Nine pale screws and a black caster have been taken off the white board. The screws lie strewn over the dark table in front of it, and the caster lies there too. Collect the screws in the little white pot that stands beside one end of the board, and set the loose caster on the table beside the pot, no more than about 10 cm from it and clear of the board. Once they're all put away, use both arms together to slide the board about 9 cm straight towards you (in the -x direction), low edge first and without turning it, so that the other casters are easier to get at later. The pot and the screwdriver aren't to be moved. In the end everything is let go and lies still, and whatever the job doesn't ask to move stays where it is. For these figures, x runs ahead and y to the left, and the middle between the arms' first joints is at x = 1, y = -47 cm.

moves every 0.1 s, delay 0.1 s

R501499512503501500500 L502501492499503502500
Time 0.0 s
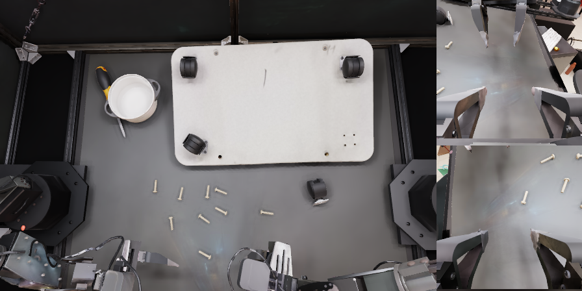C578 R502670207430572494485477404056 L471663208589543486507518598057

R503498524506502499500 L504503485498505504500
R503494536508504499500 L507502476498509507495
R504489542508505500500 L510501471497511508495
R506488543508505500500 L511501468498513510493
R507489543508505500500 L512502467499515511500
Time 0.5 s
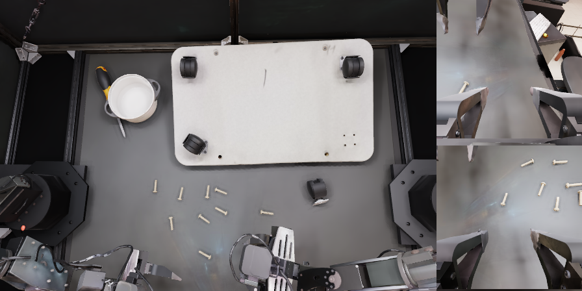C578 R504670219432573503482487403056 L472666199582552474516522596052

R509489543508505499494 L511502469501516513494
R510489543509504498494 L510502474502516513500
R512489542509505498495 L509503481504515513494
R514490542508505498500 L509502486506515513500
R515490540508505497500 L509501494507514513494
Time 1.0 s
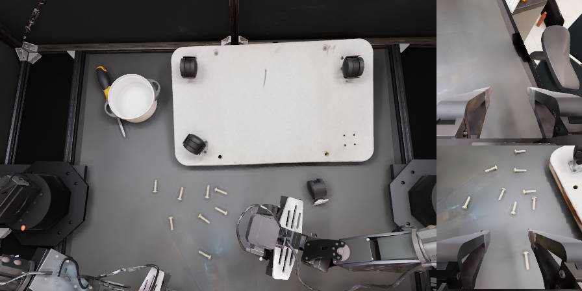C578 R508668237435574517476502403050 L475670188560569460534524591043

R516490541508505497500 L509501499508512514495
R518491539508505496495 L511500507510510514494
R519491539508505496495 L511500513512510513500
R520491538508505495495 L512498521513508513495
R521491537507505495500 L512497526513507513500
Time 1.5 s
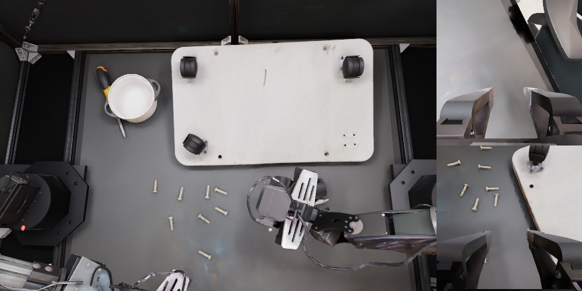C578 R515665253441575530472516405044 L477674189534587464545519587034

R523492536507505494500 L513494532514505512500
R525492536506504494500 L514493537515503512500
R526492535506504493500 L514490538515502511500
R527492535506505493500 L513491538514501510500
R528493533506505492494 L512493534512500508500
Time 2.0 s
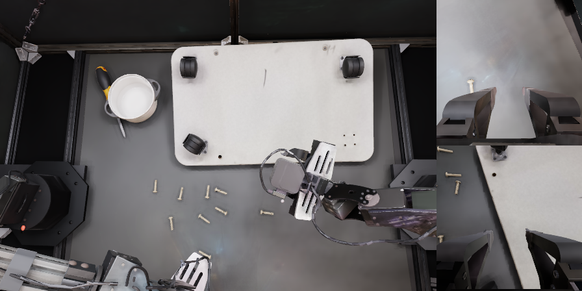C578 R525662269450576542470530409043 L480675204511598484548509587032

R529493531505505492494 L511495530511498507500
R530493530504504492494 L510499522508498504500
R532493530504504491500 L509502516505499502500
R533493528503504491495 L508505510503499500500
R533494527503504490500 L507506507
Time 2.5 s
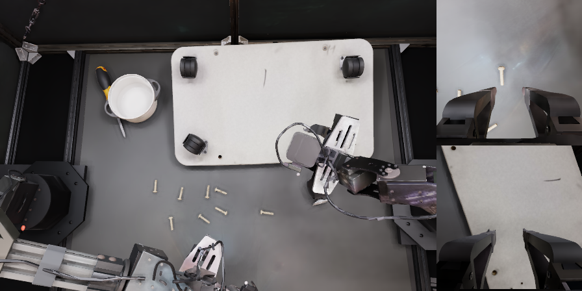C578 R538659282463578550471542414034 L482678215500600498547502588032

R534493524502504489495 L507507503
R536494523501504489500 L506509501
R537494522500503488495 L504508501
R537495520499503488500 L503507501
R539495518497502487494 L502504501
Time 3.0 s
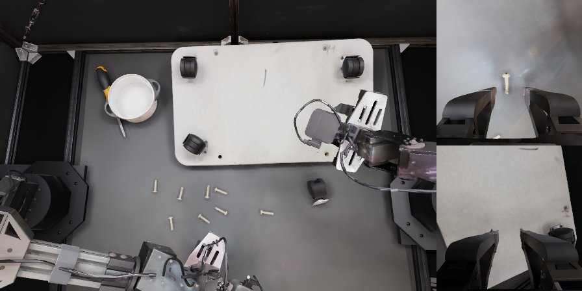C578 R553656293479582554477549416026 L483684216500600499546501589032

R539494516496501487500 L503502501
R539494514493500486494 L502500500
R538492512492500486495 L502498501
R536491510489498486493 L503496501
R535489508487496487495 L503495501
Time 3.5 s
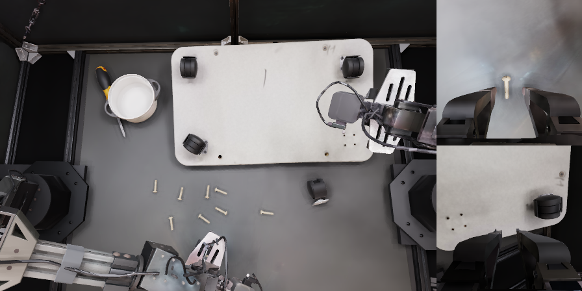C578 R572654299499589546491546412017 L483687216500600499546501589032

R531489506484494489500 L503495501
R527488504483493491500 L502495500
R522487502483492495500 L502496500
R517488501483491497500 L502496500
R509492501488494499500 L502496500
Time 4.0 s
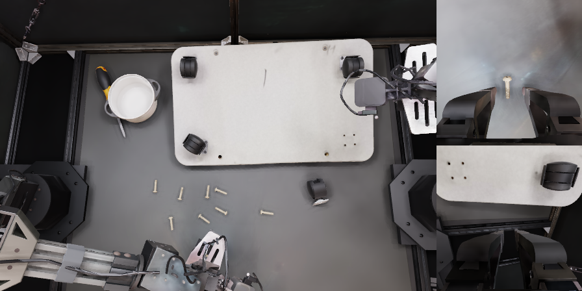C578 R586649301510596525510524403013 L483687216500600499546501589032

R506491502489494501500 L502496500
R504490502489492502500 L501496499
R506490503489493502500 L501497500
R502494502493496502500 L501498499
R500494502494496503500
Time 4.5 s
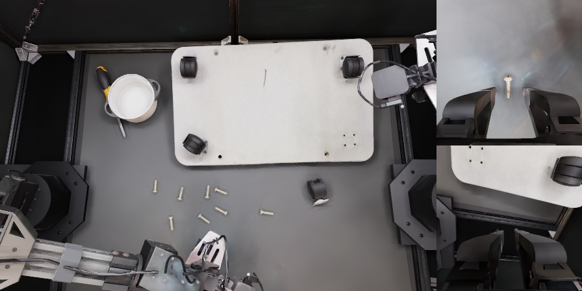C578 R590646301508599509522508403013 L483686217501600499546501589032

R500493503494495503500
R502492504494495503500
R502492503494494504500
R500492503494494504500
R500495502496498503500
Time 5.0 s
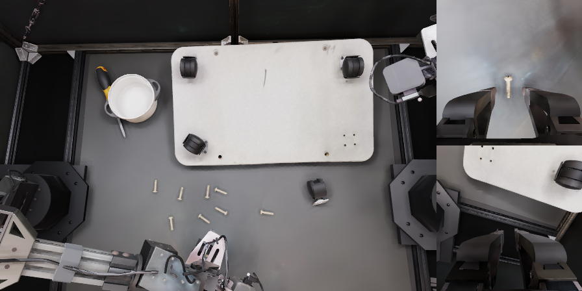C578 R591643302504600502531500405013 L483686217501600499546501589032

R498497502
R497498502
R497498502
R497499502
R498499502
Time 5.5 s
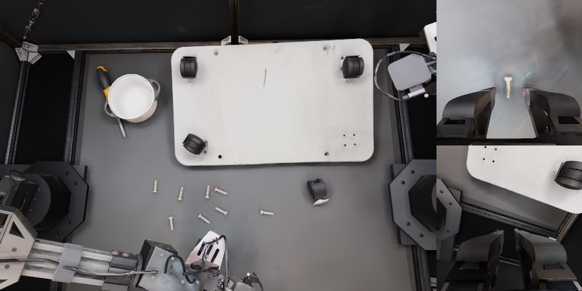C578 R592642302502600499532499405013 L483686217501600499546501589032

R498499501
hold
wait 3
L500501500
L500502500
L500503500
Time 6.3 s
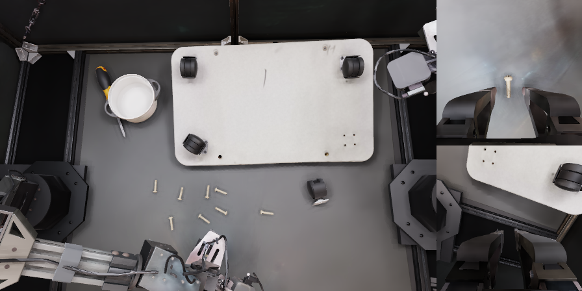C578 R591642302502600499532498405013 L483686217501600499546501589032

L499504500
L499505500
L498506501
L498506500
L498507501
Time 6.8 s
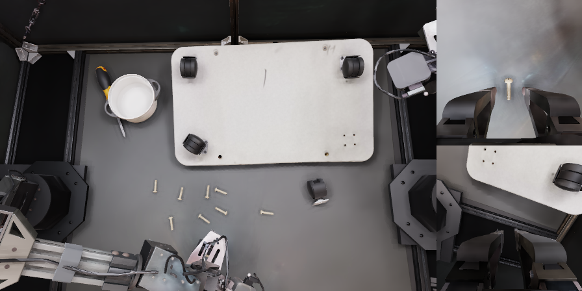C578 R591642302502600499532498405013 L484686216503600498546500589032

L497508501
L497509501
L496510501
L496511501
L495512501501500503500
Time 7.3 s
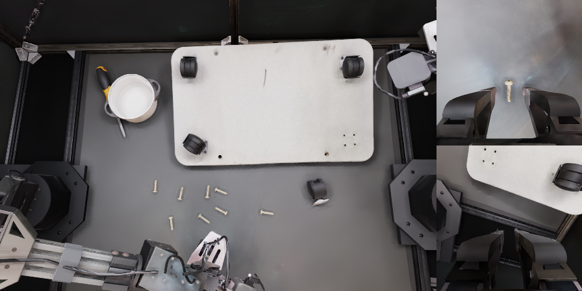C578 R591642302502600499532498405013 L485686216504600498546500589032

L494513502501500503500
L494513502501500503500
L495513502501500503500
L494514502501500503500
L494514502501500503500
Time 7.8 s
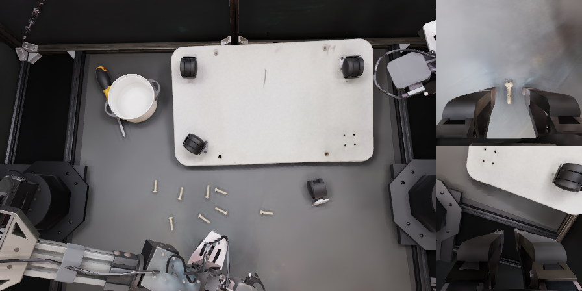C578 R591642302502600499532498405013 L485687216504600498546500589032

L494513502501500503500
L493514502501500503500
L493514502501500503500
L500500500500500500500
L500500500
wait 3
L500502500
L499503500500500500468
L499503500500500500468
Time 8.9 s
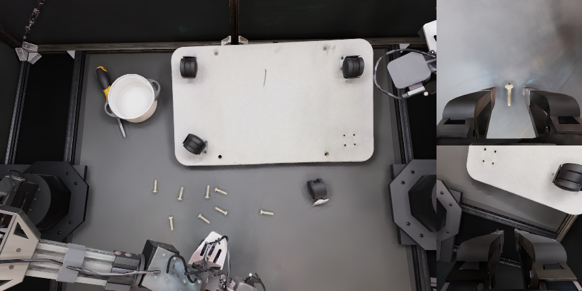C578 R591642302502600499532498405013 L485687216504600498546500589025

L499502500500500500482
L499502501500500500493
L499502501500500500493
L499502501500500500493
L497492502
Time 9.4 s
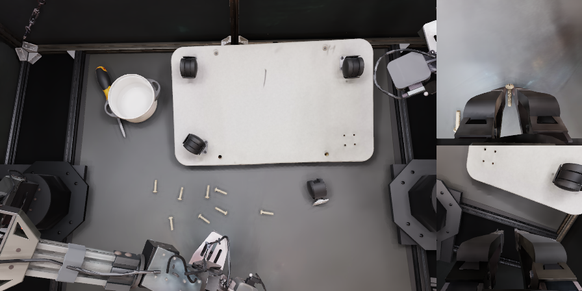C578 R591642302502600499532498405013 L486687216505600497546500589007

L496482504
L495474510
L493471514
L492475518
L491481519
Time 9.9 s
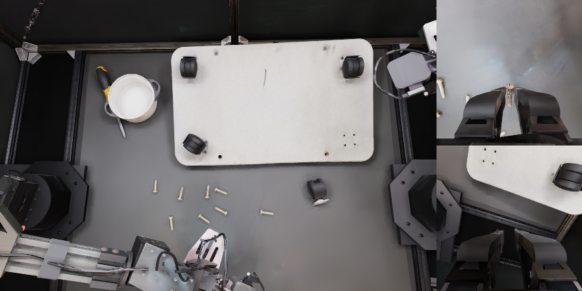C578 R591642302502600499532498405013 L484679219505600498546500589007

L493489513
L496496506
L497499502
L498500501
hold
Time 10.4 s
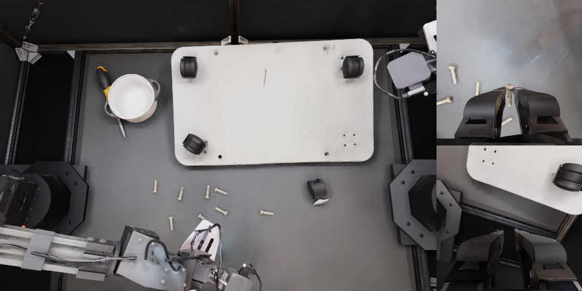C578 R591642302502600499532498405013 L482675222505600498545500589007

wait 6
L495495510500501501493
L491491519500502501493
L488486527500503500493
L486484531501504500493
L485483531501504500493
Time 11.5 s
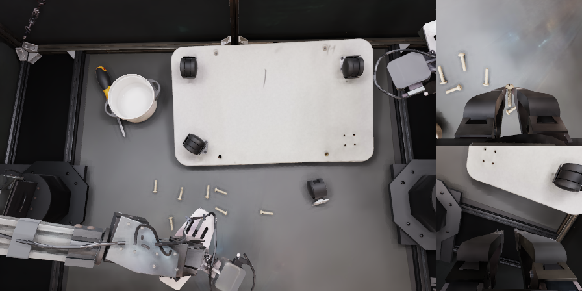C578 R591642302502600499532498405013 L479672229504600498549500587007

L484484532501504501493
L484485532500505501493
L484486533500505500493
L483488533500505501493
L483490533501505501493
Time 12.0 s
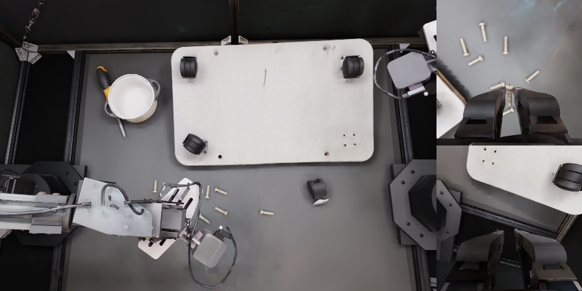C578 R591642302502600499532498405013 L472664244504600498556500583007

L483494534501504501493
L482497535500504501493
L482501535500505501493
L482504535500505502493
L482506534500505502493
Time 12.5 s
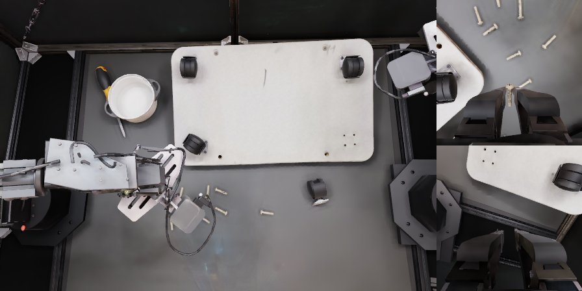C578 R591642302502600499532498405013 L464661259504600498563499578007

L483507535500504501493
L483507535500504501493
L483507534500505501493
L483508534501505501493
L483508534500504501493
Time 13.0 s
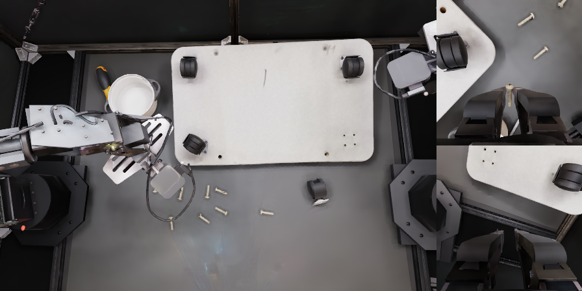C578 R591642302502600499532498405013 L456662275503600498570499572007

L483508534500504502493
L482508535500504502493
L482508535500505502493
L482509534500505502493
L482510534499505502493
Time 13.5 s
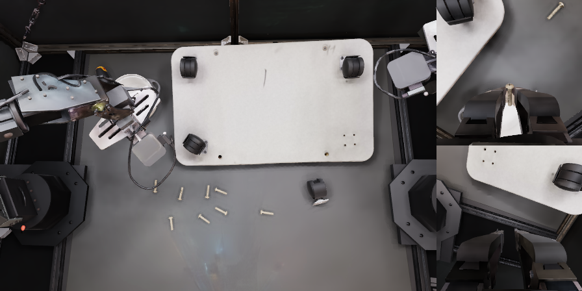C578 R591642302502600499532498405013 L448663290503600499575498566007

L483511534499505502493
L484511535499504502493
L486510537499504501493
L487515535499505501493
L487520532500505501493
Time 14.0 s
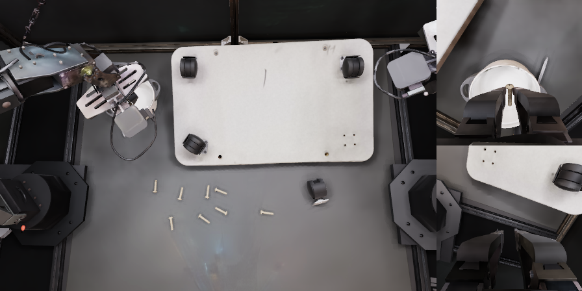C578 R591642302502600499532498405013 L440666305502600499581499559007

L493517520500503501493
L497520514499502501493
L498524509498503502493
L498524508499503501493
L498523505
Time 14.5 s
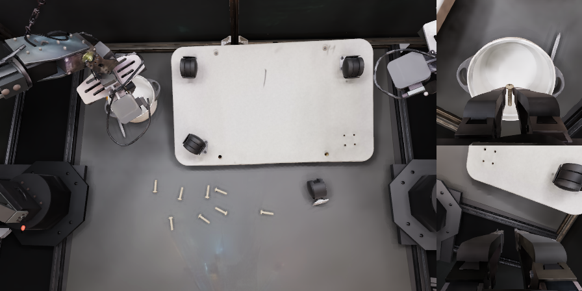C578 R591642302502600499532498405013 L436672314502600500584499554007

L498522501
L499521500498501502493
L498519499498501502493
L498518498498501502493
L498517497498500502493
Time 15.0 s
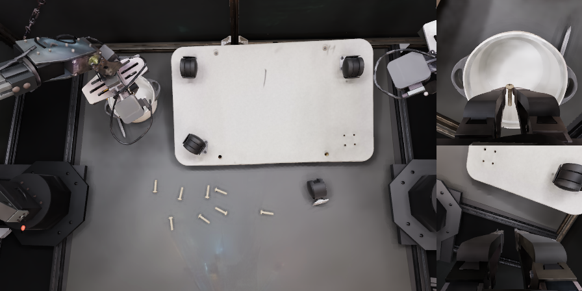C578 R591642302502600499532498405013 L436677315502600501585498553007

L498517497498500502493
L498515498498500502493
L498513498498500502493
L498510498498500502493
L499509497498500502493
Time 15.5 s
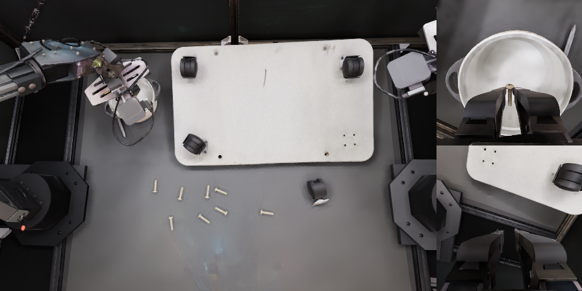C578 R591642302502600499532498405013 L436680315502600501585498553007

L498509497498500502493
L499508497
L499506497
L500504498
L500502499
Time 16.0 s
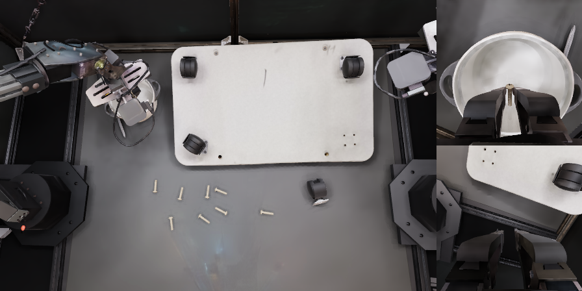C578 R591642302502600499532498405013 L436682315501600499585500553007

hold
hold
hold
L500501500499500500514
L500500500500500500509
L500500500500500500506
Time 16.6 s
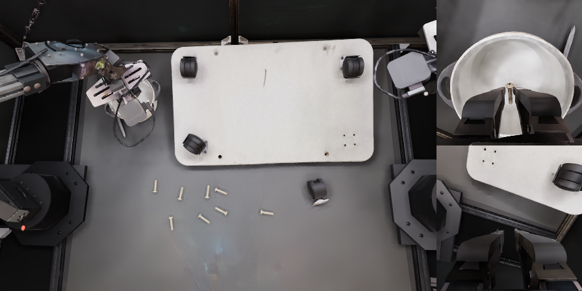C578 R591642302502600499532498405013 L436682315500600499585500553013

hold
hold
hold
L502490494500501500500
L505482487500503500500
L507472480500507500500
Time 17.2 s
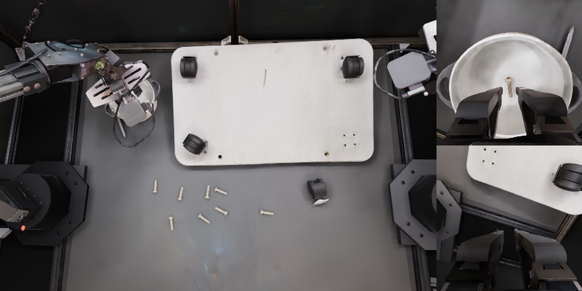C578 R591642302502600499532498405013 L436681314500600498585501552016

L508467476500509499500
L508467474500510499500
L508467474500510499500
L509471471501511499507
L509475468501511499507
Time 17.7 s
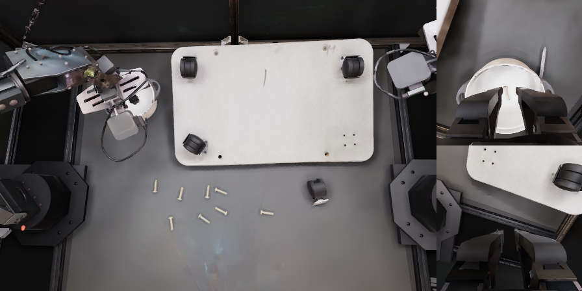C578 R591642302502600499532498405013 L438670305500600498590501543016

L510484464500511499508
L510492462500511500505
L510502462500511500506
L510508462500511500500
L510512463500510500500
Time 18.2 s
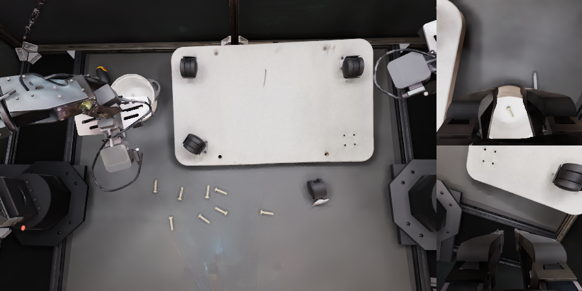C578 R591642302502600499532498405013 L443665288499600498597501525028

L510513463500510499500
L510513464500510499500
L509514464500510499500
L509515464500510500500
L510516464500510500500
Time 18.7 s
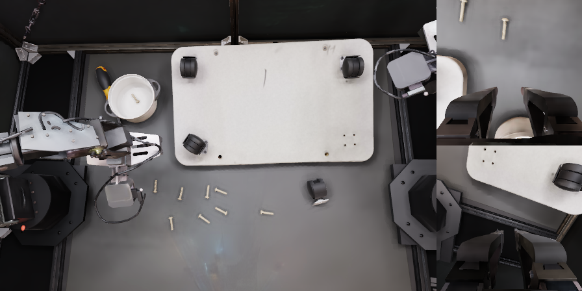C578 R591642302502600499532498405013 L447671272500600499600500510029

L509518465500510500500
L507519468499509501500
L504515479499506501500
L502516485
L501517488
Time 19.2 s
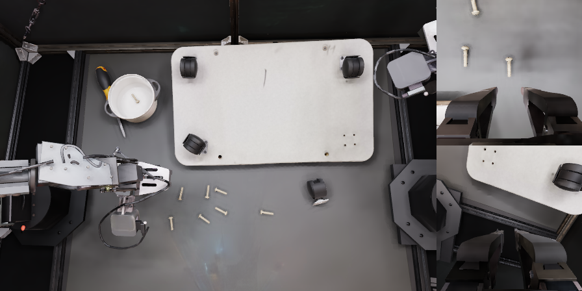C578 R591642302502600499532498405013 L450677260500600498600500497029

L501514491
L500513494
L499513497
L498513498
L498511498
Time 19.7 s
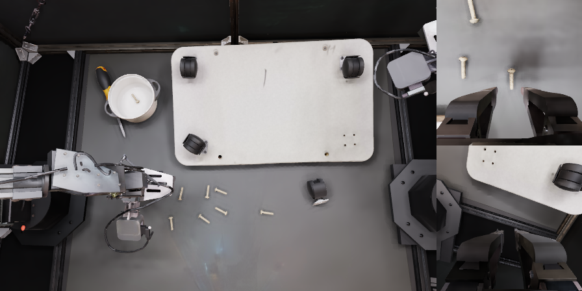C578 R591642302502600499532498405013 L451682257500600498600500497029

L498511498
L498510499
L498509499
L498508499
L498507499
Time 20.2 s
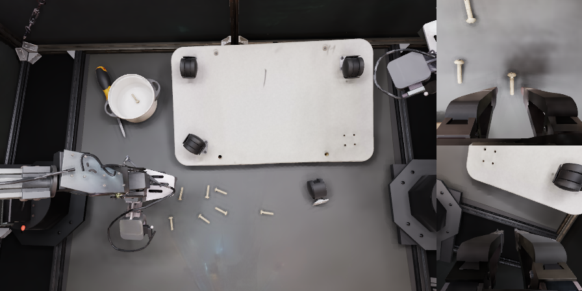C578 R591642302502600499532498405013 L451686257500600498600500497029

L498506499
L498504499
L497503499
L497502499
L498502499
L499502499
L498502499
hold
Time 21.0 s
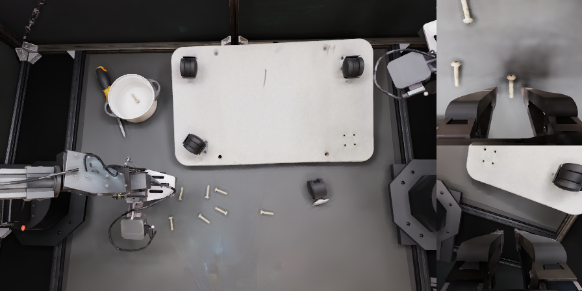C578 R591642302502600499532498405013 L451687257500600498600500497029

hold
hold
L500500499500500500470
L499501499500500500470
L499500500500500500484
hold
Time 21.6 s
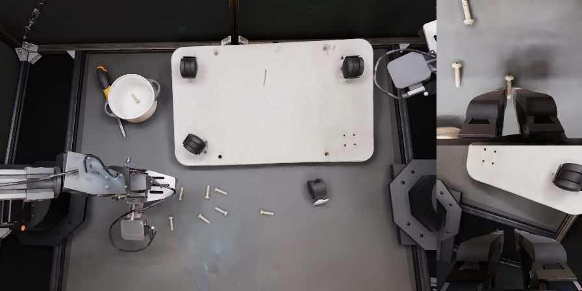C578 R591642302502600499532498405013 L451687257500600498600500497004

hold
hold
L499490502
L499480504
L498472510
L501468516
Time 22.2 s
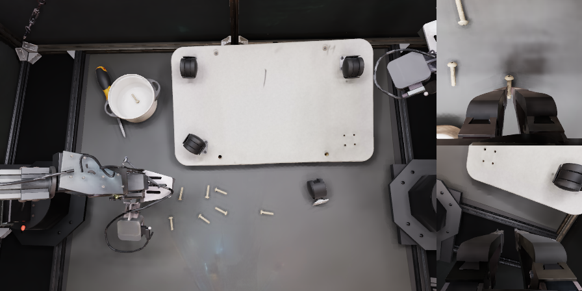C578 R591642302502600499532498405013 L449685257498600498600502496004

L501472520
L501476521
L503483515
L504489508
L506492503
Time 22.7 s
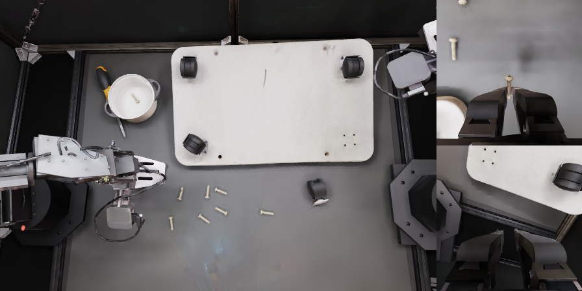C578 R591642302502600499532498405013 L447677263497600498600503497004

L506494503
L507494503
L507494503
L505495502
L503497502
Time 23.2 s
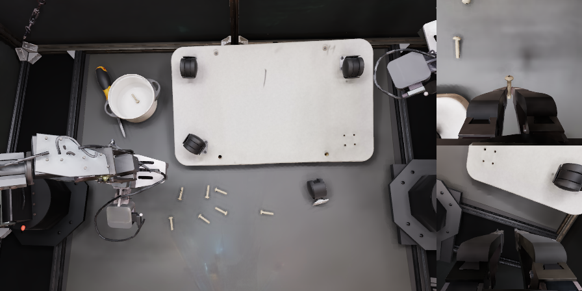C578 R591642302502600499532498405013 L448676264499600498600501497004

hold
hold
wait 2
L497493509
L494488518
L491483527500498500497
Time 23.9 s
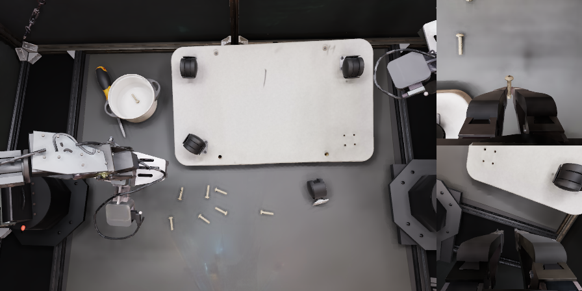C578 R591642302502600499532498405013 L448674266500600498600500496004

L490482531
L489484534500497500497
L488487536500497500497
L488491536
L488494537500497500497
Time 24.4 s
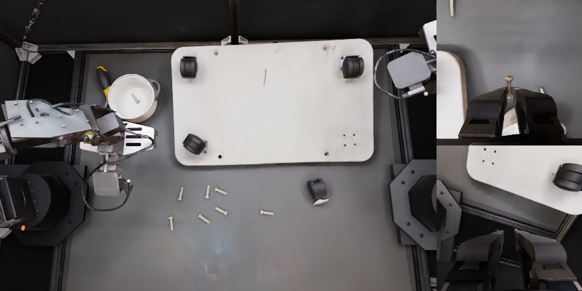C578 R591642302502600499532498405013 L444667280500600498600500499003

L488498537
L488502538
L488505538500498502497
L488506538500497501497
L488511536
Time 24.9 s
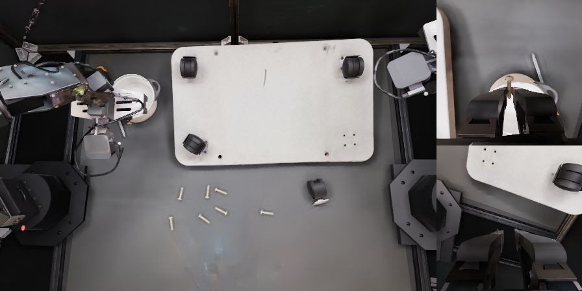C578 R591642302502600499532498405013 L439666297501600499600499502003

L489516534499498501497
L493513522
L496517514
L497521511500499501497
L497522510
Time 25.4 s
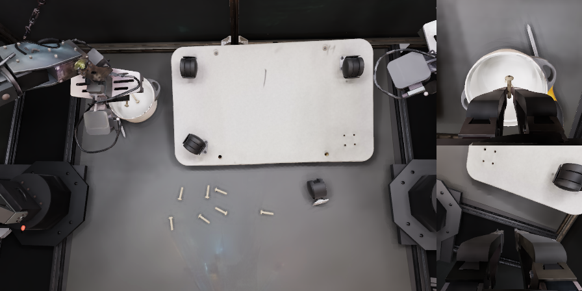C578 R591642302502600499532498405013 L435670309501600498600499505003

L496521505
L497520501
L496519498
L496517498
L496512497
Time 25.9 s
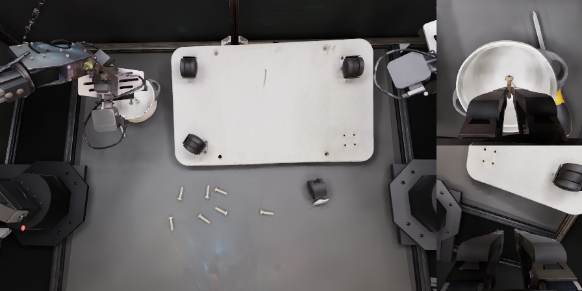C578 R591642302502600499532498405013 L435677312501600499600499506003

L496512497
L496513496
L496515496
L496514496
L496511495
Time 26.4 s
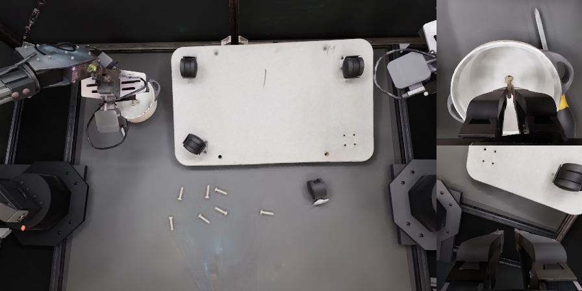C578 R591642302502600499532498405013 L435680312501600499600499506003

L496508495
L496507495
L497506496
L496506496
L496506496
L497504497
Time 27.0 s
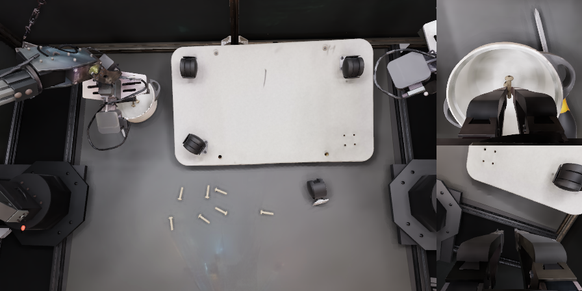C578 R591642302502600499532498405013 L435681312501600499600499506003

L498502498
hold
hold
hold
hold
L501499500500500500514
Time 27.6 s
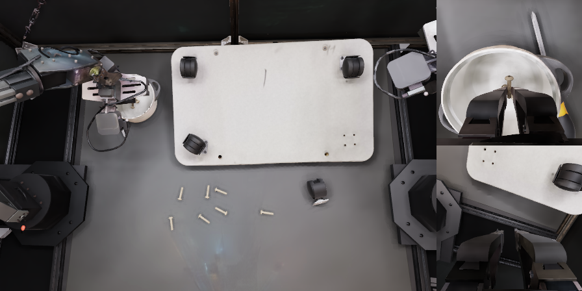C578 R591642302502600499532498405013 L434682311500600498600500506004

L500500500500500500511
L500500500500500500507
hold
hold
hold
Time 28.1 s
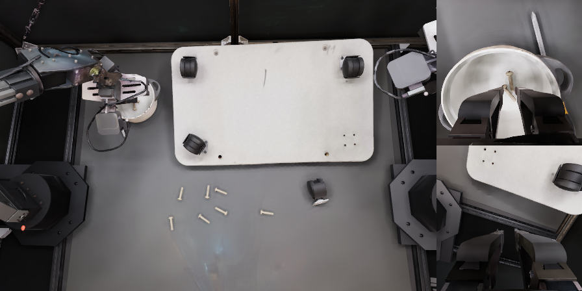C578 R591642302502600499532498405013 L434682311500600498600500506013

L500488500
L501475501500501500500
L503463499501502499500
L506456498502503498500
L513461488502505498500
L518468478501505498500
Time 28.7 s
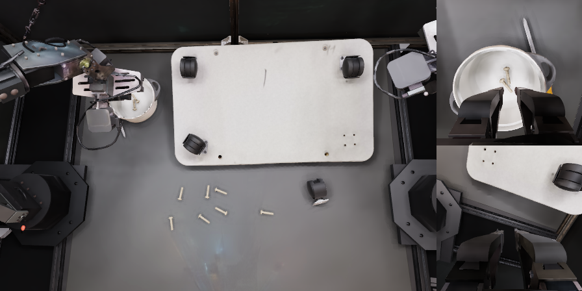C578 R591642302502600499532498405013 L433672310498600497600502504013

L523481470501505498507
L524491468501505498507
L524499465501505499508
L522503464501505499505
L522504464501505499506
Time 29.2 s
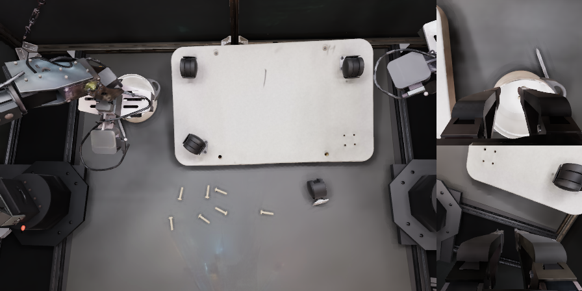C578 R591642302502600499532498405013 L442668296499600498600501497022

L521505464501504499500
L521505464500504499506
L520506464500505499505
L520508463500505499500
L520509463500505500500
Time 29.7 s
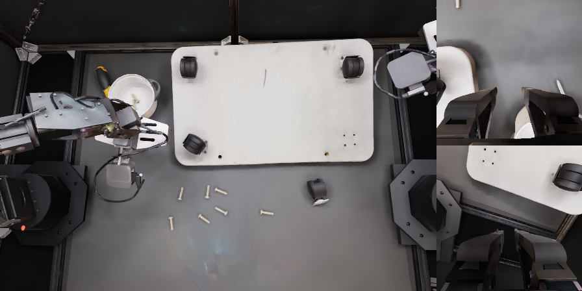C578 R591642302502600499532498405013 L451671281500600499600500491030

L520509462500505500500
L520509463499504500500
L522508464499504500500
L523507464500504499500
L523508465500505499500
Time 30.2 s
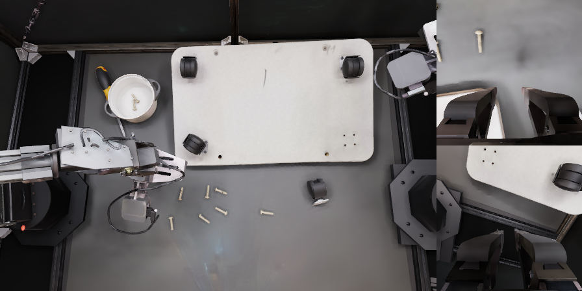C578 R591642302502600499532498405013 L459675265498600498599502485031

L522508467500504498500
L517505478500503498500
L514507484
L512510487
L510508490
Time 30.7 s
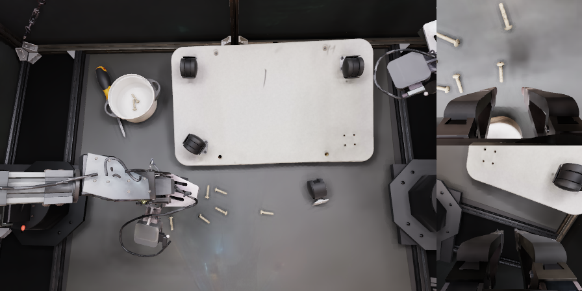C578 R591642302502600499532498405013 L464680254498600499598502480031

L507509494
L506509497
L505508497
L502507498
L501507498
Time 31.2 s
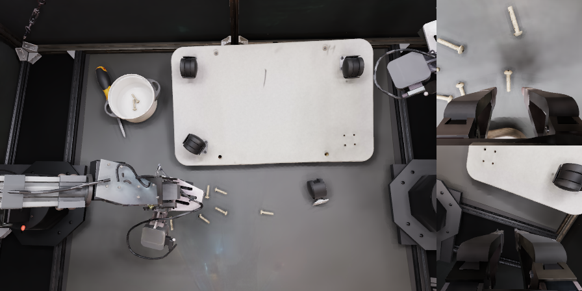C578 R591642302502600499532498405013 L467684253499600498598500480031

L500507498
L500506498
L500507498
L501505498
L500503498
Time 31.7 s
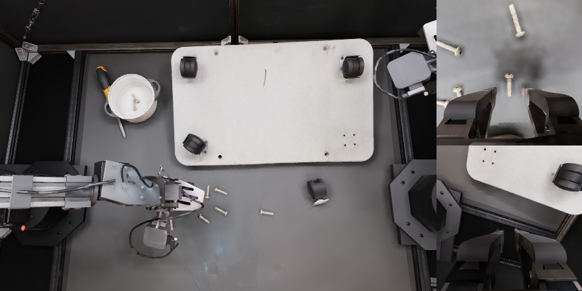C578 R591642302502600499532498405013 L467687253499600498598500480031

L500502498
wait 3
L500501498
L500501498
L500501498
L500501498
L500500498500500500469
L500501498500500500469
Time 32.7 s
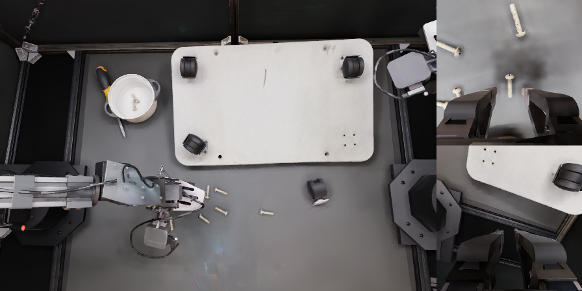C578 R591642302502600499532498405013 L467687253500600498598500480024

L498501499500500501482
L498501500
hold
L498501500
L497491501
L496480503
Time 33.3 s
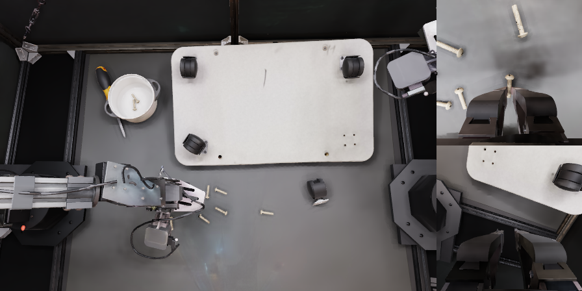C578 R591642302502600499532498405013 L467687252500600498598500480003

L496472509
L498466514
L499469518500499497497
L499473519500499496497
L501481513500499497497
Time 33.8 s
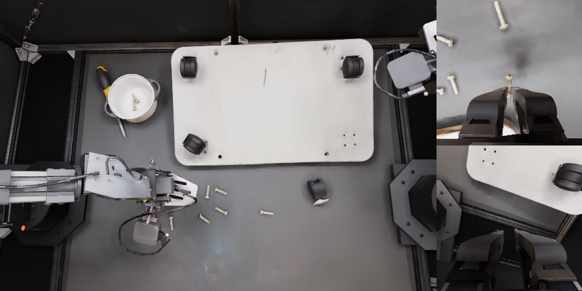C578 R591642302502600499532498405013 L463679256497600499598503479003

L503487507500499497497
L504491503
L505491503500500497497
L506492503500500497497
L505493502
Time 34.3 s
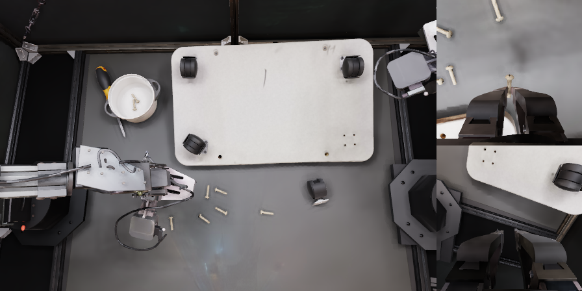C578 R591642302502600499532498405013 L462677258497600499598503480003

L505494502
L503496501
L502498501
hold
hold
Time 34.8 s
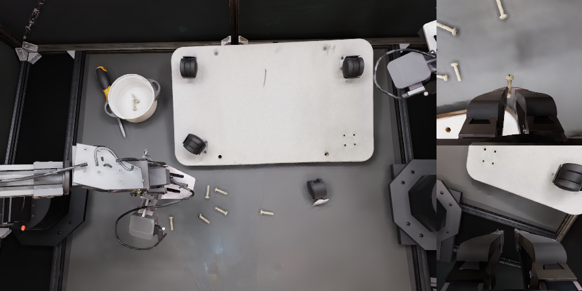C578 R591642302502600499532498405013 L463675259499600499598500480003

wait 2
L496495508
L491489517500499500497
L486485525500497500497
L484485529500497501497
L482486530500497501497
L481488531500497501497
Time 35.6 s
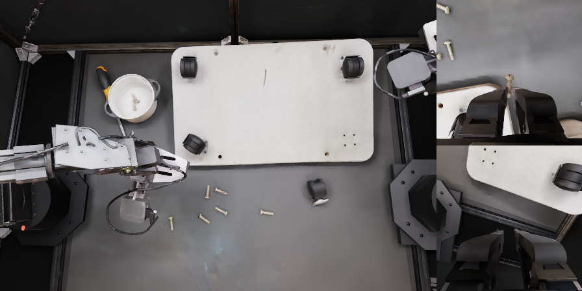C578 R591642302502600499532498405013 L460670268500600499598500482003

L482491532500497501497
L481494532500497501497
L481497533500497501497
L481499533500497501497
L481502533500497501497
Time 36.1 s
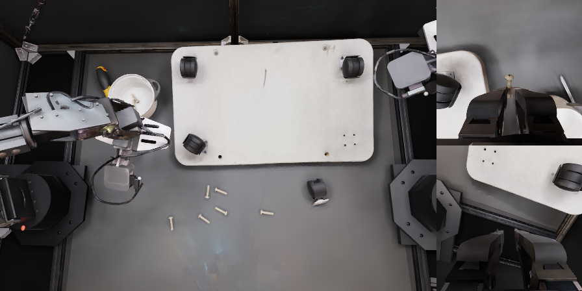C578 R591642302502600499532498405013 L452666282500600499599499486003

L481503533500497501497
L481504534500497501497
L482504534499496501497
L482506534499497501497
L483507533499497501497
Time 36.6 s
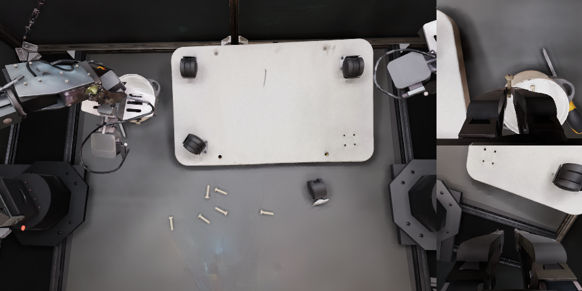C578 R591642302502600499532498405013 L444665298501600499600499490003

L483514531499497501497
L485519528499497501497
L490516518
L494519511
L496523507499499501497
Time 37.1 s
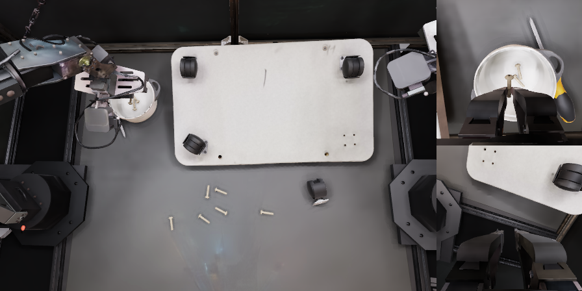C578 R591642302502600499532498405013 L438669310501600499600499494003

L496523506
L495523502
L494522499498499503497
L495520497498499503497
L495517497
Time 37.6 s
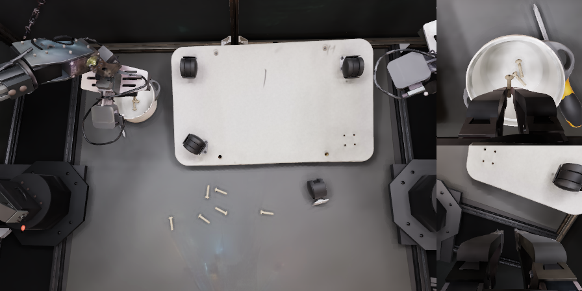C578 R591642302502600499532498405013 L438676313502600500600498495003

L496517496
L496516496
L495517495
L495515495
L495512495
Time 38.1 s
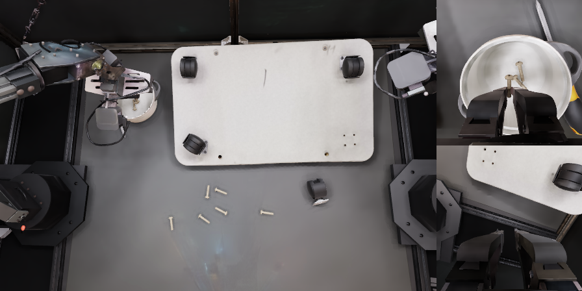C578 R591642302502600499532498405013 L438679313502600500600498496003

L496509495
L496509495
L496509494
L496506496
L498504498
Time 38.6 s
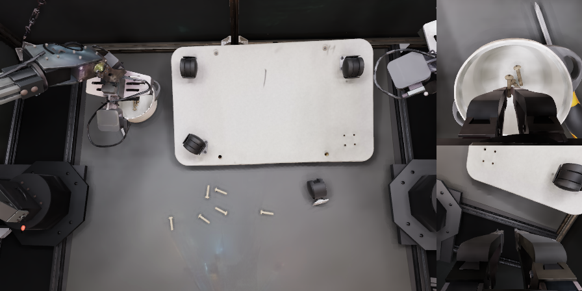C578 R591642302502600499532498405013 L437682313500600499600500496003

L499502499
hold
hold
hold
L500499500500500500514
L500500500500500500511
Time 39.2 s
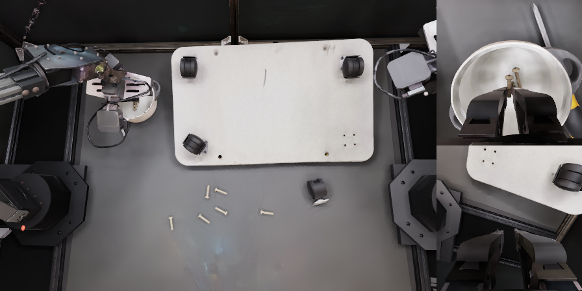C578 R591642302502600499532498405013 L436682312500600498600500496004

L501499500500500500507
hold
hold
hold
L500488500
L500476500
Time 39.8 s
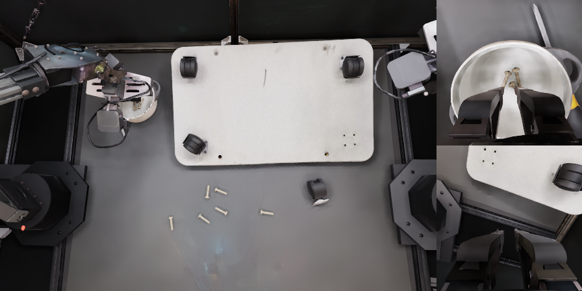C578 R591642302502600499532498405013 L436682312499600498600501496013

L503463499501499499500
L505456498502498498500
L509460487502497498500
L513467477502498498500
L517480467501499498506
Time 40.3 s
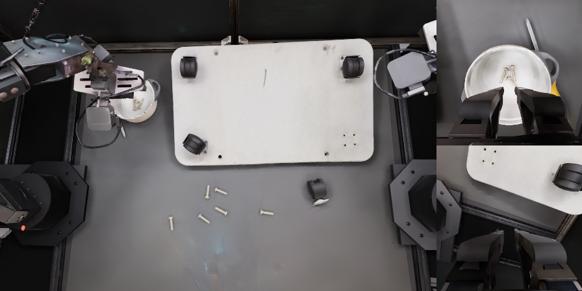C578 R591642302502600499532498405013 L436670309498600497600502500013

L517491463501499498506
L515499460500499499506
L514503460
L514505460500499499505
L515504460
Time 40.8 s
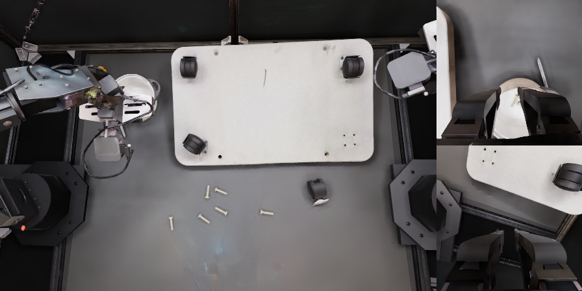C578 R591642302502600499532498405013 L442668293499600497600502504021

L515504460501499499506
L514504460501499499500
L514504460501499499505
L514505460
L514505461500499498500
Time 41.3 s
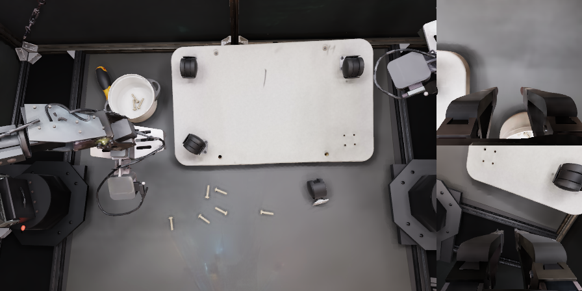C578 R591642302502600499532498405013 L448670275499600498600501508029

L514506461
L514507460500499499500
L513508459500499500500
L512508459500499500500
L513508460499499500500
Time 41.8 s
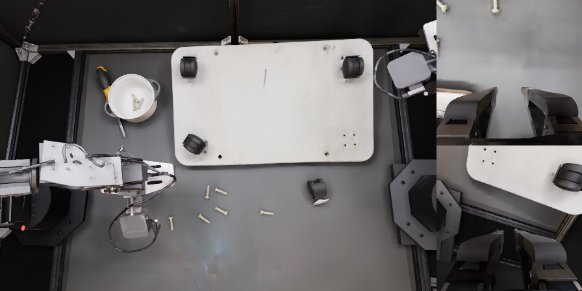C578 R591642302502600499532498405013 L454673258500600499599500511030

L516507460499499500500
L517506460500499499500
L518506461500499498500
L516507464500499498500
L512505476
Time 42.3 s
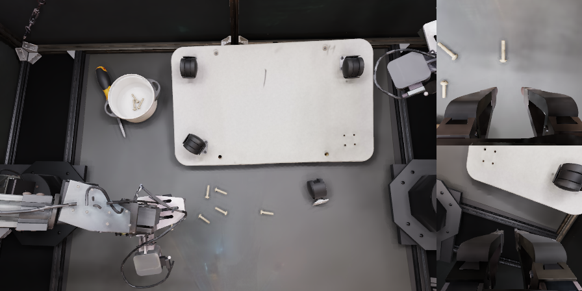C578 R591642302502600499532498405013 L458677243499600499599501515030

L510508481
L510510484
L508508487
L507508492
L506509496
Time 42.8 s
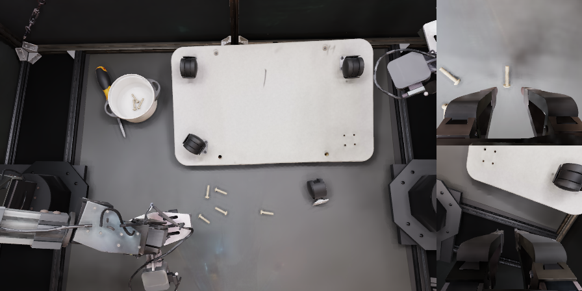C578 R591642302502600499532498405013 L461682235499600499599501515030

L505509498
L503508498
L501509498
L501508499
L501507499
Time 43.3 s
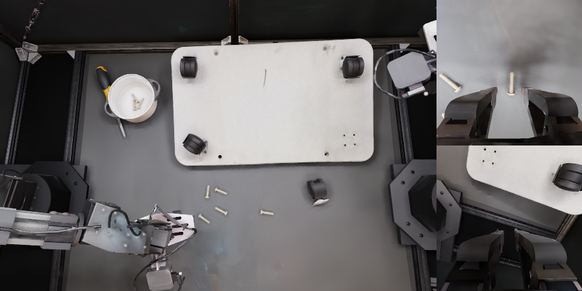C578 R591642302502600499532498405013 L462685235500600499599500515030

L500506499
L499505499
L500504499
L500502498
hold
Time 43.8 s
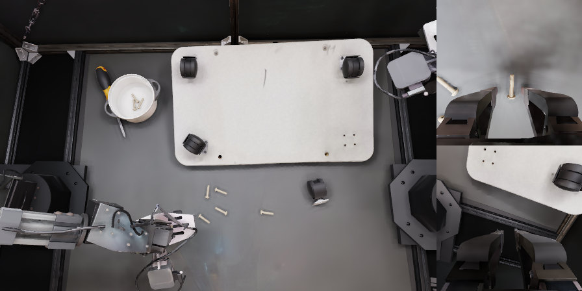C578 R591642302502600499532498405013 L462687235500600499599500515030

hold
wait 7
L500500499500500500470
L500500499500500500470
L499501500499500501483
hold
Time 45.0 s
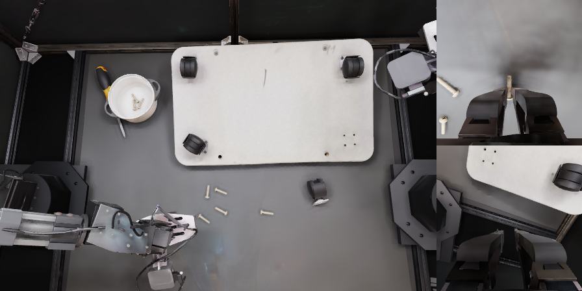C578 R591642302502600499532498405013 L463687234501600499599500515003

hold
hold
L498491502
L498481503
L498472509
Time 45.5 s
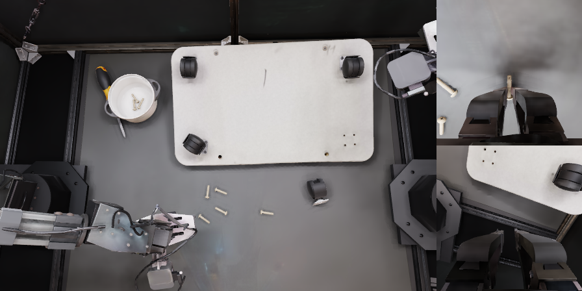C578 R591642302502600499532498405013 L461687234499600498599501515003

L500467515
L501470519500499497497
L501474520500499497497
L503482513
L503489507
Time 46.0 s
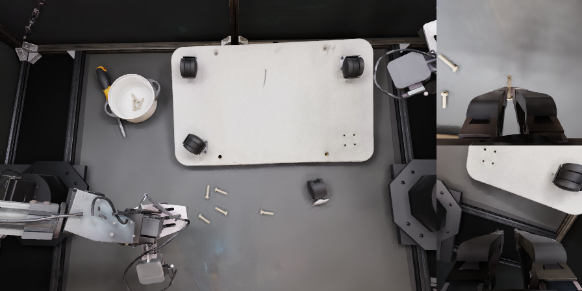C578 R591642302502600499532498405013 L459678240498600499599502515003

L504492504
L504493503
L504494502
L505494502
L504495502
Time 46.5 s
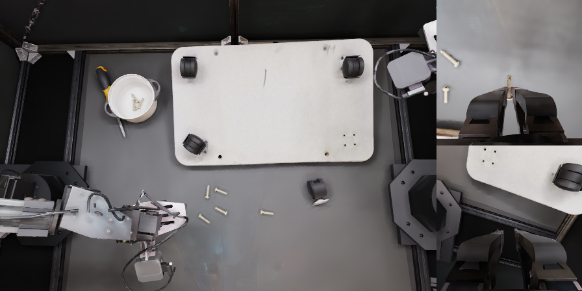C578 R591642302502600499532498405013 L459676241499600499599502515003

L504496502
L502498501
hold
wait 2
L497494509500499500497
L494487519500498500497
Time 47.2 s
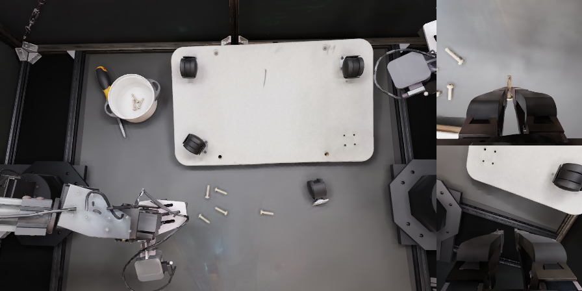C578 R591642302502600499532498405013 L460675241500600498599500515003

L491482527500495500497
L488480531500493500497
L486480532500493500497
L486481532500493501497
L485485533500493502497
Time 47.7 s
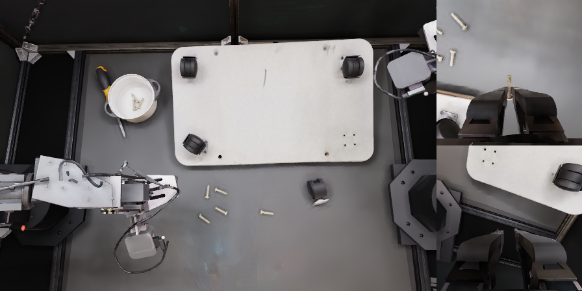C578 R591642302502600499532498405013 L456666254501600498597499522003

L486487535500493501497
L486491536500492500497
L486495537500492500497
L486500537500493501497
L485504537499493501497
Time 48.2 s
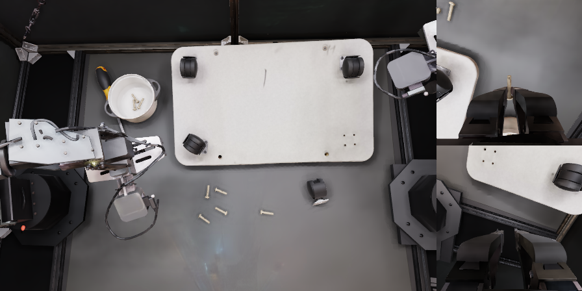C578 R591642302502600499532498405013 L450661270501600499594499533003

L485506537499492501497
L485507536499492501497
L486508536499493501497
L487510536500493501497
L487510537500493501497
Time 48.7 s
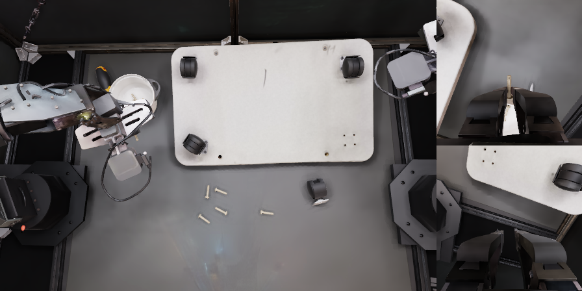C578 R591642302502600499532498405013 L444662287501600499590499543003

L487510537499493501497
L487510537499493501497
L487510537499492501497
L488515535499492501497
L488520532499493501497
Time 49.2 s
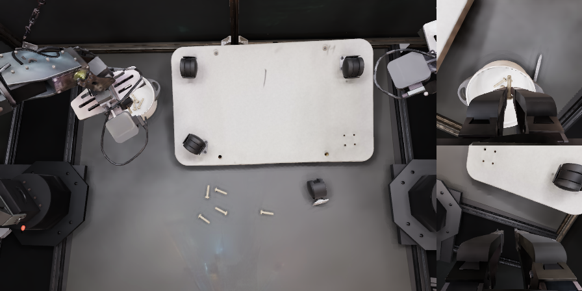C578 R591642302502600499532498405013 L438665304502600499585499553003

L493517520499496501497
L496520513499496501497
L498523509499497501497
L497523508499496501497
L496522505499497501497
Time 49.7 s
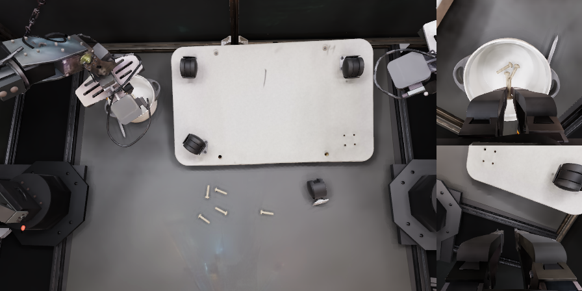C578 R591642302502600499532498405013 L435672313502600500581499559003

L497521500498498501497
L497520497
L497518496
L496514495
L497513495
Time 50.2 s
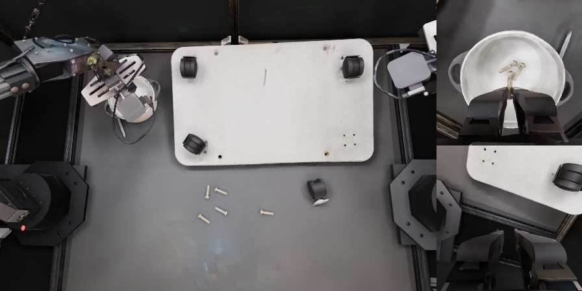C578 R591642302502600499532498405013 L435677315502600500580498560003

L497514495
L497515495
L496515494
L496512494
L496510494
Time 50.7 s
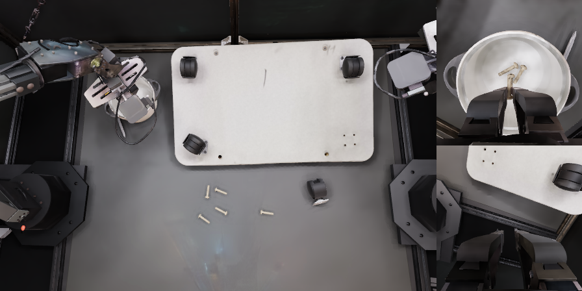C578 R591642302502600499532498405013 L435680315502600500580498560003

L496508495
L496508494
L497507494
L497507494
L498506496
L499503497
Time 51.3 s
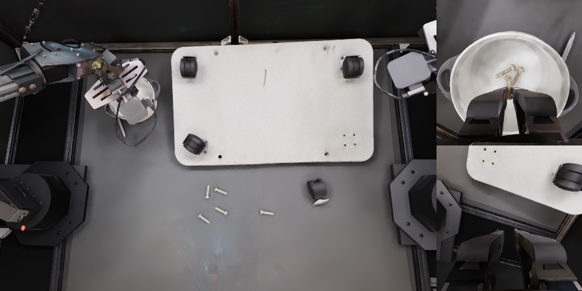C578 R591642302502600499532498405013 L435681314501600499580499560003

L500502499
hold
hold
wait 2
L500500500500499500514
L500500500500499500511
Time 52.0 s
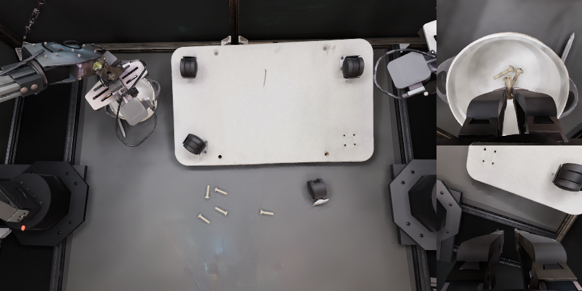C578 R591642302502600499532498405013 L435682314501600498579500561005

L500500500500500500507
hold
hold
hold
L504490495500499500500
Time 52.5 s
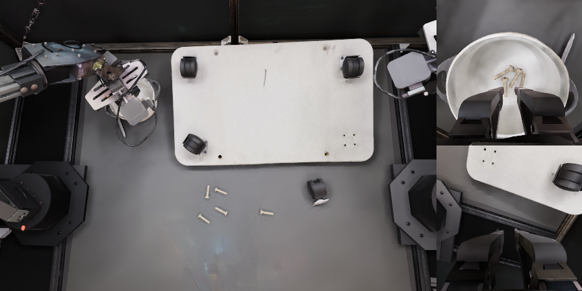C578 R591642302502600499532498405013 L435682314501600498579500561013

L509481490500498500500
L515471486501497500500
L520464486502496499500
L521461486502496498500
L521460486502496498500
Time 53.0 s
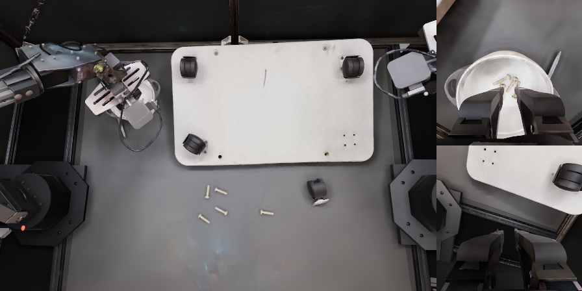C578 R591642302502600499532498405013 L438675308499600497575502566013

L521460486502496498500
L521460485502496498500
L521460484501496498506
L521460484502496498506
L523464482502495498506
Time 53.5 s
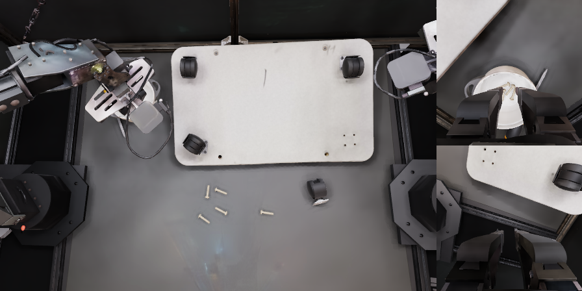C578 R591642302502600499532498405013 L446661301500600497570502572017

L526467480502495498500
L528474476501496498505
L530480474501496498500
L531490473501496498500
L531498472501496499500
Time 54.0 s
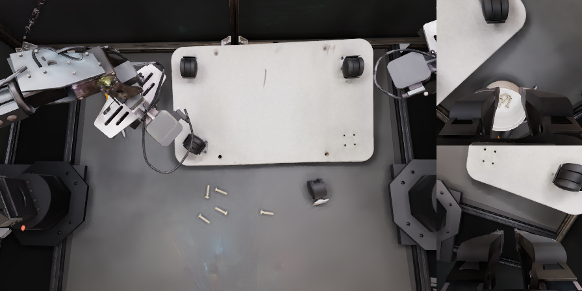C578 R591642302502600499532498405013 L456651292500600498563501578024

L531503472501496499505
L532505472501496499505
L533505473501496498506
L533505473501496498500
L532505473501496498500
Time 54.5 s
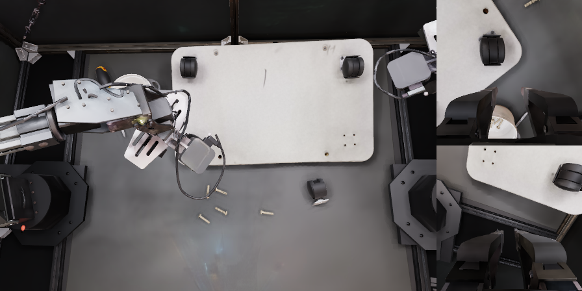C578 R591642302502600499532498405013 L468654279499600498556502583030

L532505473500496498500
L532504472500496498500
L532504472501496498500
L532505471501496498500
L532505471501496498500
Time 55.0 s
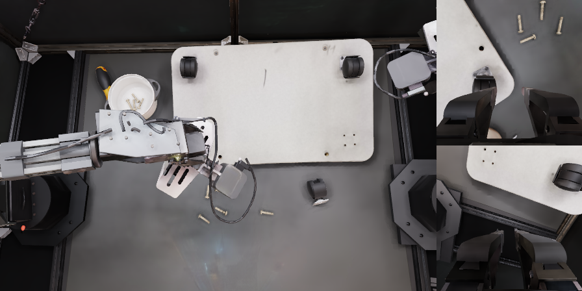C578 R591642302502600499532498405013 L480659267499600498548502587031

L530508473501496498500
L529512475500496498500
L525519480500495497500
L521524483500495497500
L515527489501496497500
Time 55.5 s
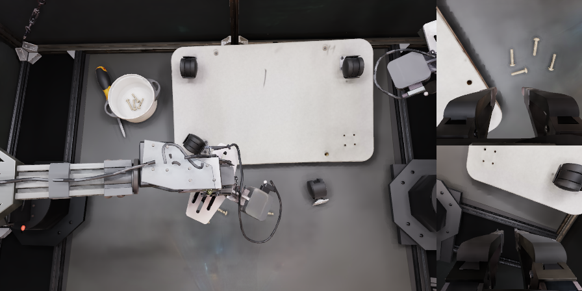C578 R591642302502600499532498405013 L490667257499600499541502591031

L511528493501496498500
L506518496
L503515498
L502516499
L502512499
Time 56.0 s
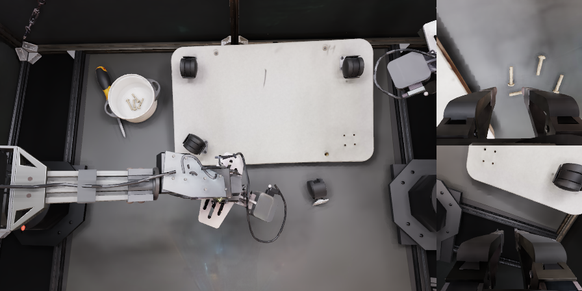C578 R591642302502600499532498405013 L493678255500600499536501593031

L503510499
L502509499
L502508499
L502506499
L502505499
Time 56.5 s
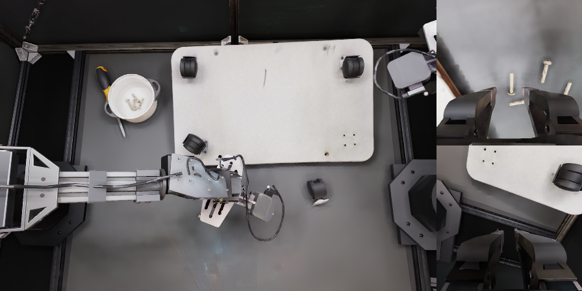C578 R591642302502600499532498405013 L493684255500600499536501593031

L502504499
L502504499
L502504499
L502502499
L501501498
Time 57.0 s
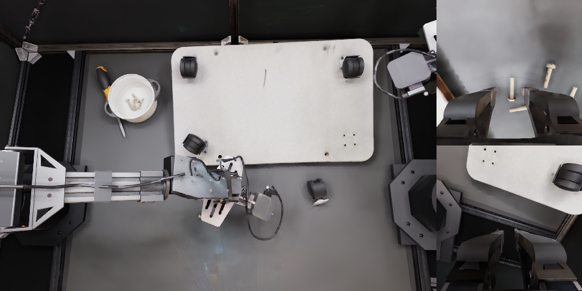C578 R591642302502600499532498405013 L493687255500600499536501593031

L502500499
L502500499
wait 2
L502500499
hold
L501500500500501499468
L501500499500501499468
L500501498500501499482
L499500497
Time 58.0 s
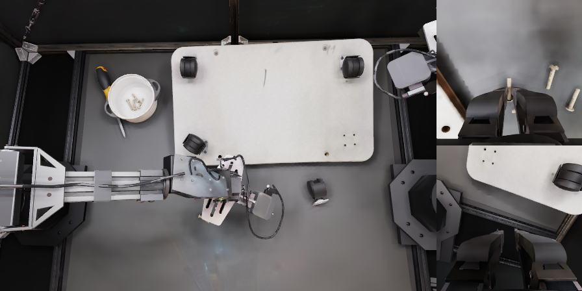C578 R591642302502600499532498405013 L494687256501600499536500593004

L501500497
L500500497
L498490498
L498480499
L494471504
L492464509
L491465513
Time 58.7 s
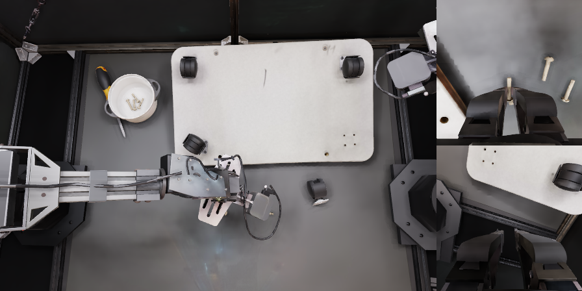C578 R591642302502600499532498405013 L491685256499600499537501593003

L490469516
L495477512
L499484507
L501488503
L502488503
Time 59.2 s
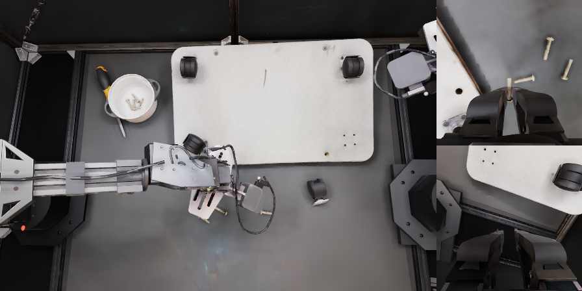C578 R591642302502600499532498405013 L488678259499600499537501593003

L503488503
L502488503
L502491502
L502495502
L501497501
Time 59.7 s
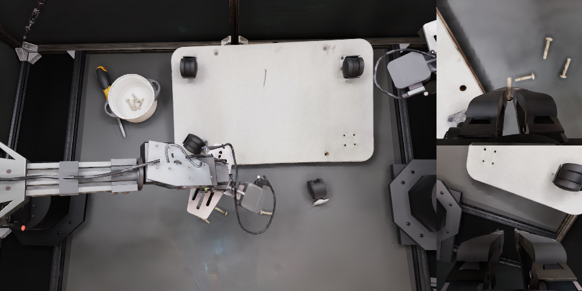C578 R591642302502600499532498405013 L488676260501600499537501593003

hold
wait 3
L496490504500501500497
L492480509500502500497
L488471514500504500497
L485467516500506500497
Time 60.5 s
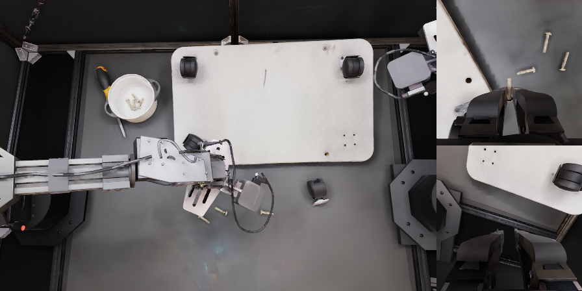C578 R591642302502600499532498405013 L486671262501600499539500592003

L484466515500506500497
L484466514500506500497
L484467514500507501497
L485466514500507500497
L485467516500507500497
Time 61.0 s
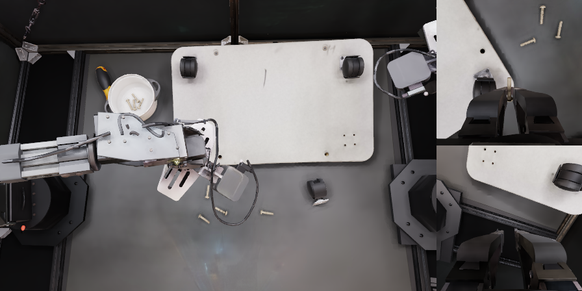C578 R591642302502600499532499405013 L479656269501600499549500587003

L483468517499506500497
L480476521499506500497
L477484524500506500497
L474498525500506500497
L472509526499506501497
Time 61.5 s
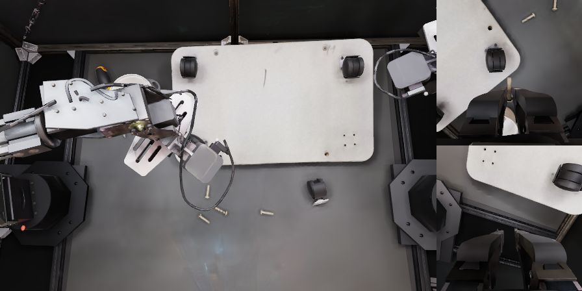C578 R591642302502600499532499405013 L470644278502600499559499581003

L472518526499507502497
L473522525499506502497
L474524524500506501497
L475524523500506501497
L474524524499507501497
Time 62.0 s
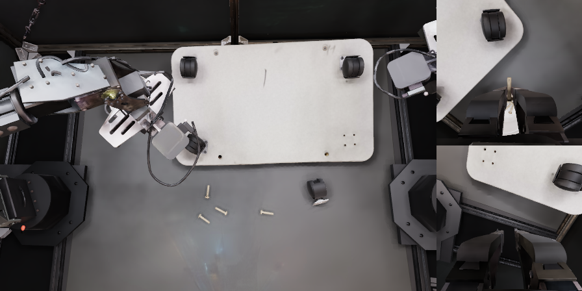C578 R591642302502600499532499405013 L458649289502600499568499573003

L473525524499507502497
L473524524499506501497
L474524523499506501497
L474525523499506501497
L474526523499506501497
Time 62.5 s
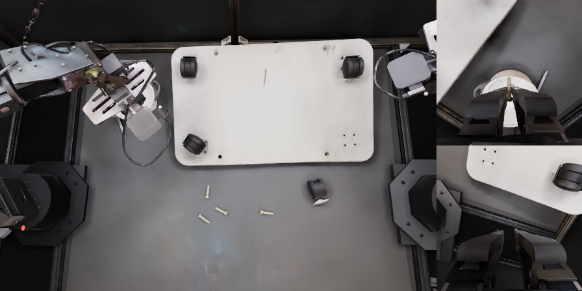C578 R591642302502600499532499405013 L447658301502600500576498565003

L476530520499506502497
L478535517498506502497
L486529509497504502497
L490529505497503502497
L493531501497504503497
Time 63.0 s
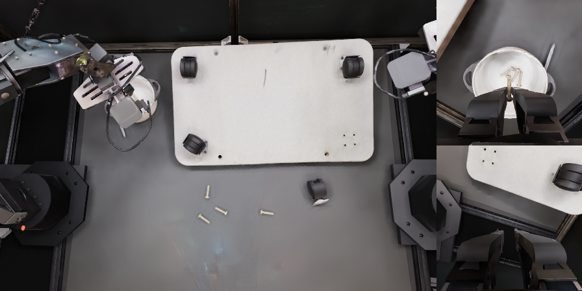C578 R591642302502600499532499405013 L438666310503600501582497557003

L493532500497504503497
L494529500497502502497
L495526498497501502497
L496524496497501502497
L497521495497501502497
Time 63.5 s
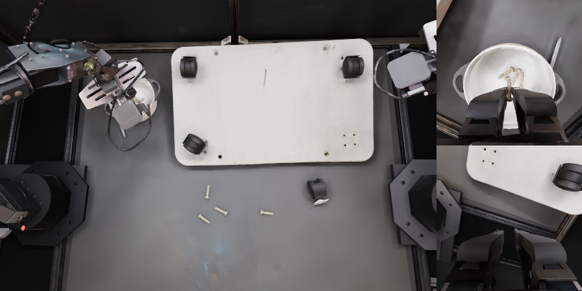C578 R591642302502600499532499405013 L437674311503600501584497554003

L497517495497500503497
L497516495497500503497
L497518495497500502497
L497519495497500502497
L496519494497499502497
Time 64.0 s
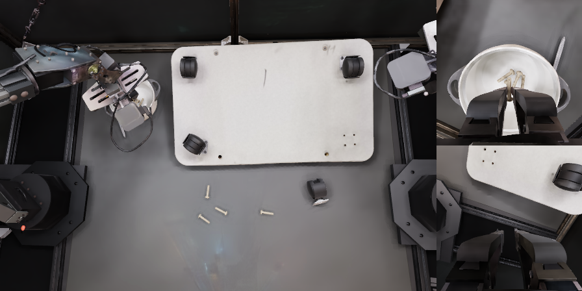C578 R591642302502600499532499405013 L437677311503600501585497553003

L497516494497500503497
L497513495497500503497
L497511495497500502497
L497510495497500502497
L497510495497499502497
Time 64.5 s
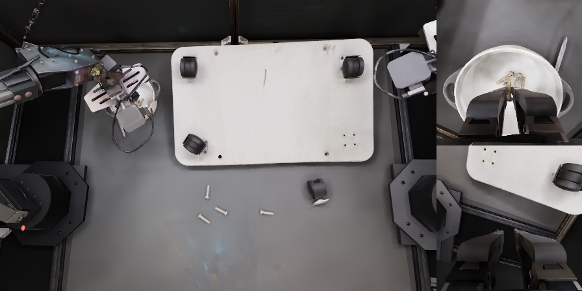C578 R591642302502600499532499405013 L437679311503600501585497553004

L497510495497500502497
L498508495
L498505497
L499502498
hold
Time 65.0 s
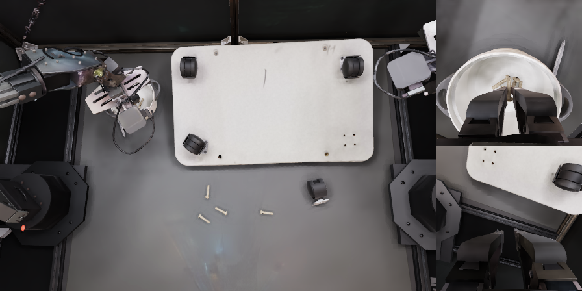C578 R591642302502600499532499405013 L436682310501600498585500553004

hold
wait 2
L500500500500500500514
L500500500500500500511
L500500500500500500507
hold
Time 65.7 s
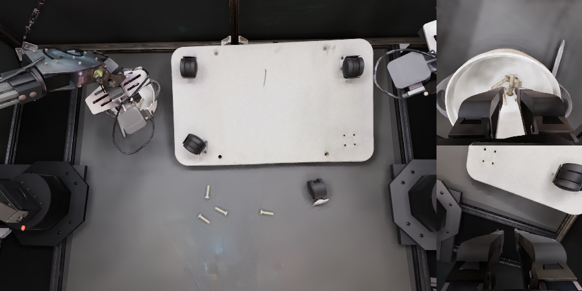C578 R591642302502600499532499405013 L436682310501600498585500553013

hold
hold
L504490495500501500500
L508480490500502500500
L514469486501505500500
L519462486502507499500
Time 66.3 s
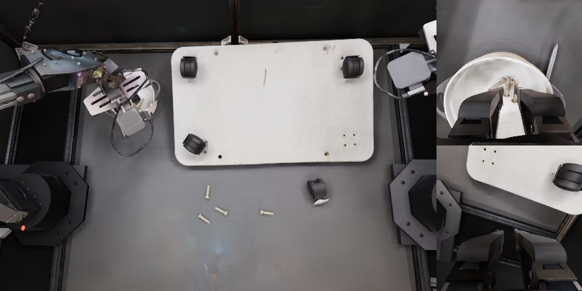C578 R591642302502600499532499405013 L435681308500600497585502552013

L520459485502509498500
L519459485502508498500
L519458485502508498505
L520458484501509498505
L520459483501509498506
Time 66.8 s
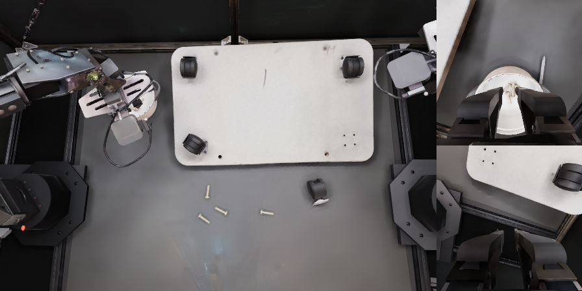C578 R591642302502600499532499405013 L442664301499600497591502541016

L521460481501509498500
L524466478502509498505
L527472474502508498500
L529484471501508498505
L529492470501508498500
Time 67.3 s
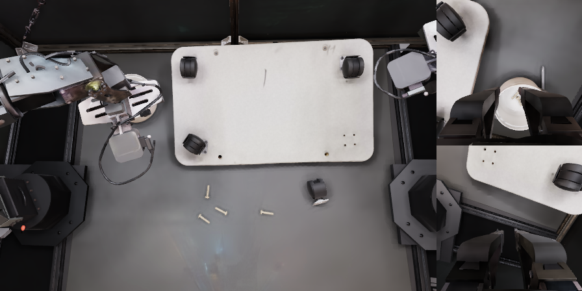C578 R591642302502600499532499405013 L451653291499600497596502529024

L529501470501508498505
L529508470501509499500
L530510471501509499500
L530511471500508499500
L529511471500508498500
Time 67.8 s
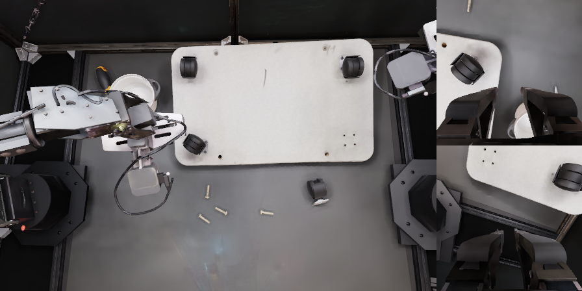C578 R591642302502600499532499405013 L461656278498600498599502517029

L530510470501508498500
L530510469501508498500
L530510469500508498500
L529511470500509498500
L529512470500508498500
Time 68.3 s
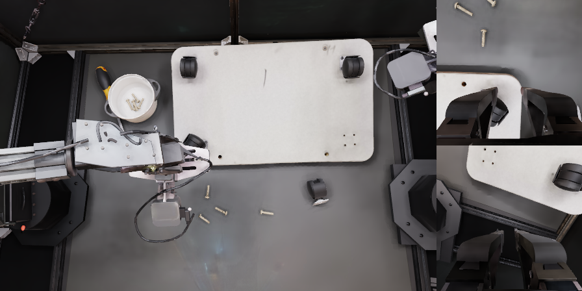C578 R591642302502600499532499405013 L472662265498600498600502504029

L528517472500508498500
L526521474501508498500
L521525480500508498500
L516527485500507498500
L511518492500505498500
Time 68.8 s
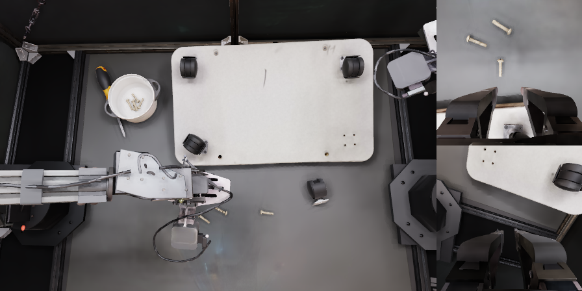C578 R591642302502600499532499405013 L481673255498600498600502493029

L506516494
L503517495
L502513496
L502511497
L501511497
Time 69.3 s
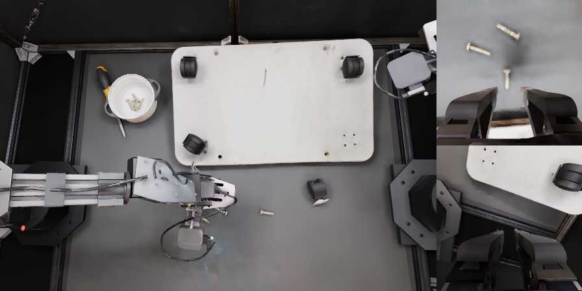C578 R591642302502600499532499405013 L483681254499600498600501490029

L501510497
L501508497
L501506497
L501506498
L501505497
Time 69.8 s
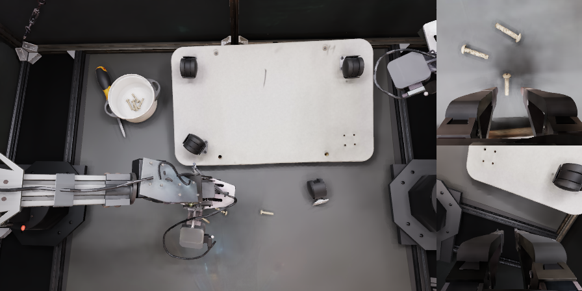C578 R591642302502600499532499405013 L483685253499600498599500490029

L501505497
L501504497
L501502497
L501501497
L501501498
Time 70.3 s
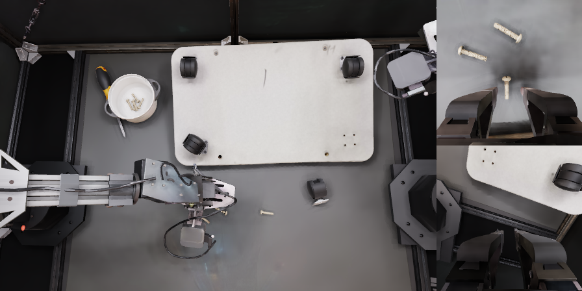C578 R591642302502600499532499405013 L483687253500600498599500490029

L501501497
L501500497
L500501498
L501500498
L501500498
L500501498
L501500498
L500500497
L500500497501501500471
L500501498501500500471
L500500497500500500484
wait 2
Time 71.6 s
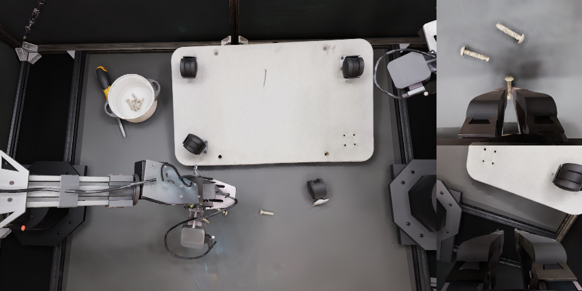C578 R591642302502600499532499405013 L484687253500600498599499489003

hold
L498490500
L497480501
L494472507
L495465512
L493468516
L492472519
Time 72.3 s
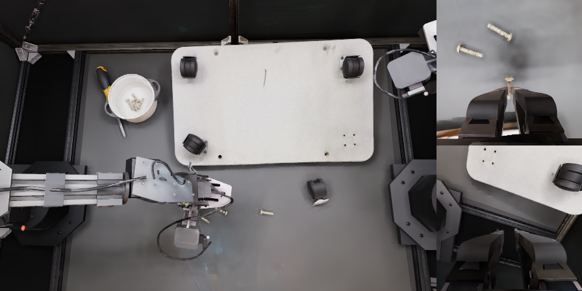C578 R591642302502600499532499405013 L480681254498600498599502489003

L495481514
L499487508
L502491504
L502492503
L502492503
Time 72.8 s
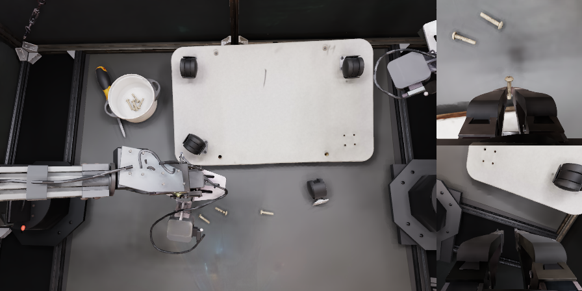C578 R591642302502600499532499405013 L478677258498600498599502489003

L502492503
L502494503
L501496503
L501498502
hold
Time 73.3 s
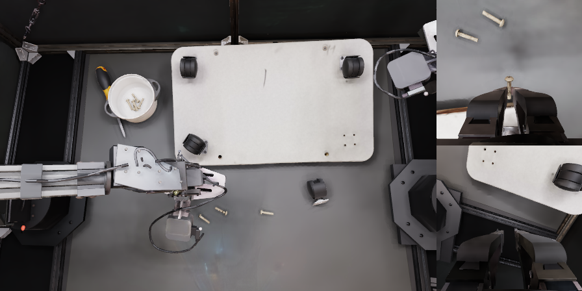C578 R591642302502600499532499405013 L478676258500600498599500489003

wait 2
L501487500
L501476500500498500497
L502465500500496500497
L502460501500493499497
L498461506500492499497
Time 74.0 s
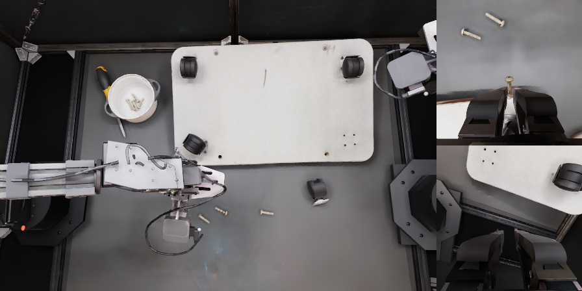C578 R591642302502600499532499405013 L478667258499600498600501492004

L493463511501493499497
L486474521501492500497
L482484527500492500497
L478496532500492500497
L475505532500492500497
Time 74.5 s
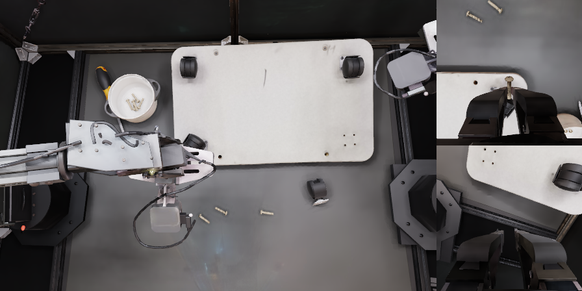C578 R591642302502600499532499405013 L473655266500600498600500504004

L474510531500493501497
L475511531500493501497
L475511531501493501497
L475511531500492501497
L475510531500493501497
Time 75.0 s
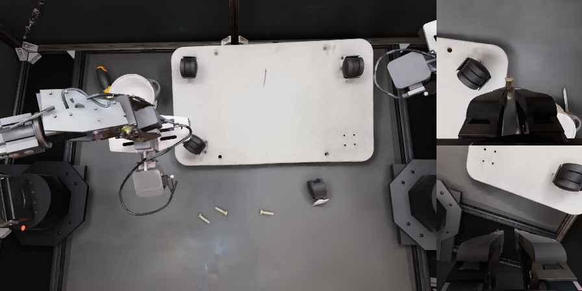C578 R591642302502600499532499405013 L462657280501600498599500515004

L474512531500493501497
L474511531500493501497
L475511531500493501497
L475512530500493501497
L475512530500493501497
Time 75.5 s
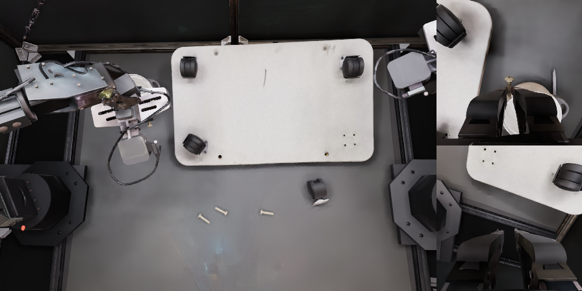C578 R591642302502600499532499405013 L451661294501600498597500526004

L475512530500492501497
L474513530500492501497
L476519528499493501497
L478525526499493502497
L486521515499496502497
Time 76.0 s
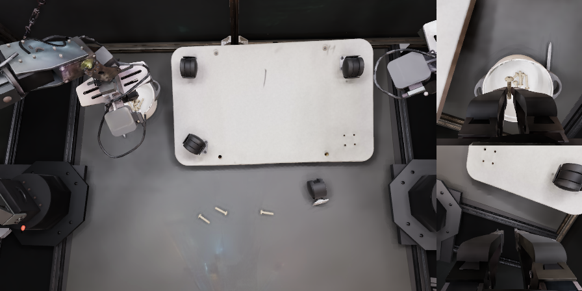C578 R591642302502600499532498405013 L441664308502600500593498537004

L490524509498497502497
L492527506498497502497
L492528506498496502497
L494525503499497502497
L496523501
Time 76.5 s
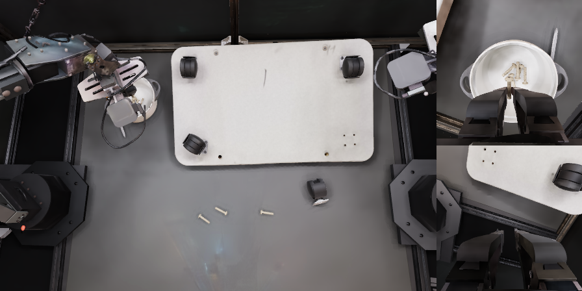C578 R591642302502600499532498405013 L437672313502600500590498543004

L497521499
L497519499498499502497
L497515498498498502497
L497514498
L497515498
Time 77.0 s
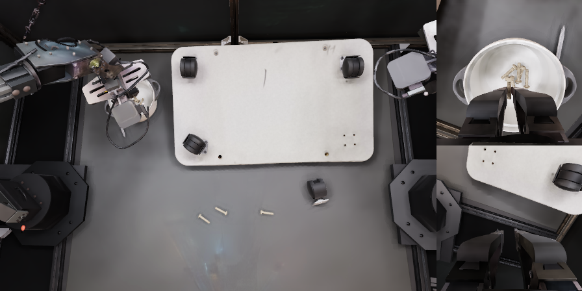C578 R591642302502600499532498405013 L437677313502600500590498544004

L497516498
L497516498
L497512498
L497510497
L497509497
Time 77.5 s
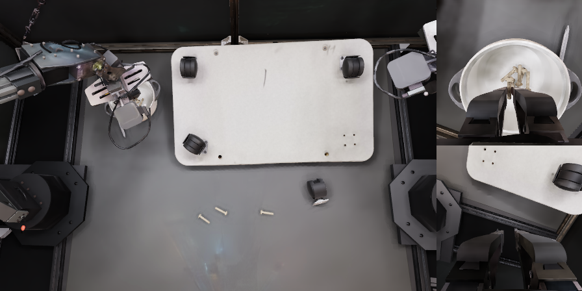C578 R591642302502600499532498405013 L437679314502600500590498544004

L497509497
L497508497
L497508498
L498506498
L498504499
L499502499
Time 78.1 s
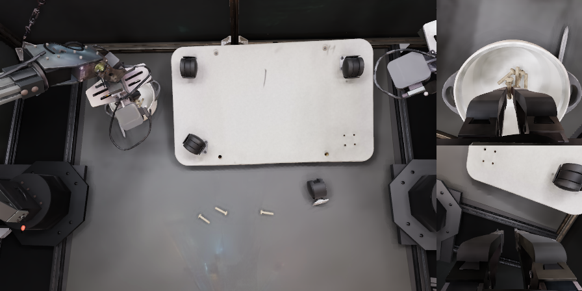C578 R591642302502600499532498405013 L436681313501600499590500545004

hold
hold
hold
L501500500500500500514
L500500500500501500511
L501500500500501500507
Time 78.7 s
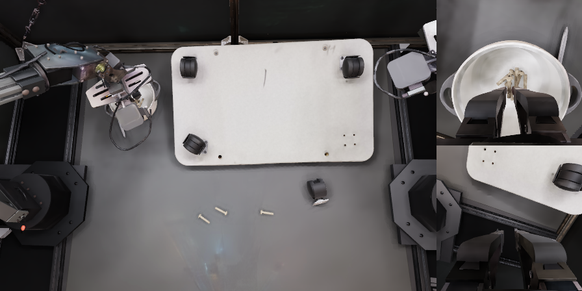C578 R591642302502600499532498405013 L436682313500600499589500545010

hold
hold
hold
L504490494500499500500
L507481488
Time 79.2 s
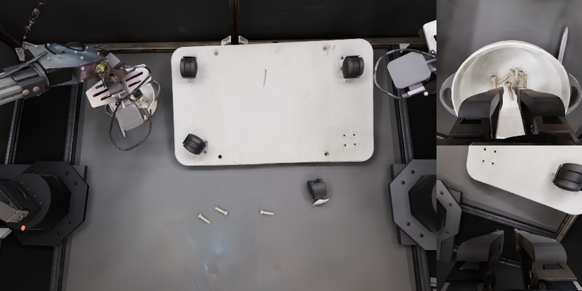C578 R591642302502600499532498405013 L436682313500600498589501545013

L512470482501497499500
L516463480501496498500
L518461479501495498500
L518461480501495498500
L518460480502495498500
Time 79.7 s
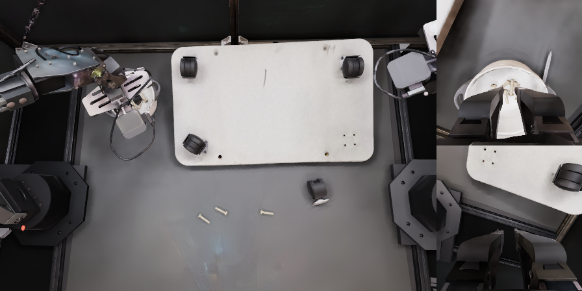C578 R591642302502600499532498405013 L440671304499600497586502551013

L517461480501495498500
L517461479501495498507
L518461478501495498507
L520466474501496498506
L521470471501496498500
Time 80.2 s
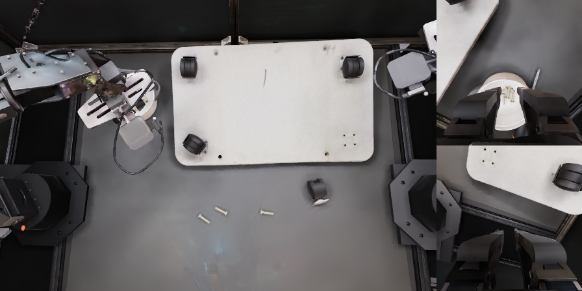C578 R591642302502600499532498405013 L446657295499600498581502558020

L523481468501496498505
L524490466501495498500
L524499467501495497505
L524506467501496498500
L523513468500496499500
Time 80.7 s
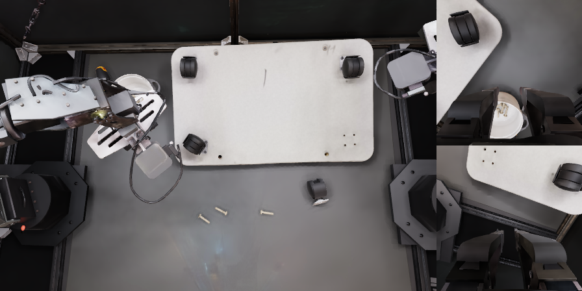C578 R591642302502600499532498405013 L455653281500600499576501565026

L522516467500496499500
L520518466500495499500
L520518466500495499500
L520518466500496500500
L520517467500496500500
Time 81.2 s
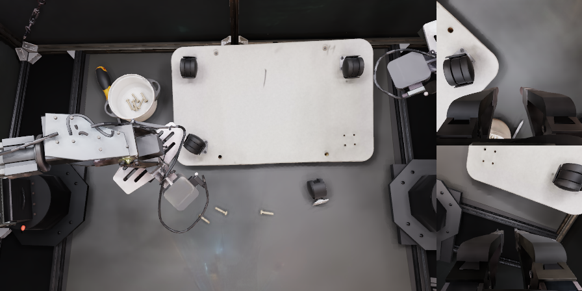C578 R591642302502600499532498405013 L463660267501600499570500572027

L521517466500496499500
L523515467500495498500
L525514467500495498500
L525514467499495498500
L524514467500496498500
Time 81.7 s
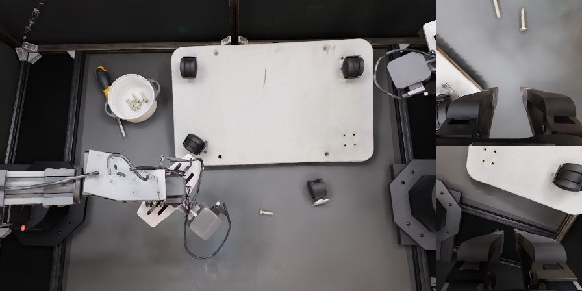C578 R591642302502600499532498405013 L471669254499600499563501577027

L524515466500495498500
L523516467500496498500
L522515470500496498500
L516509480500497498500
L513509486
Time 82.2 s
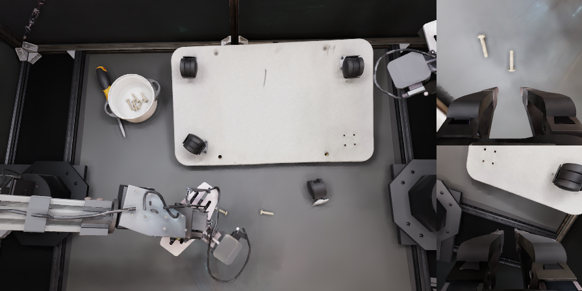C578 R591642302502600499532498405013 L478677241499600500557501582027

L512510488
L511507491
L508507493
L507507496
L506506497
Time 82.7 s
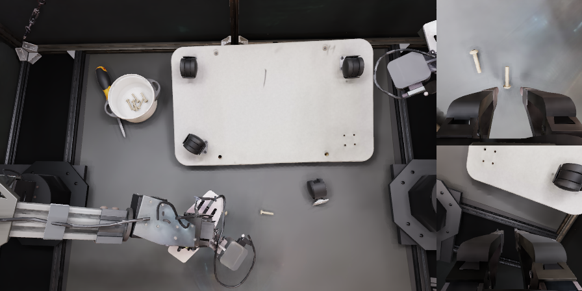C578 R591642302502600499532498405013 L481683238499600499557501583027

L504506498
L503506498
L502506498
L501505498
L501504497
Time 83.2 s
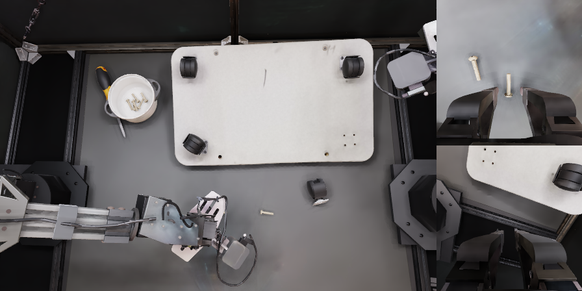C578 R591642302502600499532498405013 L482686238500600499556500583027

L501504498
L501502498
L501501498
L501501498
L501501498
L501501498
L501501498
L501501498
L500501498
L500501498
L500501498500501499472
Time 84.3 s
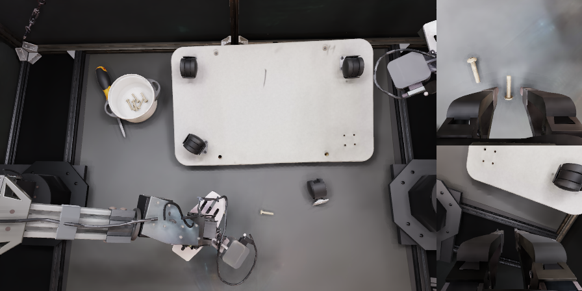C578 R591642302502600499532498405013 L482687238500600499556500583027

L501500498500501499472
L500500497499500500485
L499501497
L498501497
L498501497
L497491499
L497481500
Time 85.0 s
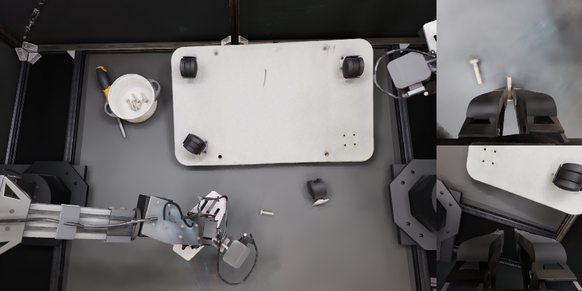C578 R591642302502600499532498405013 L482687238501600499556500583003

L494472506
L496464511
L495467516500500497497
L494473518
L497481513
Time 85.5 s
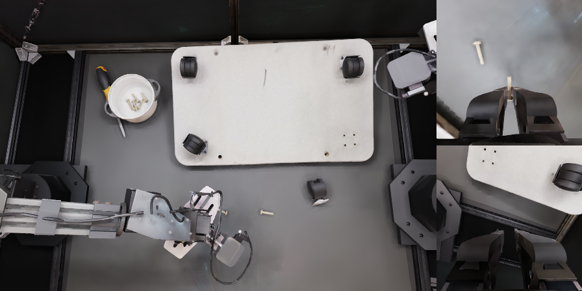C578 R591642302502600499532498405013 L479679241499600499557501582003

L500487507
L502491503
L502492502
L502491502
L502493502
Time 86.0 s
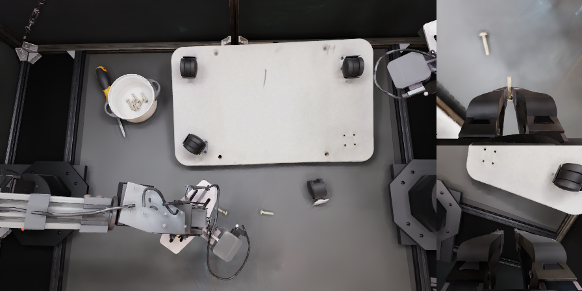C578 R591642302502600499532498405013 L478677243499600499557501582003

L501496502
hold
hold
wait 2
L495496509
L489492517
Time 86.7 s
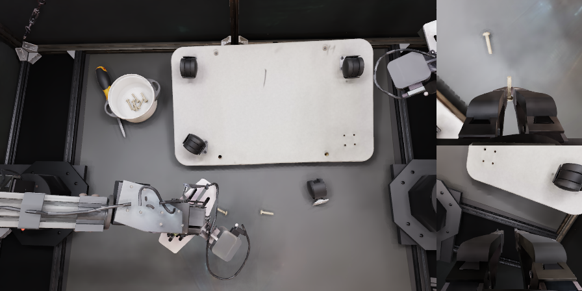C578 R591642302502600499532498405013 L478675243501600499557500582003

L484488526
L482486529500498500497
L481487530
L480488530
L479490530500498501497
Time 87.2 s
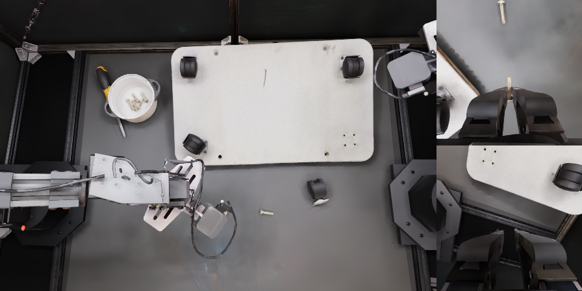C578 R591642302502600499532498405013 L471669255501600499556500583003

L479491530
L479493531
L479495531500498500497
L479499531
L478501532
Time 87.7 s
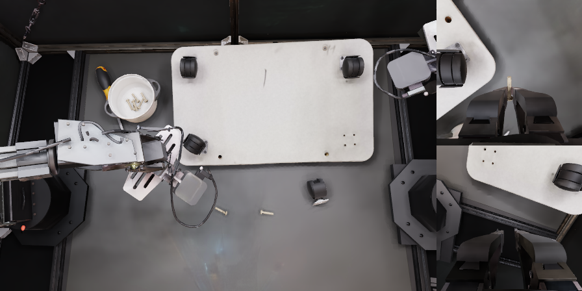C578 R591642302502600499532498405013 L462665269502600499555500584003

L479502532499498501497
L480503532
L479504531
L479504530
L480504530500498501497
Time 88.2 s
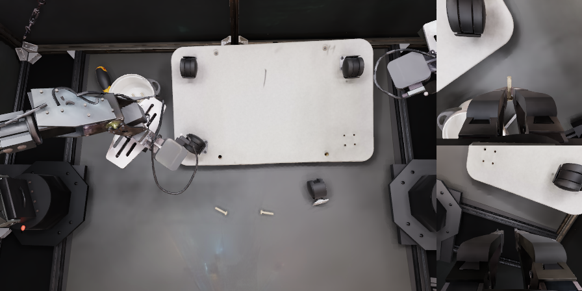C578 R591642302502600499532498405013 L452665284502600499553500585003

L480504531
L479504531
L480504531499498500497
L480504531
L480505531
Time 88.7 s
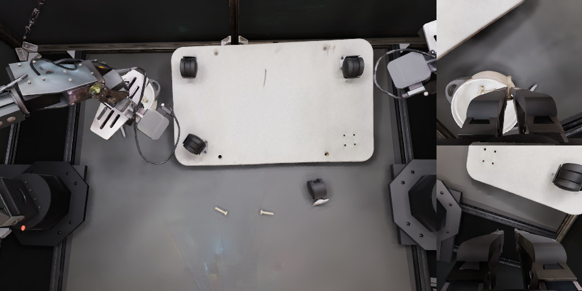C578 R591642302502600499532498405013 L443666298502600500552499586003

L482511530499498501497
L485516529
L492514519
L496518513
L498521510499499500497
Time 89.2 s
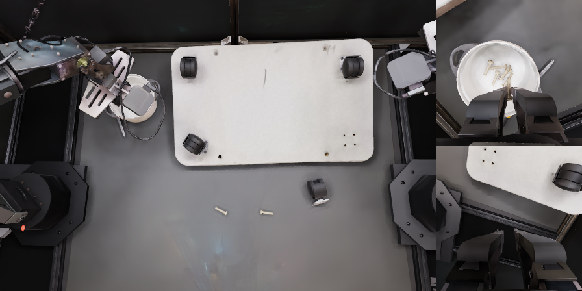C578 R591642302502600499532498405013 L435669309502600500550500587003

L498523508
L497523504
L498521500
L499519499
L499517498
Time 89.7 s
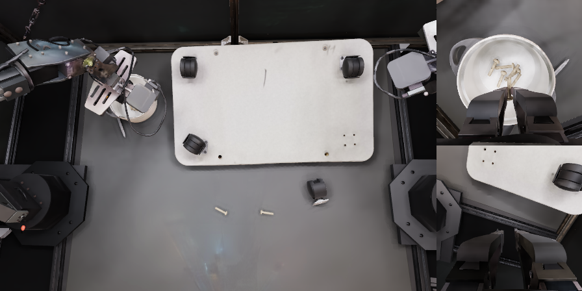C578 R591642302502600499532498405013 L435675313503600501549498587003

L499517498
L499516498
L499516497
L498515497
L498511498
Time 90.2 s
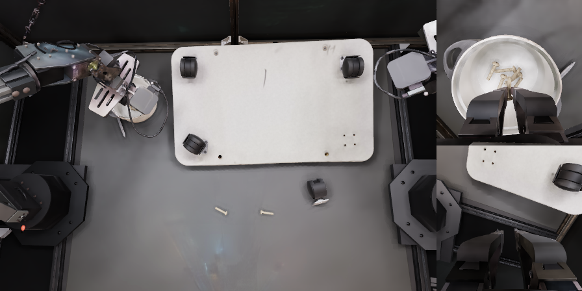C578 R591642302502600499532498405013 L435679313503600501549498587003

L499509498
L499508497
L499508497
L499508497
L499507497
L499505498
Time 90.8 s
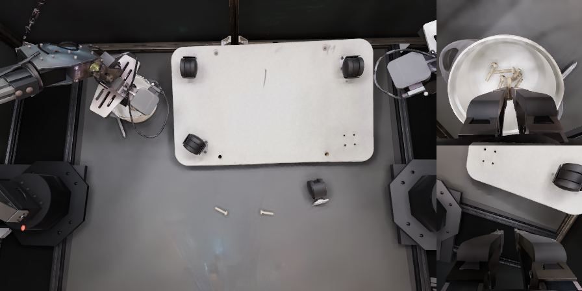C578 R591642302502600499532498405013 L434680313502600500549499587003

L500503499
L500502499
hold
hold
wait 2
L500500499500500500514
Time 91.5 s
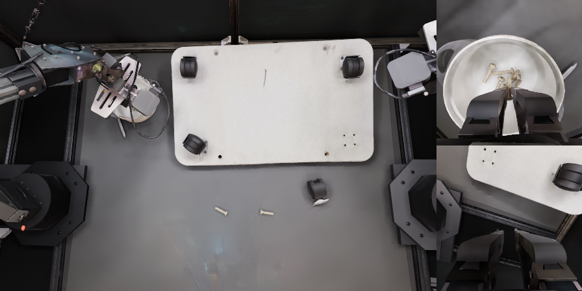C578 R591642302502600499532498405013 L434682312502600499549500587003

L500499500500500500511
L500499500500500500507
hold
hold
hold
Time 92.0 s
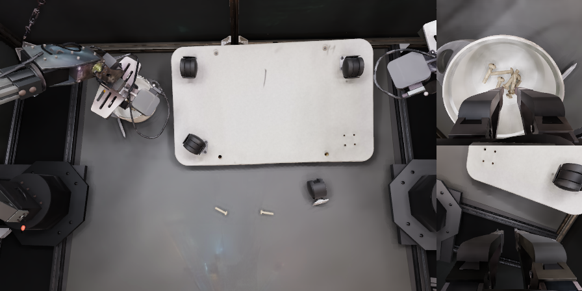C578 R591642302502600499532498405013 L434682312501600499549500587013

L505490495
L509481489
L515471485
L520465484
L521463484
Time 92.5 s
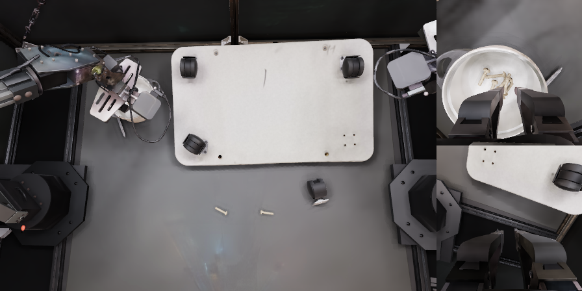C578 R591642302502600499532498405013 L436677308500600497549502587013

L520463483502500499500
L520463483
L520463483
L520463483501500498506
L520463482501500498506
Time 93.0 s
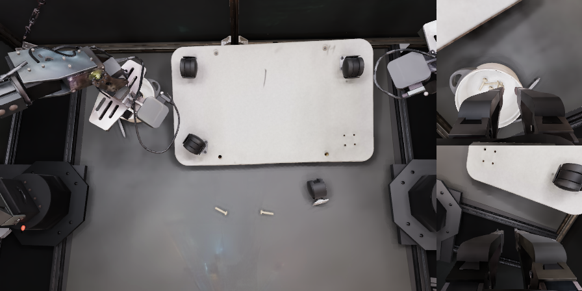C578 R591642302502600499532498405013 L443663300500600498548502588014

L522466480501500498506
L524469477
L526477474502500498505
L527484472
L528494471
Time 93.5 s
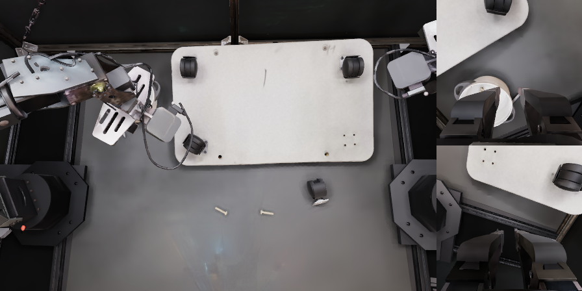C578 R591642302502600499532498405013 L452652290500600498547502588023

L529502472
L528508473500501499505
L529511472500501499505
L529512472501500499506
L529512472
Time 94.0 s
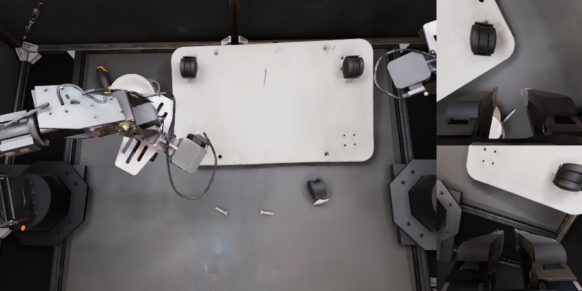C578 R591642302502600499532498405013 L462655277500600498546502589028

L529512472
L529512472
L529512472
L529512472
L529511471
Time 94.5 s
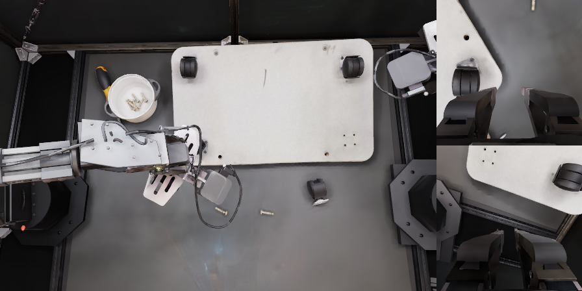C578 R591642302502600499532498405013 L473661265499600499546501589031

L529512471
L529512470500500498500
L529511470
L528513471
L528515472
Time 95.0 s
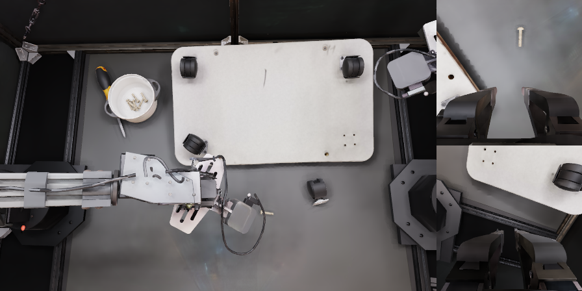C578 R591642302502600499532498405013 L484668252499600499546501589031

L525519475
L522521479
L515514487
L511513492
L509514494
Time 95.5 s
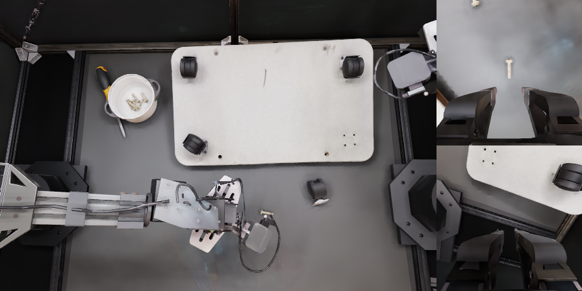C578 R591642302502600499532498405013 L491677244499600499546501589031

L508510496
L505509497
L504510498
L503509498
L501508498
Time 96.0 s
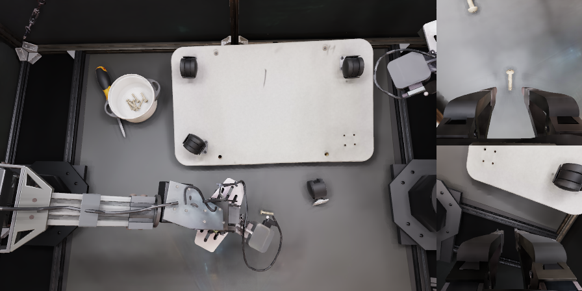C578 R591642302502600499532498405013 L493683243501600499546501589031

L501508498
L501508498
L501506498
L501505498
L501504498
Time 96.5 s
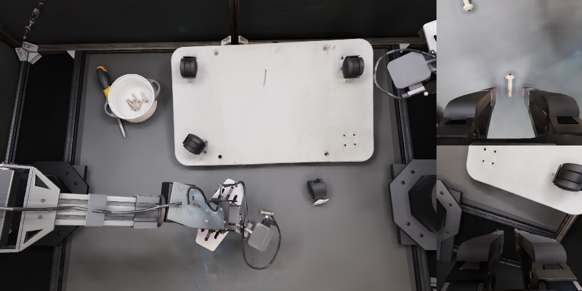C578 R591642302502600499532498405013 L492687243501600499546501589031

L501503498
L501502498
L501501498
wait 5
L501501498
L501501498
L501501499500500500468
L501501498500500500468
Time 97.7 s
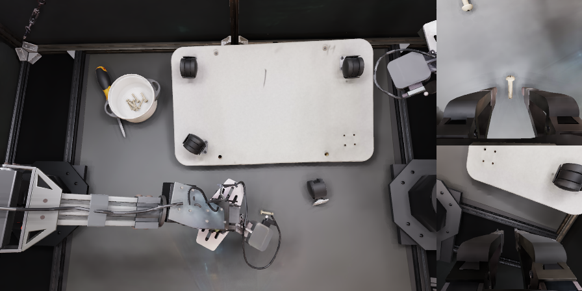C578 R591642302502600499532498405013 L493687243501600499546501589024

L500501497500500500482
L500501497
L499501497
L499501498
L498491499
L497481501
L493473506
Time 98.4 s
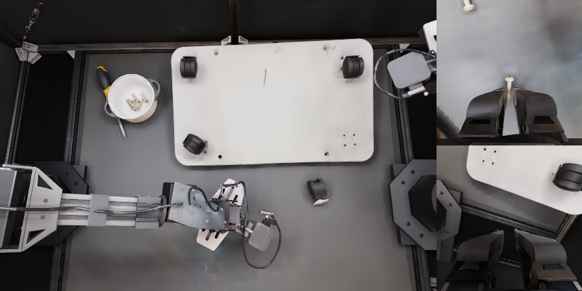C578 R591642302502600499532498405013 L492687243500600499545501589003

L494464512
L493465516500499497497
L492470519500499497497
L495479516
L499484510
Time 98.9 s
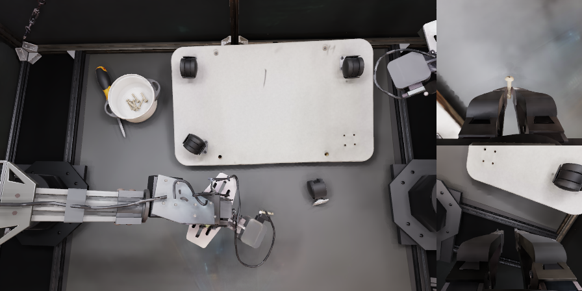C578 R591642302502600499532498405013 L488679246499600499546501589003

L501489506
L502490505
L502490505
L502489505
L502492504
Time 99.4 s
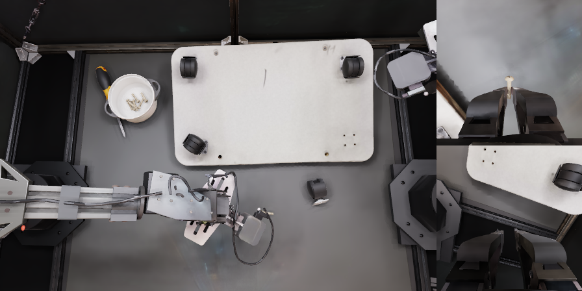C578 R591642302502600499532498405013 L488677247500600499546501589003

L501496503
L500498502
hold
hold
hold
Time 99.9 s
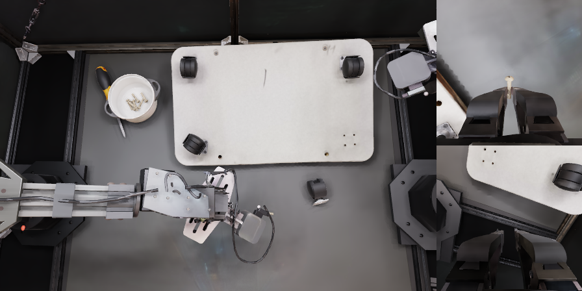C578 R591642302502600499532498405013 L488675248501600499545500589003

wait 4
L494494507
L489486514
L484479521500498500497
L481477524
L479476525500497500497
L479476525
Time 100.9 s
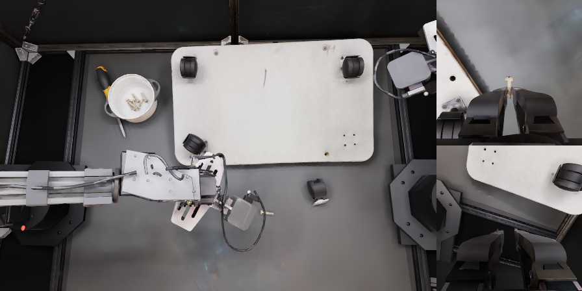C578 R591642302502600499532498405013 L482668256501600499544500590003

L478479526500498501497
L478482527500498501497
L476487528
L475490530500497501497
L475497530500497501497
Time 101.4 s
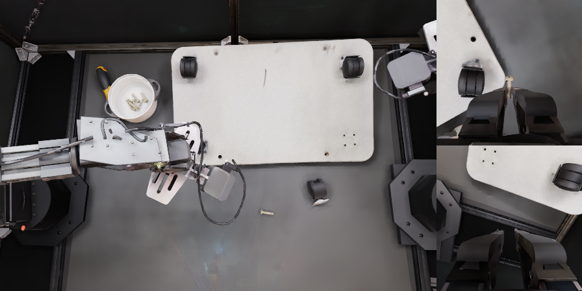C578 R591642302502600499532498405013 L473659268502600499542500591003

L474502531
L474507530500497501497
L475508530500497500497
L476510530499497500497
L476510530
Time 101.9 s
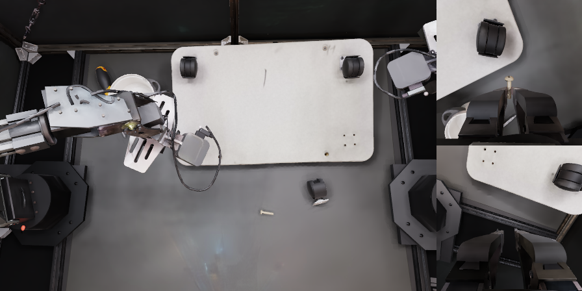C578 R591642302502600499532498405013 L461659282502600500539500592003

L475510530499497501497
L476510529
L475511530500497501497
L476510530
L476510530499497501497
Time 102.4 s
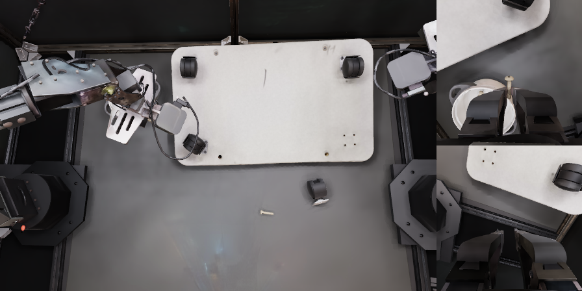C578 R591642302502600499532498405013 L450662296502600500536500593003

L475512530499497501497
L476517528499497501497
L479523526
L487520515
L491524509498498502497
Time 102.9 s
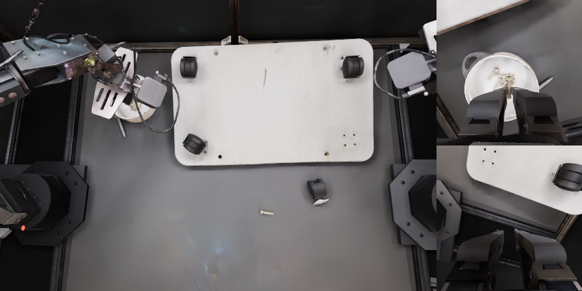C578 R591642302502600499532498405013 L440666309503600501532498595003

L493527505
L494528505
L495526503
L497523500
L498521499
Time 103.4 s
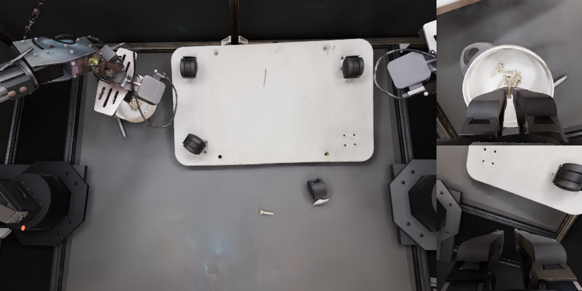C578 R591642302502600499532498405013 L438673312503600501531498595003

L498519499
L498515498
L498514498
L498516497
L498517497
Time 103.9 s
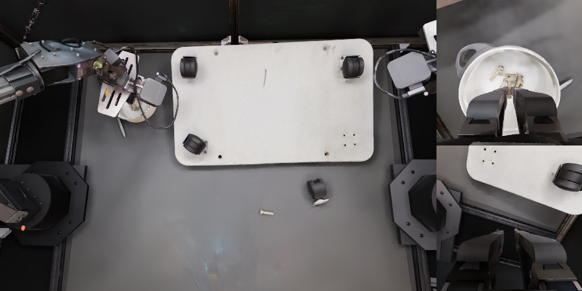C578 R591642302502600499532498405013 L438677313503600501531498595003

L498516497
L499513498
L498510498
L498509497
L498509497
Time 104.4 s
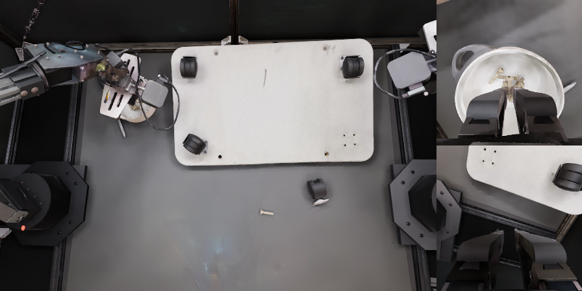C578 R591642302502600499532498405013 L438679313503600501531498595003

L498508497
L498508497
L499506498
L499504498
L499502499
hold
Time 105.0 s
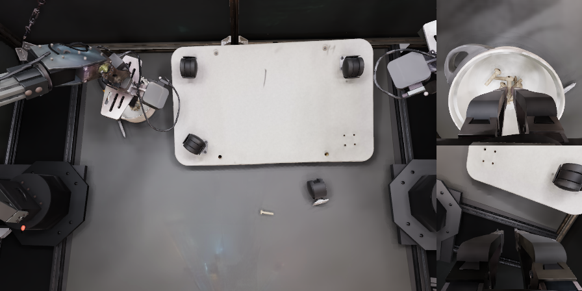C578 R591642302502600499532498405013 L437681312501600499531500595003

hold
hold
L500500500500499500514
L501500500500499500511
L501500500500499500507
hold
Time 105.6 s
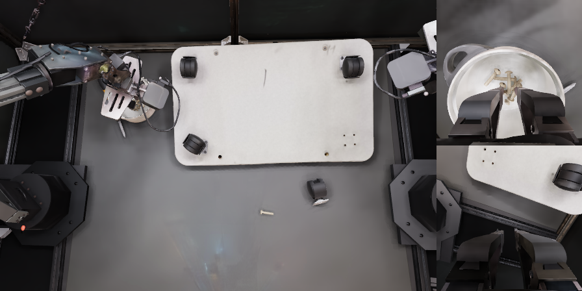C578 R591642302502600499532498405013 L437682312501600499531500595013

hold
hold
L501487501
L500476500
L502463501
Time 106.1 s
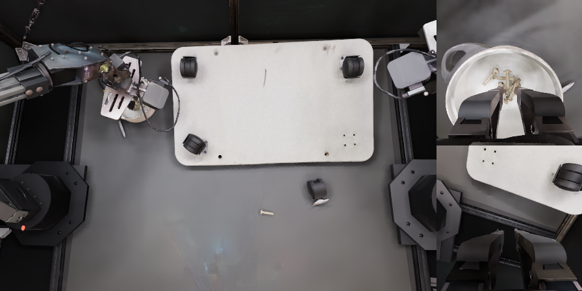C578 R591642302502600499532498405013 L437681311500600498531502595013

L503456502502499498500
L504453502502499498500
L505453501502498498500
L512457494
L519460489
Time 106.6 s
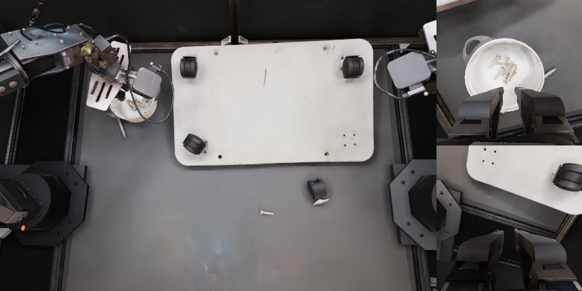C578 R591642302502600499532498405013 L436664311500600498528502596013

L527471481501500498500
L532479477
L534489475501500498506
L535493474502501498506
L534497474501500499505
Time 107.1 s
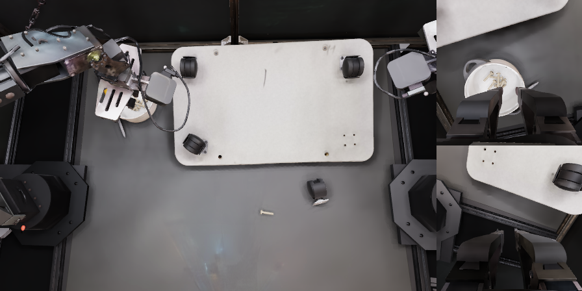C578 R591642302502600499532498405013 L447656303501600498525501597017

L534499473
L534500474
L535500474501500499500
L535500474501500499505
L535500473501500499505
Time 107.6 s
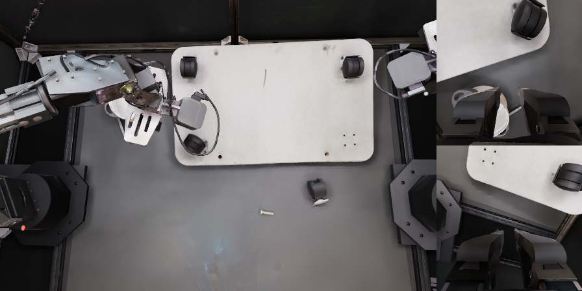C578 R591642302502600499532498405013 L461657291500600499523501597021

L534499473500500499505
L534499473
L534499473
L535499473501500499500
L535498472501500498505
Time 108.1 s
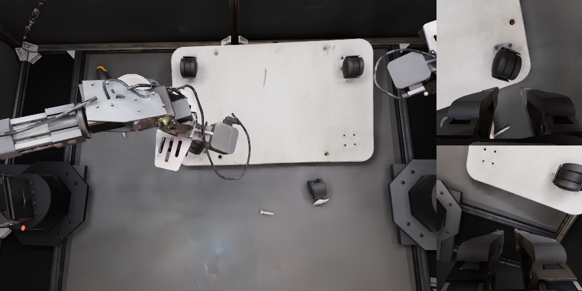C578 R591642302502600499532498405013 L475658280500600499522501598026

L534498472501500498505
L534498472
L534498472
L535497472500500499500
L534497471
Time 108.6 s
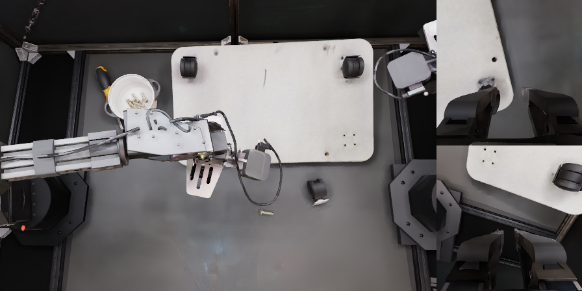C578 R591642302502600499532498405013 L488660268500600499520501598030

L534497472500499498500
L534497471
L534496471
L534495471501500498500
L534495471
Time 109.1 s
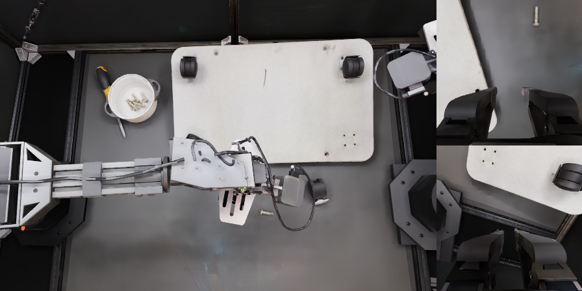C578 R591642302502600499532498405013 L501661258499600499518501598030

L534495471500500498500
L533498471
L532502472500499497500
L527511476
L522518479
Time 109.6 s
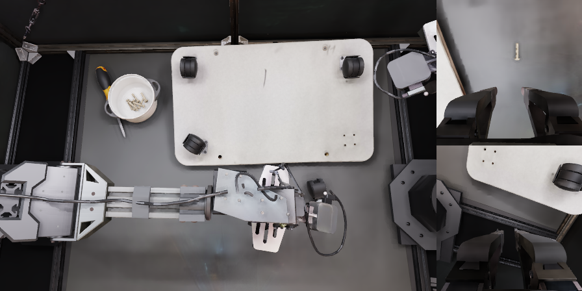C578 R591642302502600499532498405013 L516665246499600499516501599030

L515523486500500498500
L510524492
L507513495500500497500
L504511497
L503512497
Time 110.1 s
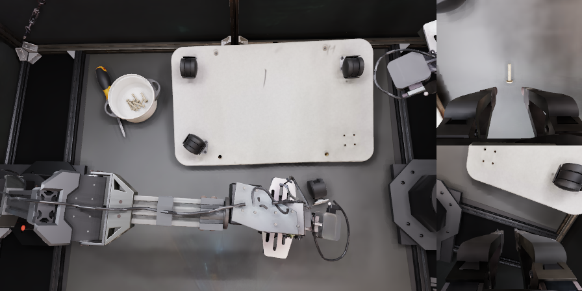C578 R591642302502600499532498405013 L520677242500600499515501599030

L501508497
L501507497
L502507497
L502507497
L502505497
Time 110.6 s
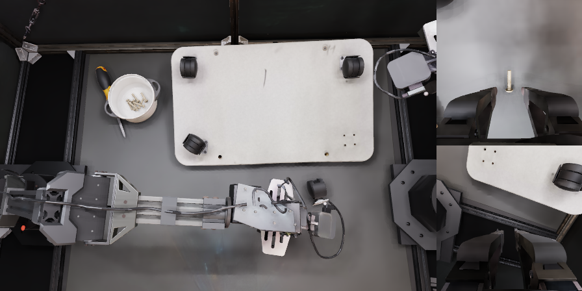C578 R591642302502600499532498405013 L520684242500600499515501599030

L502503497
L502503497
L502500497
L502499496
L502499498
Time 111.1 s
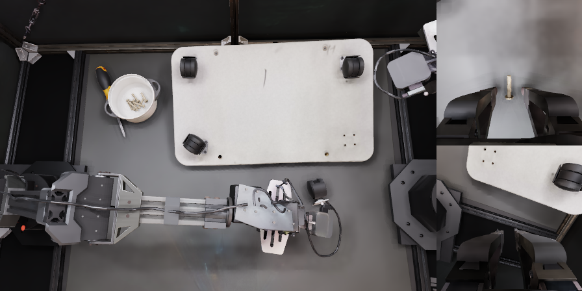C578 R591642302502600499532498405013 L520687242500600499514501599030

L502500497
L502501497
L501501497
L501500498
L501500497
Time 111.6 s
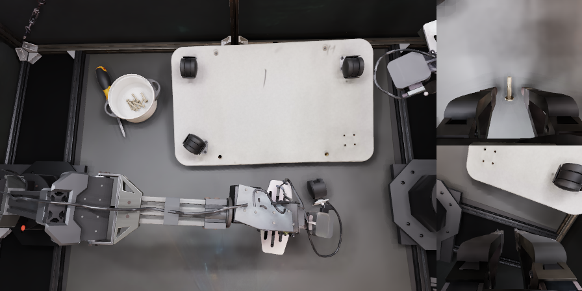C578 R591642302502600499532498405013 L521687242501600499514501599030

L500500498
L500500497
L501500497
L500500498
L500501497
L501500498
L500500497
L500501498
L500500498
L500500497
L500500497501501499469
L501500498501501499469
L500500495500501499482
L498501492
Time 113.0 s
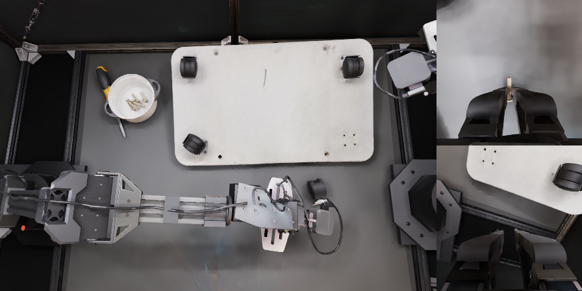C578 R591642302502600499532499405013 L521687244502600500514499599003

L499500492
L499501492
L498490493
L496480494
L492471498
L489463503
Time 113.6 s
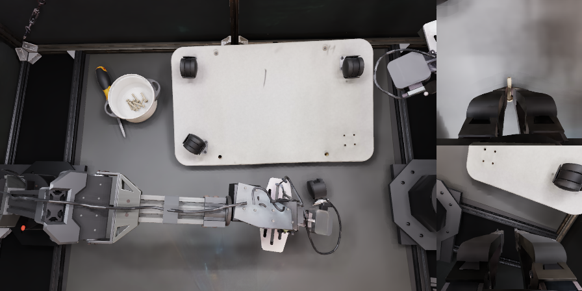C578 R591642302502600499532499405013 L520687243500600500514500599003

L490460508
L490461511500501496497
L495470509500500496497
L500477506500500496497
L503481503500500496497
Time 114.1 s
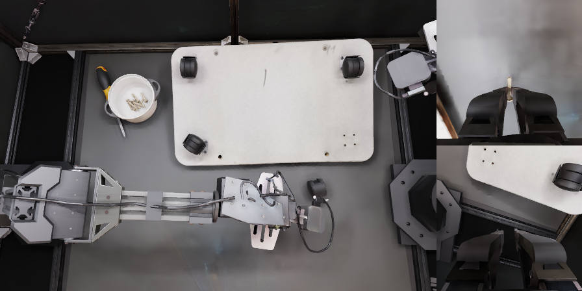C578 R591642302502600499532499405013 L514681245498600500515501599003

L503482501500501496497
L503481500500501496497
L504481501500501496497
L503485501500500497497
L502491500
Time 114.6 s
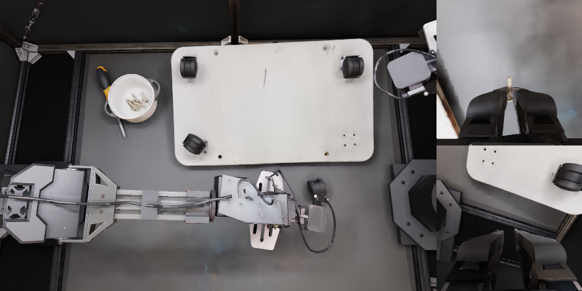C578 R591642302502600499532499405013 L515677246500600500515500599003

L502496500
L501498501
hold
hold
hold
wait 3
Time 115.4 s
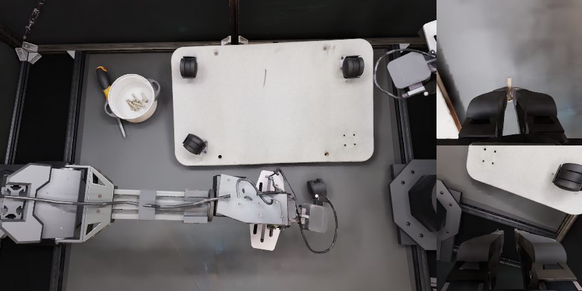C578 R591642302502600499532499405013 L515676246501600500515500599003

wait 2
L493493506500502500497
L486485512
L479478517500504500497
L476477520500506501497
L475477520500507501497
L473478519500507501497
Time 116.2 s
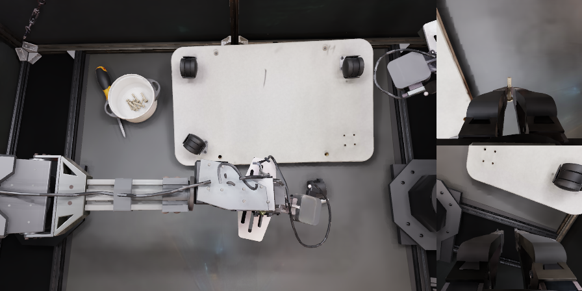C578 R591642302502600499532499405013 L509667252502600499521500598003

L473478519500507501497
L473479519500507502497
L473480520500507502497
L472482521500507502497
L470486522500507502497
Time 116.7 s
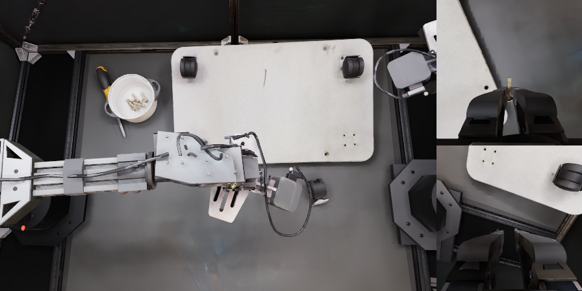C578 R591642302502600499532498405013 L499654261503600499532500595003

L468490522500507502497
L467498524500507502497
L467503524499507503497
L467511525499507503497
L468514524500507503497
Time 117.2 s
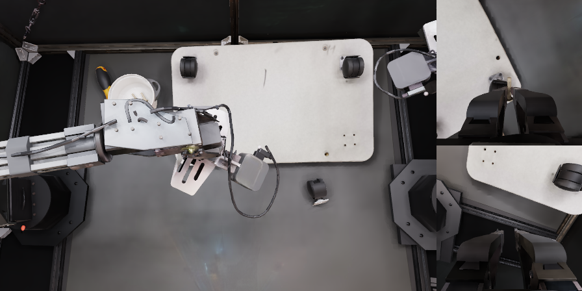C578 R591642302502600499532499405013 L486648272503600500543499590003

L468517523499506502497
L468518523499507502497
L468519524499507502497
L468520523499507503497
L467520523499507503497
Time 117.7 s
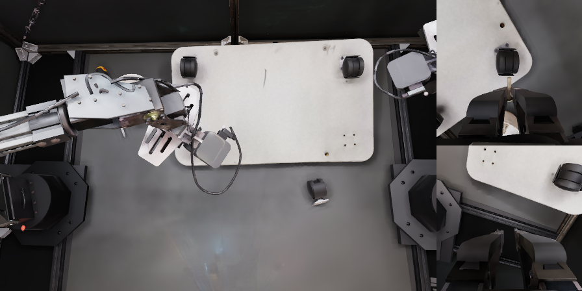C578 R591642302502600499532499405013 L472652283503600500553498585003

L467520524499506503497
L467520523499506503497
L467520523499507503497
L468520522499507502497
L467521522498507503497
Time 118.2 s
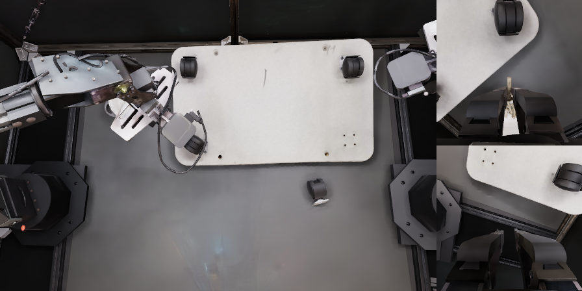C578 R591642302502600499532499405013 L459656295503600500563498578003

L467521522498506503497
L467521521498506503497
L468521521498507503497
L468522521498507503497
L469527519497506503497
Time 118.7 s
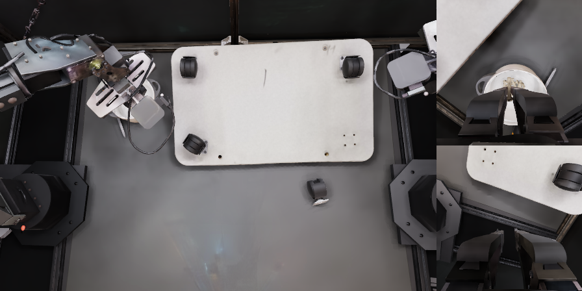C578 R591642302502600499532499405013 L446660306503600501571497570003

L472531516497506502497
L481527508497504503497
L487531503497504503497
L490535499496505503497
L490536499496504503497
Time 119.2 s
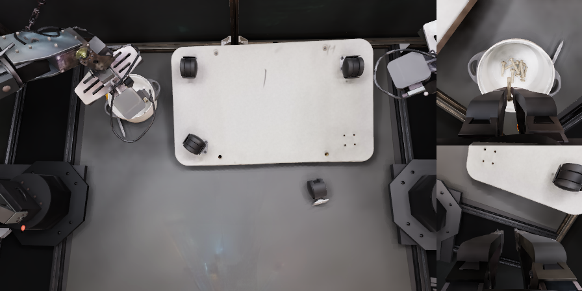C578 R591642302502600499532499405013 L438666314504600503577495564003

L491533497495502504497
L494530495495501504497
L495528493495501503497
L494527493496501503497
L494523493496501504497
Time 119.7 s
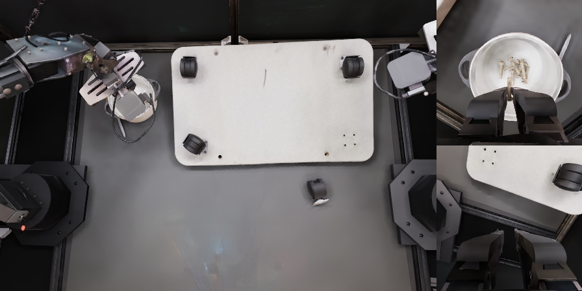C578 R591642302502600499532499405013 L436673315504600502578495562003

L495522492496501504497
L495523492495501503497
L495524491495501503497
L495523492495500503497
L495520492496500504497
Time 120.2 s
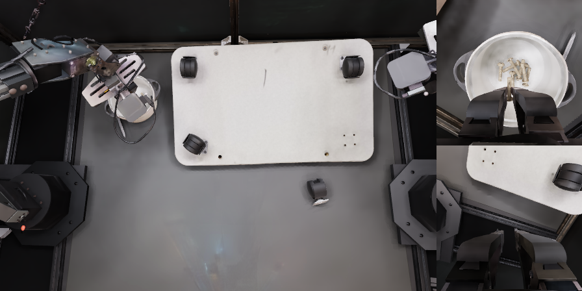C578 R591642302502600499532498405013 L436676315504600502579495561003

L496518491496500503497
L495516491495500503497
L495516491495500503497
L495516491495500503497
L495515491496500503497
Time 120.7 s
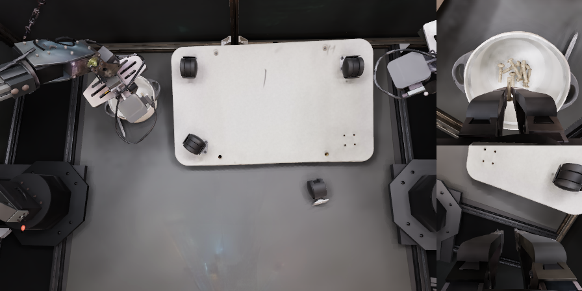C578 R591642302502600499532498405013 L436678315504600502579496561003

L496511493497500503497
L498507495
L499504497
hold
hold
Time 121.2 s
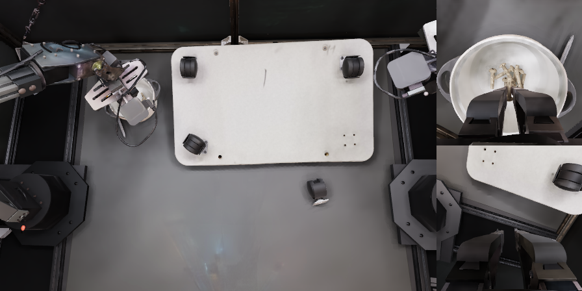C578 R591642302502600499532498405013 L435681314501600499579500561003

hold
hold
hold
L501500499500500500514
L501500500500500500511
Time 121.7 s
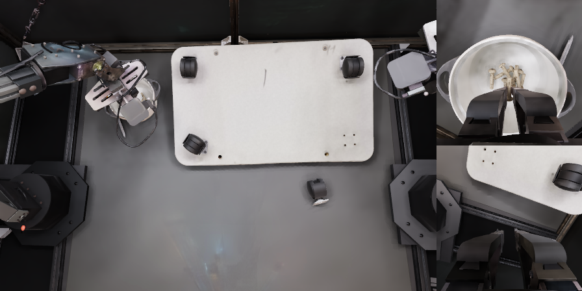C578 R591642302502600499532498405013 L435681313501600499579500562005

L501500500500500500507
hold
hold
hold
L502488499500501499500
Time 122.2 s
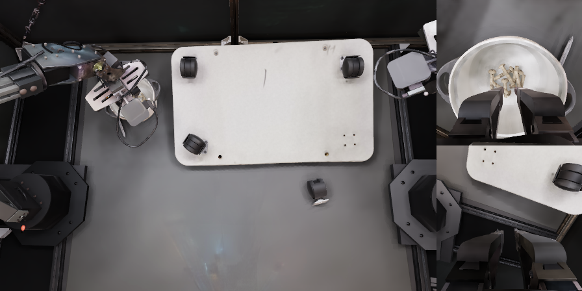C578 R591642302502600499532498405013 L435681313501600499579500562013

L504478498499502498500
L513468496500503496500
L521464494501504495500
L528468489502504495500
L533472487502505494500
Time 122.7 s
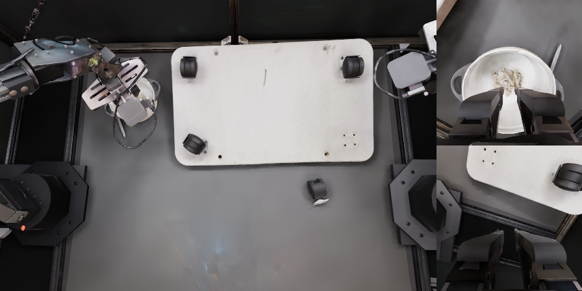C578 R591642302502600499532498405013 L438673310502600496581500559013

L535476486501505494506
L536479485501504494506
L536480485501504494510
L536480485501504494507
L536481484501504494509
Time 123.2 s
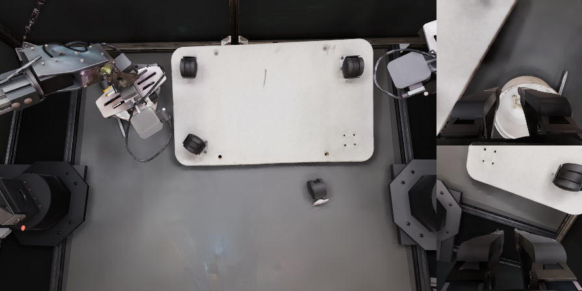C578 R591642302502600499532498405013 L452666302508600496585495553023

L536482484501504494506
L536484483500504495509
L537484484500504495506
L537484484500504495509
L537484483501504495506
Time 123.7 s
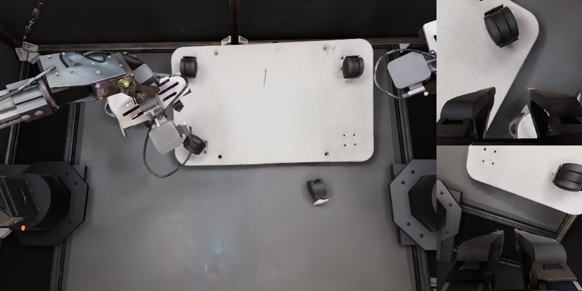C578 R591642302502600499532499405013 L467660294514599496588490547036

L536484483501504494509
L536484483500504494506
L537483483500504494509
L537483483500503495506
L537483483500504495508
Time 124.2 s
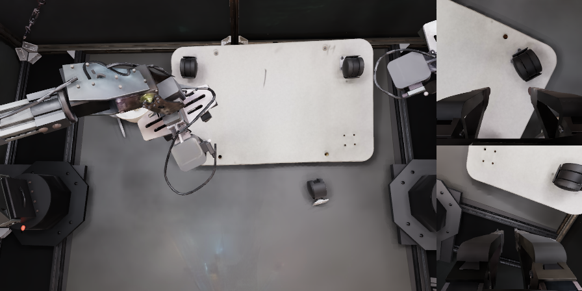C578 R591642302502600499532499405013 L482655286519598495590484542049

L537483483501504494505
L537486483501504494500
L537489482501504494500
L537494482500503494500
L538498482501503494500
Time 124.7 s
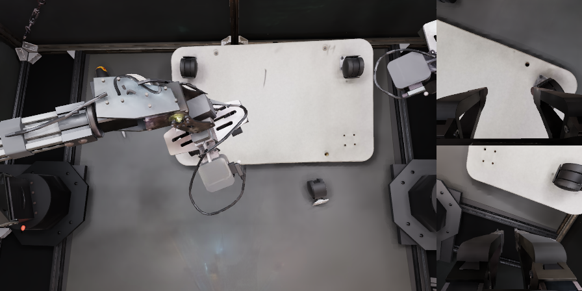C578 R591642302502600499532499405013 L496651278524597494591479535055

L538504483501504494500
L536508483501504494500
L534512485501504493500
L533513486501504493500
L534513486501504493500
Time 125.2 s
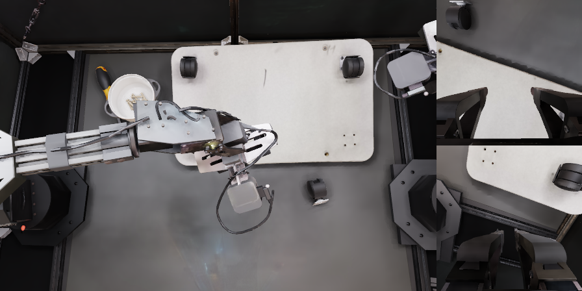C578 R591642302502600499532499405013 L510658270529595493592474530055

L533513486501503493500
L524505490501502494500
L521502492500502495500
L521502493500502495500
L520502494501502495500
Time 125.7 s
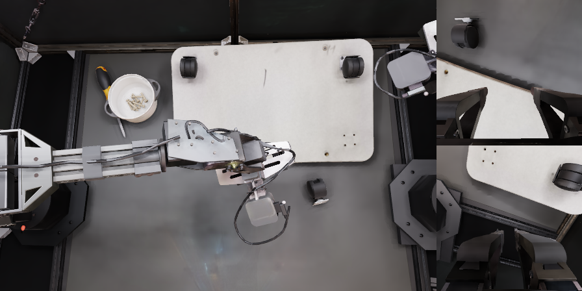C578 R591642302502600499532499405013 L519665265533594493592470526055

L519499493501502495500
L517497495501501495500
L515496496500501496500
L513495498500500496500
L512495498500500497500
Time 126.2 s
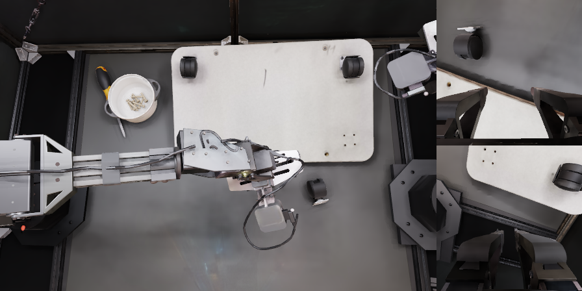C578 R591642302502600499532498405013 L524670262535594493592468523055

L512494497500500497500
L512494497500500497500
L510494498500500497500
L508491499500500497500
L507489501500499497500
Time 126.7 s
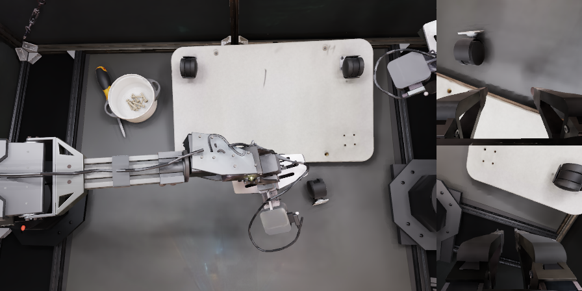C578 R591642302502600499532498405013 L527672260535593492592468523055

L506489501500499497500
L505490501500500497500
L506489501501500497500
L505490501500500497500
L503492500
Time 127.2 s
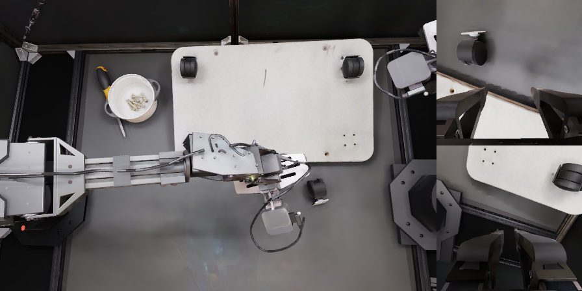C578 R591642302502600499532498405013 L528671260536593492591467523055

L502494500
L501495501
L501495502
L501495501
L501495501
L500496501
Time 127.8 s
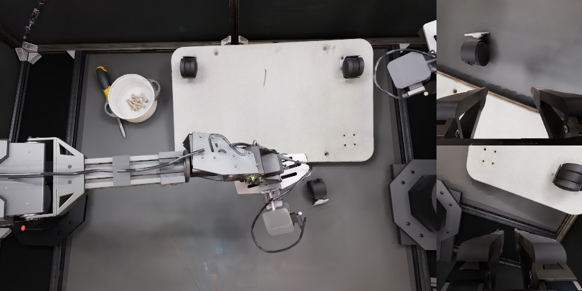C578 R591642302502600499532498405013 L528670260536593492591466523055

L500497501
hold
hold
hold
L510501496
L521501492
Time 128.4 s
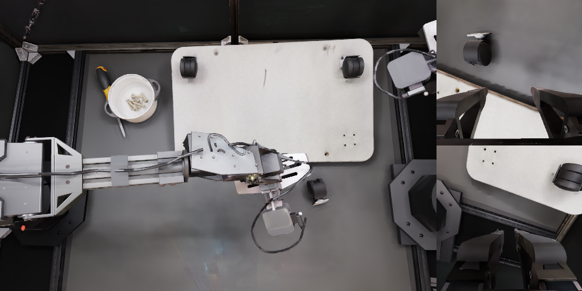C578 R591642302502600499532499405013 L529668260538592492591465523055

L528508487
L531515483
L528517483501501503500
L524517486
L517518489
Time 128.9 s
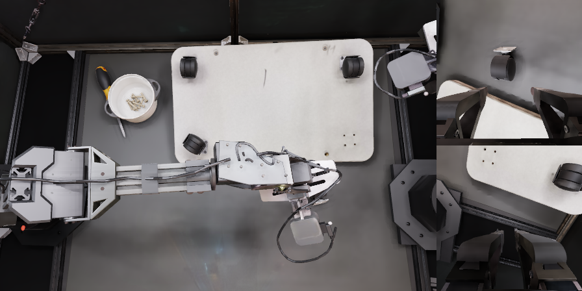C578 R591642302502600499532499405013 L542667256539592493590463523055

L512521492
L508524496
L506526498
L505528498
L505527499
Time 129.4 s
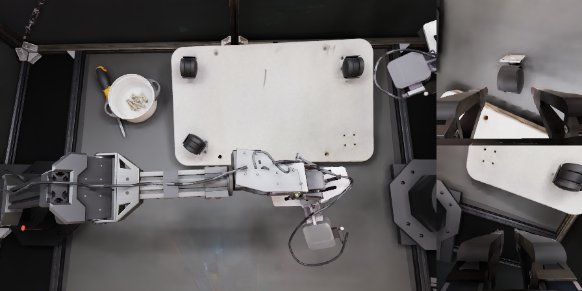C578 R591642302502600499532499405013 L547672255539592493590464523055

L503522499
L503520499
L502521499
L502520500
L502519500
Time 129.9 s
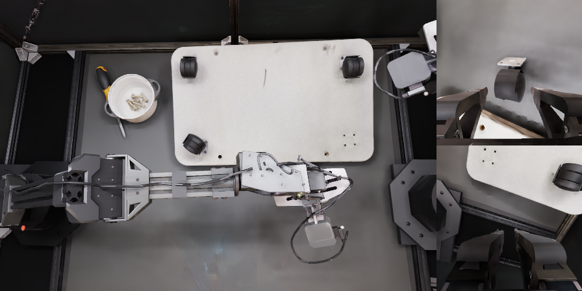C578 R591642302502600499532498405013 L549677255539592493590464523055

L502519501
L502519501
L501516501
L500515501
L500515501
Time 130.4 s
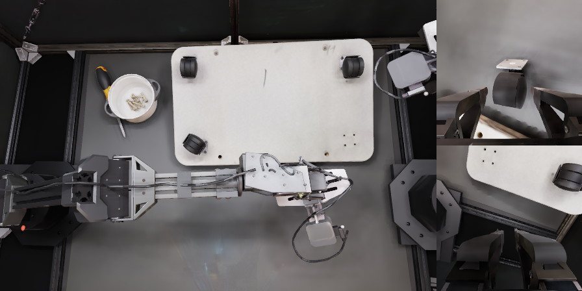C578 R591642302502600499532498405013 L550681255539592493590464523055

L500514501
L499512501
L499511501
L499510501
L498511501
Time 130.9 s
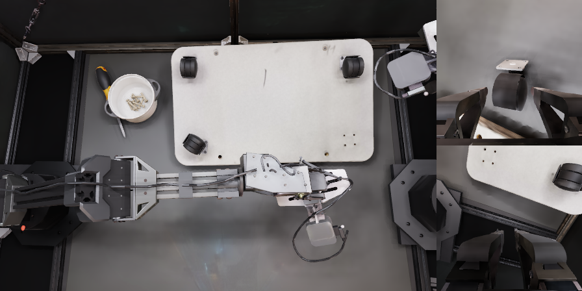C578 R591642302502600499532498405013 L551681255539592493590464523055

L498511501
L498509501
L499506500
L499503500
hold
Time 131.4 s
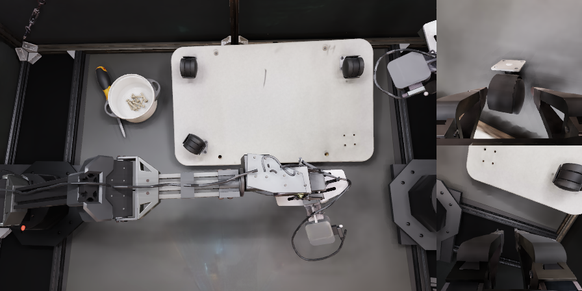C578 R591642302502600499532499405013 L550684255537592493591465523055

hold
hold
L500500501500499500465
L500500500500500500465
L500500499499500500478
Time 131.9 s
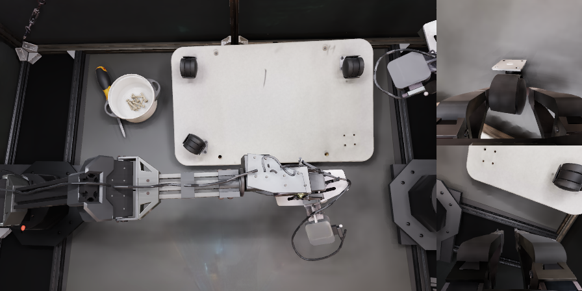C578 R591642302502600499532499405013 L550684255537593493591465523038

L500500500500500500486
L500500500500500500486
L500500500500500500486
L498490501
L496480501
L490472503
L487462505
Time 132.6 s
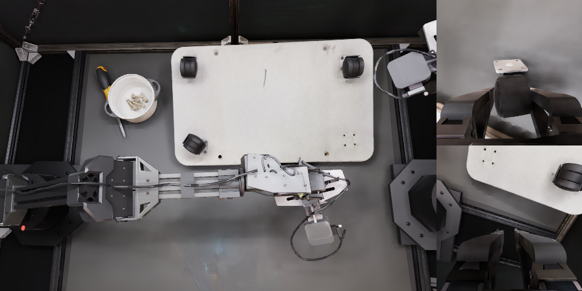C578 R591642302502600499532498405013 L549684255536593493592467523034

L485461506
L484466508
L490476506
L496484504
L499488501
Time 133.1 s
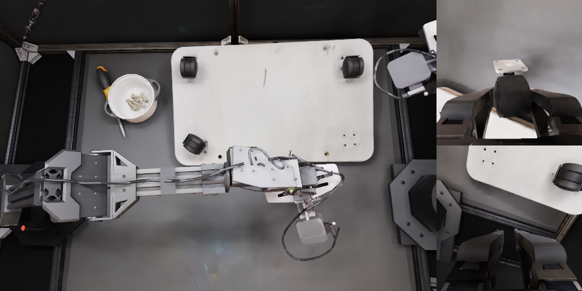C578 R591642302502600499532498405013 L543675256536593493591467523034

L500488501
L500487501
L500487501
L500490501
L500495501
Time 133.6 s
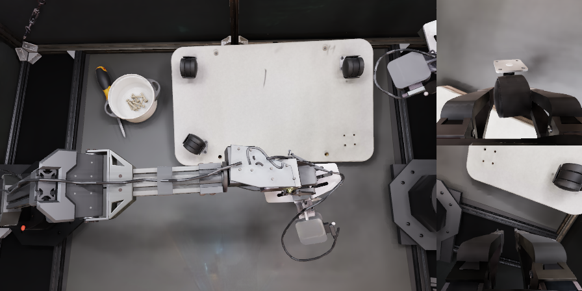C578 R591642302502600499532498405013 L543673256537593493591466523034

hold
hold
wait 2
L490494503
L481487505499500501490
L474481510499499502490
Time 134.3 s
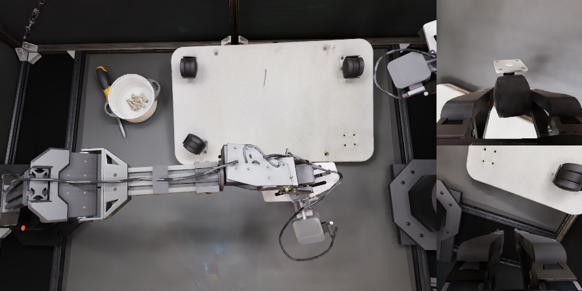C578 R591642302502600499532498405013 L541671257537593493591466523034

L469479512499499503490
L466481511499499504490
L466482510499499504490
L465483510499499504490
L465484509498499505490
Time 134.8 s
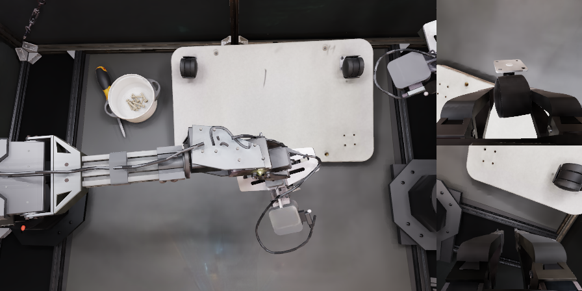C578 R591642302502600499532498405013 L528661262534594492592469524034

L464487510498499505490
L462490511498499505490
L461493511499499505490
L461496511499499505490
L461500511499499505490
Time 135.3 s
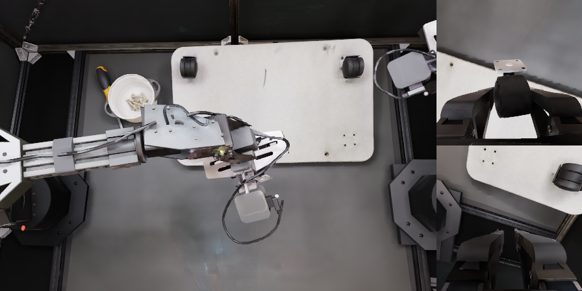C578 R591642302502600499532498405013 L513653266530595491593473526034

L460504511498499505490
L460506512498499506490
L460507511498499506490
L460508511498499506490
L460508511498499506490
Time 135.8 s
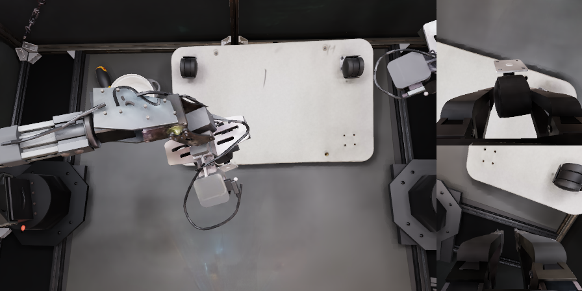C578 R591642302502600499532498405013 L494650272525596490594478528034

L459509511498499506490
L459510511498499506490
L460509511498499506490
L460509511498499506490
L460510511498499507490
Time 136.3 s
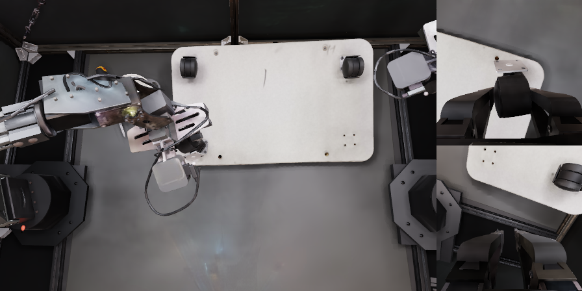C578 R591642302502600499532498405013 L477650278521597489594483529034

L460510510497499507490
L460510510497499507490
L459510511497499507490
L460513511497499507490
L460516511497499507490
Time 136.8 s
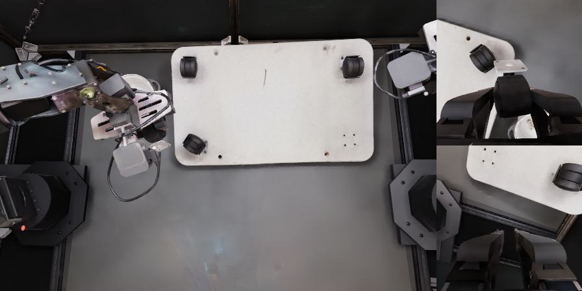C578 R591642302502600499532498405013 L459649283517598488594487531034

L464525509497499508490
L468533508497499508490
L479542504497499507490
L487547502497499507490
L493550500497500507490
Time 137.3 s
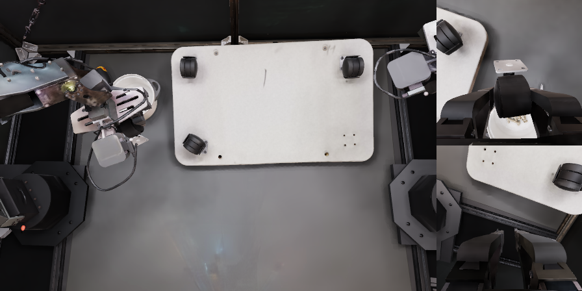C578 R591642302502600499532498405013 L447658287512598487594492533034

L495550498496500508490
L496538498496500507490
L496534498497500506490
L496533497497501505490
L496530497497501505490
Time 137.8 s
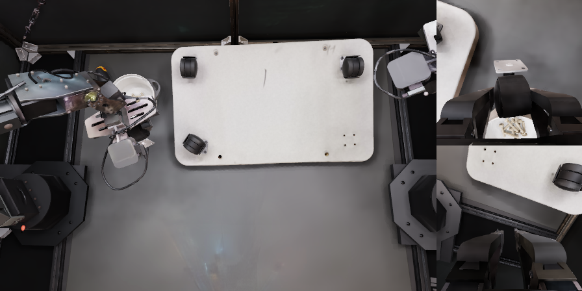C578 R591642302502600499532498405013 L446670288510599487594495534034

L495528496497501505490
L495526496497501505490
L495524495497501504490
L495523495497501504490
L495523495496500505490
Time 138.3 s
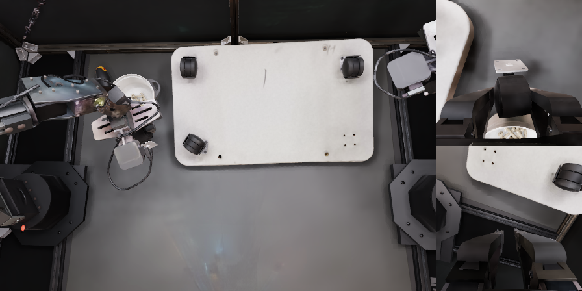C578 R591642302502600499532498405013 L447676288510599487594495533034

L495521495496500505490
L494520495496500505490
L494519496497501505490
L494519495497501505490
L494518495497500505490
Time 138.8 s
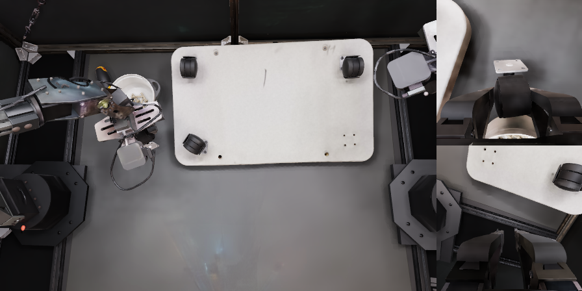C578 R591642302502600499532498405013 L447679288509599487594495534034

L494516495497500504522
L494515495497501505522
L494514495497501505516
L494514495496501505500
L494514495496501505500
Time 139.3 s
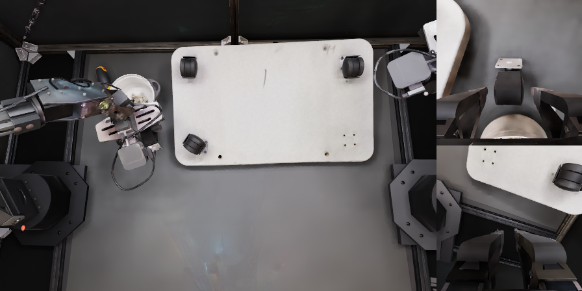C578 R591642302502600499532498405013 L447680288509599487594496534055

L496509496498500503500
L497505497
L498503498
L499502499
hold
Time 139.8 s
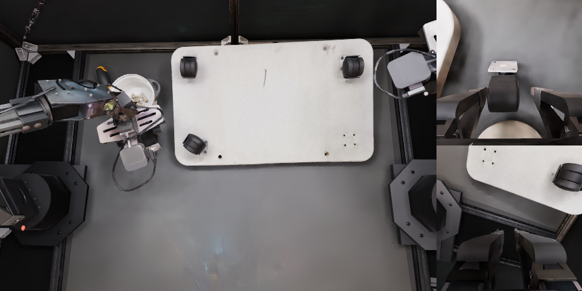C578 R591642302502600499532498405013 L445683287506599485594499533055

hold
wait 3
L500493500
L500486500
L501474500
L503463503
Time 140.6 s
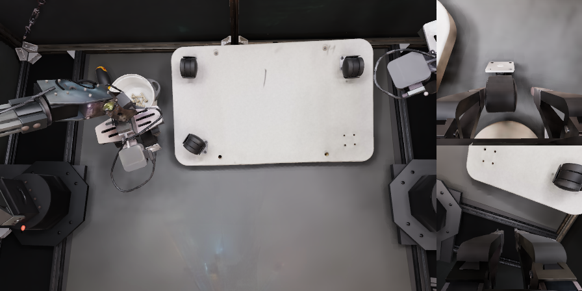C578 R591642302502600499532498405013 L444682286504599484594501534055

L504458503
L504457503
L507460508501502498500
L509464512502503498500
R496502508500496500500 L512468521503503499500
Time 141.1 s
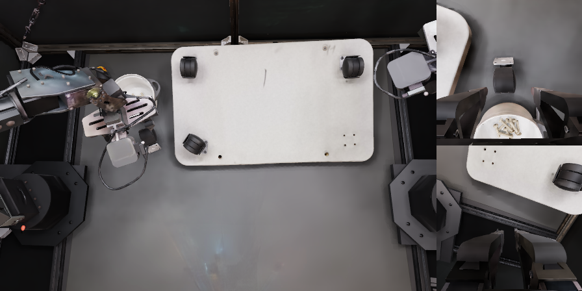C578 R591642302502600499532498405013 L445667287504599484594502533055

R492504517500492500500 L515470529503504499500
R488506524500485500500 L517474535503505499489
R487506527501481500500 L517479536503505499489
R487506527501479500500 L517480537503505499483
R487506527501479500500 L518480537503505499488
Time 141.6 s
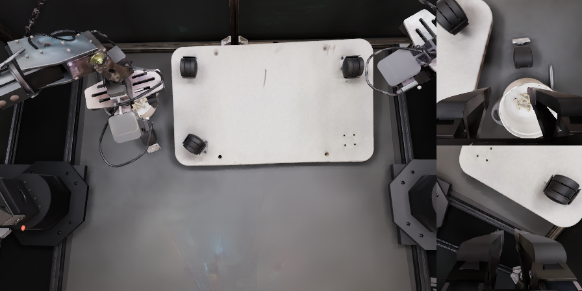C578 R587645310502600498551497414013 L451657299503599487597500526043

R488506527501479500500 L517480537503505499484
R488506527501478501500 L517480537504505499489
R488505528501478501500 L517479537504505499484
R488505528501478500500 L517479537504505500489
R487505527500478500500 L517481538503505500489
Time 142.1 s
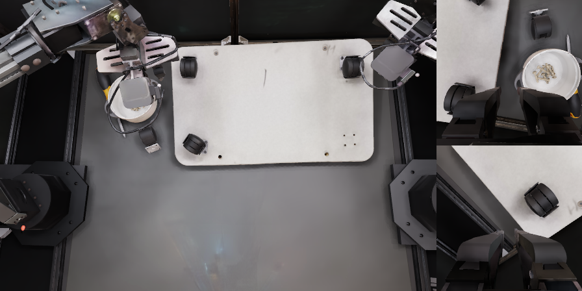C578 R582649321502600499578498437013 L458650313502600490598500518017

R487505527501478500500 L517483538503505499494
R488505527501479500500 L517488539504505499500
R488504527501479501500 L517493539504505499500
R489505527501478501500 L516501538504505500500
R488505527501479501500 L515506536504505499500
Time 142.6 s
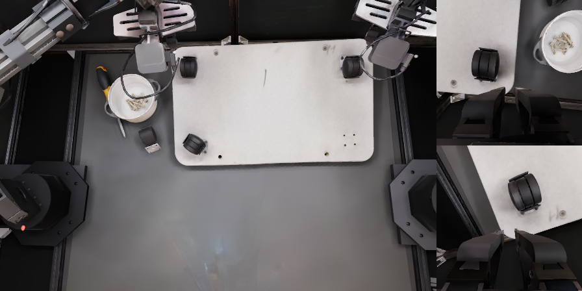C578 R577652332502600498595497468013 L466648329500600494600500510009

R492502518501487500500 L510502524503503499500
R492501516501487500500 L508503521503503499500
R492501517501485500500 L508504520503503499500
R493501517501486500500 L508504520503503499500
R494500516501490500500 L506502518503502498500
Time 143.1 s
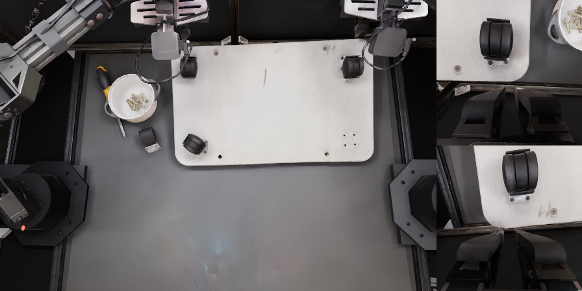C578 R573655340502600498600498493013 L470654338498600496600502504009

R494499514501493500500 L505499516502501498500
R495499513501495500500 L505497514503501498500
R496499511501496500500 L504496512
R498497508502497500500 L503493509
R498496507 L503492508
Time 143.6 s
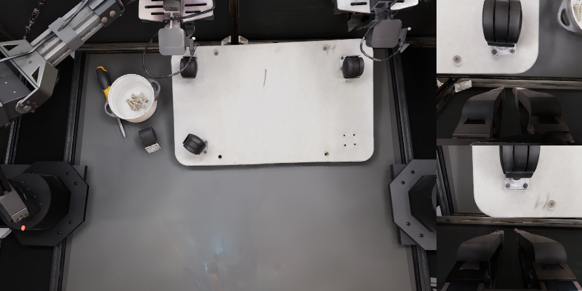C578 R570657345502600498600498502013 L472658342498600496600502502009

R498497508 L502493510
R497497509 L503494510
R497497509 L502494511
R498495506 L502492508
R500495504 L500490506
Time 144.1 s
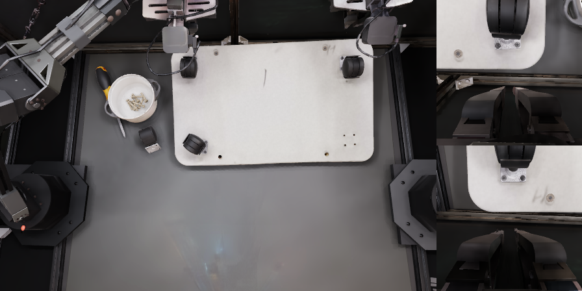C578 R569658348502600499600498503013 L474660345499600497600501502009

R500494502 L500489505
R501495502 L500490504
R501494502 L500489504
R501494503 L501489504
R500495502 L499491503
R500496501 L499493503
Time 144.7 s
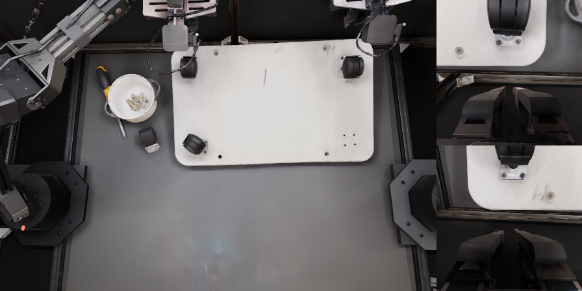C578 R569658349502600499600498503013 L474659345499600497600501502009

R500497500 L500493501
R500497500 L500494501
R500497501 L500495500
R499497500 L500495500
R500497500 L500496500
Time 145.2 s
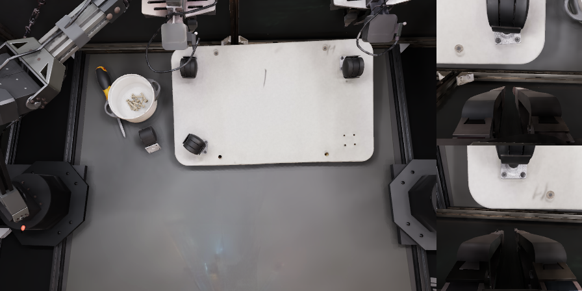C578 R569658349502600499600498504013 L474659346500600498600501502009

R500498500
hold
hold
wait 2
R500510500 L500509499
R501518500 L500518499
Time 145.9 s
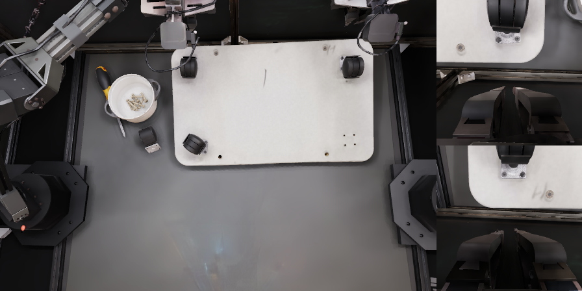C578 R569657349502600500600498504013 L474658346500600498600500502009

R501525498 L500524499
R501530497 L500525499
R501529496 L500524499
R502528495497500499500 L500522498
R502524492497500499500 L499519495
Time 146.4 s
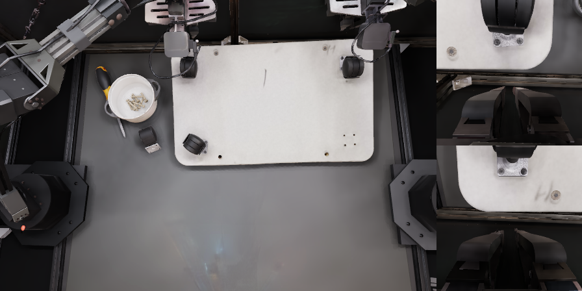C578 R569664349501600502600499503013 L474665346501600499600499502009

R502520489497500499500 L499517491
R502516488497500499500 L500512490
R502511488 L502505490
R501508484 L503502485
R499505480 L503502480
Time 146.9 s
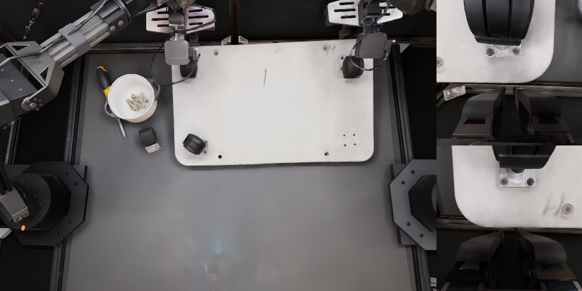C578 R570669347502600500600498503013 L473670344500600498600500503009

R498503476 L503502476
R497504472 L503502474
R496506470 L504503471
R496506470 L505504471
R496506470 L505504470
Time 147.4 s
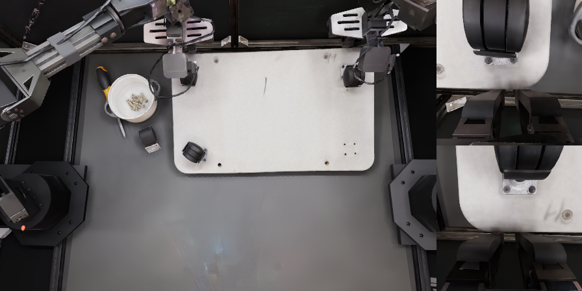C578 R570668339501600502600499503013 L472669336501600500600499503009

R497507470 L505505470
R497507471 L504505471
R497507474 L504506473
R497508478497499499500 L504505478
R498508481497499499500 L504506481
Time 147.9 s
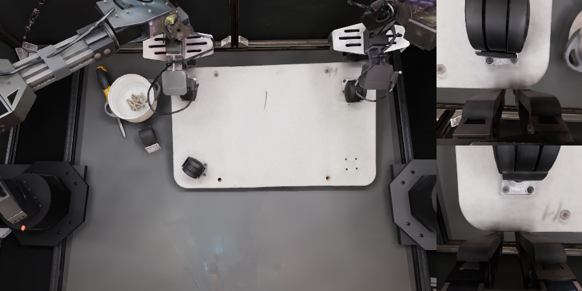C578 R570668330501600502600499503013 L472669328501600500600499503009

R498508482497499499500 L504506482
R498508482 L503506483
R498509484 L504506485
R498509484 L504507485
R498509484497499499500 L503507484
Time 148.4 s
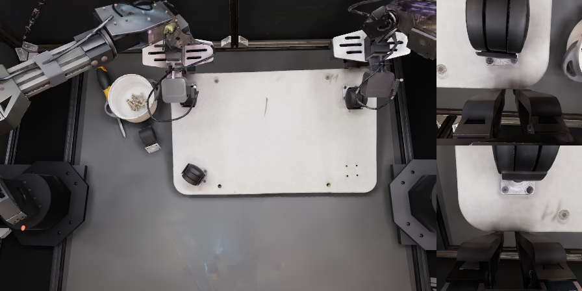C578 R570667327500600502600499503013 L473668324501600500600499503009

R498508485497499499500 L503507485
R498508487497499498500 L504506487
R498509489497499498500 L503507489
R498509490497499498500 L503507490
R499508491497499498500 L503507491
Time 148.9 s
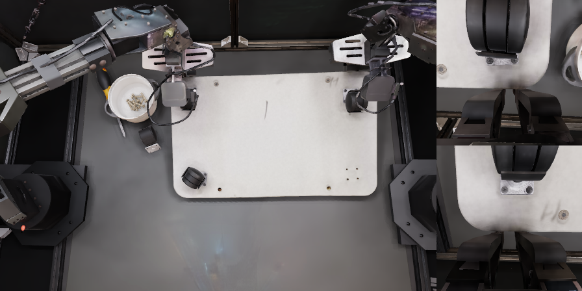C578 R570667325501600502600499503013 L473668322501600500600499503009

R499508491 L504506491
R499508492 L503506493
R499506495 L502505495
R500505497 L500505498
R501503499 L499505499
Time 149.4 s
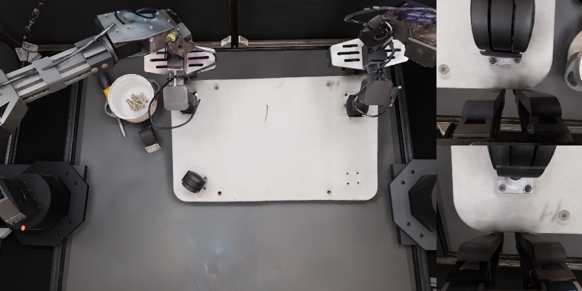C578 R569669323502600500600498504013 L474669320501600499600499502009

L499505500
L499504500
L499503501
hold
hold
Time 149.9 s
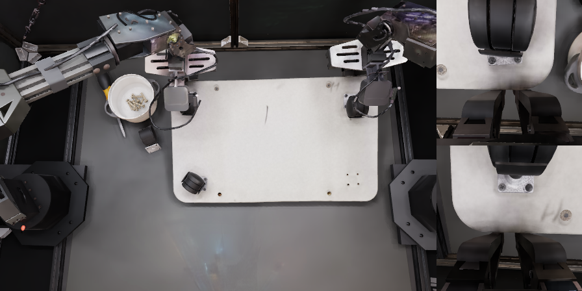C578 R570669323502600499600498504013 L474670320500600499600500502009

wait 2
R500493507 L500493507500500500508
R500486514 L500486514500500500507
R500475518501501501536 L500475518500500500537
R500467520502501502536 L500466520501499499533
R501464518502501501530 L499464518501499499527
R501461517503501502512 L499464515501499499511
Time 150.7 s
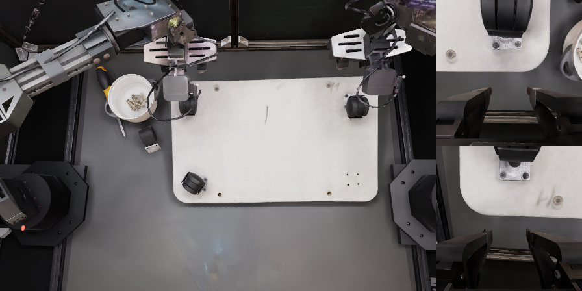C578 R569663325503600497600497505048 L474663323499600497600501501048

R501464515503501502505 L499466513501499498505
R502466514503501502500 L498470512
R502474512503502502500 L499479510
R501482509503501502500 L498487509
R501488508503501502500 L499492507
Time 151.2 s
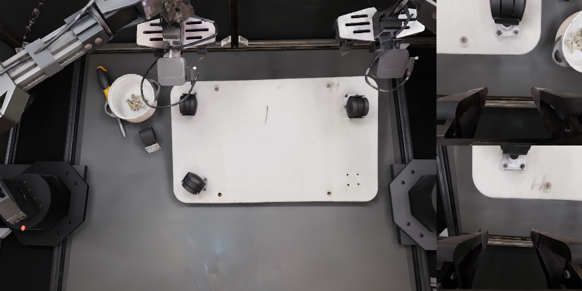C578 R569654328504600497600497505056 L474653325499600497600501502055

R501489508504501502500 L499492507
R501490507504501502500 L499493507
R501490507503501502500 L498493507
R501492507503501502500 L498495506
R502495504 L499496504
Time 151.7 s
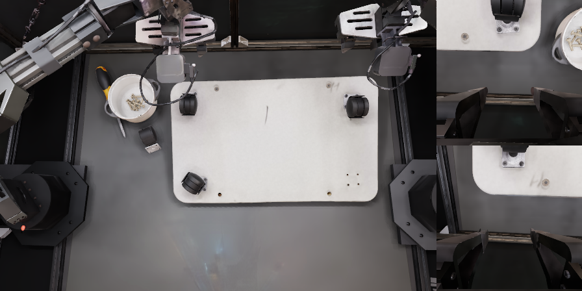C578 R569652329502600498600498504056 L474652327500600498600500502055

R500498502 L500497501
L501497500
hold
hold
hold
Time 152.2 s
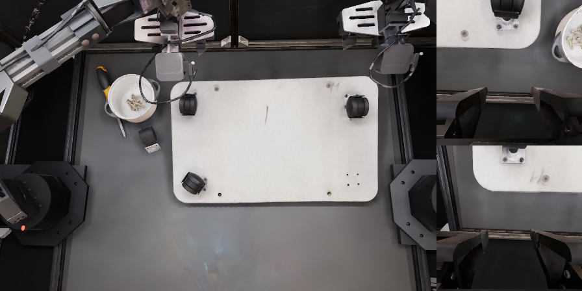C578 R569651330501600500600499504056 L474652327500600498600500503055

hold
hold
hold
hold
hold
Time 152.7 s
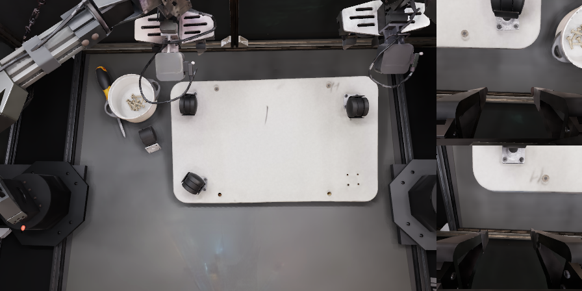C578 R569651330501600500600499504056 L474652327500600498600500503055

hold
hold
hold
hold
hold
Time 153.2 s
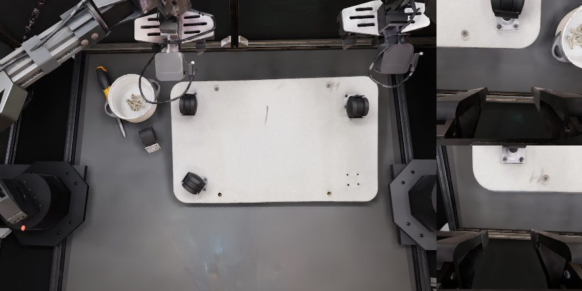C578 R569651330501600500600499504056 L474652327500600498600500503055

hold
hold
hold
hold
hold
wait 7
done
